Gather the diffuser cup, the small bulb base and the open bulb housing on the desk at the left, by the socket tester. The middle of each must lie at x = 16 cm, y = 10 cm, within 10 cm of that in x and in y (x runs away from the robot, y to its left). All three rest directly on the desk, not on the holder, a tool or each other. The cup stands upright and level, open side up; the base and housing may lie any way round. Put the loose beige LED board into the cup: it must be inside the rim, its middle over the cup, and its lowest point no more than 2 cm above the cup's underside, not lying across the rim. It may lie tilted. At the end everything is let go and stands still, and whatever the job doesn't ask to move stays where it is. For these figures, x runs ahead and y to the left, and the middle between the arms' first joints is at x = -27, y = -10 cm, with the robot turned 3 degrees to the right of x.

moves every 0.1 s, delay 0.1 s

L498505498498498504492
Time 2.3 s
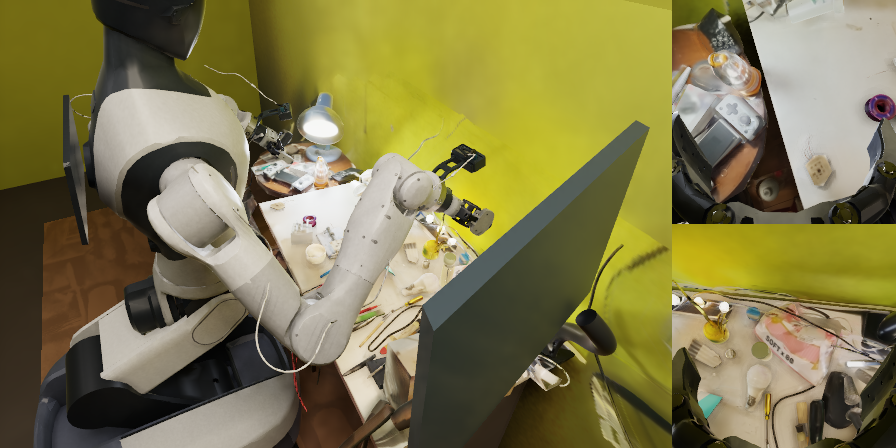C537 R576647453571557541552498414127e490656378 L468671566580559511512501401126e344640532

L495510496497497509493
L493516491495496515481
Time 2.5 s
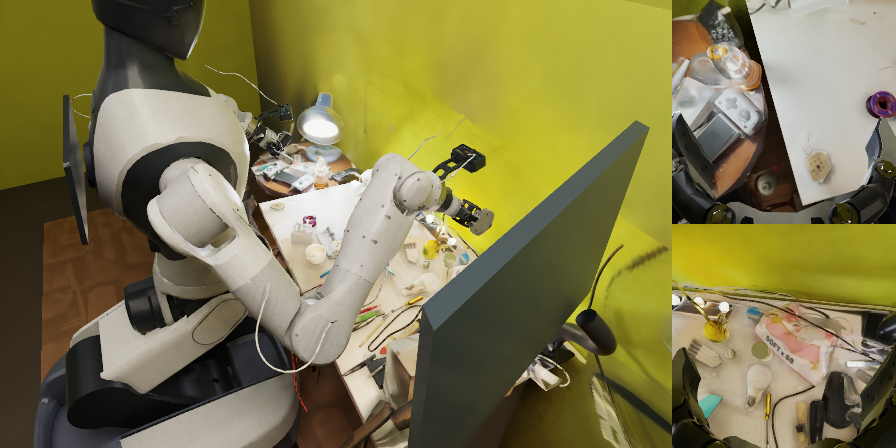C537 R576647453571557541552498414127e490656378 L467674566575565512515500401120e345640533

L492521488493494519485
L492523486492493521475
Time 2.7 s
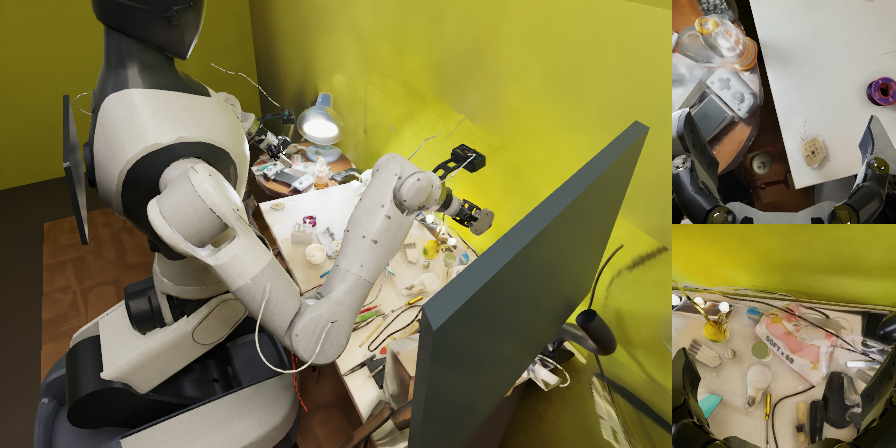C537 R576647453571557541552498414127e490656378 L464679565565575512521498402107e348640537

L492523485492493522482
L492524486492493522474
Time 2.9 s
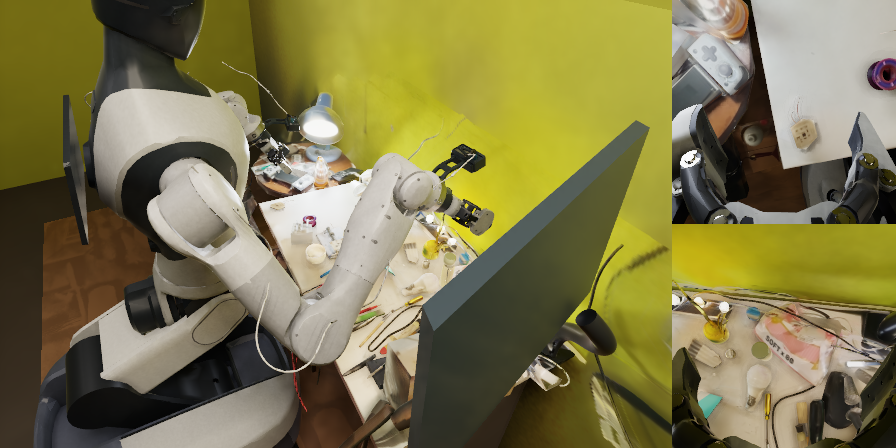C537 R576647453571557541552498414127e490656378 L462683562554583511526496403096e351641542

L492525487492493522482e532490541
L491526488492493523474e535486542
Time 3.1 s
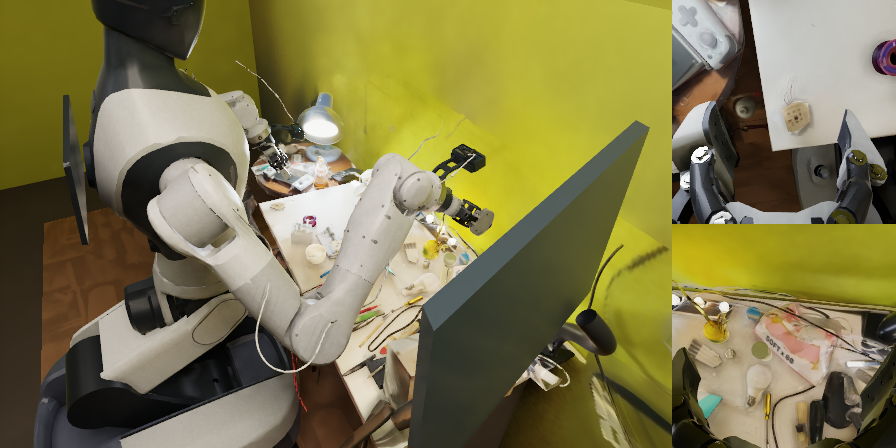C537 R576647453571557541552498414127e490656378 L460689559536593507534494406077e359639551

L489526490493494524483
L491526490493493522481
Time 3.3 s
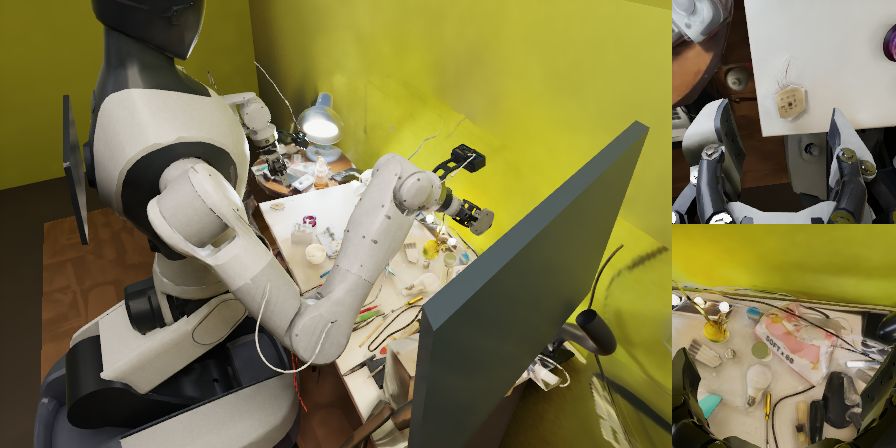C537 R576647453571557541552498414127e490656378 L456694557518598503540495408061e367637558

L493525490493493522489
L492523495495495520493e541471533
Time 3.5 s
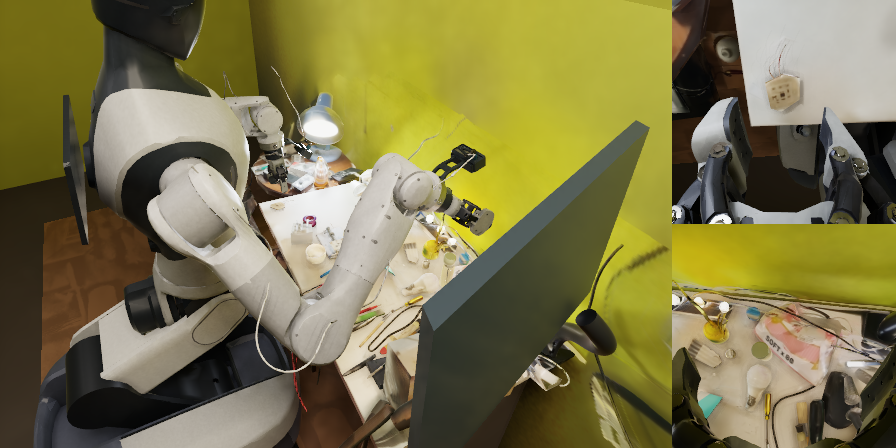C537 R576647453571557541552498414127e490656378 L455700553504600497546495411052e375633565

L493519500497496516500
L496514501497496511500
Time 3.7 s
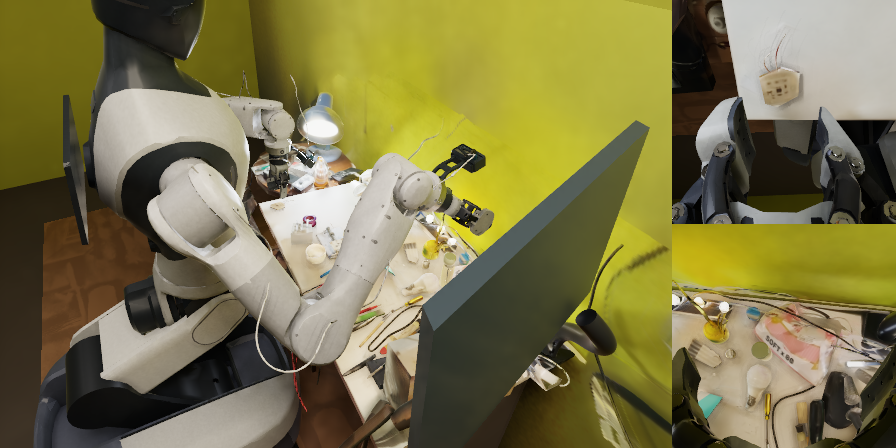C537 R576647453571557541552498414127e490656378 L454703553494600494548498412051e380630569

L498510500498497508500
L500505500499499505500e513493505
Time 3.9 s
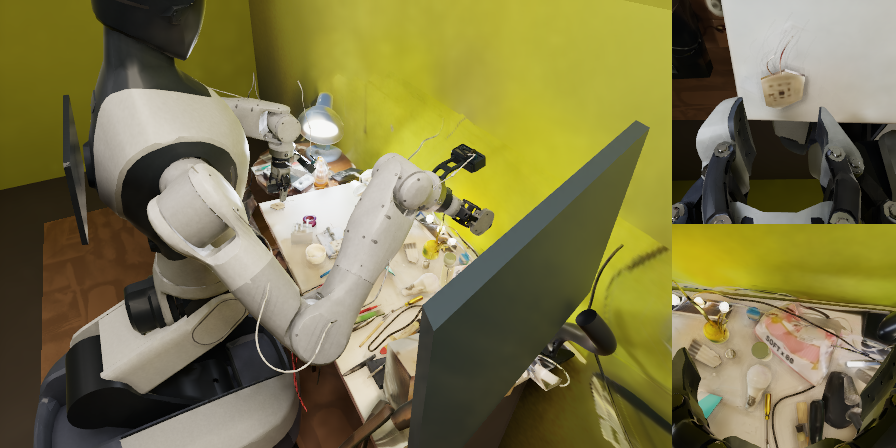C537 R576647453571557541552498414127e490656378 L453705553486599492551500414050e385628571

L501502499e507495503
hold
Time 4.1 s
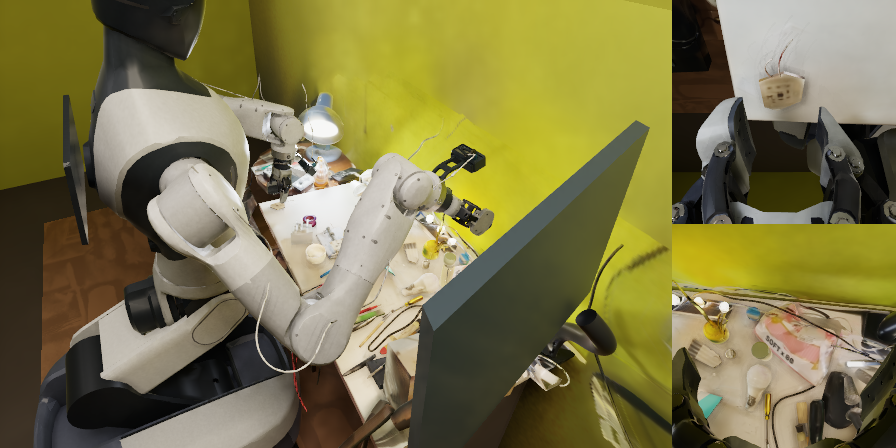C537 R576647453571557541552498414127e490656378 L453706553485598491551500414050e387627571

hold
hold
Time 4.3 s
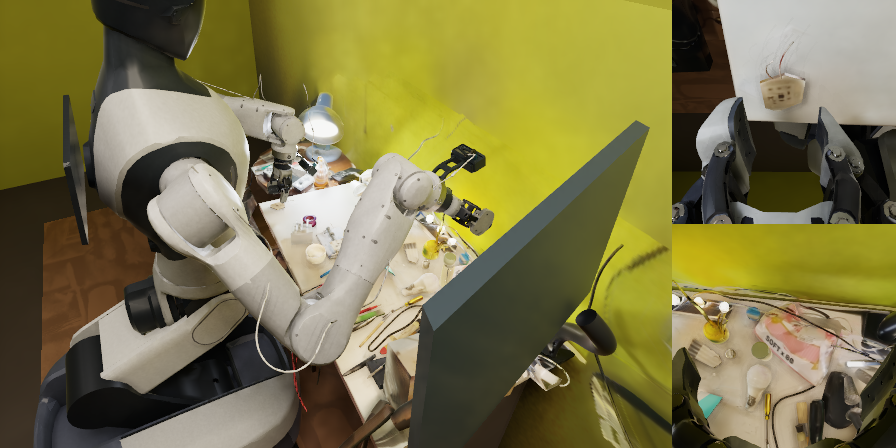C537 R576647453571557541552498414127e490656378 L453706553484598491551500414050e387627572

hold
L500502500
L500504500
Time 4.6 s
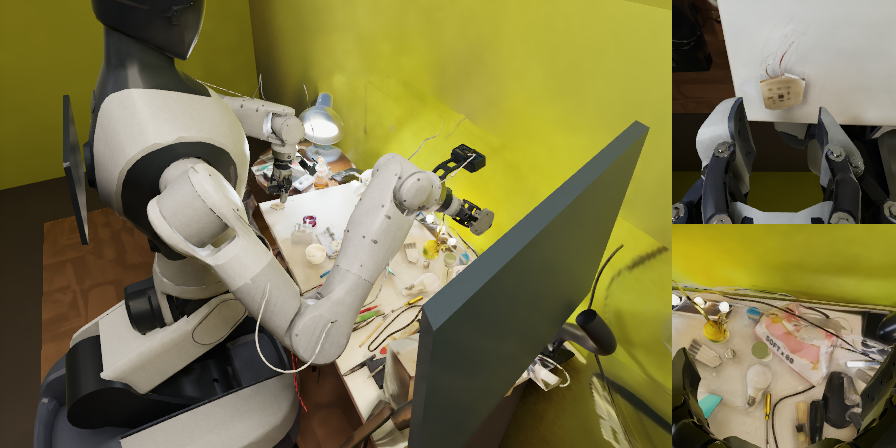C537 R576647453571557541552498414127e490656378 L453706553485598491551501414050e388627572

L499506500
L499505499e503490505
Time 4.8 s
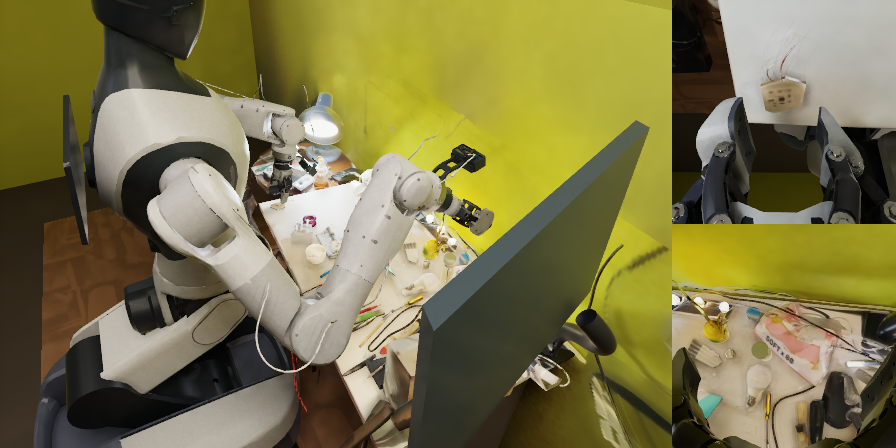C537 R576647453571557541552498414127e490656378 L453707553485598492551500414050e388626572

L499505499e504488506
L499505503
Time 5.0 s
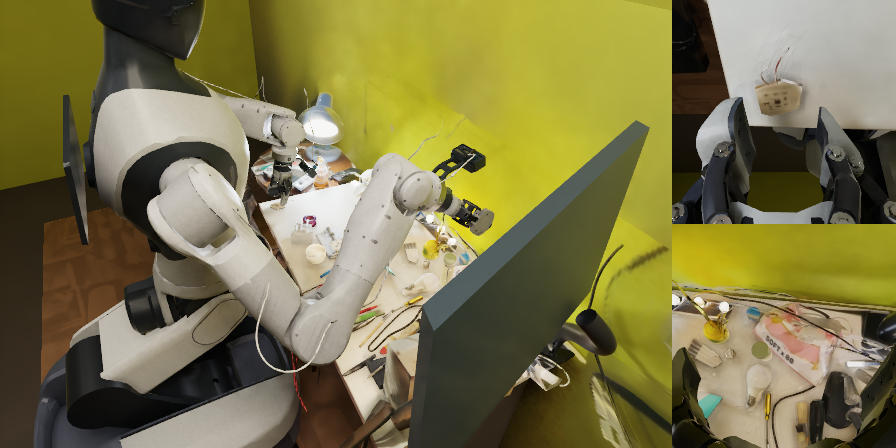C537 R576647453571557541552498414127e490656378 L453708553485598491551500414050e388625572

L499506501
L499504500
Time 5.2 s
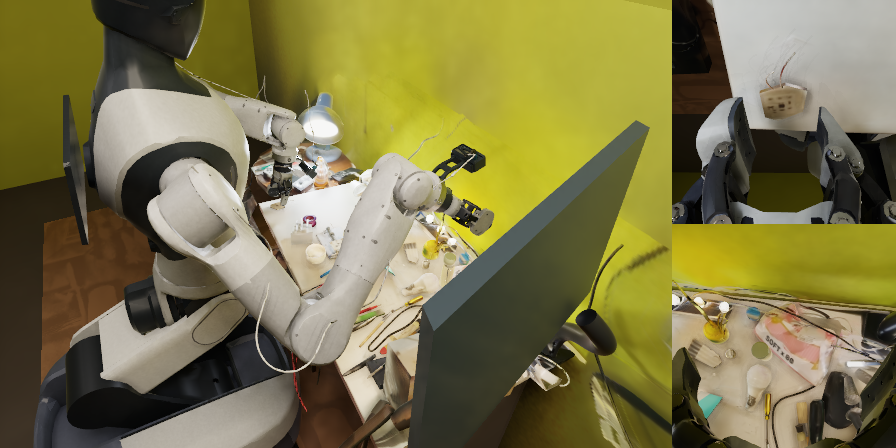C537 R576647453571557541552498414127e490656378 L453709553485598491551501414050e389625573

L499505499e503492504
L499506500e504491504
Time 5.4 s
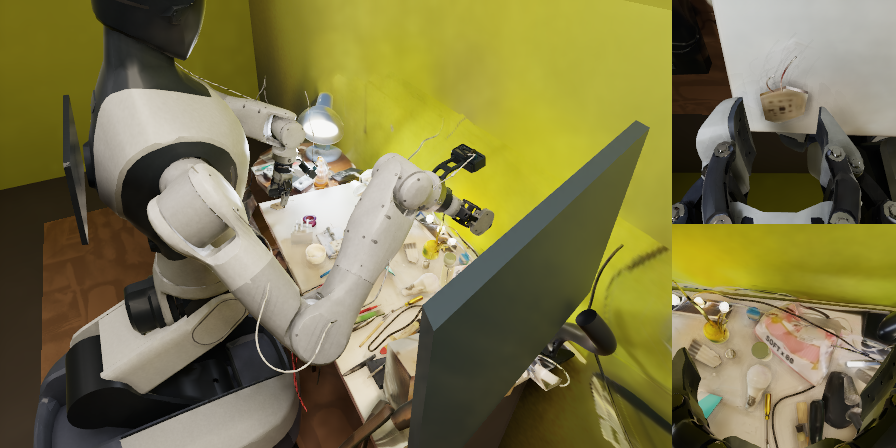C537 R576647453571557541552498414127e490656378 L453710552485598490551499414050e389624573

L499503503
L500502501
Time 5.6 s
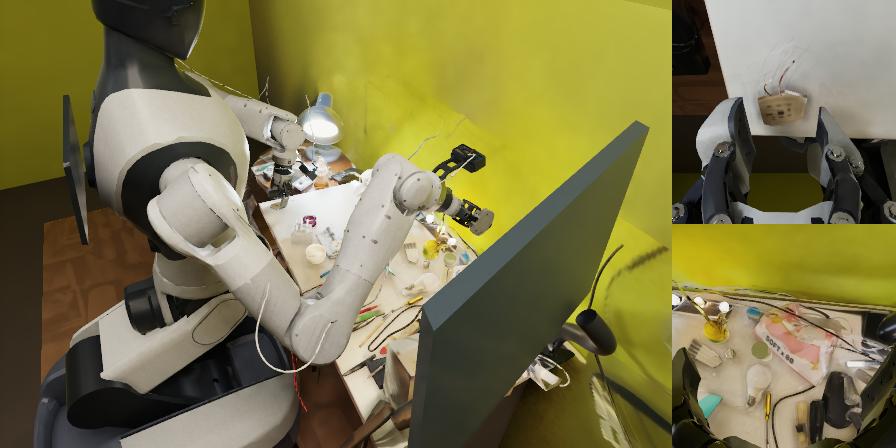C537 R576647453571557541552498414127e490656378 L453711553484598491551500414050e390623574

L500503500
L500504499
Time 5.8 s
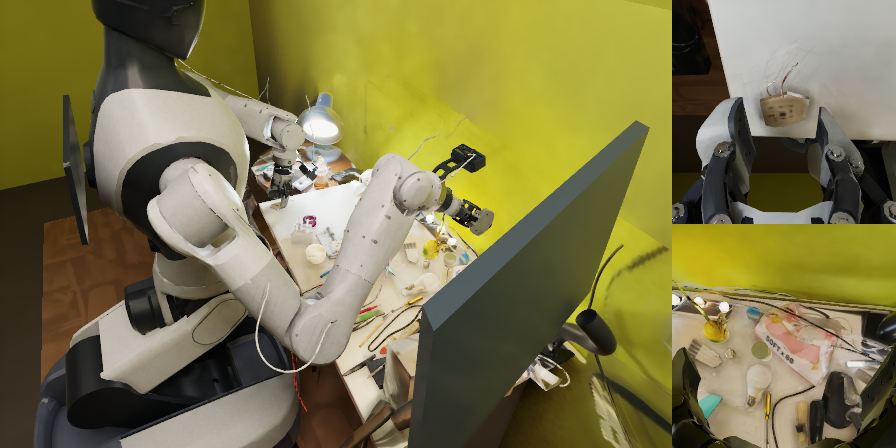C537 R576647453571557541552498414127e490656378 L453711553485598491551501414050e390623574

L500504499e503494503
L499504499e504492503
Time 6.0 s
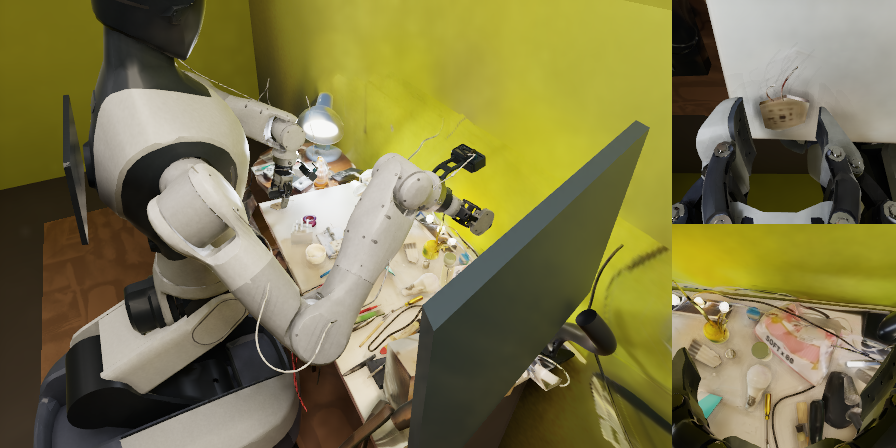C537 R576647453571557541552498414127e490656378 L453712552485598491551500414050e391622574

L500500500
hold
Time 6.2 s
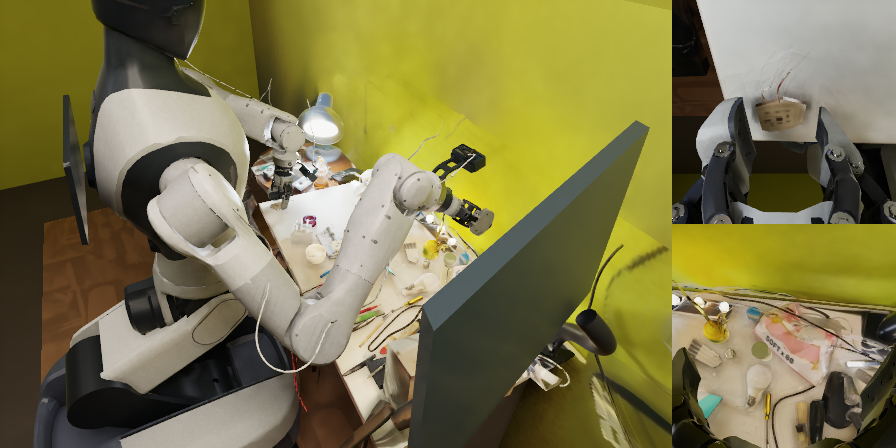C537 R576647453571557541552498414127e490656378 L453712553485598491551500414050e392621574

hold
hold
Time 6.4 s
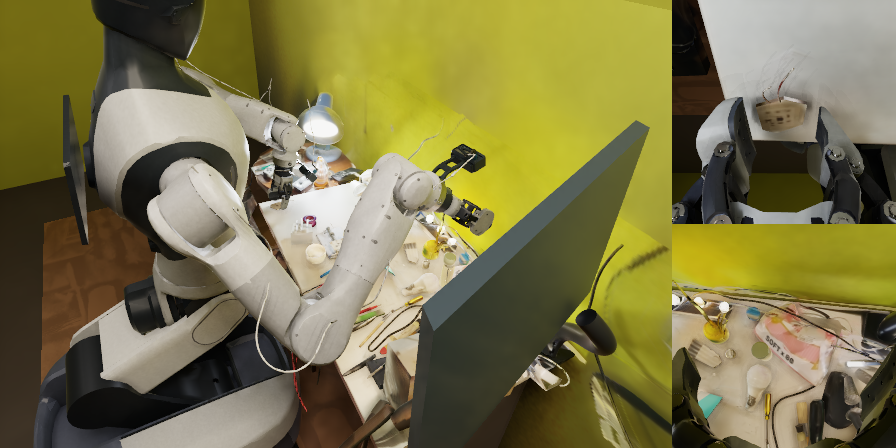C537 R576647453571557541552498414127e490656378 L453712552484598491551500414050e392621575

L500500500500500500478
L500500500499500500478
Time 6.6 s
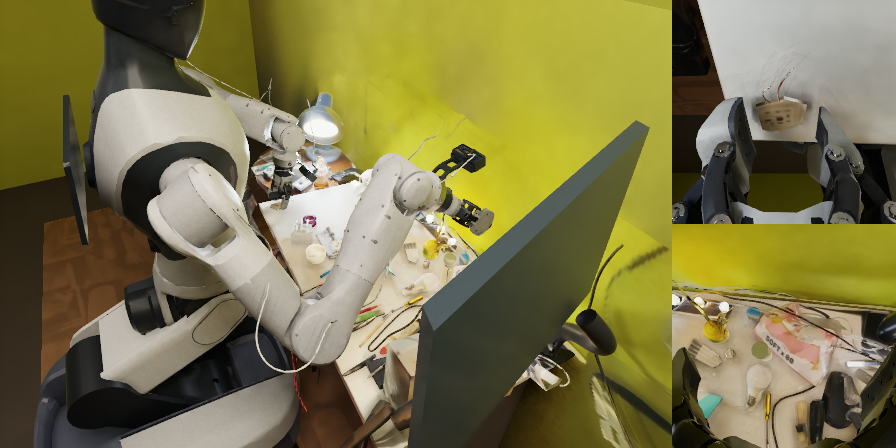C537 R576647453571557541552498414127e490656378 L453712553484598491551500414043e392621575

L500500500499500500485
L500500500500500500494
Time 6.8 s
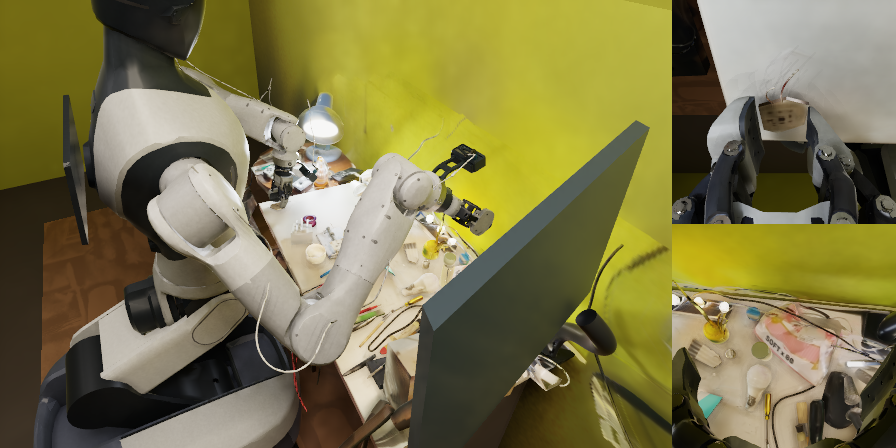C537 R576647453571557541552498414127e490656378 L453712552484598491551500414035e392621575

L500500500500500500494
L500500500500500500494
L500500500500500500504
hold
L500492498500501499500
L500483497500502498500
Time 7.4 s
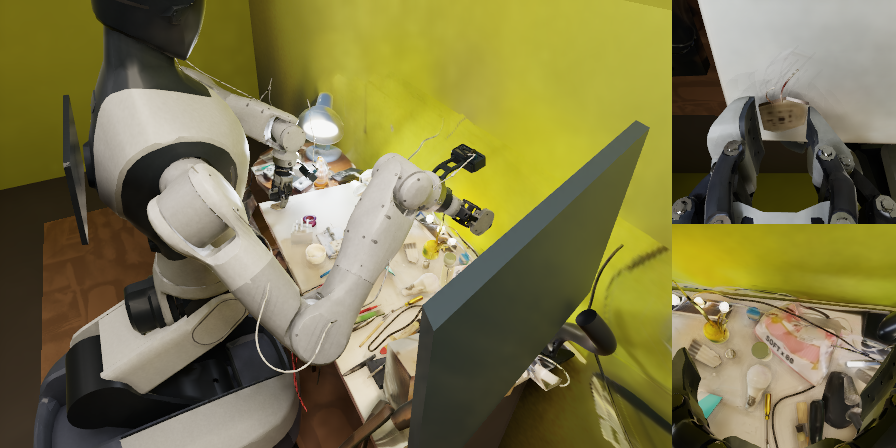C537 R576647453571557541552498414127e490656378 L453711552485598491550500414035e391620575

L503476482501506493500
L505474467502511488500
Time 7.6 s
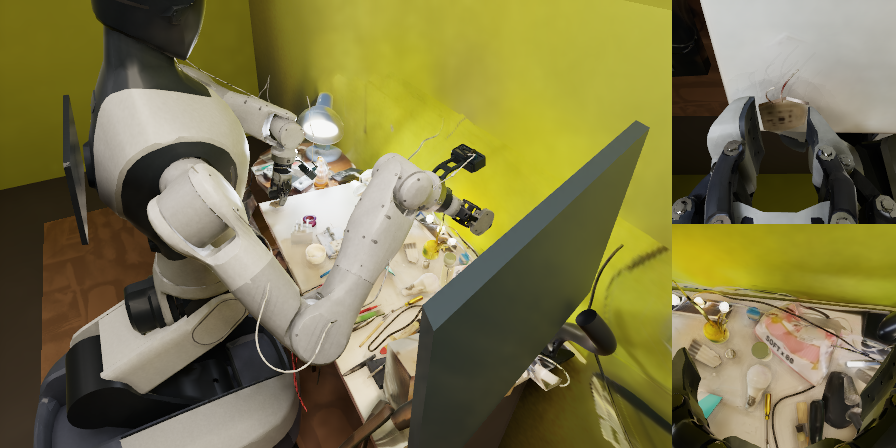C537 R576647453571557541552498414127e490656378 L454707550488599492548499412035e389619575

L508474449502516484500
L511473441502518481500
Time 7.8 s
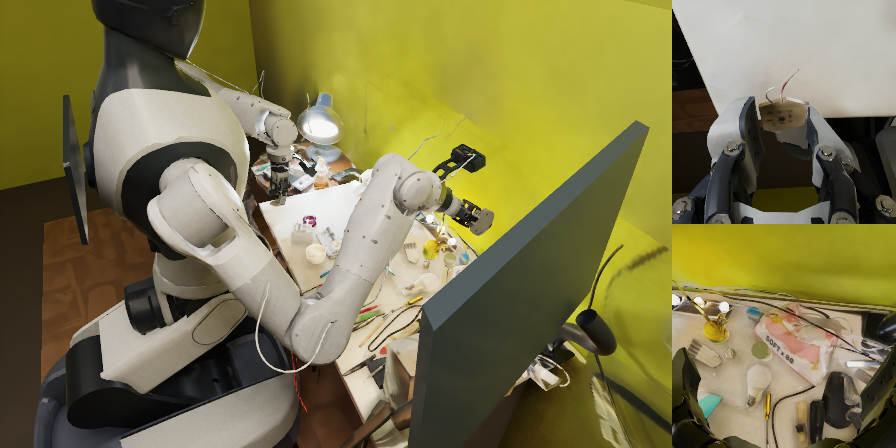C537 R576647453571557541552498414127e490656378 L455703544496600494541497409035e388617576

L515474436502519481500
L516476436502518482500
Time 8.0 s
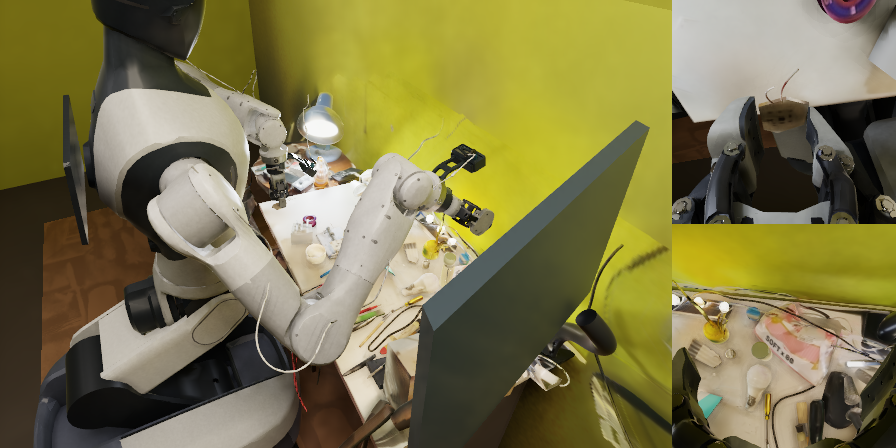C537 R576647453571557541552498414127e490656378 L459696529513599497525494403035e388618575

L522479435501519481500
L525480436502519481500
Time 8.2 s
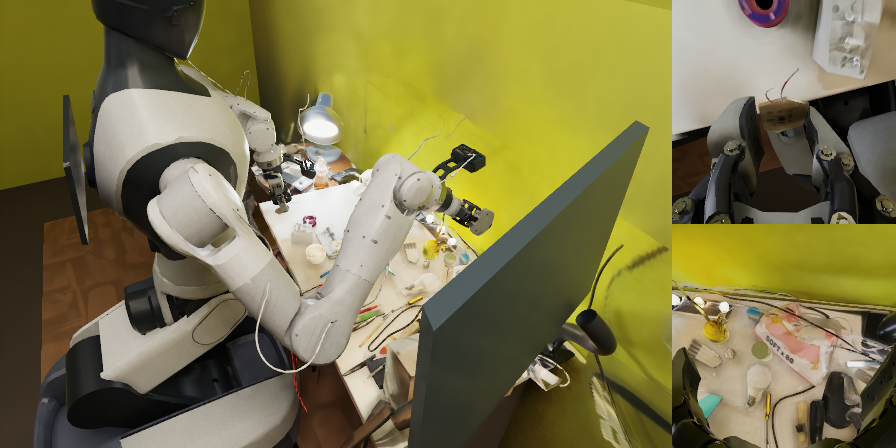C537 R576647453571557541552498414127e490656378 L464692517526597496511493401035e393622574

L528486438502518482500
L530492439502518482500e531536478
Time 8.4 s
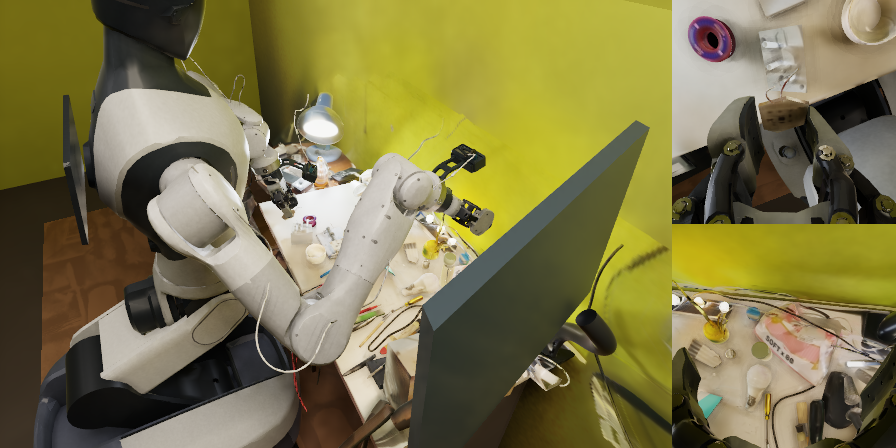C537 R576647453571557541552498414127e490656378 L470689504538592494498495400035e399628571

L527505451502516485500e517537476
L521517460500513489500
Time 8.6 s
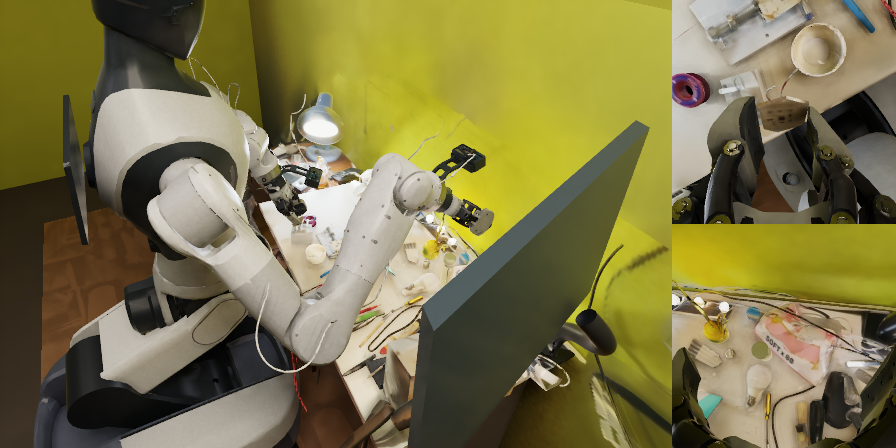C537 R576647453571557541552498414127e490656378 L477688494549587491485498401034e404634567

L513522480501509492500
L504522492501506495500
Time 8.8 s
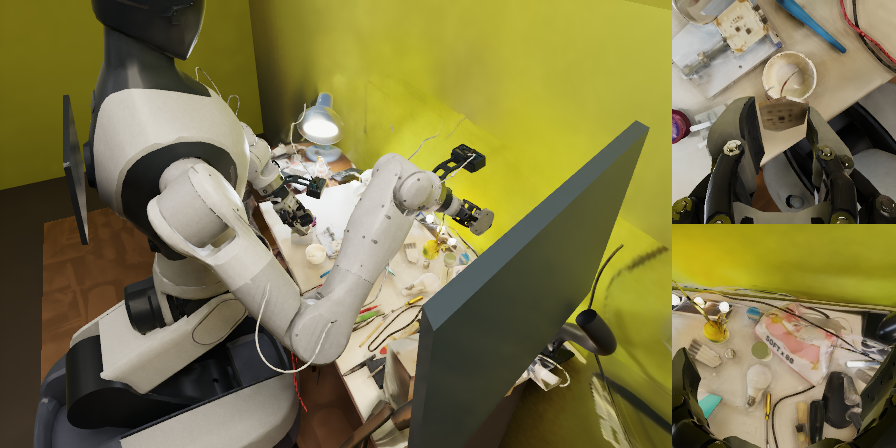C537 R576647453571557541552498414127e490656378 L480691490553584488479499402034e405638565

L499514498501503498500e487509495
L498507501e491507496
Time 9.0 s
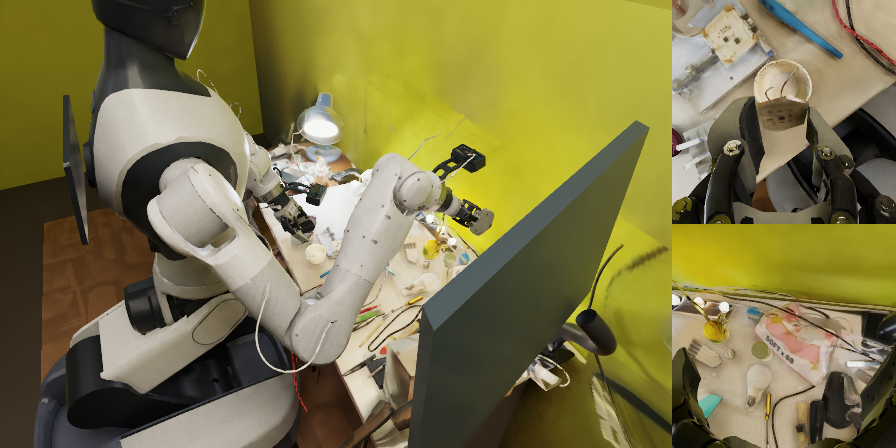C537 R576647453571557541552498414127e490656378 L481695488556582487475501403034e403640563

hold
hold
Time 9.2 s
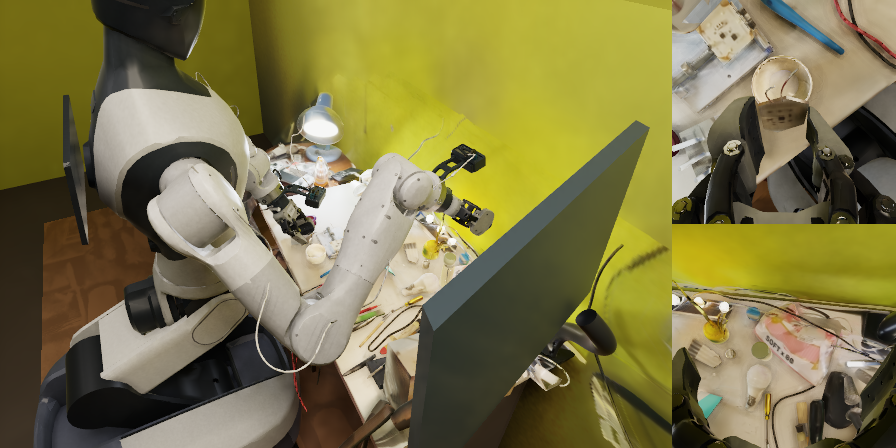C537 R576647453571557541552498414127e490656378 L481696488556582486475501403034e402641563

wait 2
L509502498
L518505495
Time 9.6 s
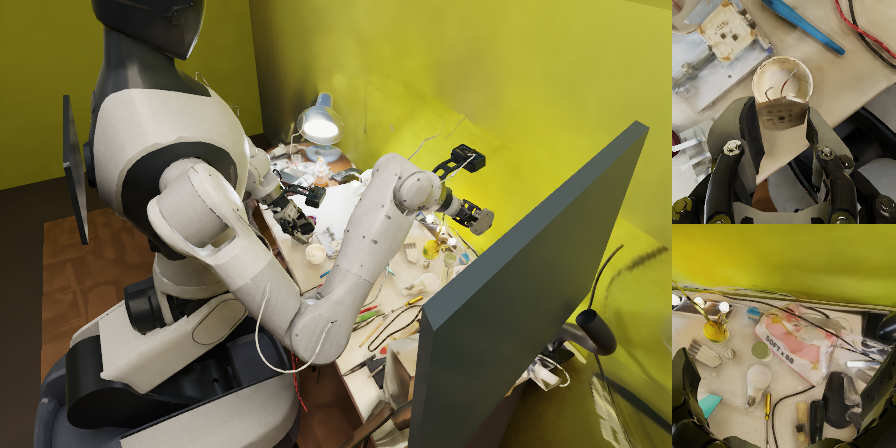C537 R576647453571557541552498414127e490656378 L482696488555582486475501403034e403641562

L519509496
L514513498e501512489
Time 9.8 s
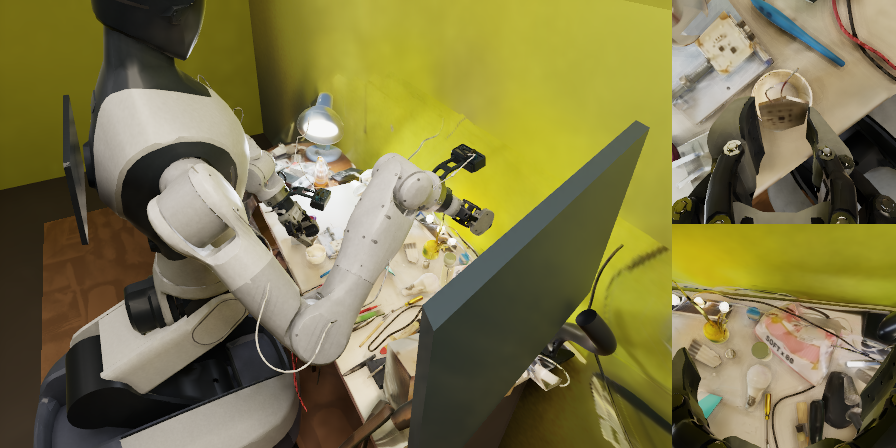C537 R576647453571557541552498414127e490656378 L486698487556582486475501403034e405643560

L506514499e494511490
L501514499
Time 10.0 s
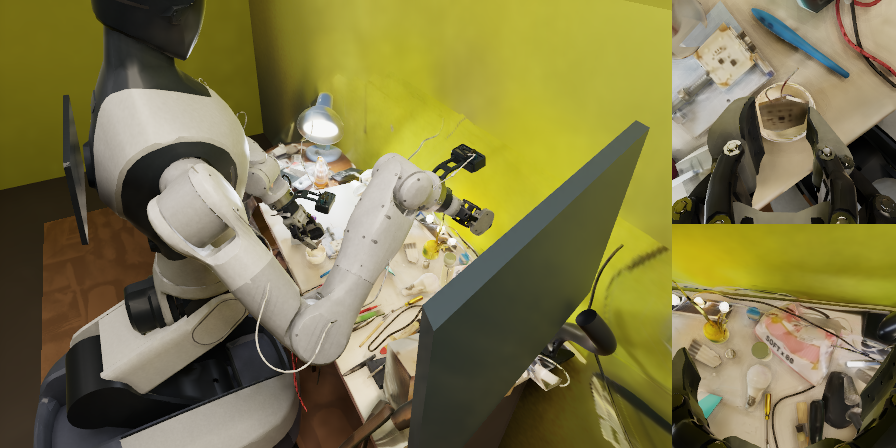C537 R576647453571557541552498414127e490656378 L487700487556582486475501403034e405644559

L500508500500500500514
L500503500500500500509
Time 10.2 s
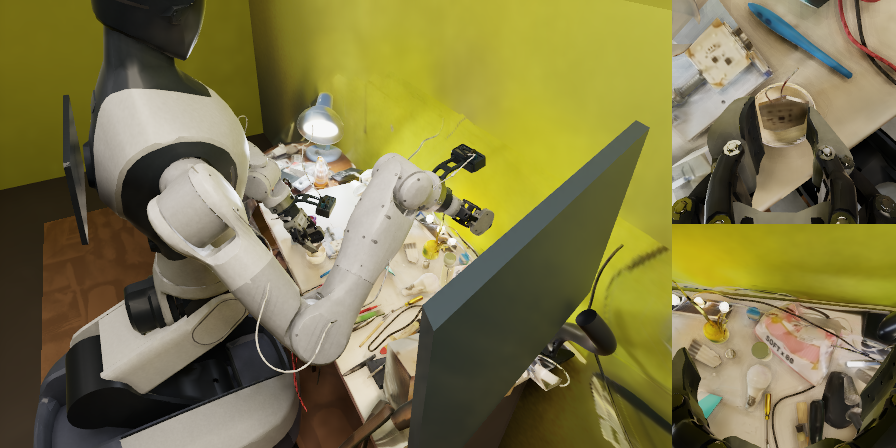C537 R576647453571557541552498414127e490656378 L487703487555582486475501403037e404646558

L500500500500500500505
hold
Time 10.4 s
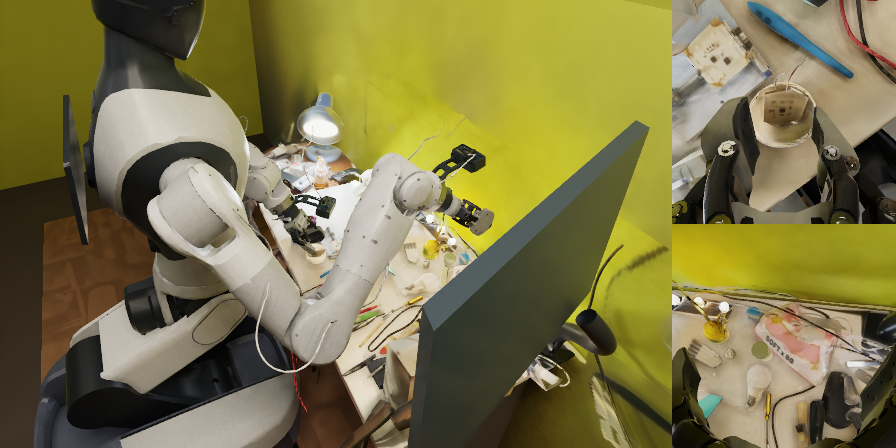C537 R576647453571557541552498414127e490656378 L487703487555582486475501403044e404646557

hold
hold
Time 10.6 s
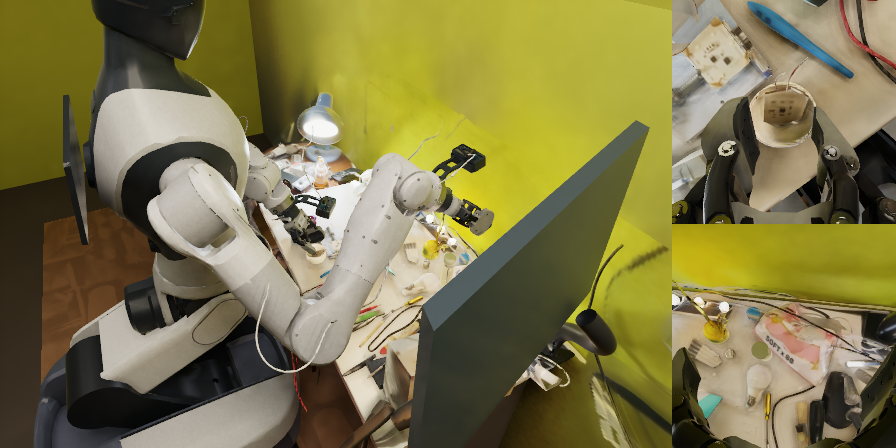C537 R576647453571557541552498414127e490656378 L487703487555582486475501403043e404646557

L500497501500496500509
L499495501500493500509
L498497500499491499527
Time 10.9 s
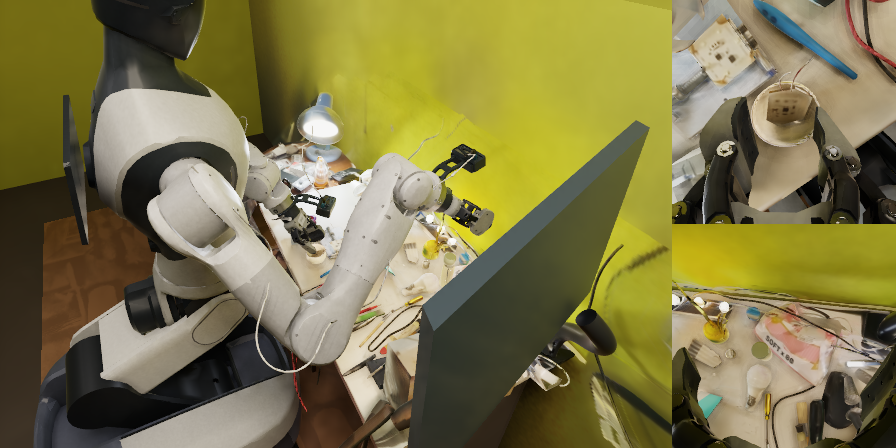C537 R576647453571557541552498414127e490656378 L487702488556582490481501402051e404646557

L497502500499490500523e491514486
L496510499500492501521e487516483
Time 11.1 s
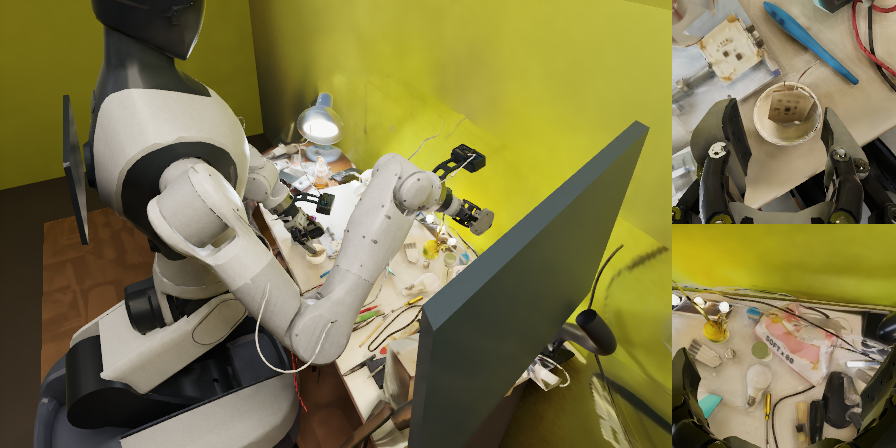C537 R576647453571557541552498414127e490656378 L487702488557582494487501401070e403649555

L497515499499494501509
L497518500500496501505
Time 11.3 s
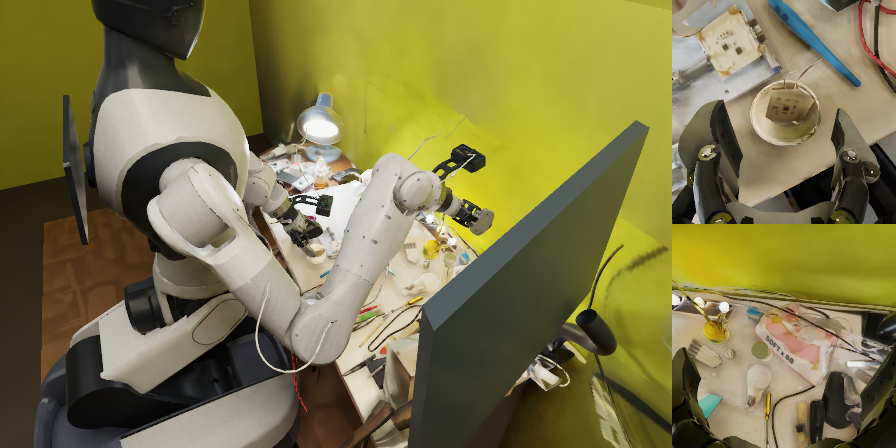C537 R576647453571557541552498414127e490656378 L487705488557582496491501400078e401651552

L499518501500497500500e486512485
L499511499500498500472e485511486
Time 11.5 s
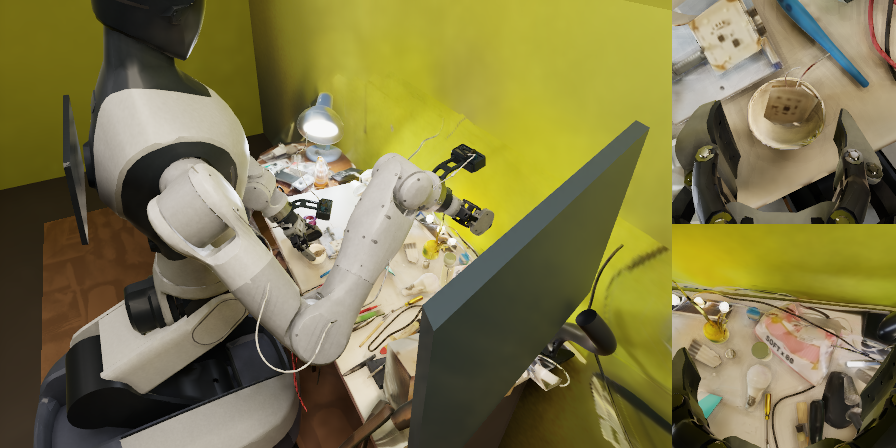C537 R576647453571557541552498414127e490656378 L487708488558581497493501400079e399653550

L497506500499498501471
L500501500499500500481
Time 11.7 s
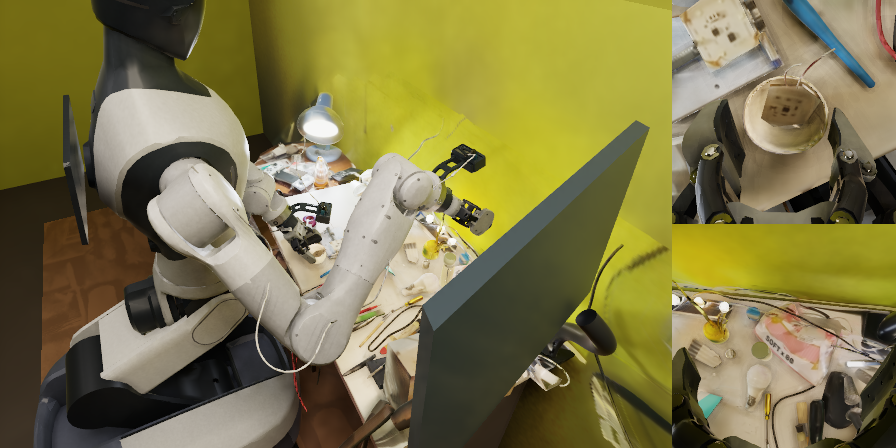C537 R576647453571557541552498414127e490656378 L486709488557582497495501400063e397654548

L500501500500500500489
L499488503500500500489e493503495
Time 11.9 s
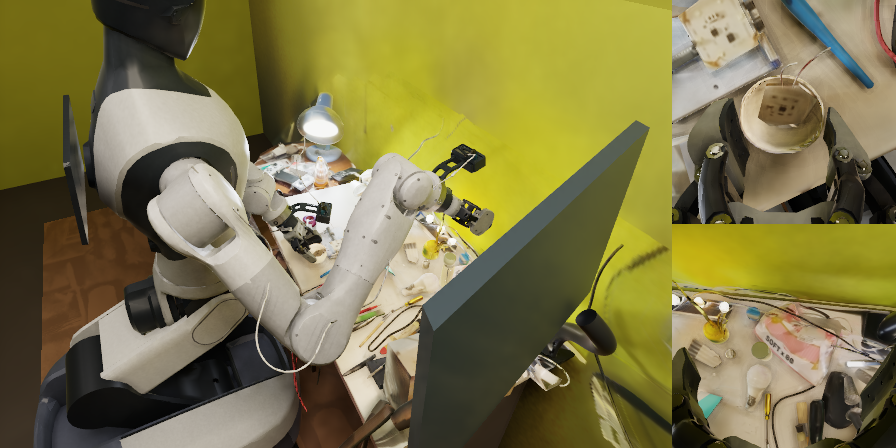C537 R576647453571557541552498414127e490656378 L487709488558582497494500400063e396655547

L499476505500500500489e493502497
L501473506
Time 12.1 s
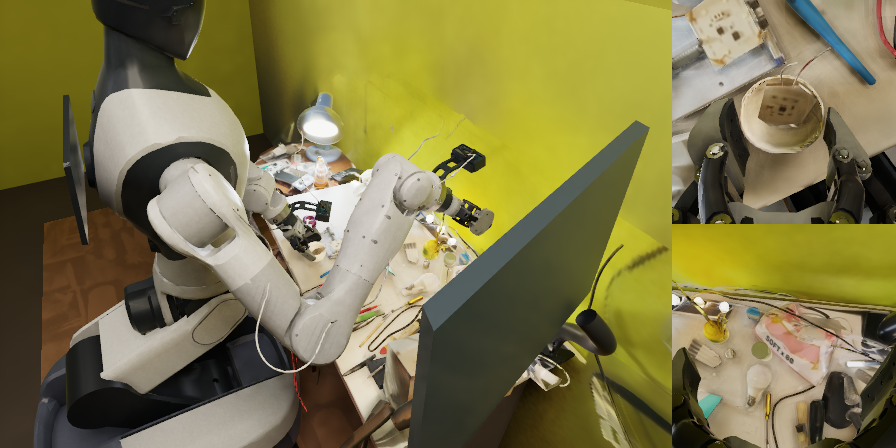C537 R576647453571557541552498414127e490656378 L486706489557582497494501400063e395655547

L501477508
L501487505
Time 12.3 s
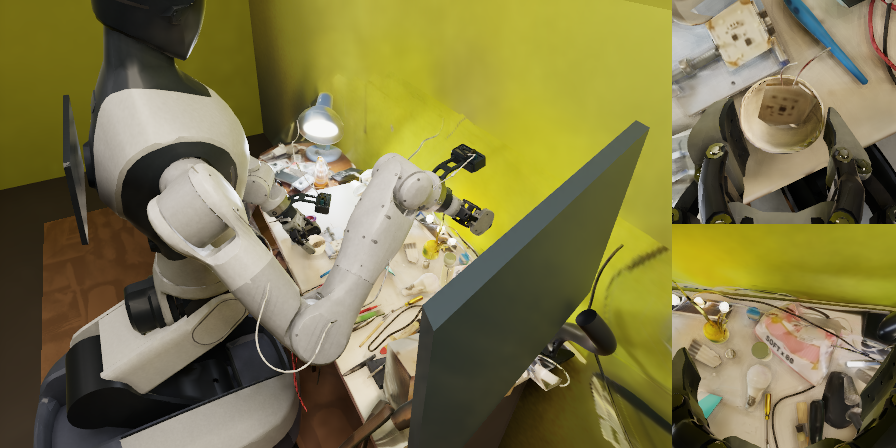C537 R576647453571557541552498414127e490656378 L486701490557582497494500400063e394654548

L501494501e498501498
Le497503496
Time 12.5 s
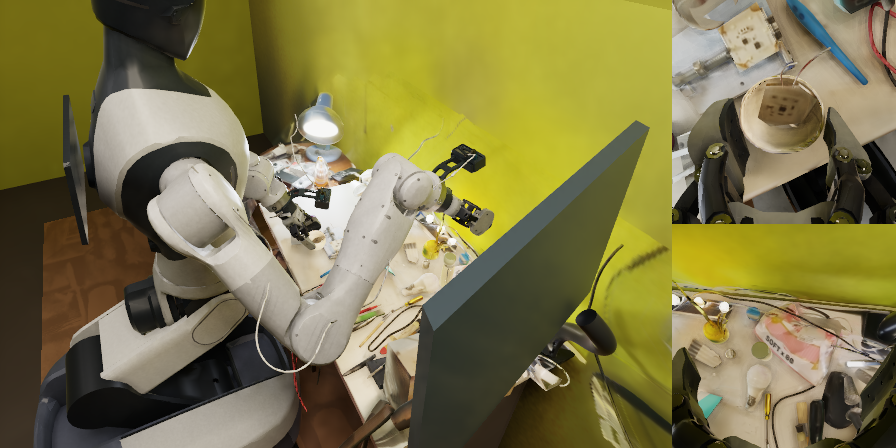C537 R576647453571557541552498414127e490656378 L486699491557582497494501400063e394654548

hold
hold
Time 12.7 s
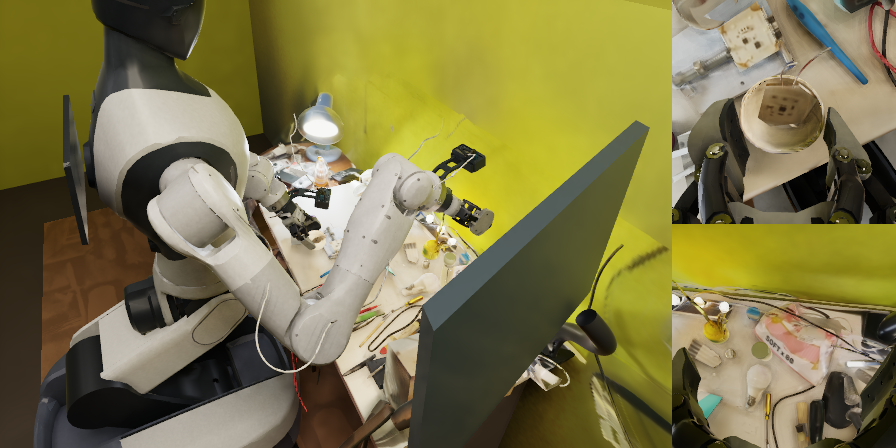C537 R576647453571557541552498414127e490656378 L486699491557582497494500400063e394654548

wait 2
L504492504500503500490
L506486508500505500490
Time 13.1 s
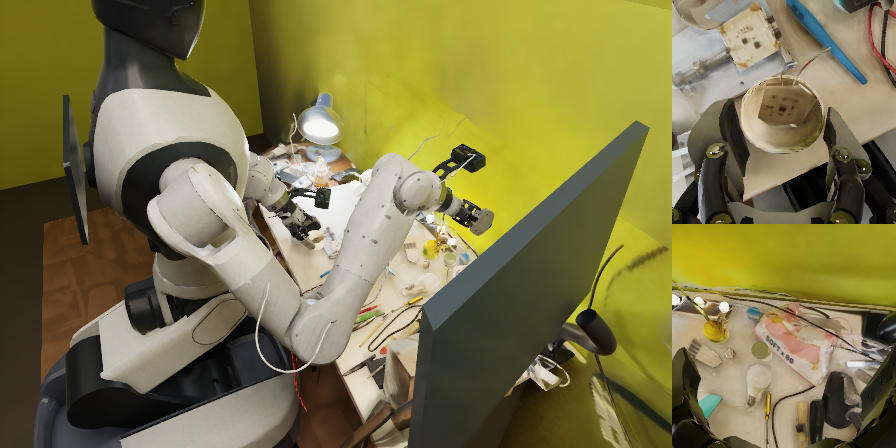C537 R576647453571557541552498414127e490656378 L486699491557582495492500400063e394654549

L516483527501509499490
L522485541501514500490
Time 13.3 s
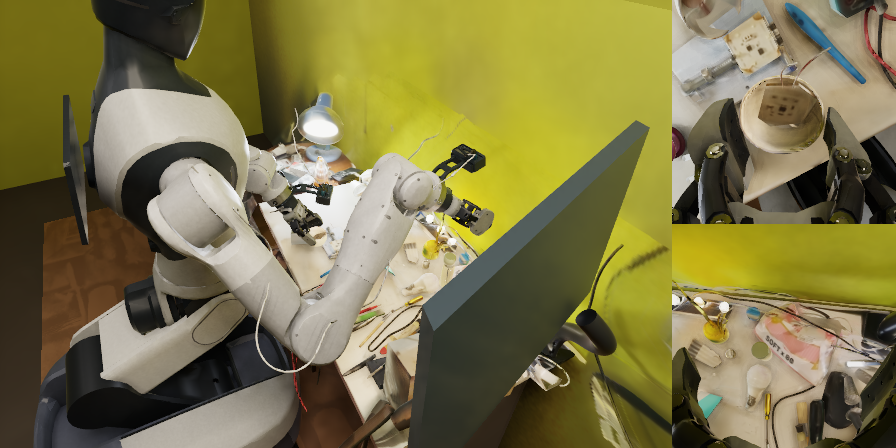C537 R576647453571557541552498414127e490656378 L487696493556583490485499401063e394651552

L523490561501515498490
L519495569501516498490
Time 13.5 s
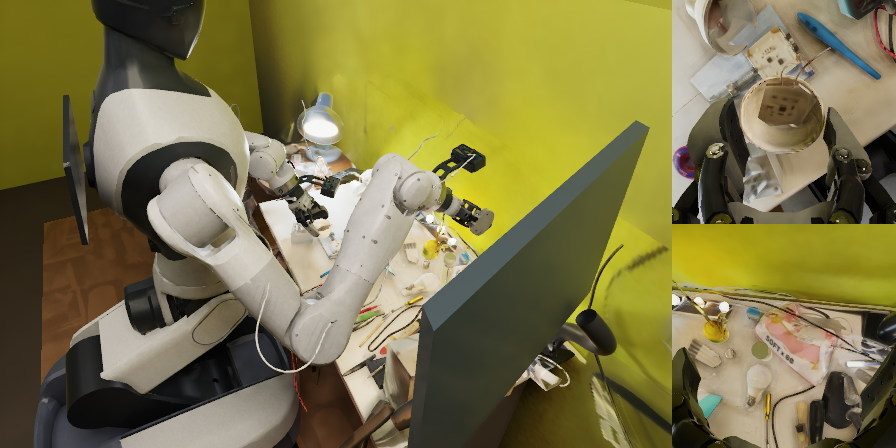C537 R576647453571557541552498414127e490656378 L491694500555582485475499403063e393647557

L505503573502515500490
L498505572502515499490e479468522
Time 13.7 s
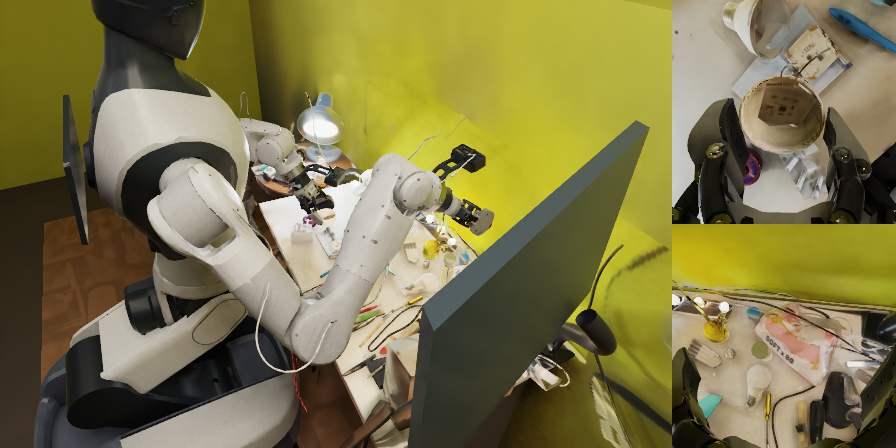C537 R576647453571557541552498414127e490656378 L493693516553582476460499409062e389638564

L484512567502516500490e476470517
L475516564501516501490
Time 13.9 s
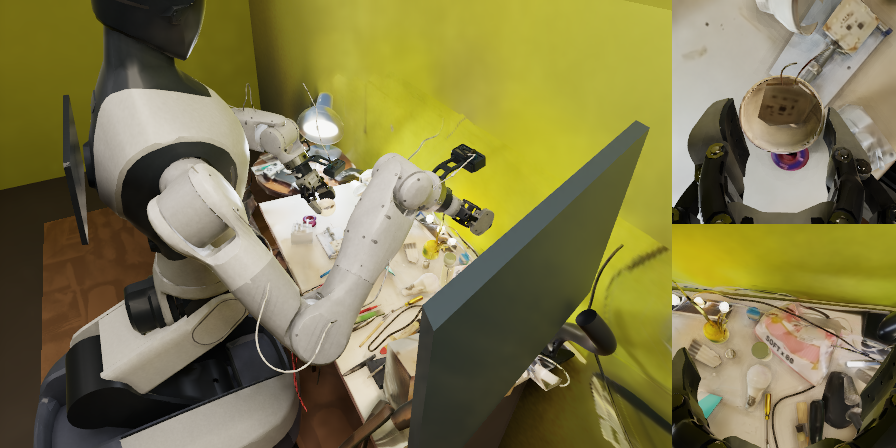C537 R576647453571557541552498414127e490656378 L491695529550581470448501415062e384632568

L471521552501514501490
L473522541501511501490
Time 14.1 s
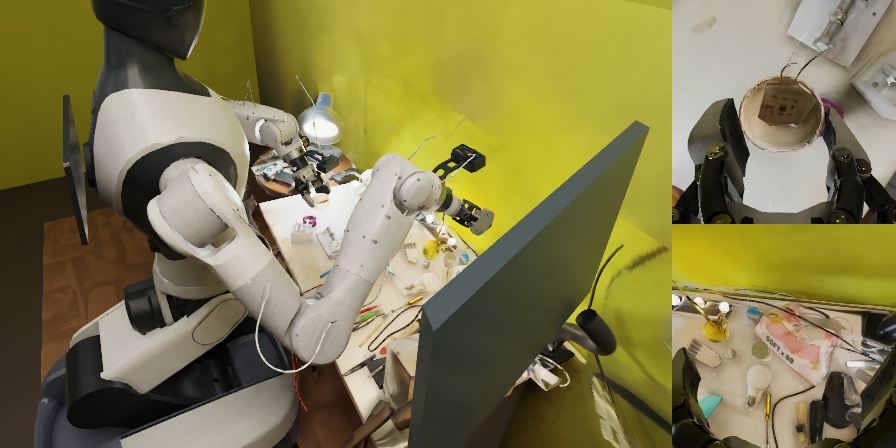C537 R576647453571557541552498414127e490656378 L485698540546581465438501421062e381627570

L480523523500508501490
L488522513500505501490
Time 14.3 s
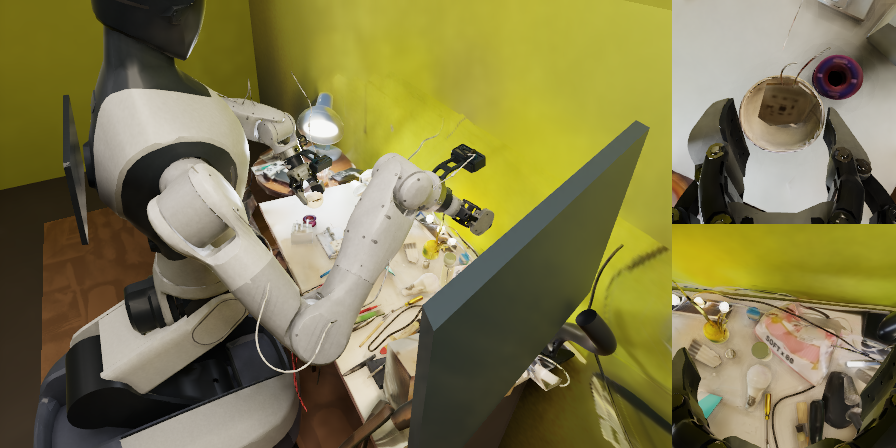C537 R576647453571557541552498414127e490656378 L481703545544582462433501426062e380625571

L494518503
L498514501
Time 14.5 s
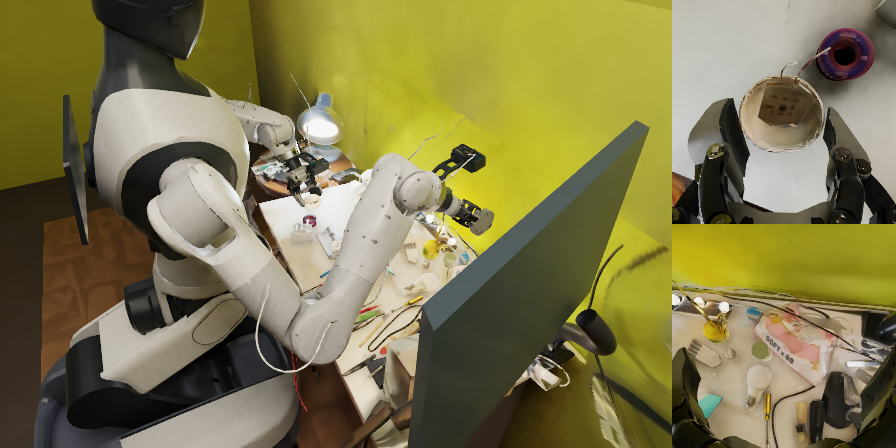C537 R576647453571557541552498414127e490656378 L480706546542582461431501427062e380626570

L499508500500500501514
L499504500500500501511
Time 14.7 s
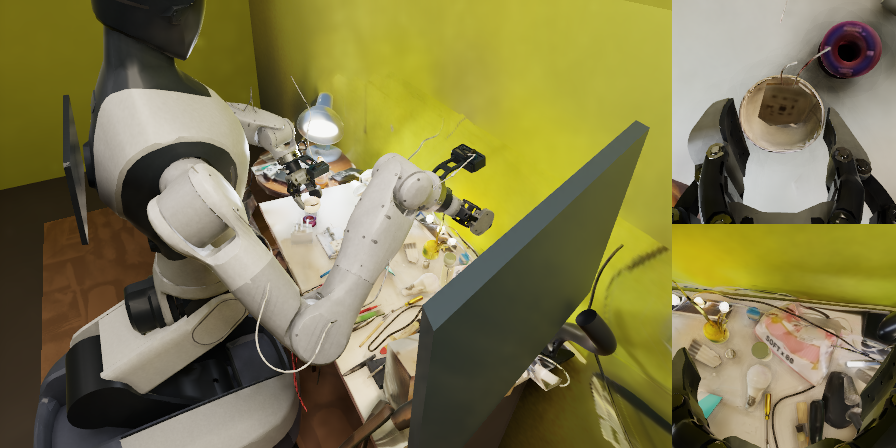C537 R576647453571557541552498414127e490656378 L480708546542582461431501427064e380627570

L500501500500500500508
hold
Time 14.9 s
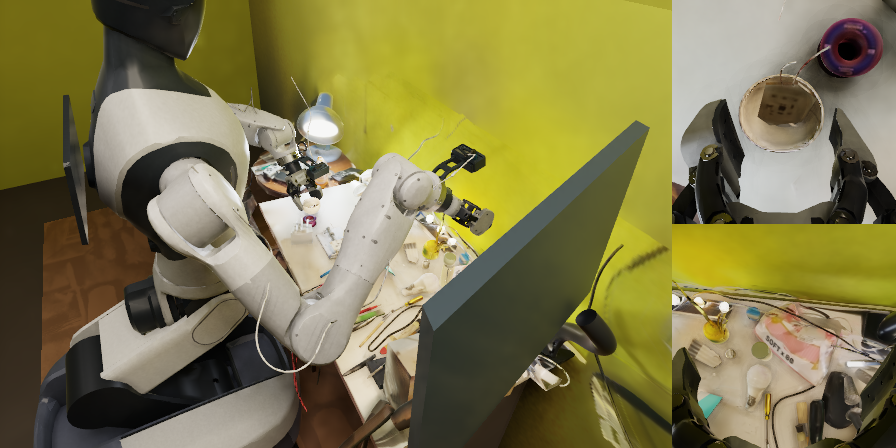C537 R576647453571557541552498414127e490656378 L480708546542582461431501427072e380627570

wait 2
L499493500
L499485500
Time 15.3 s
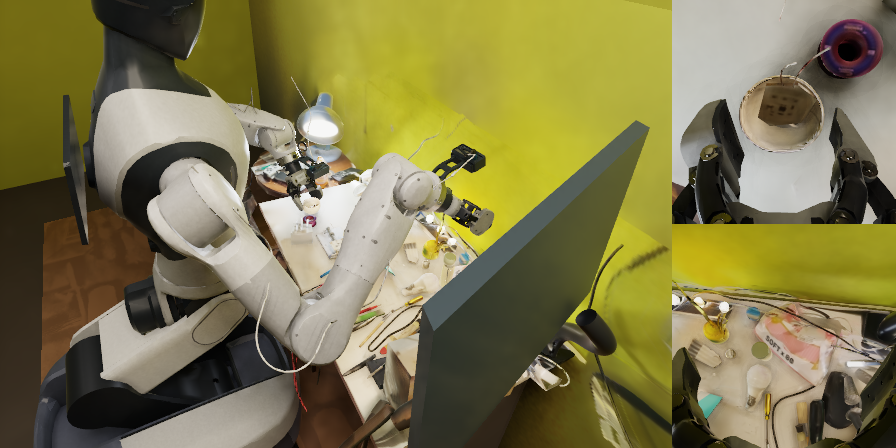C537 R576647453571557541552498414127e490656378 L479708545542582461431500427072e380627570

L502471499500496500500
L505462497501492500500
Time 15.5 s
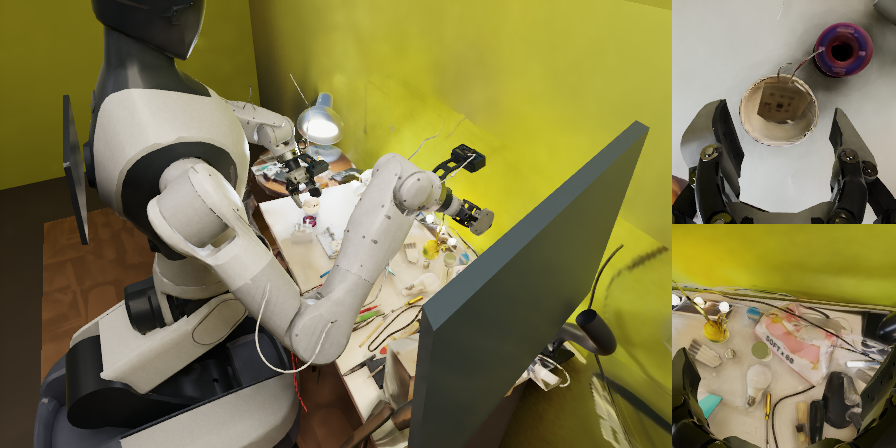C537 R576647453571557541552498414127e490656378 L479703545542582462433499426072e379624571

L517465484501487500493
L527472471501483500493
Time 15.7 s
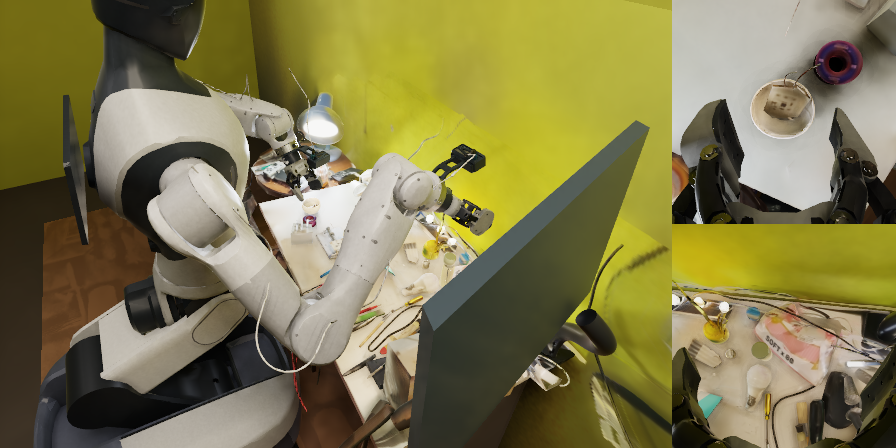C537 R576647453571557541552498414127e490656378 L482696544545583468441500419070e379623572

L542483462499481500489
L553492462499479500493
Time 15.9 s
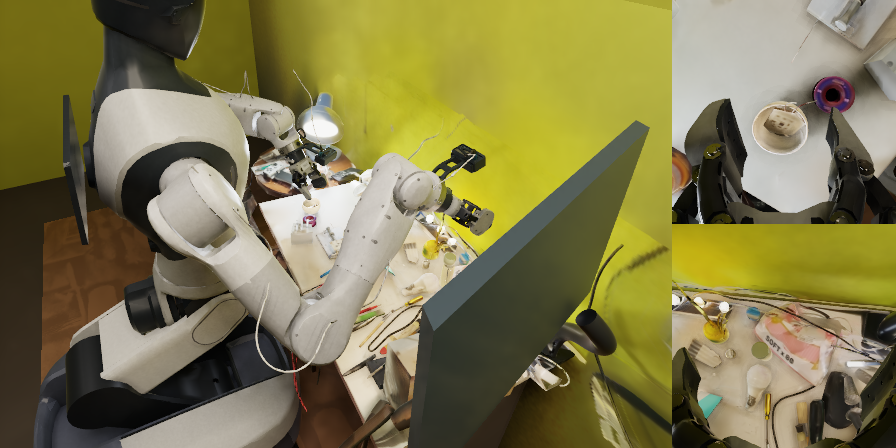C537 R576647453571557541552498414127e490656378 L490693538549584475454501411064e384629570

L560503470499477500490
L563509479499477500493
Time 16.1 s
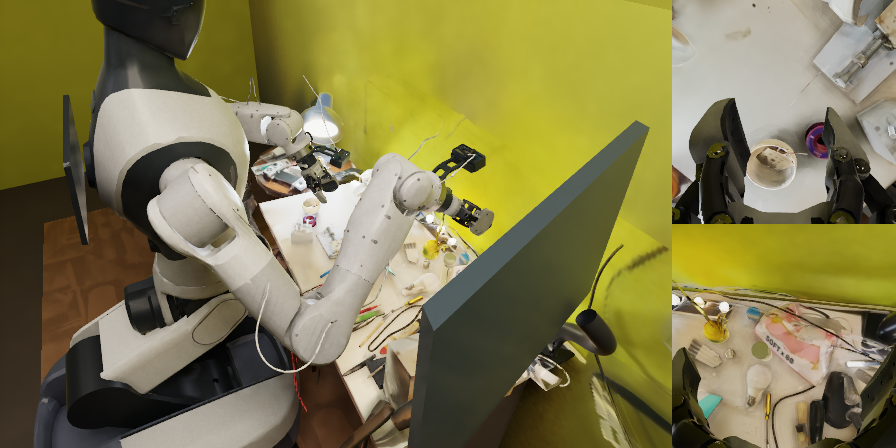C537 R576647453571557541552498414127e490656378 L502693532552584484470500405058e394638565

L562515493500477501490e557534463
L561517502500477501493e556524462
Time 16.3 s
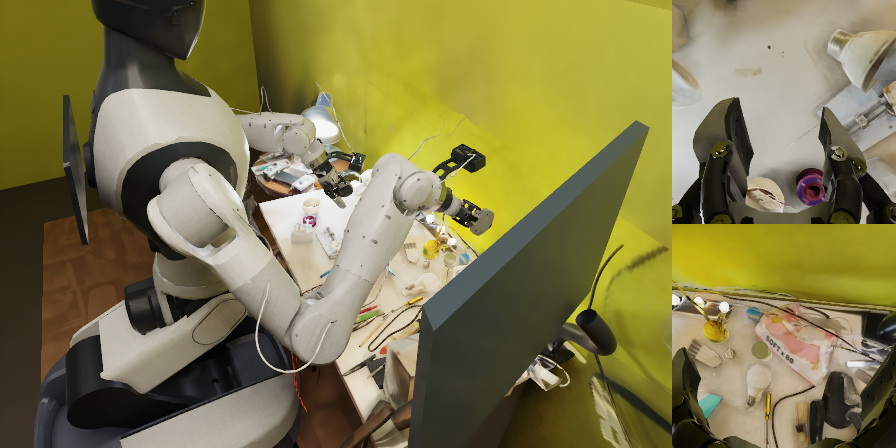C537 R576647453571557541552498414127e490656378 L511695531554584491482501402054e402643560

L551518510499479501495
L542517514500483501500
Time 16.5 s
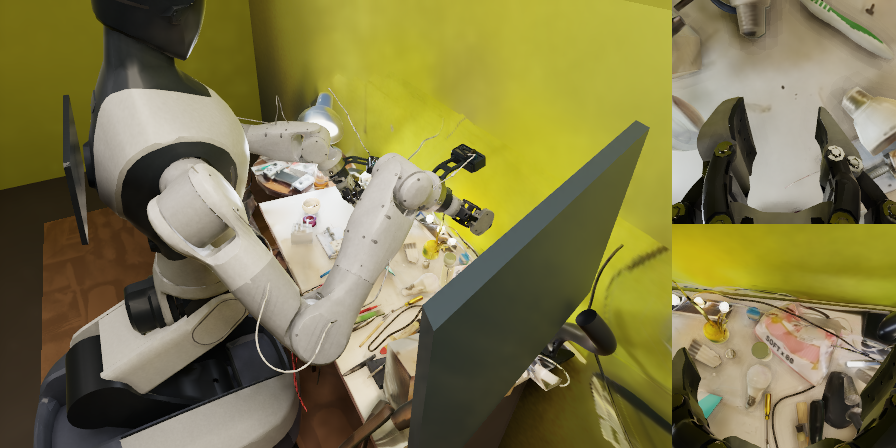C537 R576647453571557541552498414127e490656378 L525700532554584501502500400049e415648551

L527516514500487501500
L517513509500491501500
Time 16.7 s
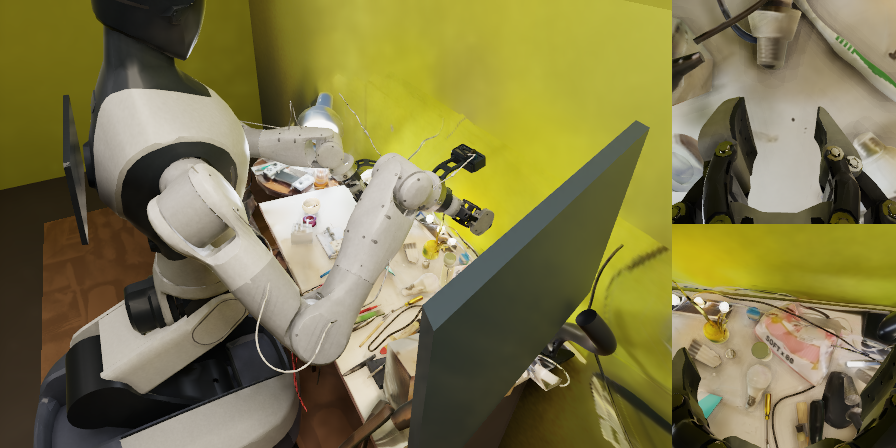C537 R576647453571557541552498414127e490656378 L531703535553584506512500401048e420649548

L507508505500496501500
L503502502
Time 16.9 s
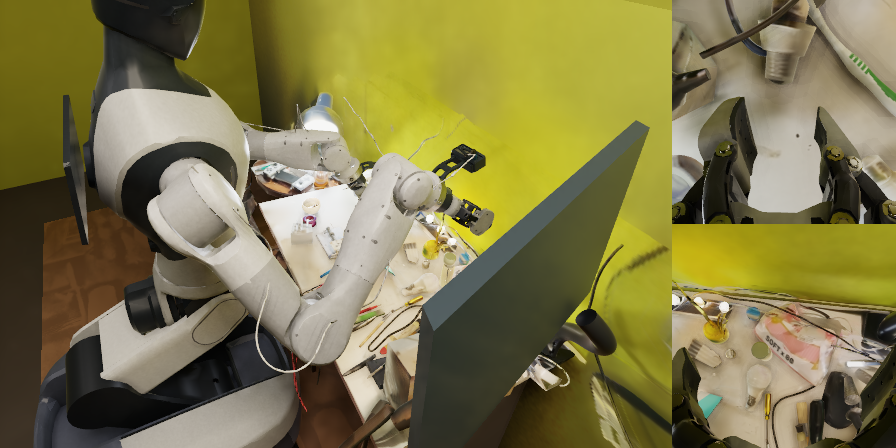C537 R576647453571557541552498414127e490656378 L533705536552585508515500401048e422649546

hold
hold
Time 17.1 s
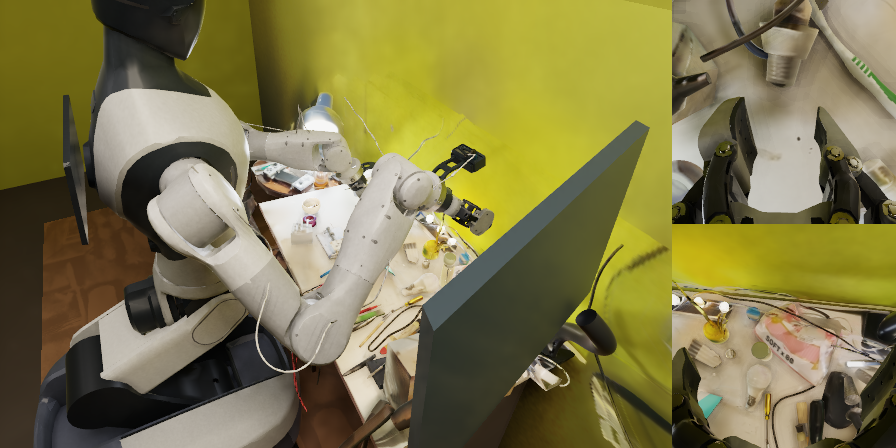C537 R576647453571557541552498414127e490656378 L533705536552585508515500401048e423649546

hold
L504503501503501497500
L508508501506503495500
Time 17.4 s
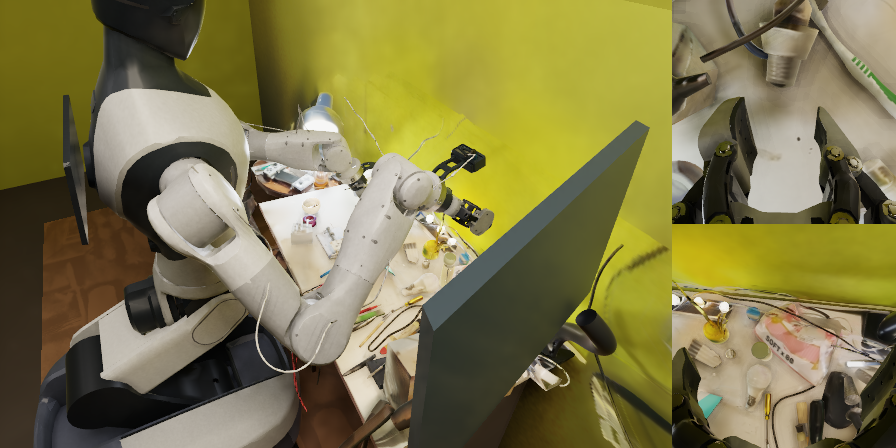C537 R576647453571557541552498414127e490656378 L534705537554584510515502401048e423649546

L507514500507504495500
L508515500507504495500
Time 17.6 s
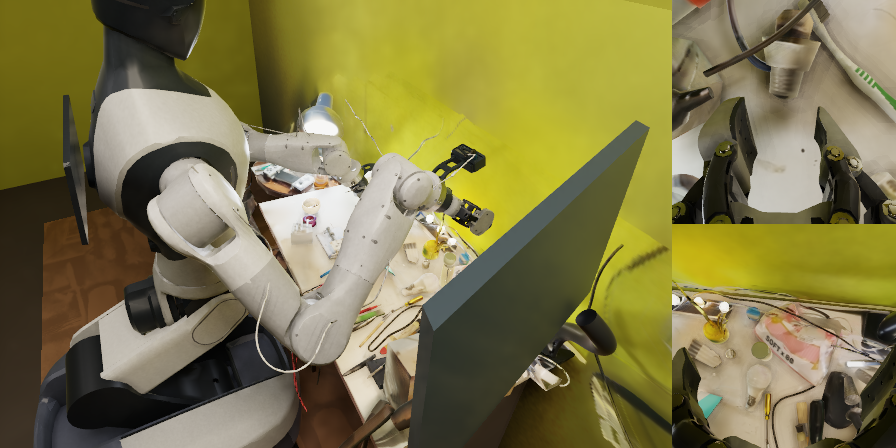C537 R576647453571557541552498414127e490656378 L536707537558581512512506401048e423649545

L507512500504503497500
L505509499
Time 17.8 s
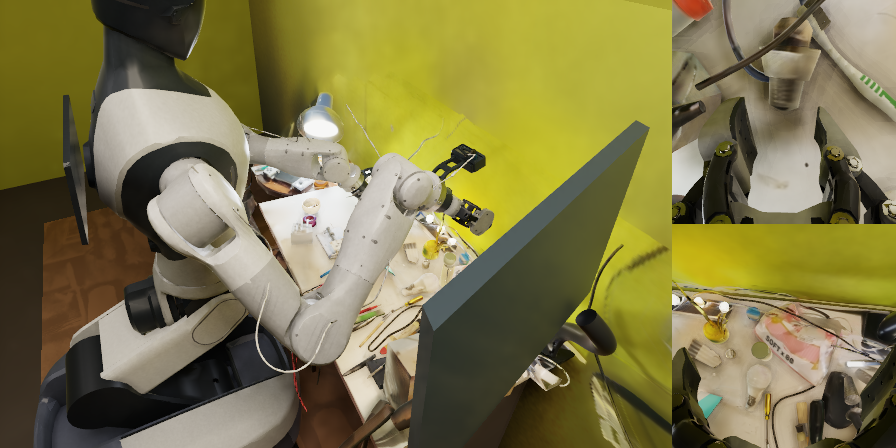C537 R576647453571557541552498414127e490656378 L538709537560579514510509401048e423650544

L507506501
L509504500
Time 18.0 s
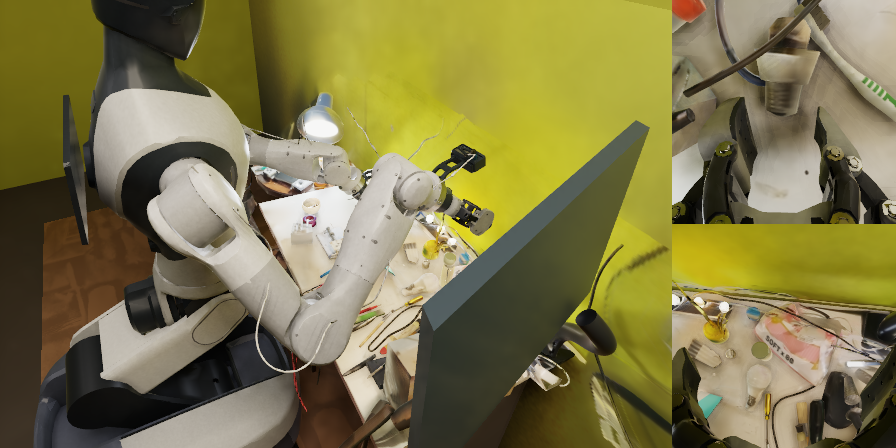C537 R576647453571557541552498414127e490656378 L539711537560579513510510401048e424650543

L509503500
L508502500
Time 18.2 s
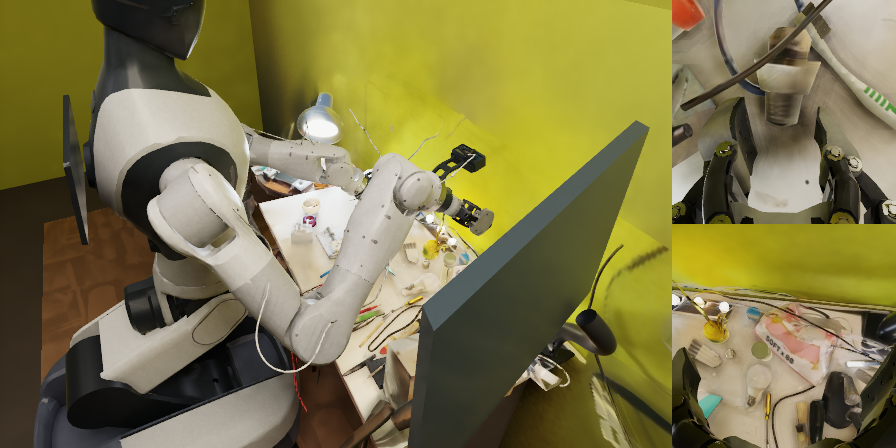C537 R576647453571557541552498414127e490656378 L541711537560579514510510401048e426650542

L505501500501500499472
L502501499501500499472
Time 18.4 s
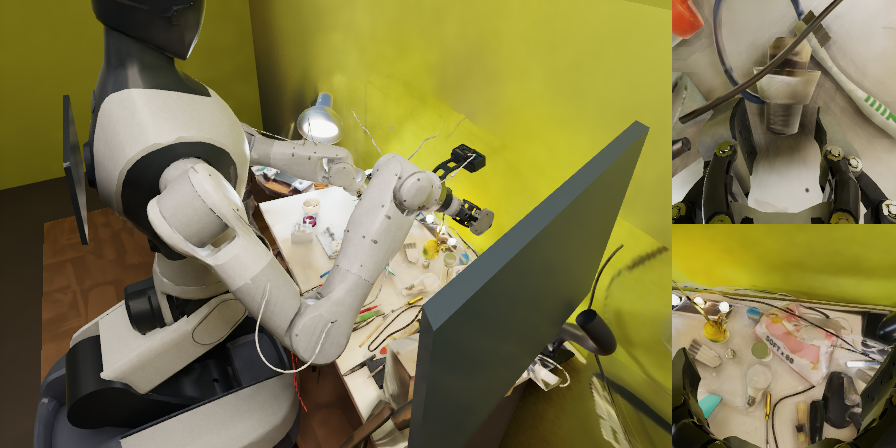C537 R576647453571557541552498414127e490656378 L542711538561578514510510401038e427649542

L500501499500500500482
L499501500500500501487
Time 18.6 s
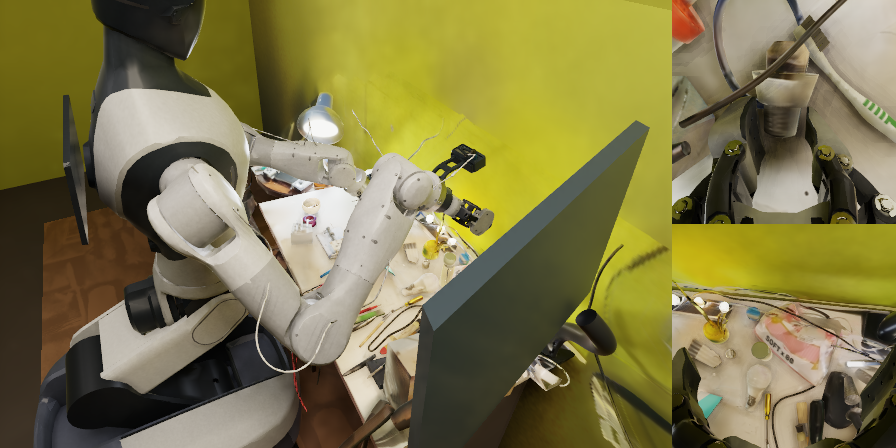C537 R576647453571557541552498414127e490656378 L542711537561578514510510401033e427649542

L499501500500500501488
L499501500500500500488
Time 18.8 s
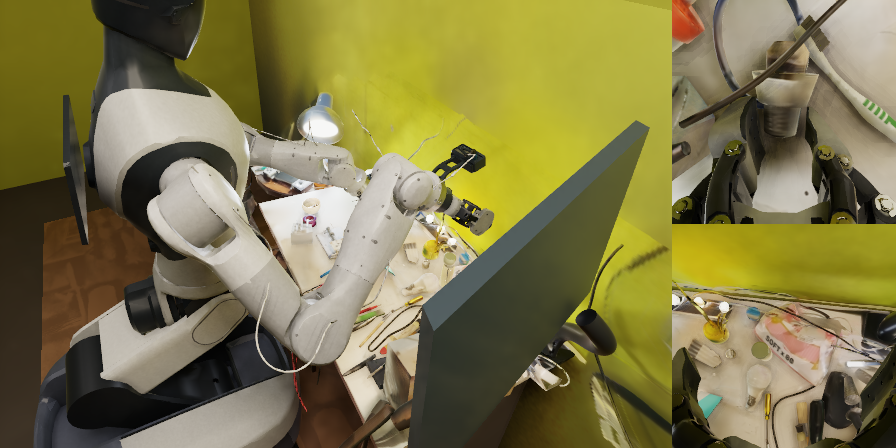C537 R576647453571557541552498414127e490656378 L542711538561578514510510401033e427649542

hold
hold
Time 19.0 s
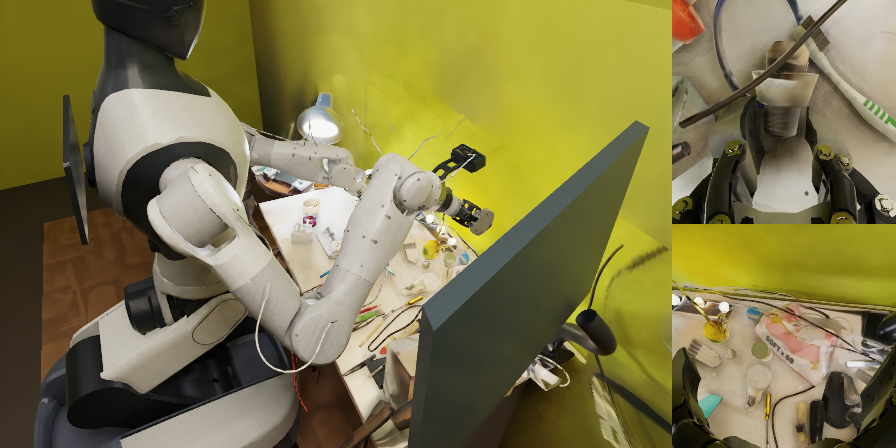C537 R576647453571557541552498414127e490656378 L542711537561578514510510401033e427649542

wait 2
L493499498500498500490
L487497496500496500490
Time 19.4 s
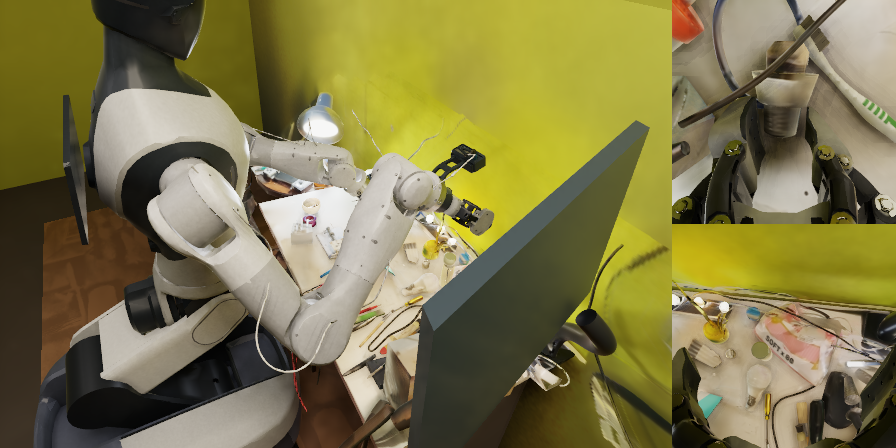C537 R576647453571557541552498414127e490656378 L541711537561578515511510401033e426650542

L483495494500495500490
L482493494500494500490
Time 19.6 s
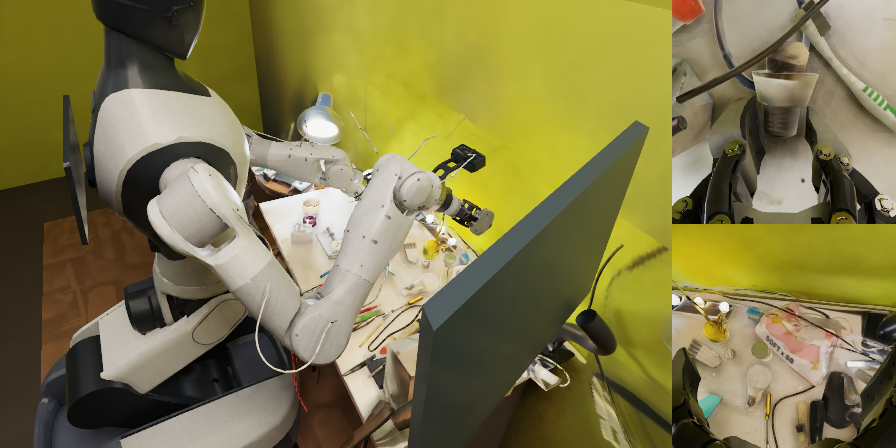C537 R576647453571557541552498414127e490656378 L538711537560578517515510402033e423651542

L474492494500491500490
L467491494500488499490
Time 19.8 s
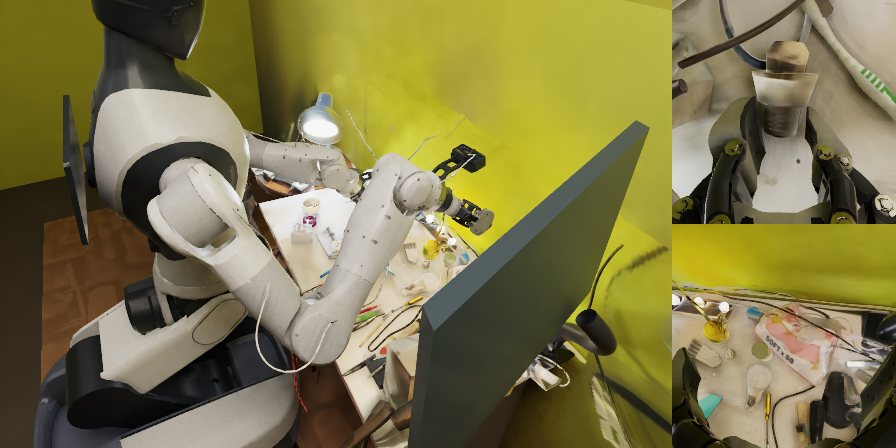C537 R576647453571557541552498414127e490656378 L533709536558579522522511403033e420652543

L463494495500490499490
L462497498500493499490
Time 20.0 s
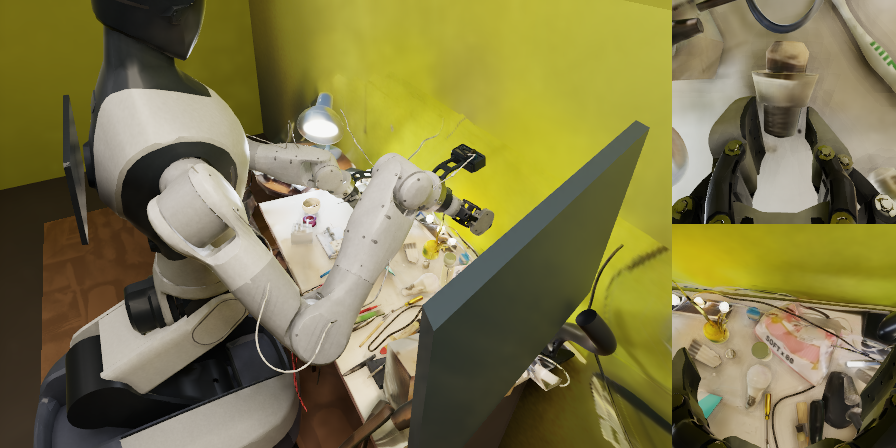C537 R576647453571557541552498414127e490656378 L525708535556578526530511405033e415654544

L470501502500496499490
L478503501499497500490e478507497
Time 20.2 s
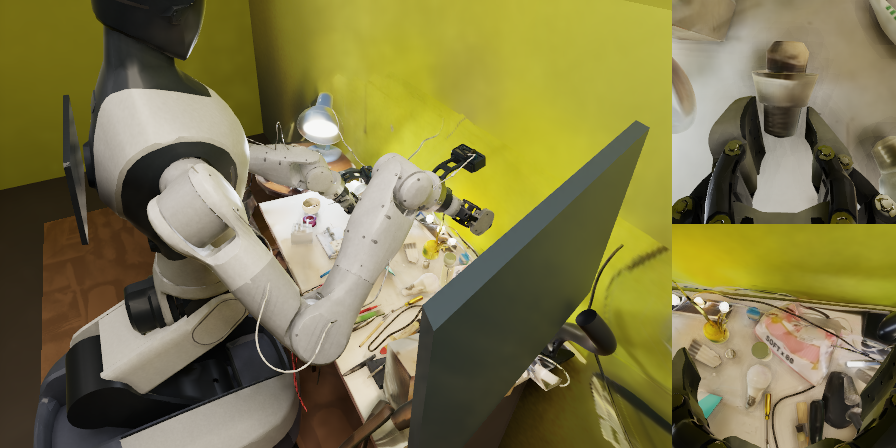C537 R576647453571557541552498414127e490656378 L518709535555578528533511406033e409655545

L488505502e485508492
L494507500
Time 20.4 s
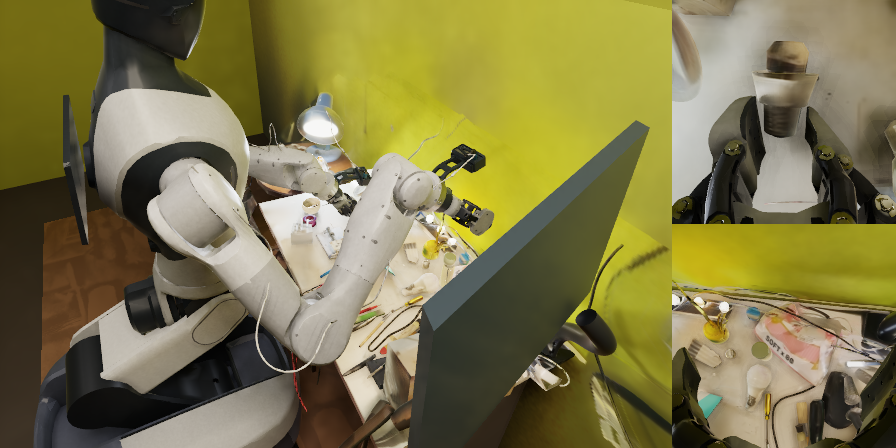C537 R576647453571557541552498414127e490656378 L515710536555579529534510407033e406656544

L499504500500500499516
L501501501501500499516
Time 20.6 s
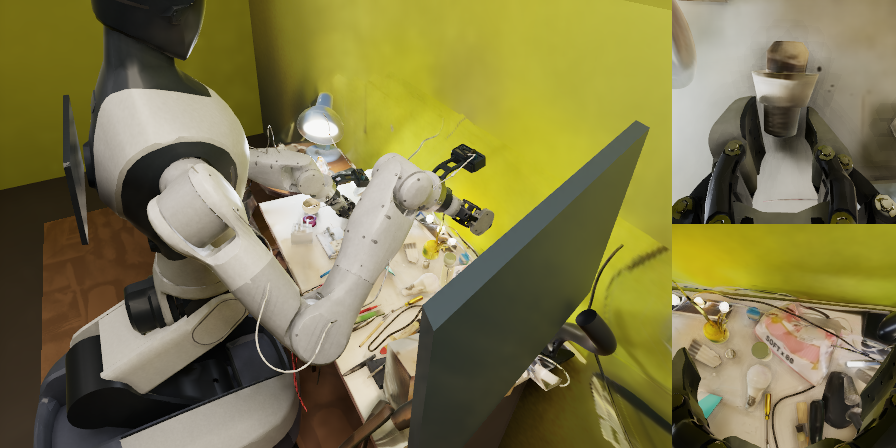C537 R576647453571557541552498414127e490656378 L514711536555579529534510407035e405656543

L501500501501500499512
hold
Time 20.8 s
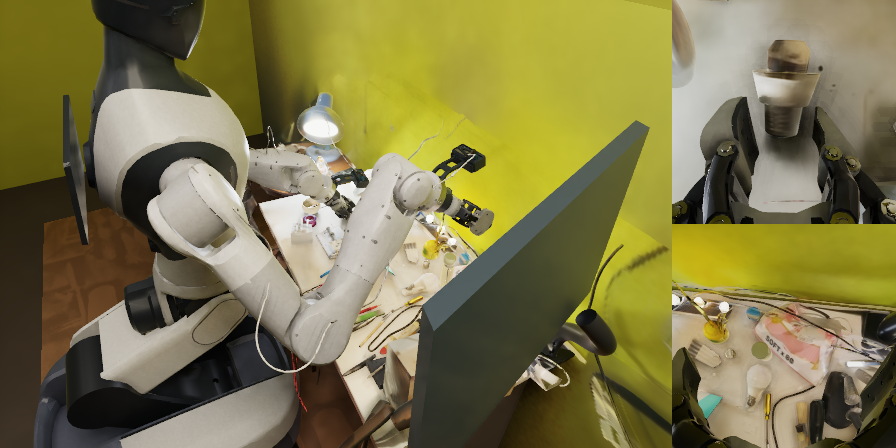C537 R576647453571557541552498414127e490656378 L514711536555578529535510407047e405657543

hold
L502498500e499503495
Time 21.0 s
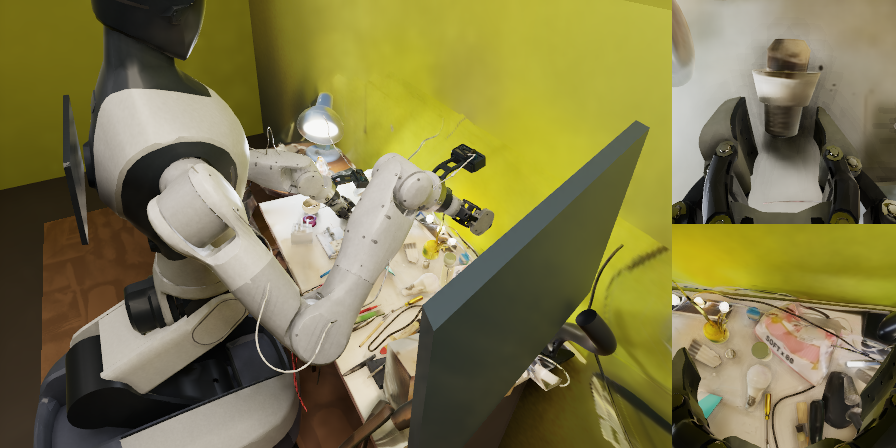C537 R576647453571557541552498414127e490656378 L514712536555578529534510407047e405657543

L501498500e499503495
hold
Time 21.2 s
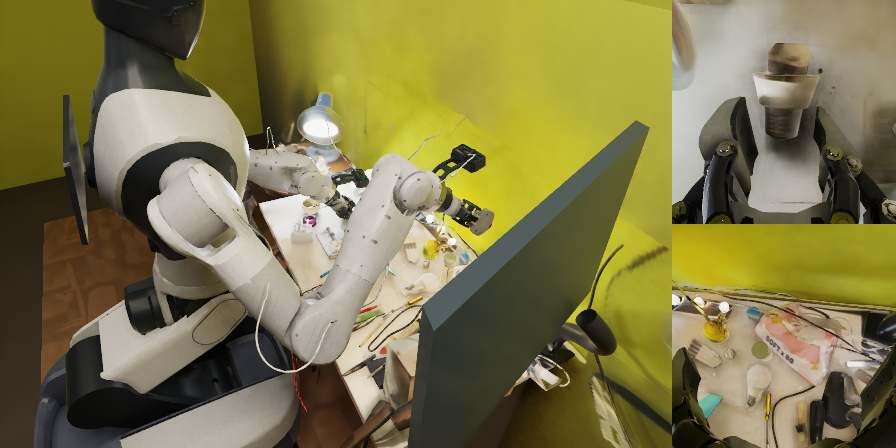C537 R576647453571557541552498414127e490656378 L514711536555578529535510407047e405657542

hold
hold
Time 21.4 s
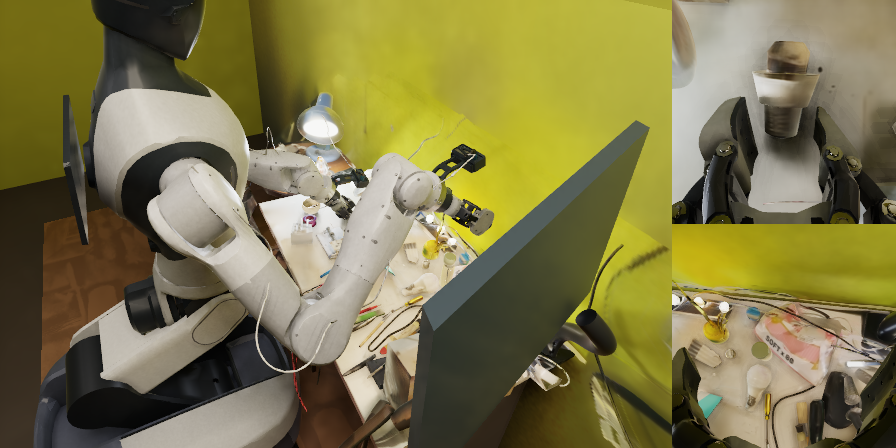C537 R576647453571557541552498414127e490656378 L514711536555578529535510407047e404657542

hold
R492506507499499502500 L501491500
R483512514498498505500 L500483500
R469520527497496509489 L497475505
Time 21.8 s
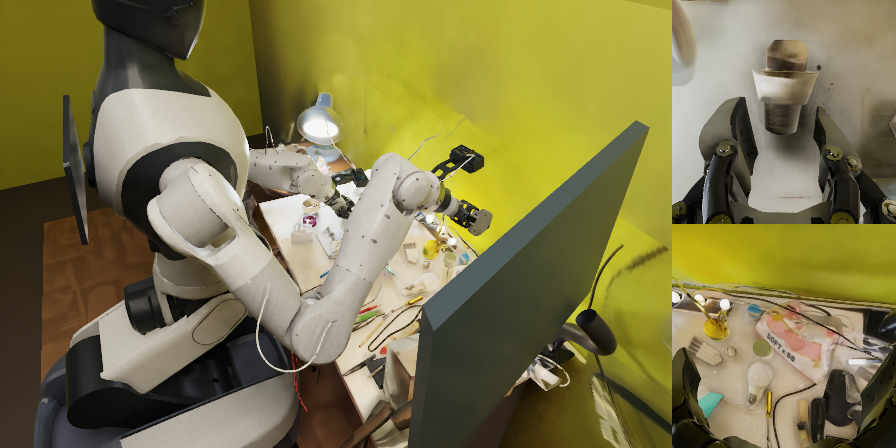C537 R573649455568560541553498415127e490656379 L514708535555578529534510407047e404657543

R462525534496495511489e509493505 L493471509
R457528539495493512484e512491506 L482465519
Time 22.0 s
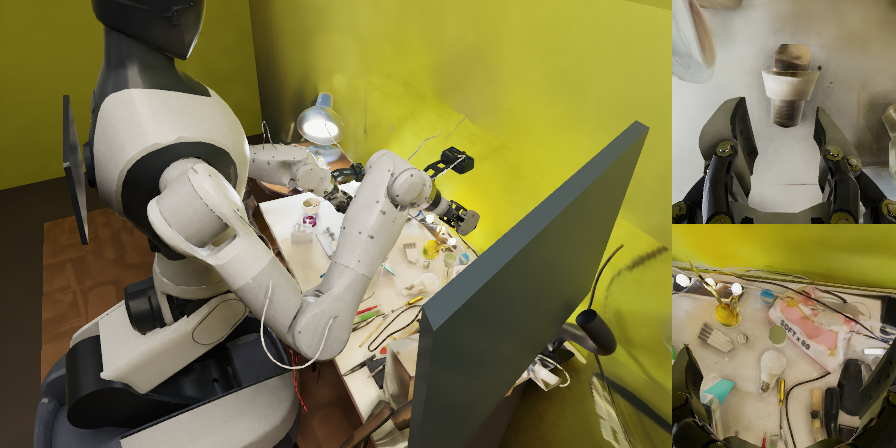C537 R565654462562567542555501417117e492655381 L512703537555579529534510407047e403655546

R458529536493493511490 L473460526e472489519
R457530539494494512486 L466460532e464486521
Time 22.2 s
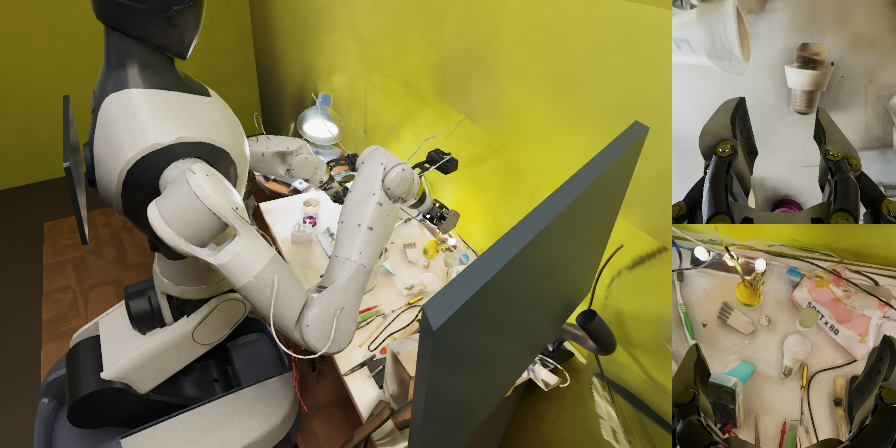C537 R557660469554573541559502419108e494654383 L507696542555578529534510407047e398653550

R456530539495494512491e516486513 L463461532
R456530538494494512487 L461461534
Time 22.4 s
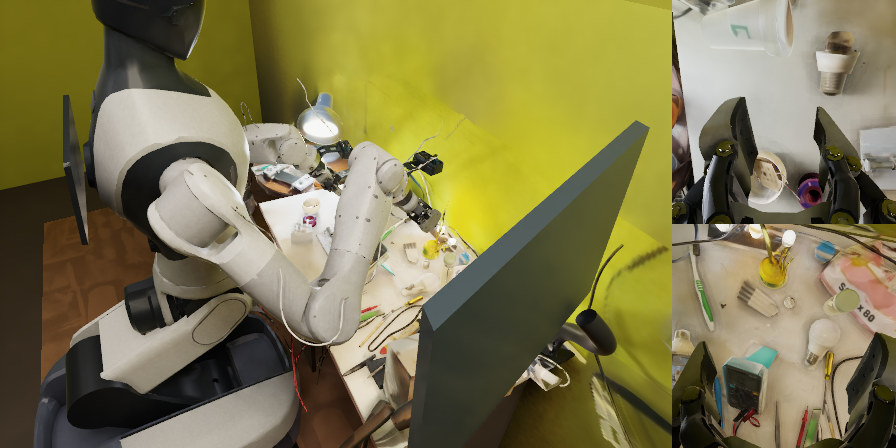C537 R547667478545579541562506421101e496652386 L499688548555578529534510407047e390649554

R459530535494494511491 L461461534
R458531537494493512487 L461463535
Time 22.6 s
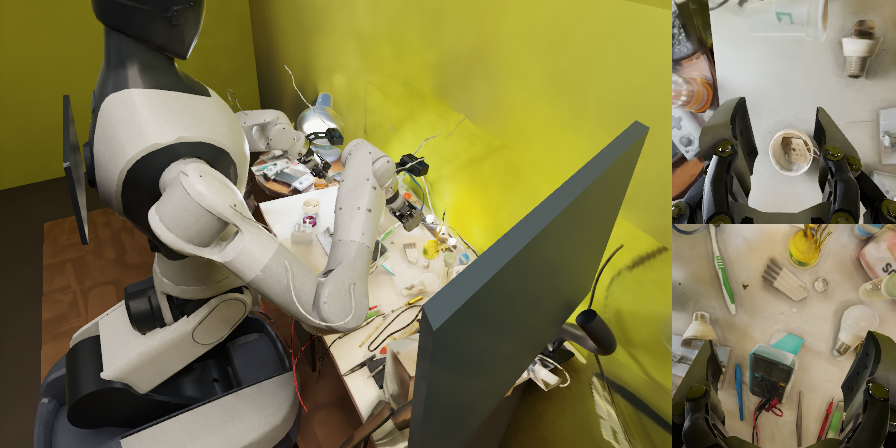C537 R539673485537584539564507424093e499650390 L492681554555578528534509406047e382643559

R457532537494494512491e508493530 L461465536
R458532536494494511491 L466471532e460460513
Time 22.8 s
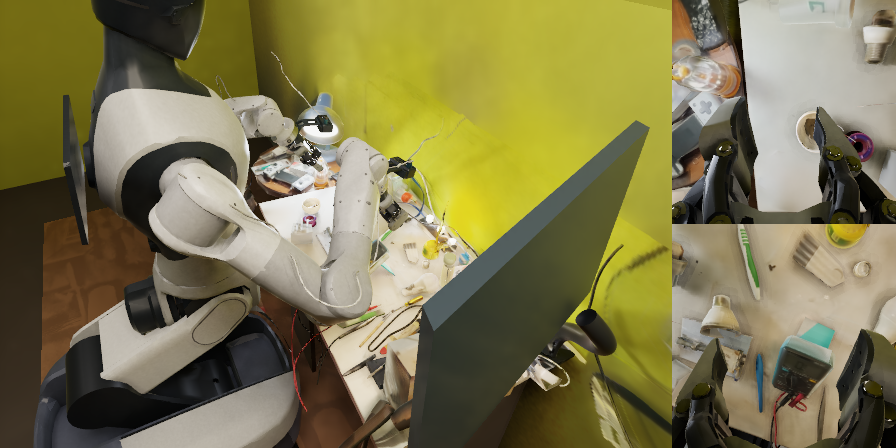C537 R530679492527589537567511426085e500649396 L484674561555578528534509406047e374636562

R459532535494494511495 L471477528e465464508
R464530530495495511500 L479488521
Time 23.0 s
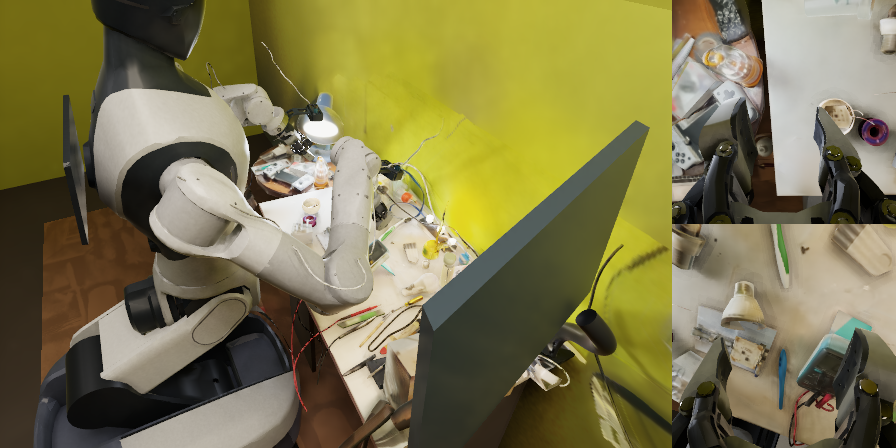C537 R522686499518592534569513429081e500649403 L478669566556578528534509406047e367630564

R470527525496496510500e501494525 L485497515
R481522516497497507500e505491514 L492501507
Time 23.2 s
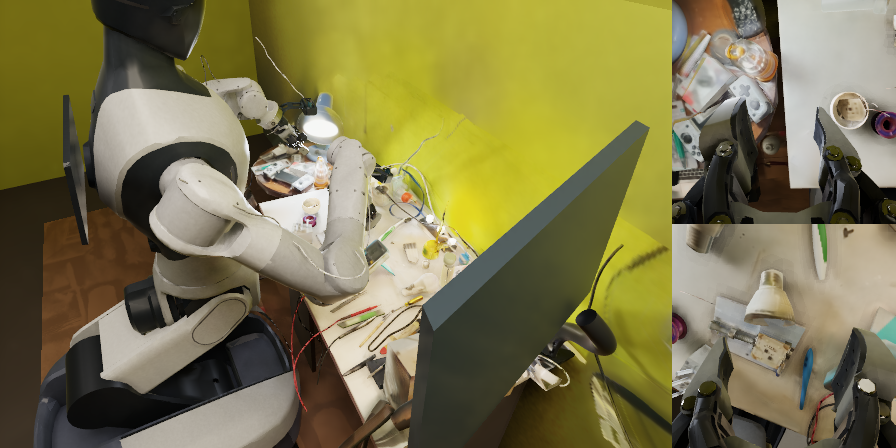C537 R514691505509594533570517431081e499649408 L475668569556578529534510407047e363627563

R492517508497498503500 L497500503
R497509504
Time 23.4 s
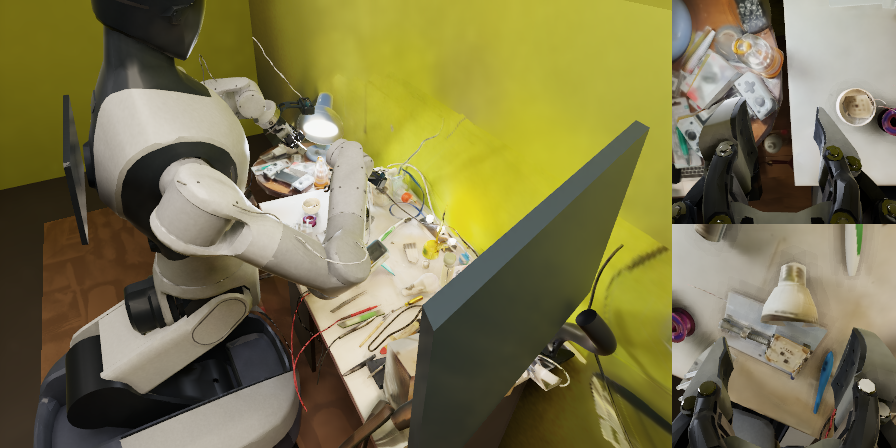C537 R513694506507595531570517431081e500648410 L474668570555578529535511407047e362627563

R498503502
hold
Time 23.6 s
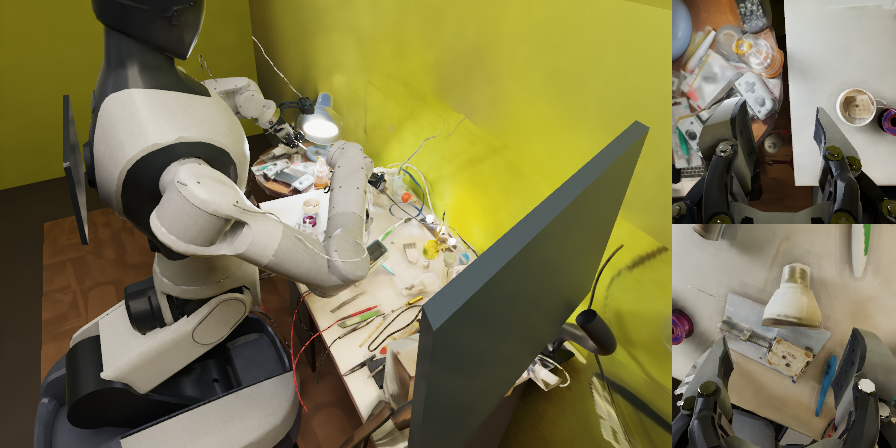C537 R513695507506595530570517431081e500648411 L474668570555578529535511407047e362627563

hold
R499509501
R499518501
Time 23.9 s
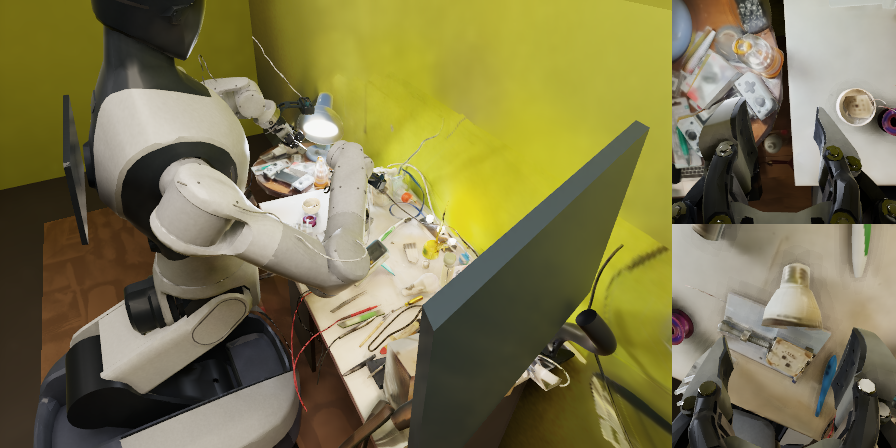C537 R513696507507595531571517431081e499648411 L474668570555578529535510407047e362627563

R498524500499499500500
R498524500e500501498
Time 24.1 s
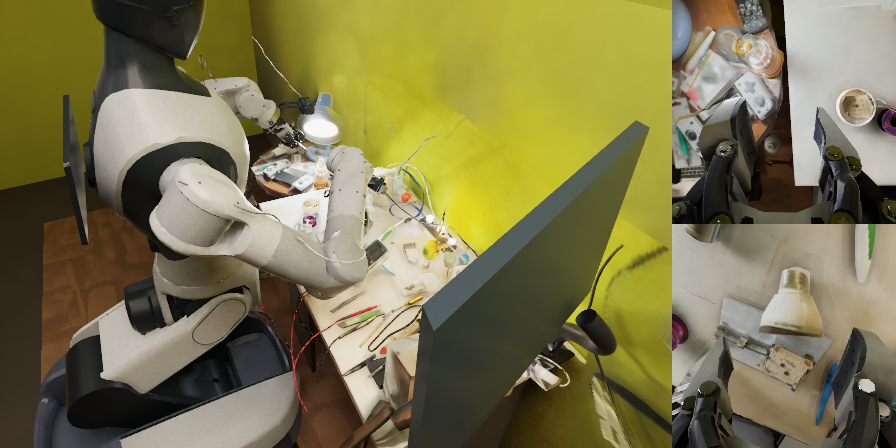C537 R513701507507595531571517432081e498649411 L474668570555578529535510407047e362627563

R499519499e502498497
R503515497
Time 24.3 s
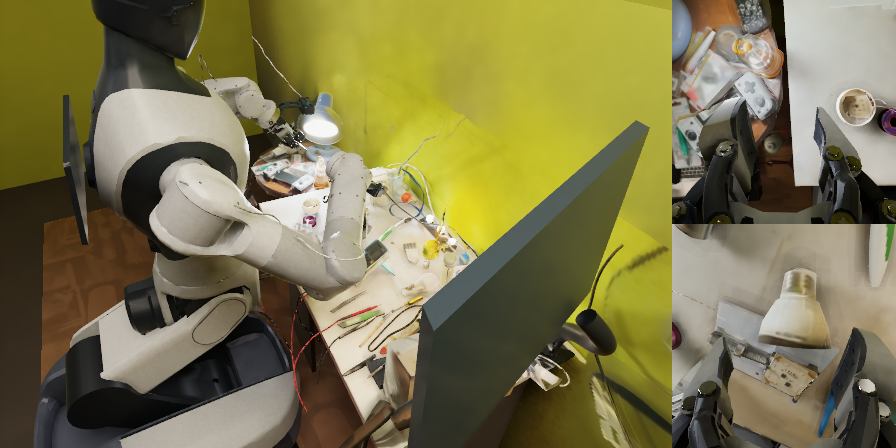C537 R512705507506595531572517432081e498650411 L474668570556578529535510407047e362627563

R502508498500500500469
R500504499500499500469
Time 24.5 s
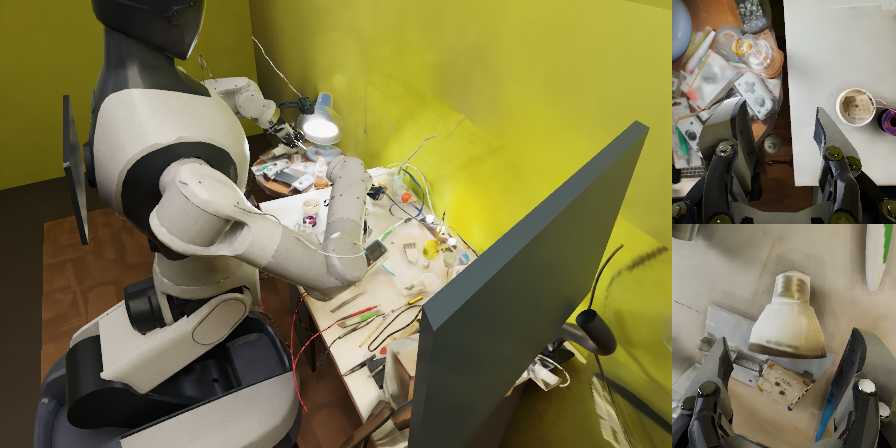C537 R512706507506595530571517432075e498650411 L474668570556578529535510407047e362627563

R500501499500500500480
R501501499500500500490e505494498
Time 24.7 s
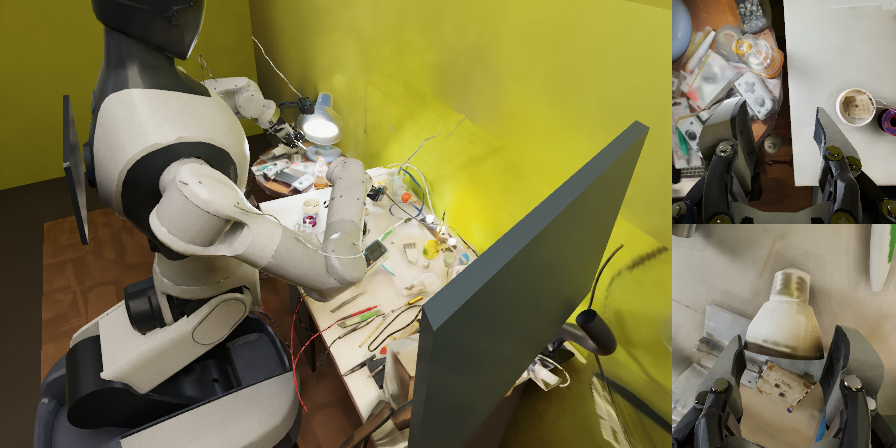C537 R512707507506595531572517433061e498650410 L474668570556578529535510407047e362627563

R500488501500500500490e509488500
R501476502499500499490
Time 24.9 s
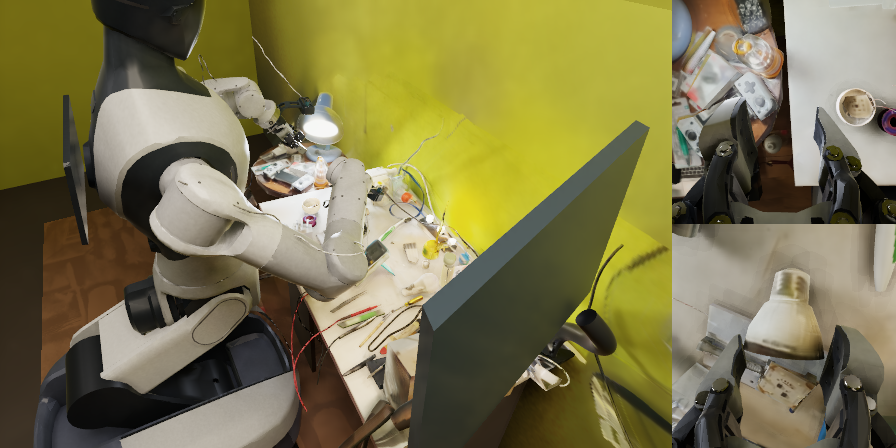C537 R512706507506595530572517432060e500648411 L474668570556578529535510407047e362627563

R499472508
R497477510
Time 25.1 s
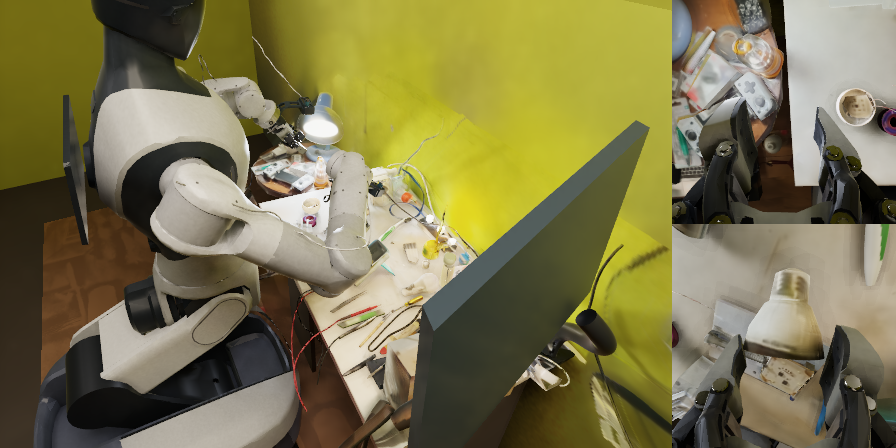C537 R512700508506595530572517432060e501646412 L474668570556578529535510407047e362627563

R497487507
R498495503e504493501
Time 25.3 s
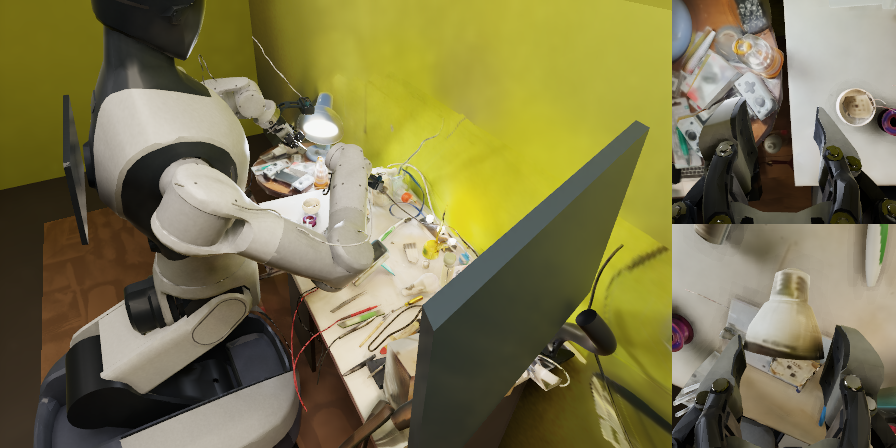C537 R511697510507595530572517433060e502644413 L474668570556578529535510407047e362627563

Re504495499
hold
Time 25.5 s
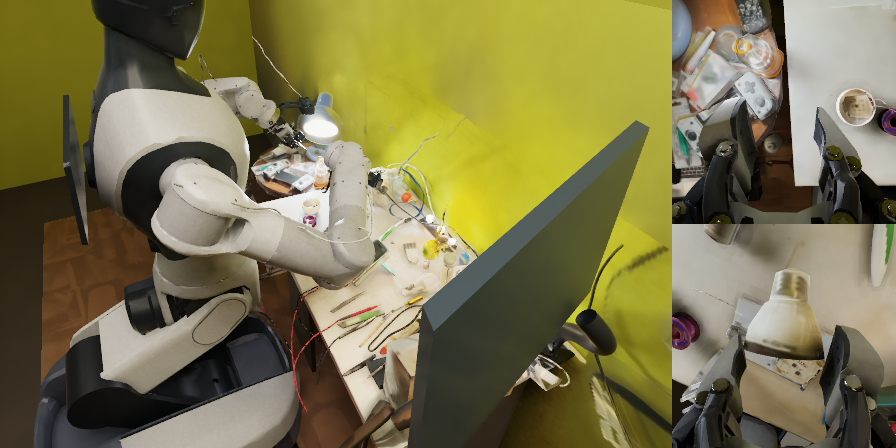C537 R511697510506595530572517433060e502643413 L474668570556578529535510407047e362627563

hold
hold
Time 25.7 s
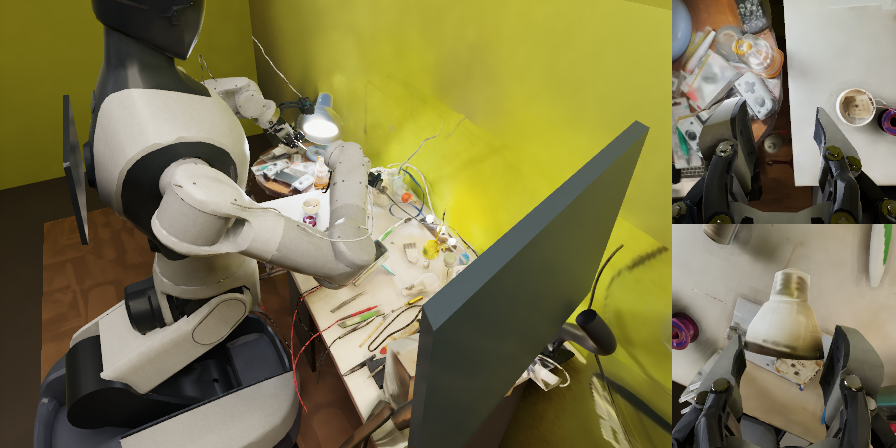C537 R511697510506595530572517433060e503643413 L474668570556578529535510407047e362627563

hold
R498495508501502500490
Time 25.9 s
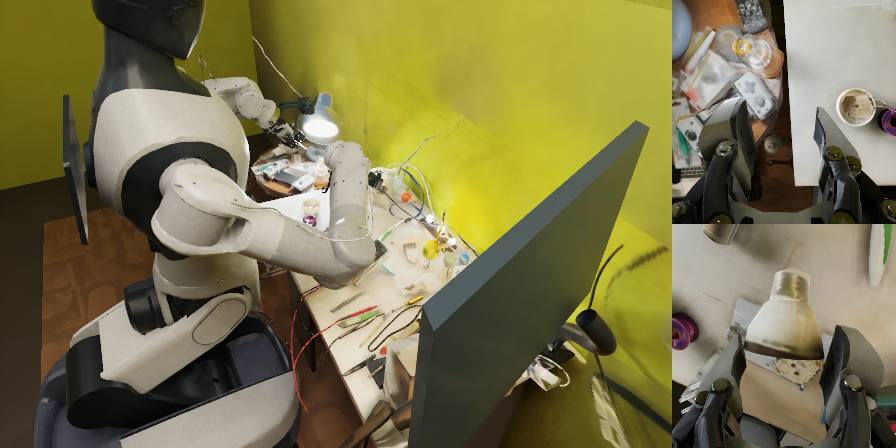C537 R511697510506595530572517433060e503643413 L474668570556578529535510407047e362627563

R495491516501503499490
R486494535502504498490
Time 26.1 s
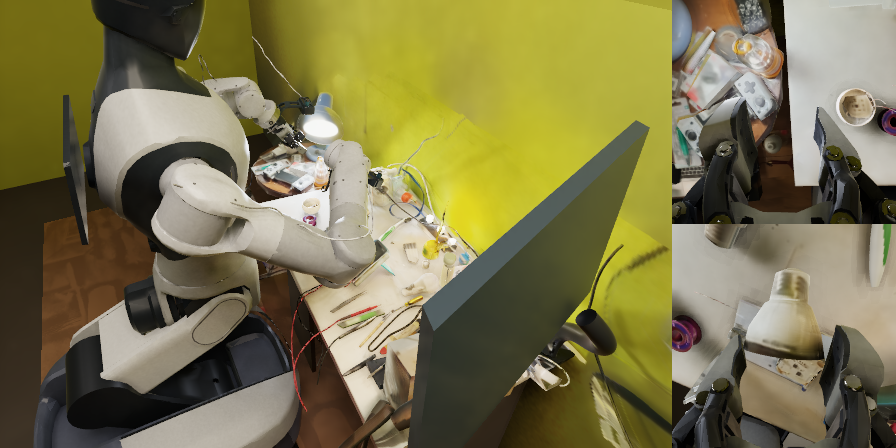C537 R510695513507595531570517431060e502642416 L474668570556578529535510407047e362627563

R481501548502506497490
R476509556502507498490
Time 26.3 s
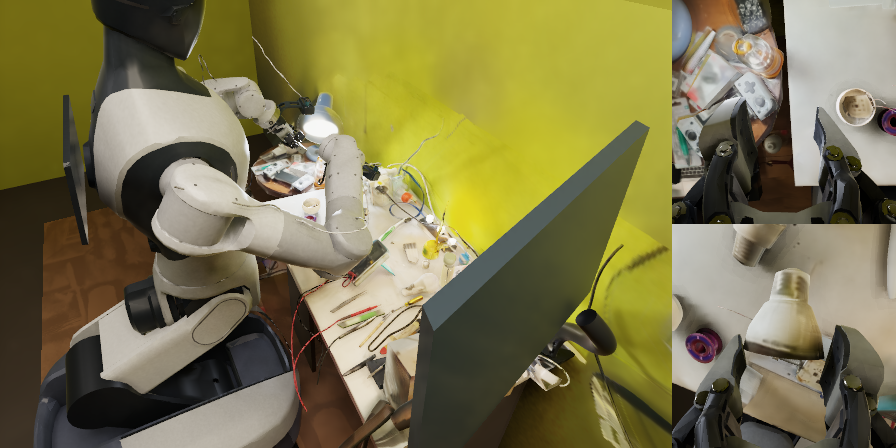C537 R508695519510594532568517429060e500642421 L474668570556578529535510407047e362627563

R476514557501508498490
R478518549501507499490
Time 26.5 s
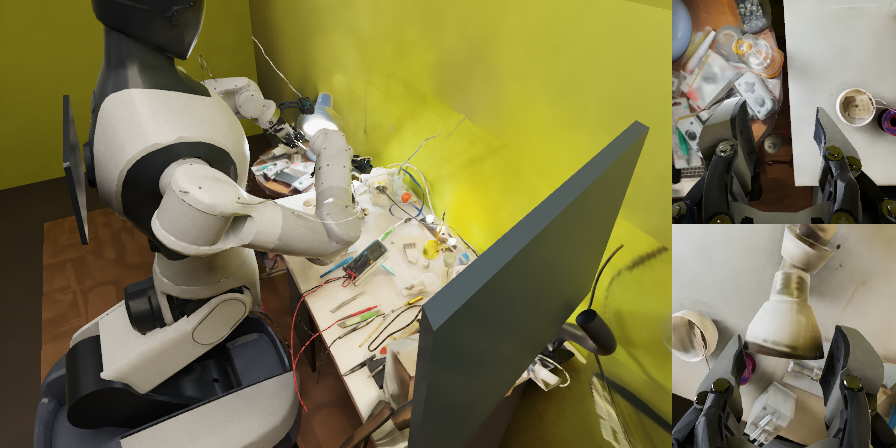C537 R503697534515593533564516425060e492642434 L474668570556578529535510407047e362627563

R481518541501506499490
R489519525500504499490
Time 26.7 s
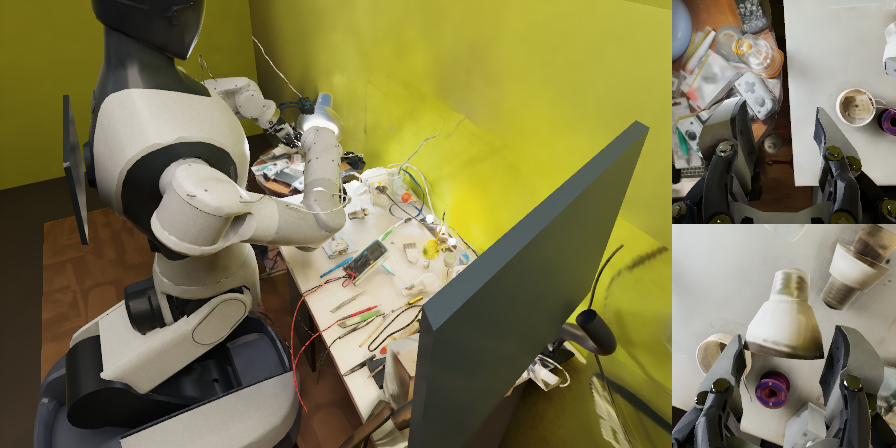C537 R500700543518592533560516422060e485642443 L474668570556578529535510407047e362627563

R492518513500503500490
R498517504
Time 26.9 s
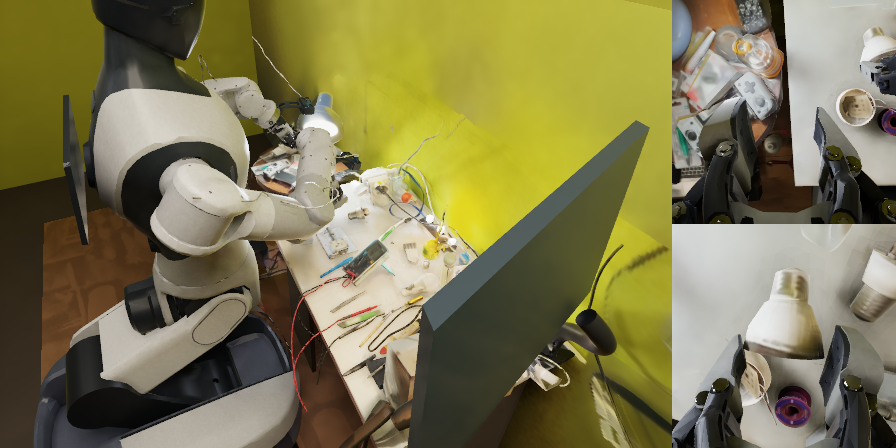C537 R498704546519592533559516421060e481642446 L474668570556578529535510407047e362627563

R497514501
R498507501500499501514
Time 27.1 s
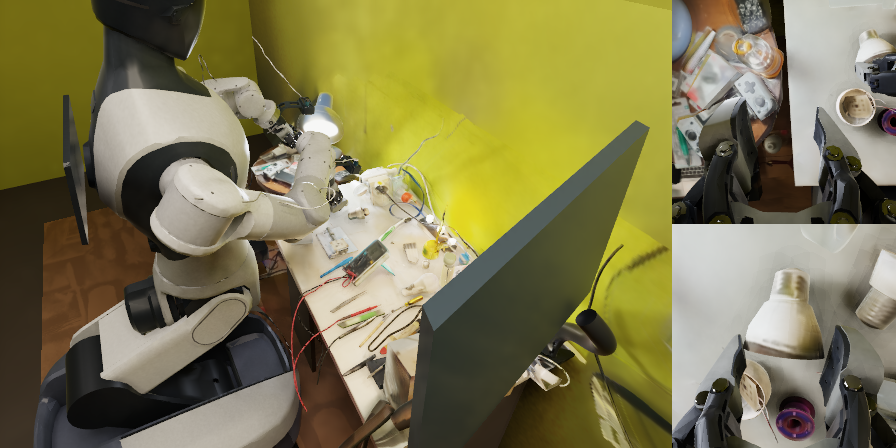C537 R498707546519592533558516420060e479642447 L474668570556578529535510407047e362627563

R498503501500499500514
R498500501500500500510
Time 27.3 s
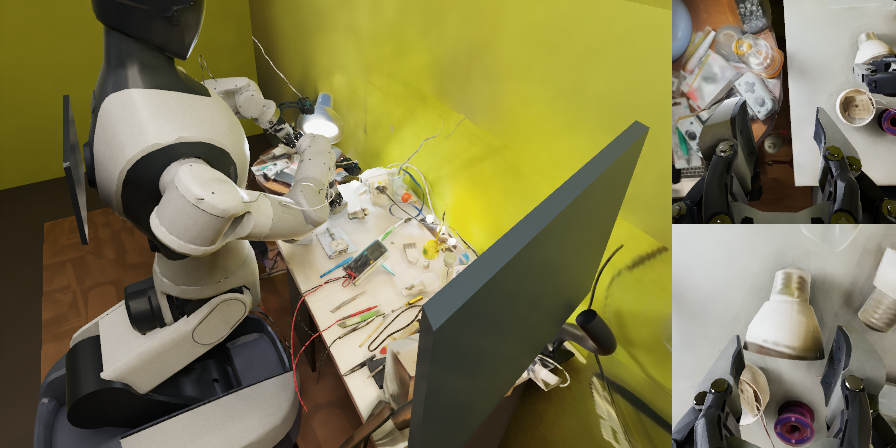C537 R498707546519592533559516421071e479643447 L474668570556578529535510407047e362627563

R498500501
R498500501
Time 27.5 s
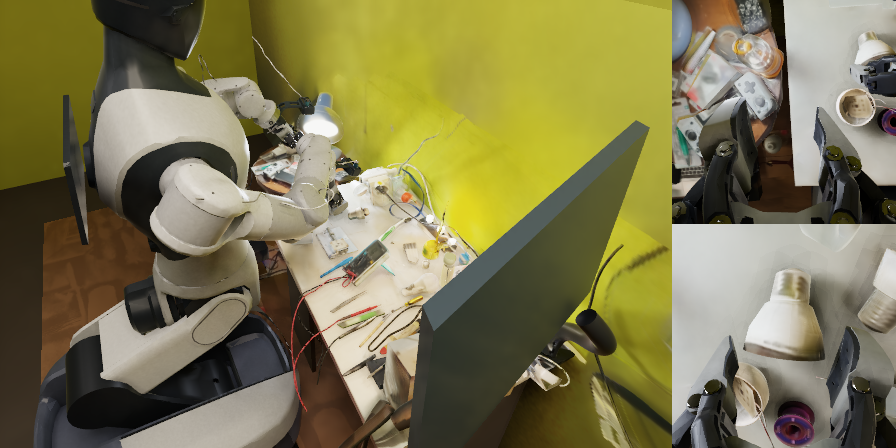C537 R498707546519592533559516421073e479643447 L474668570556578529535510407047e362627563

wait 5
R500491500
R500483500
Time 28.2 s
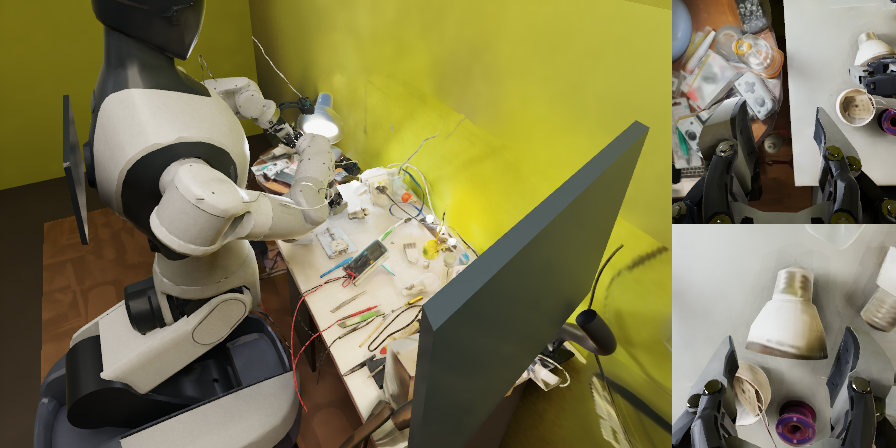C537 R497707546518593533559516421073e479642447 L474668570556578529535510407047e362627563

R502472499
R504468498
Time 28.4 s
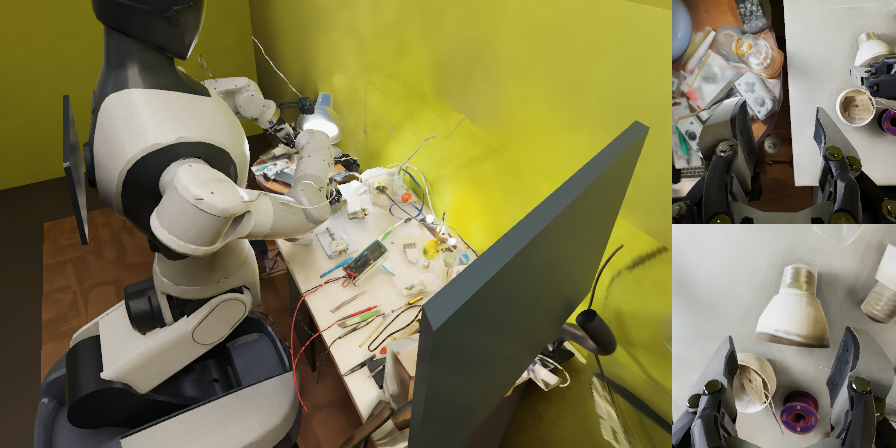C537 R497702546518593533558517421073e481641447 L474668570556578529535510407047e362627563

R507462494
R509459489
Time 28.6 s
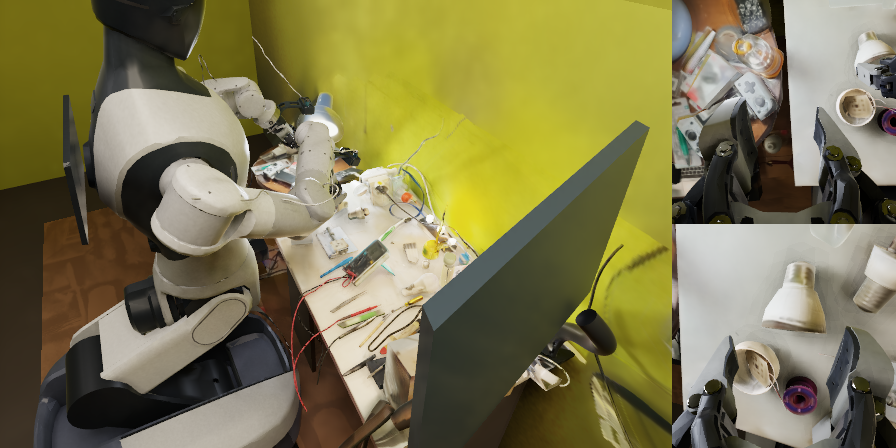C537 R497695545518593533558517421073e484639446 L474668570556578529535510407047e362627563

R511463487
R507467489
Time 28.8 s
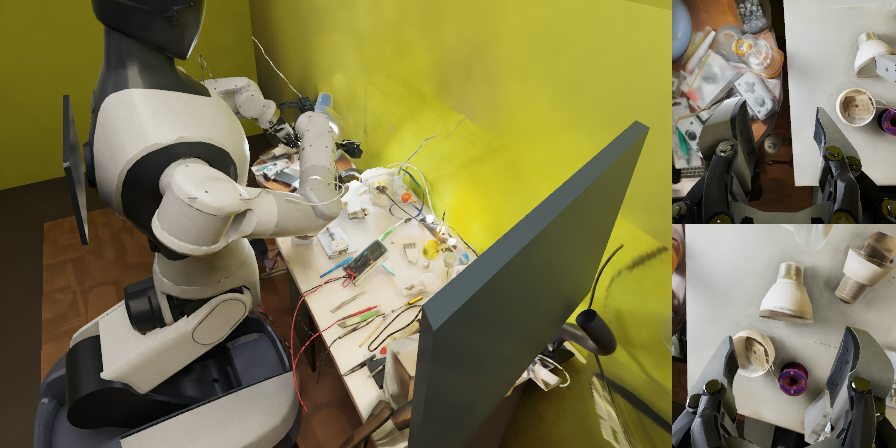C537 R499689543519593532559515421073e487638444 L474668570556578529535510407047e362627563

R504477492
R503484495
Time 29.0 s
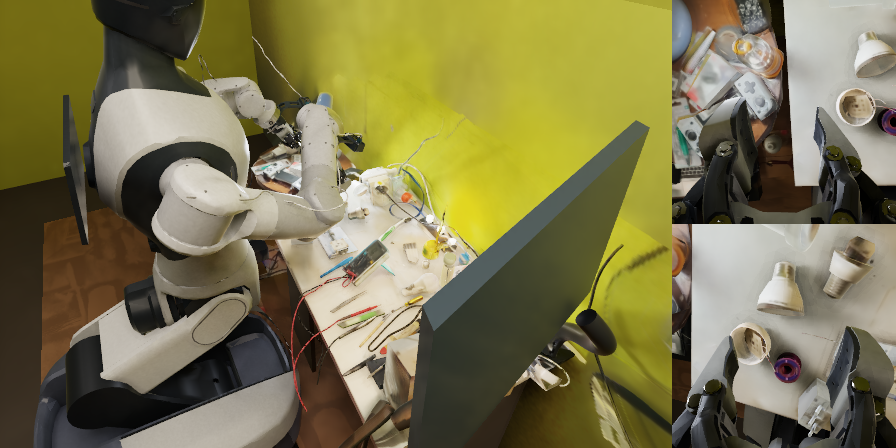C537 R500682540519593533559516421073e488638443 L474668570556578529535510407047e362627563

R503492496
R503496498
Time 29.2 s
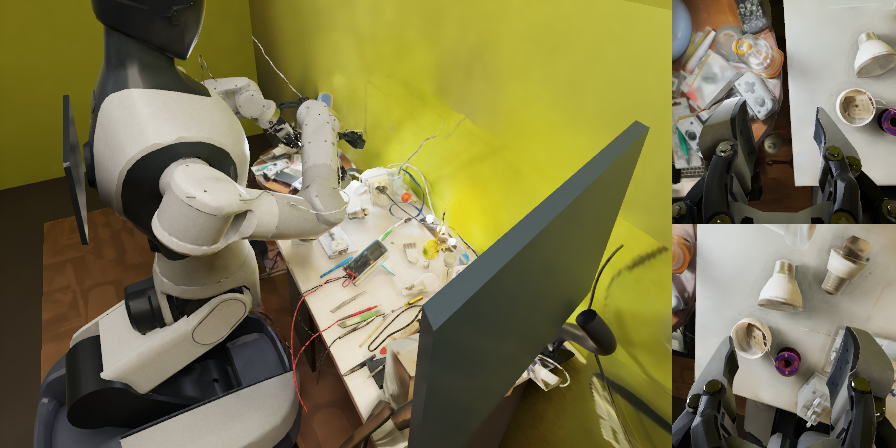C537 R500680540519592533559516421073e489638442 L474668570556578529535510407047e362627563

R502499499
hold
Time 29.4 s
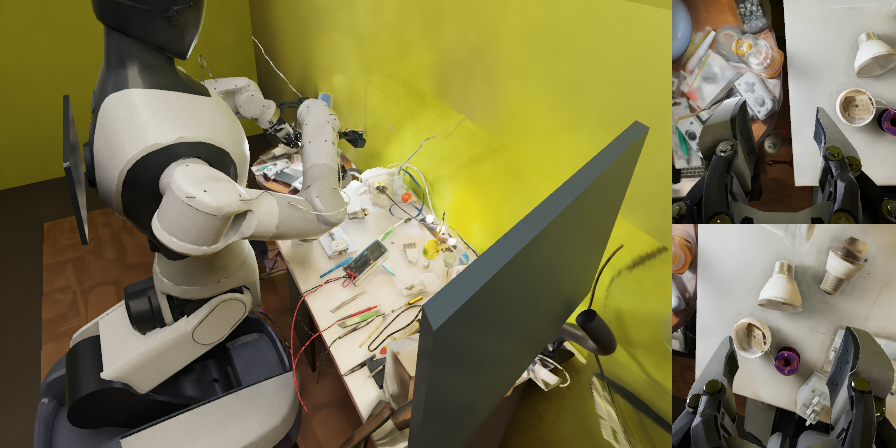C537 R501680539519592533559516421073e489638442 L474668570556578529535510407047e362627563

hold
hold
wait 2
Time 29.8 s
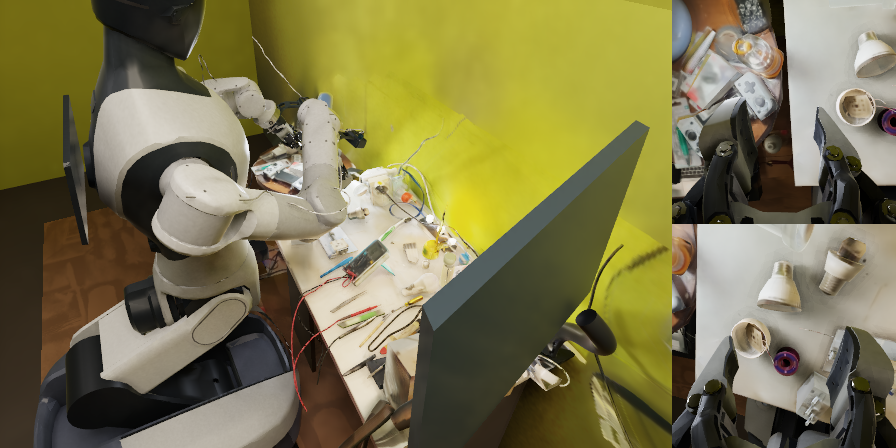C537 R501680539519592533559516421073e489638442 L474668570556578529535510407047e362627563

hold
hold
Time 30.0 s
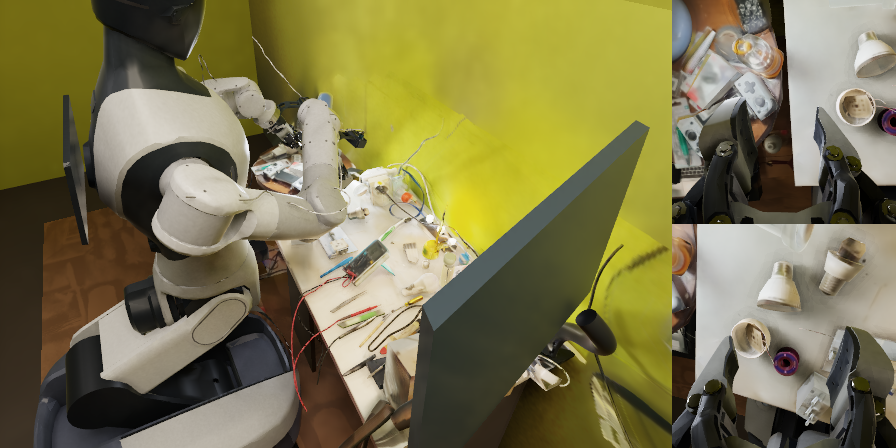C537 R501680539519592533559516421073e489638442 L474668570556578529535510407047e362627563

hold
hold
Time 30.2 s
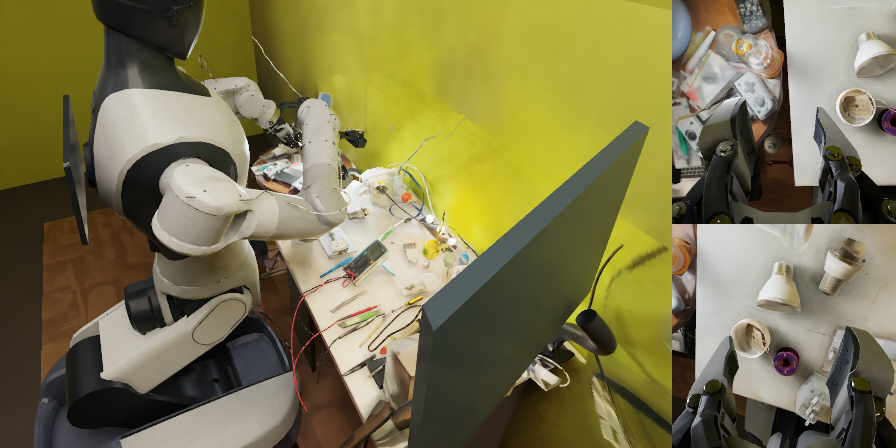C537 R501680539519592533559516421073e489638442 L474668570556578529535510407047e362627563

hold
hold
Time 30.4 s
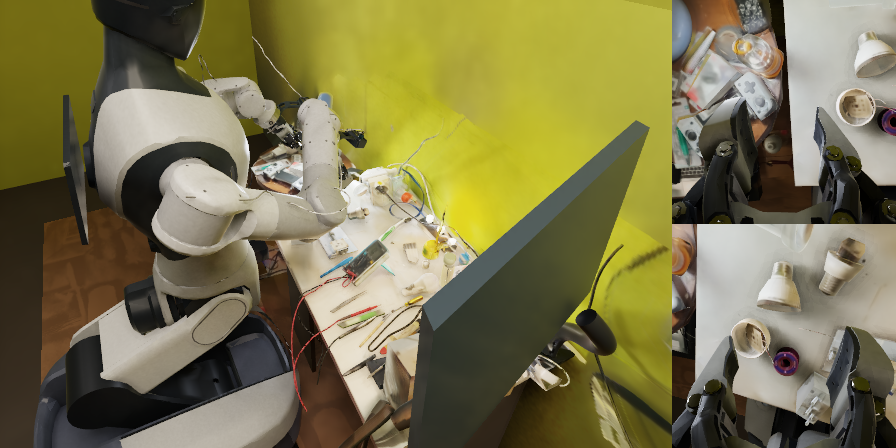C537 R501680539519592533559516421073e489638442 L474668570556578529535510407047e362627563

hold
hold
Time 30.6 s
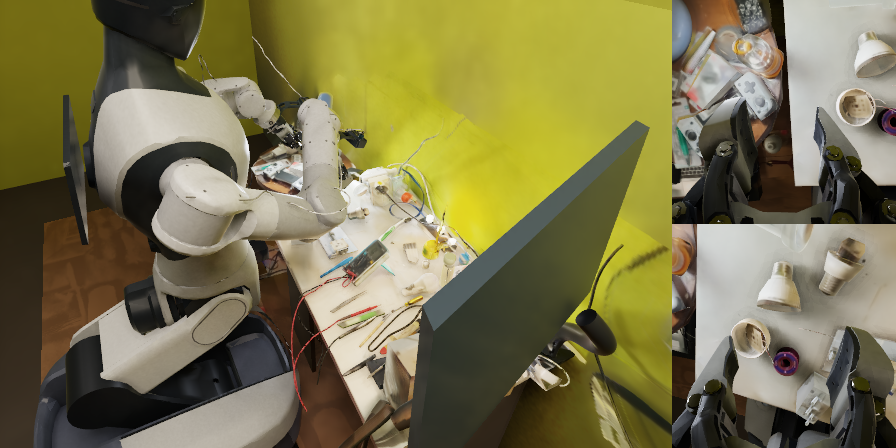C537 R501680539519592533559516421073e489638442 L474668570556578529535510407047e362627563

hold
hold
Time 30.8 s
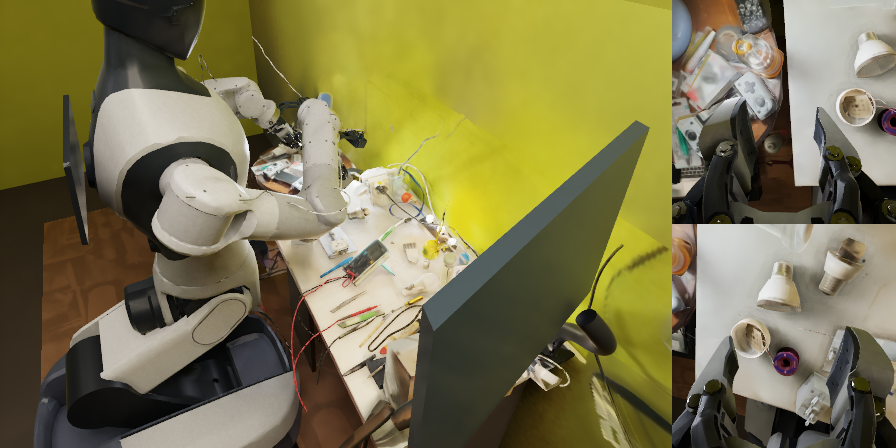C537 R501680539519592533559516421073e489638442 L474668570556578529535510407047e362627563

done
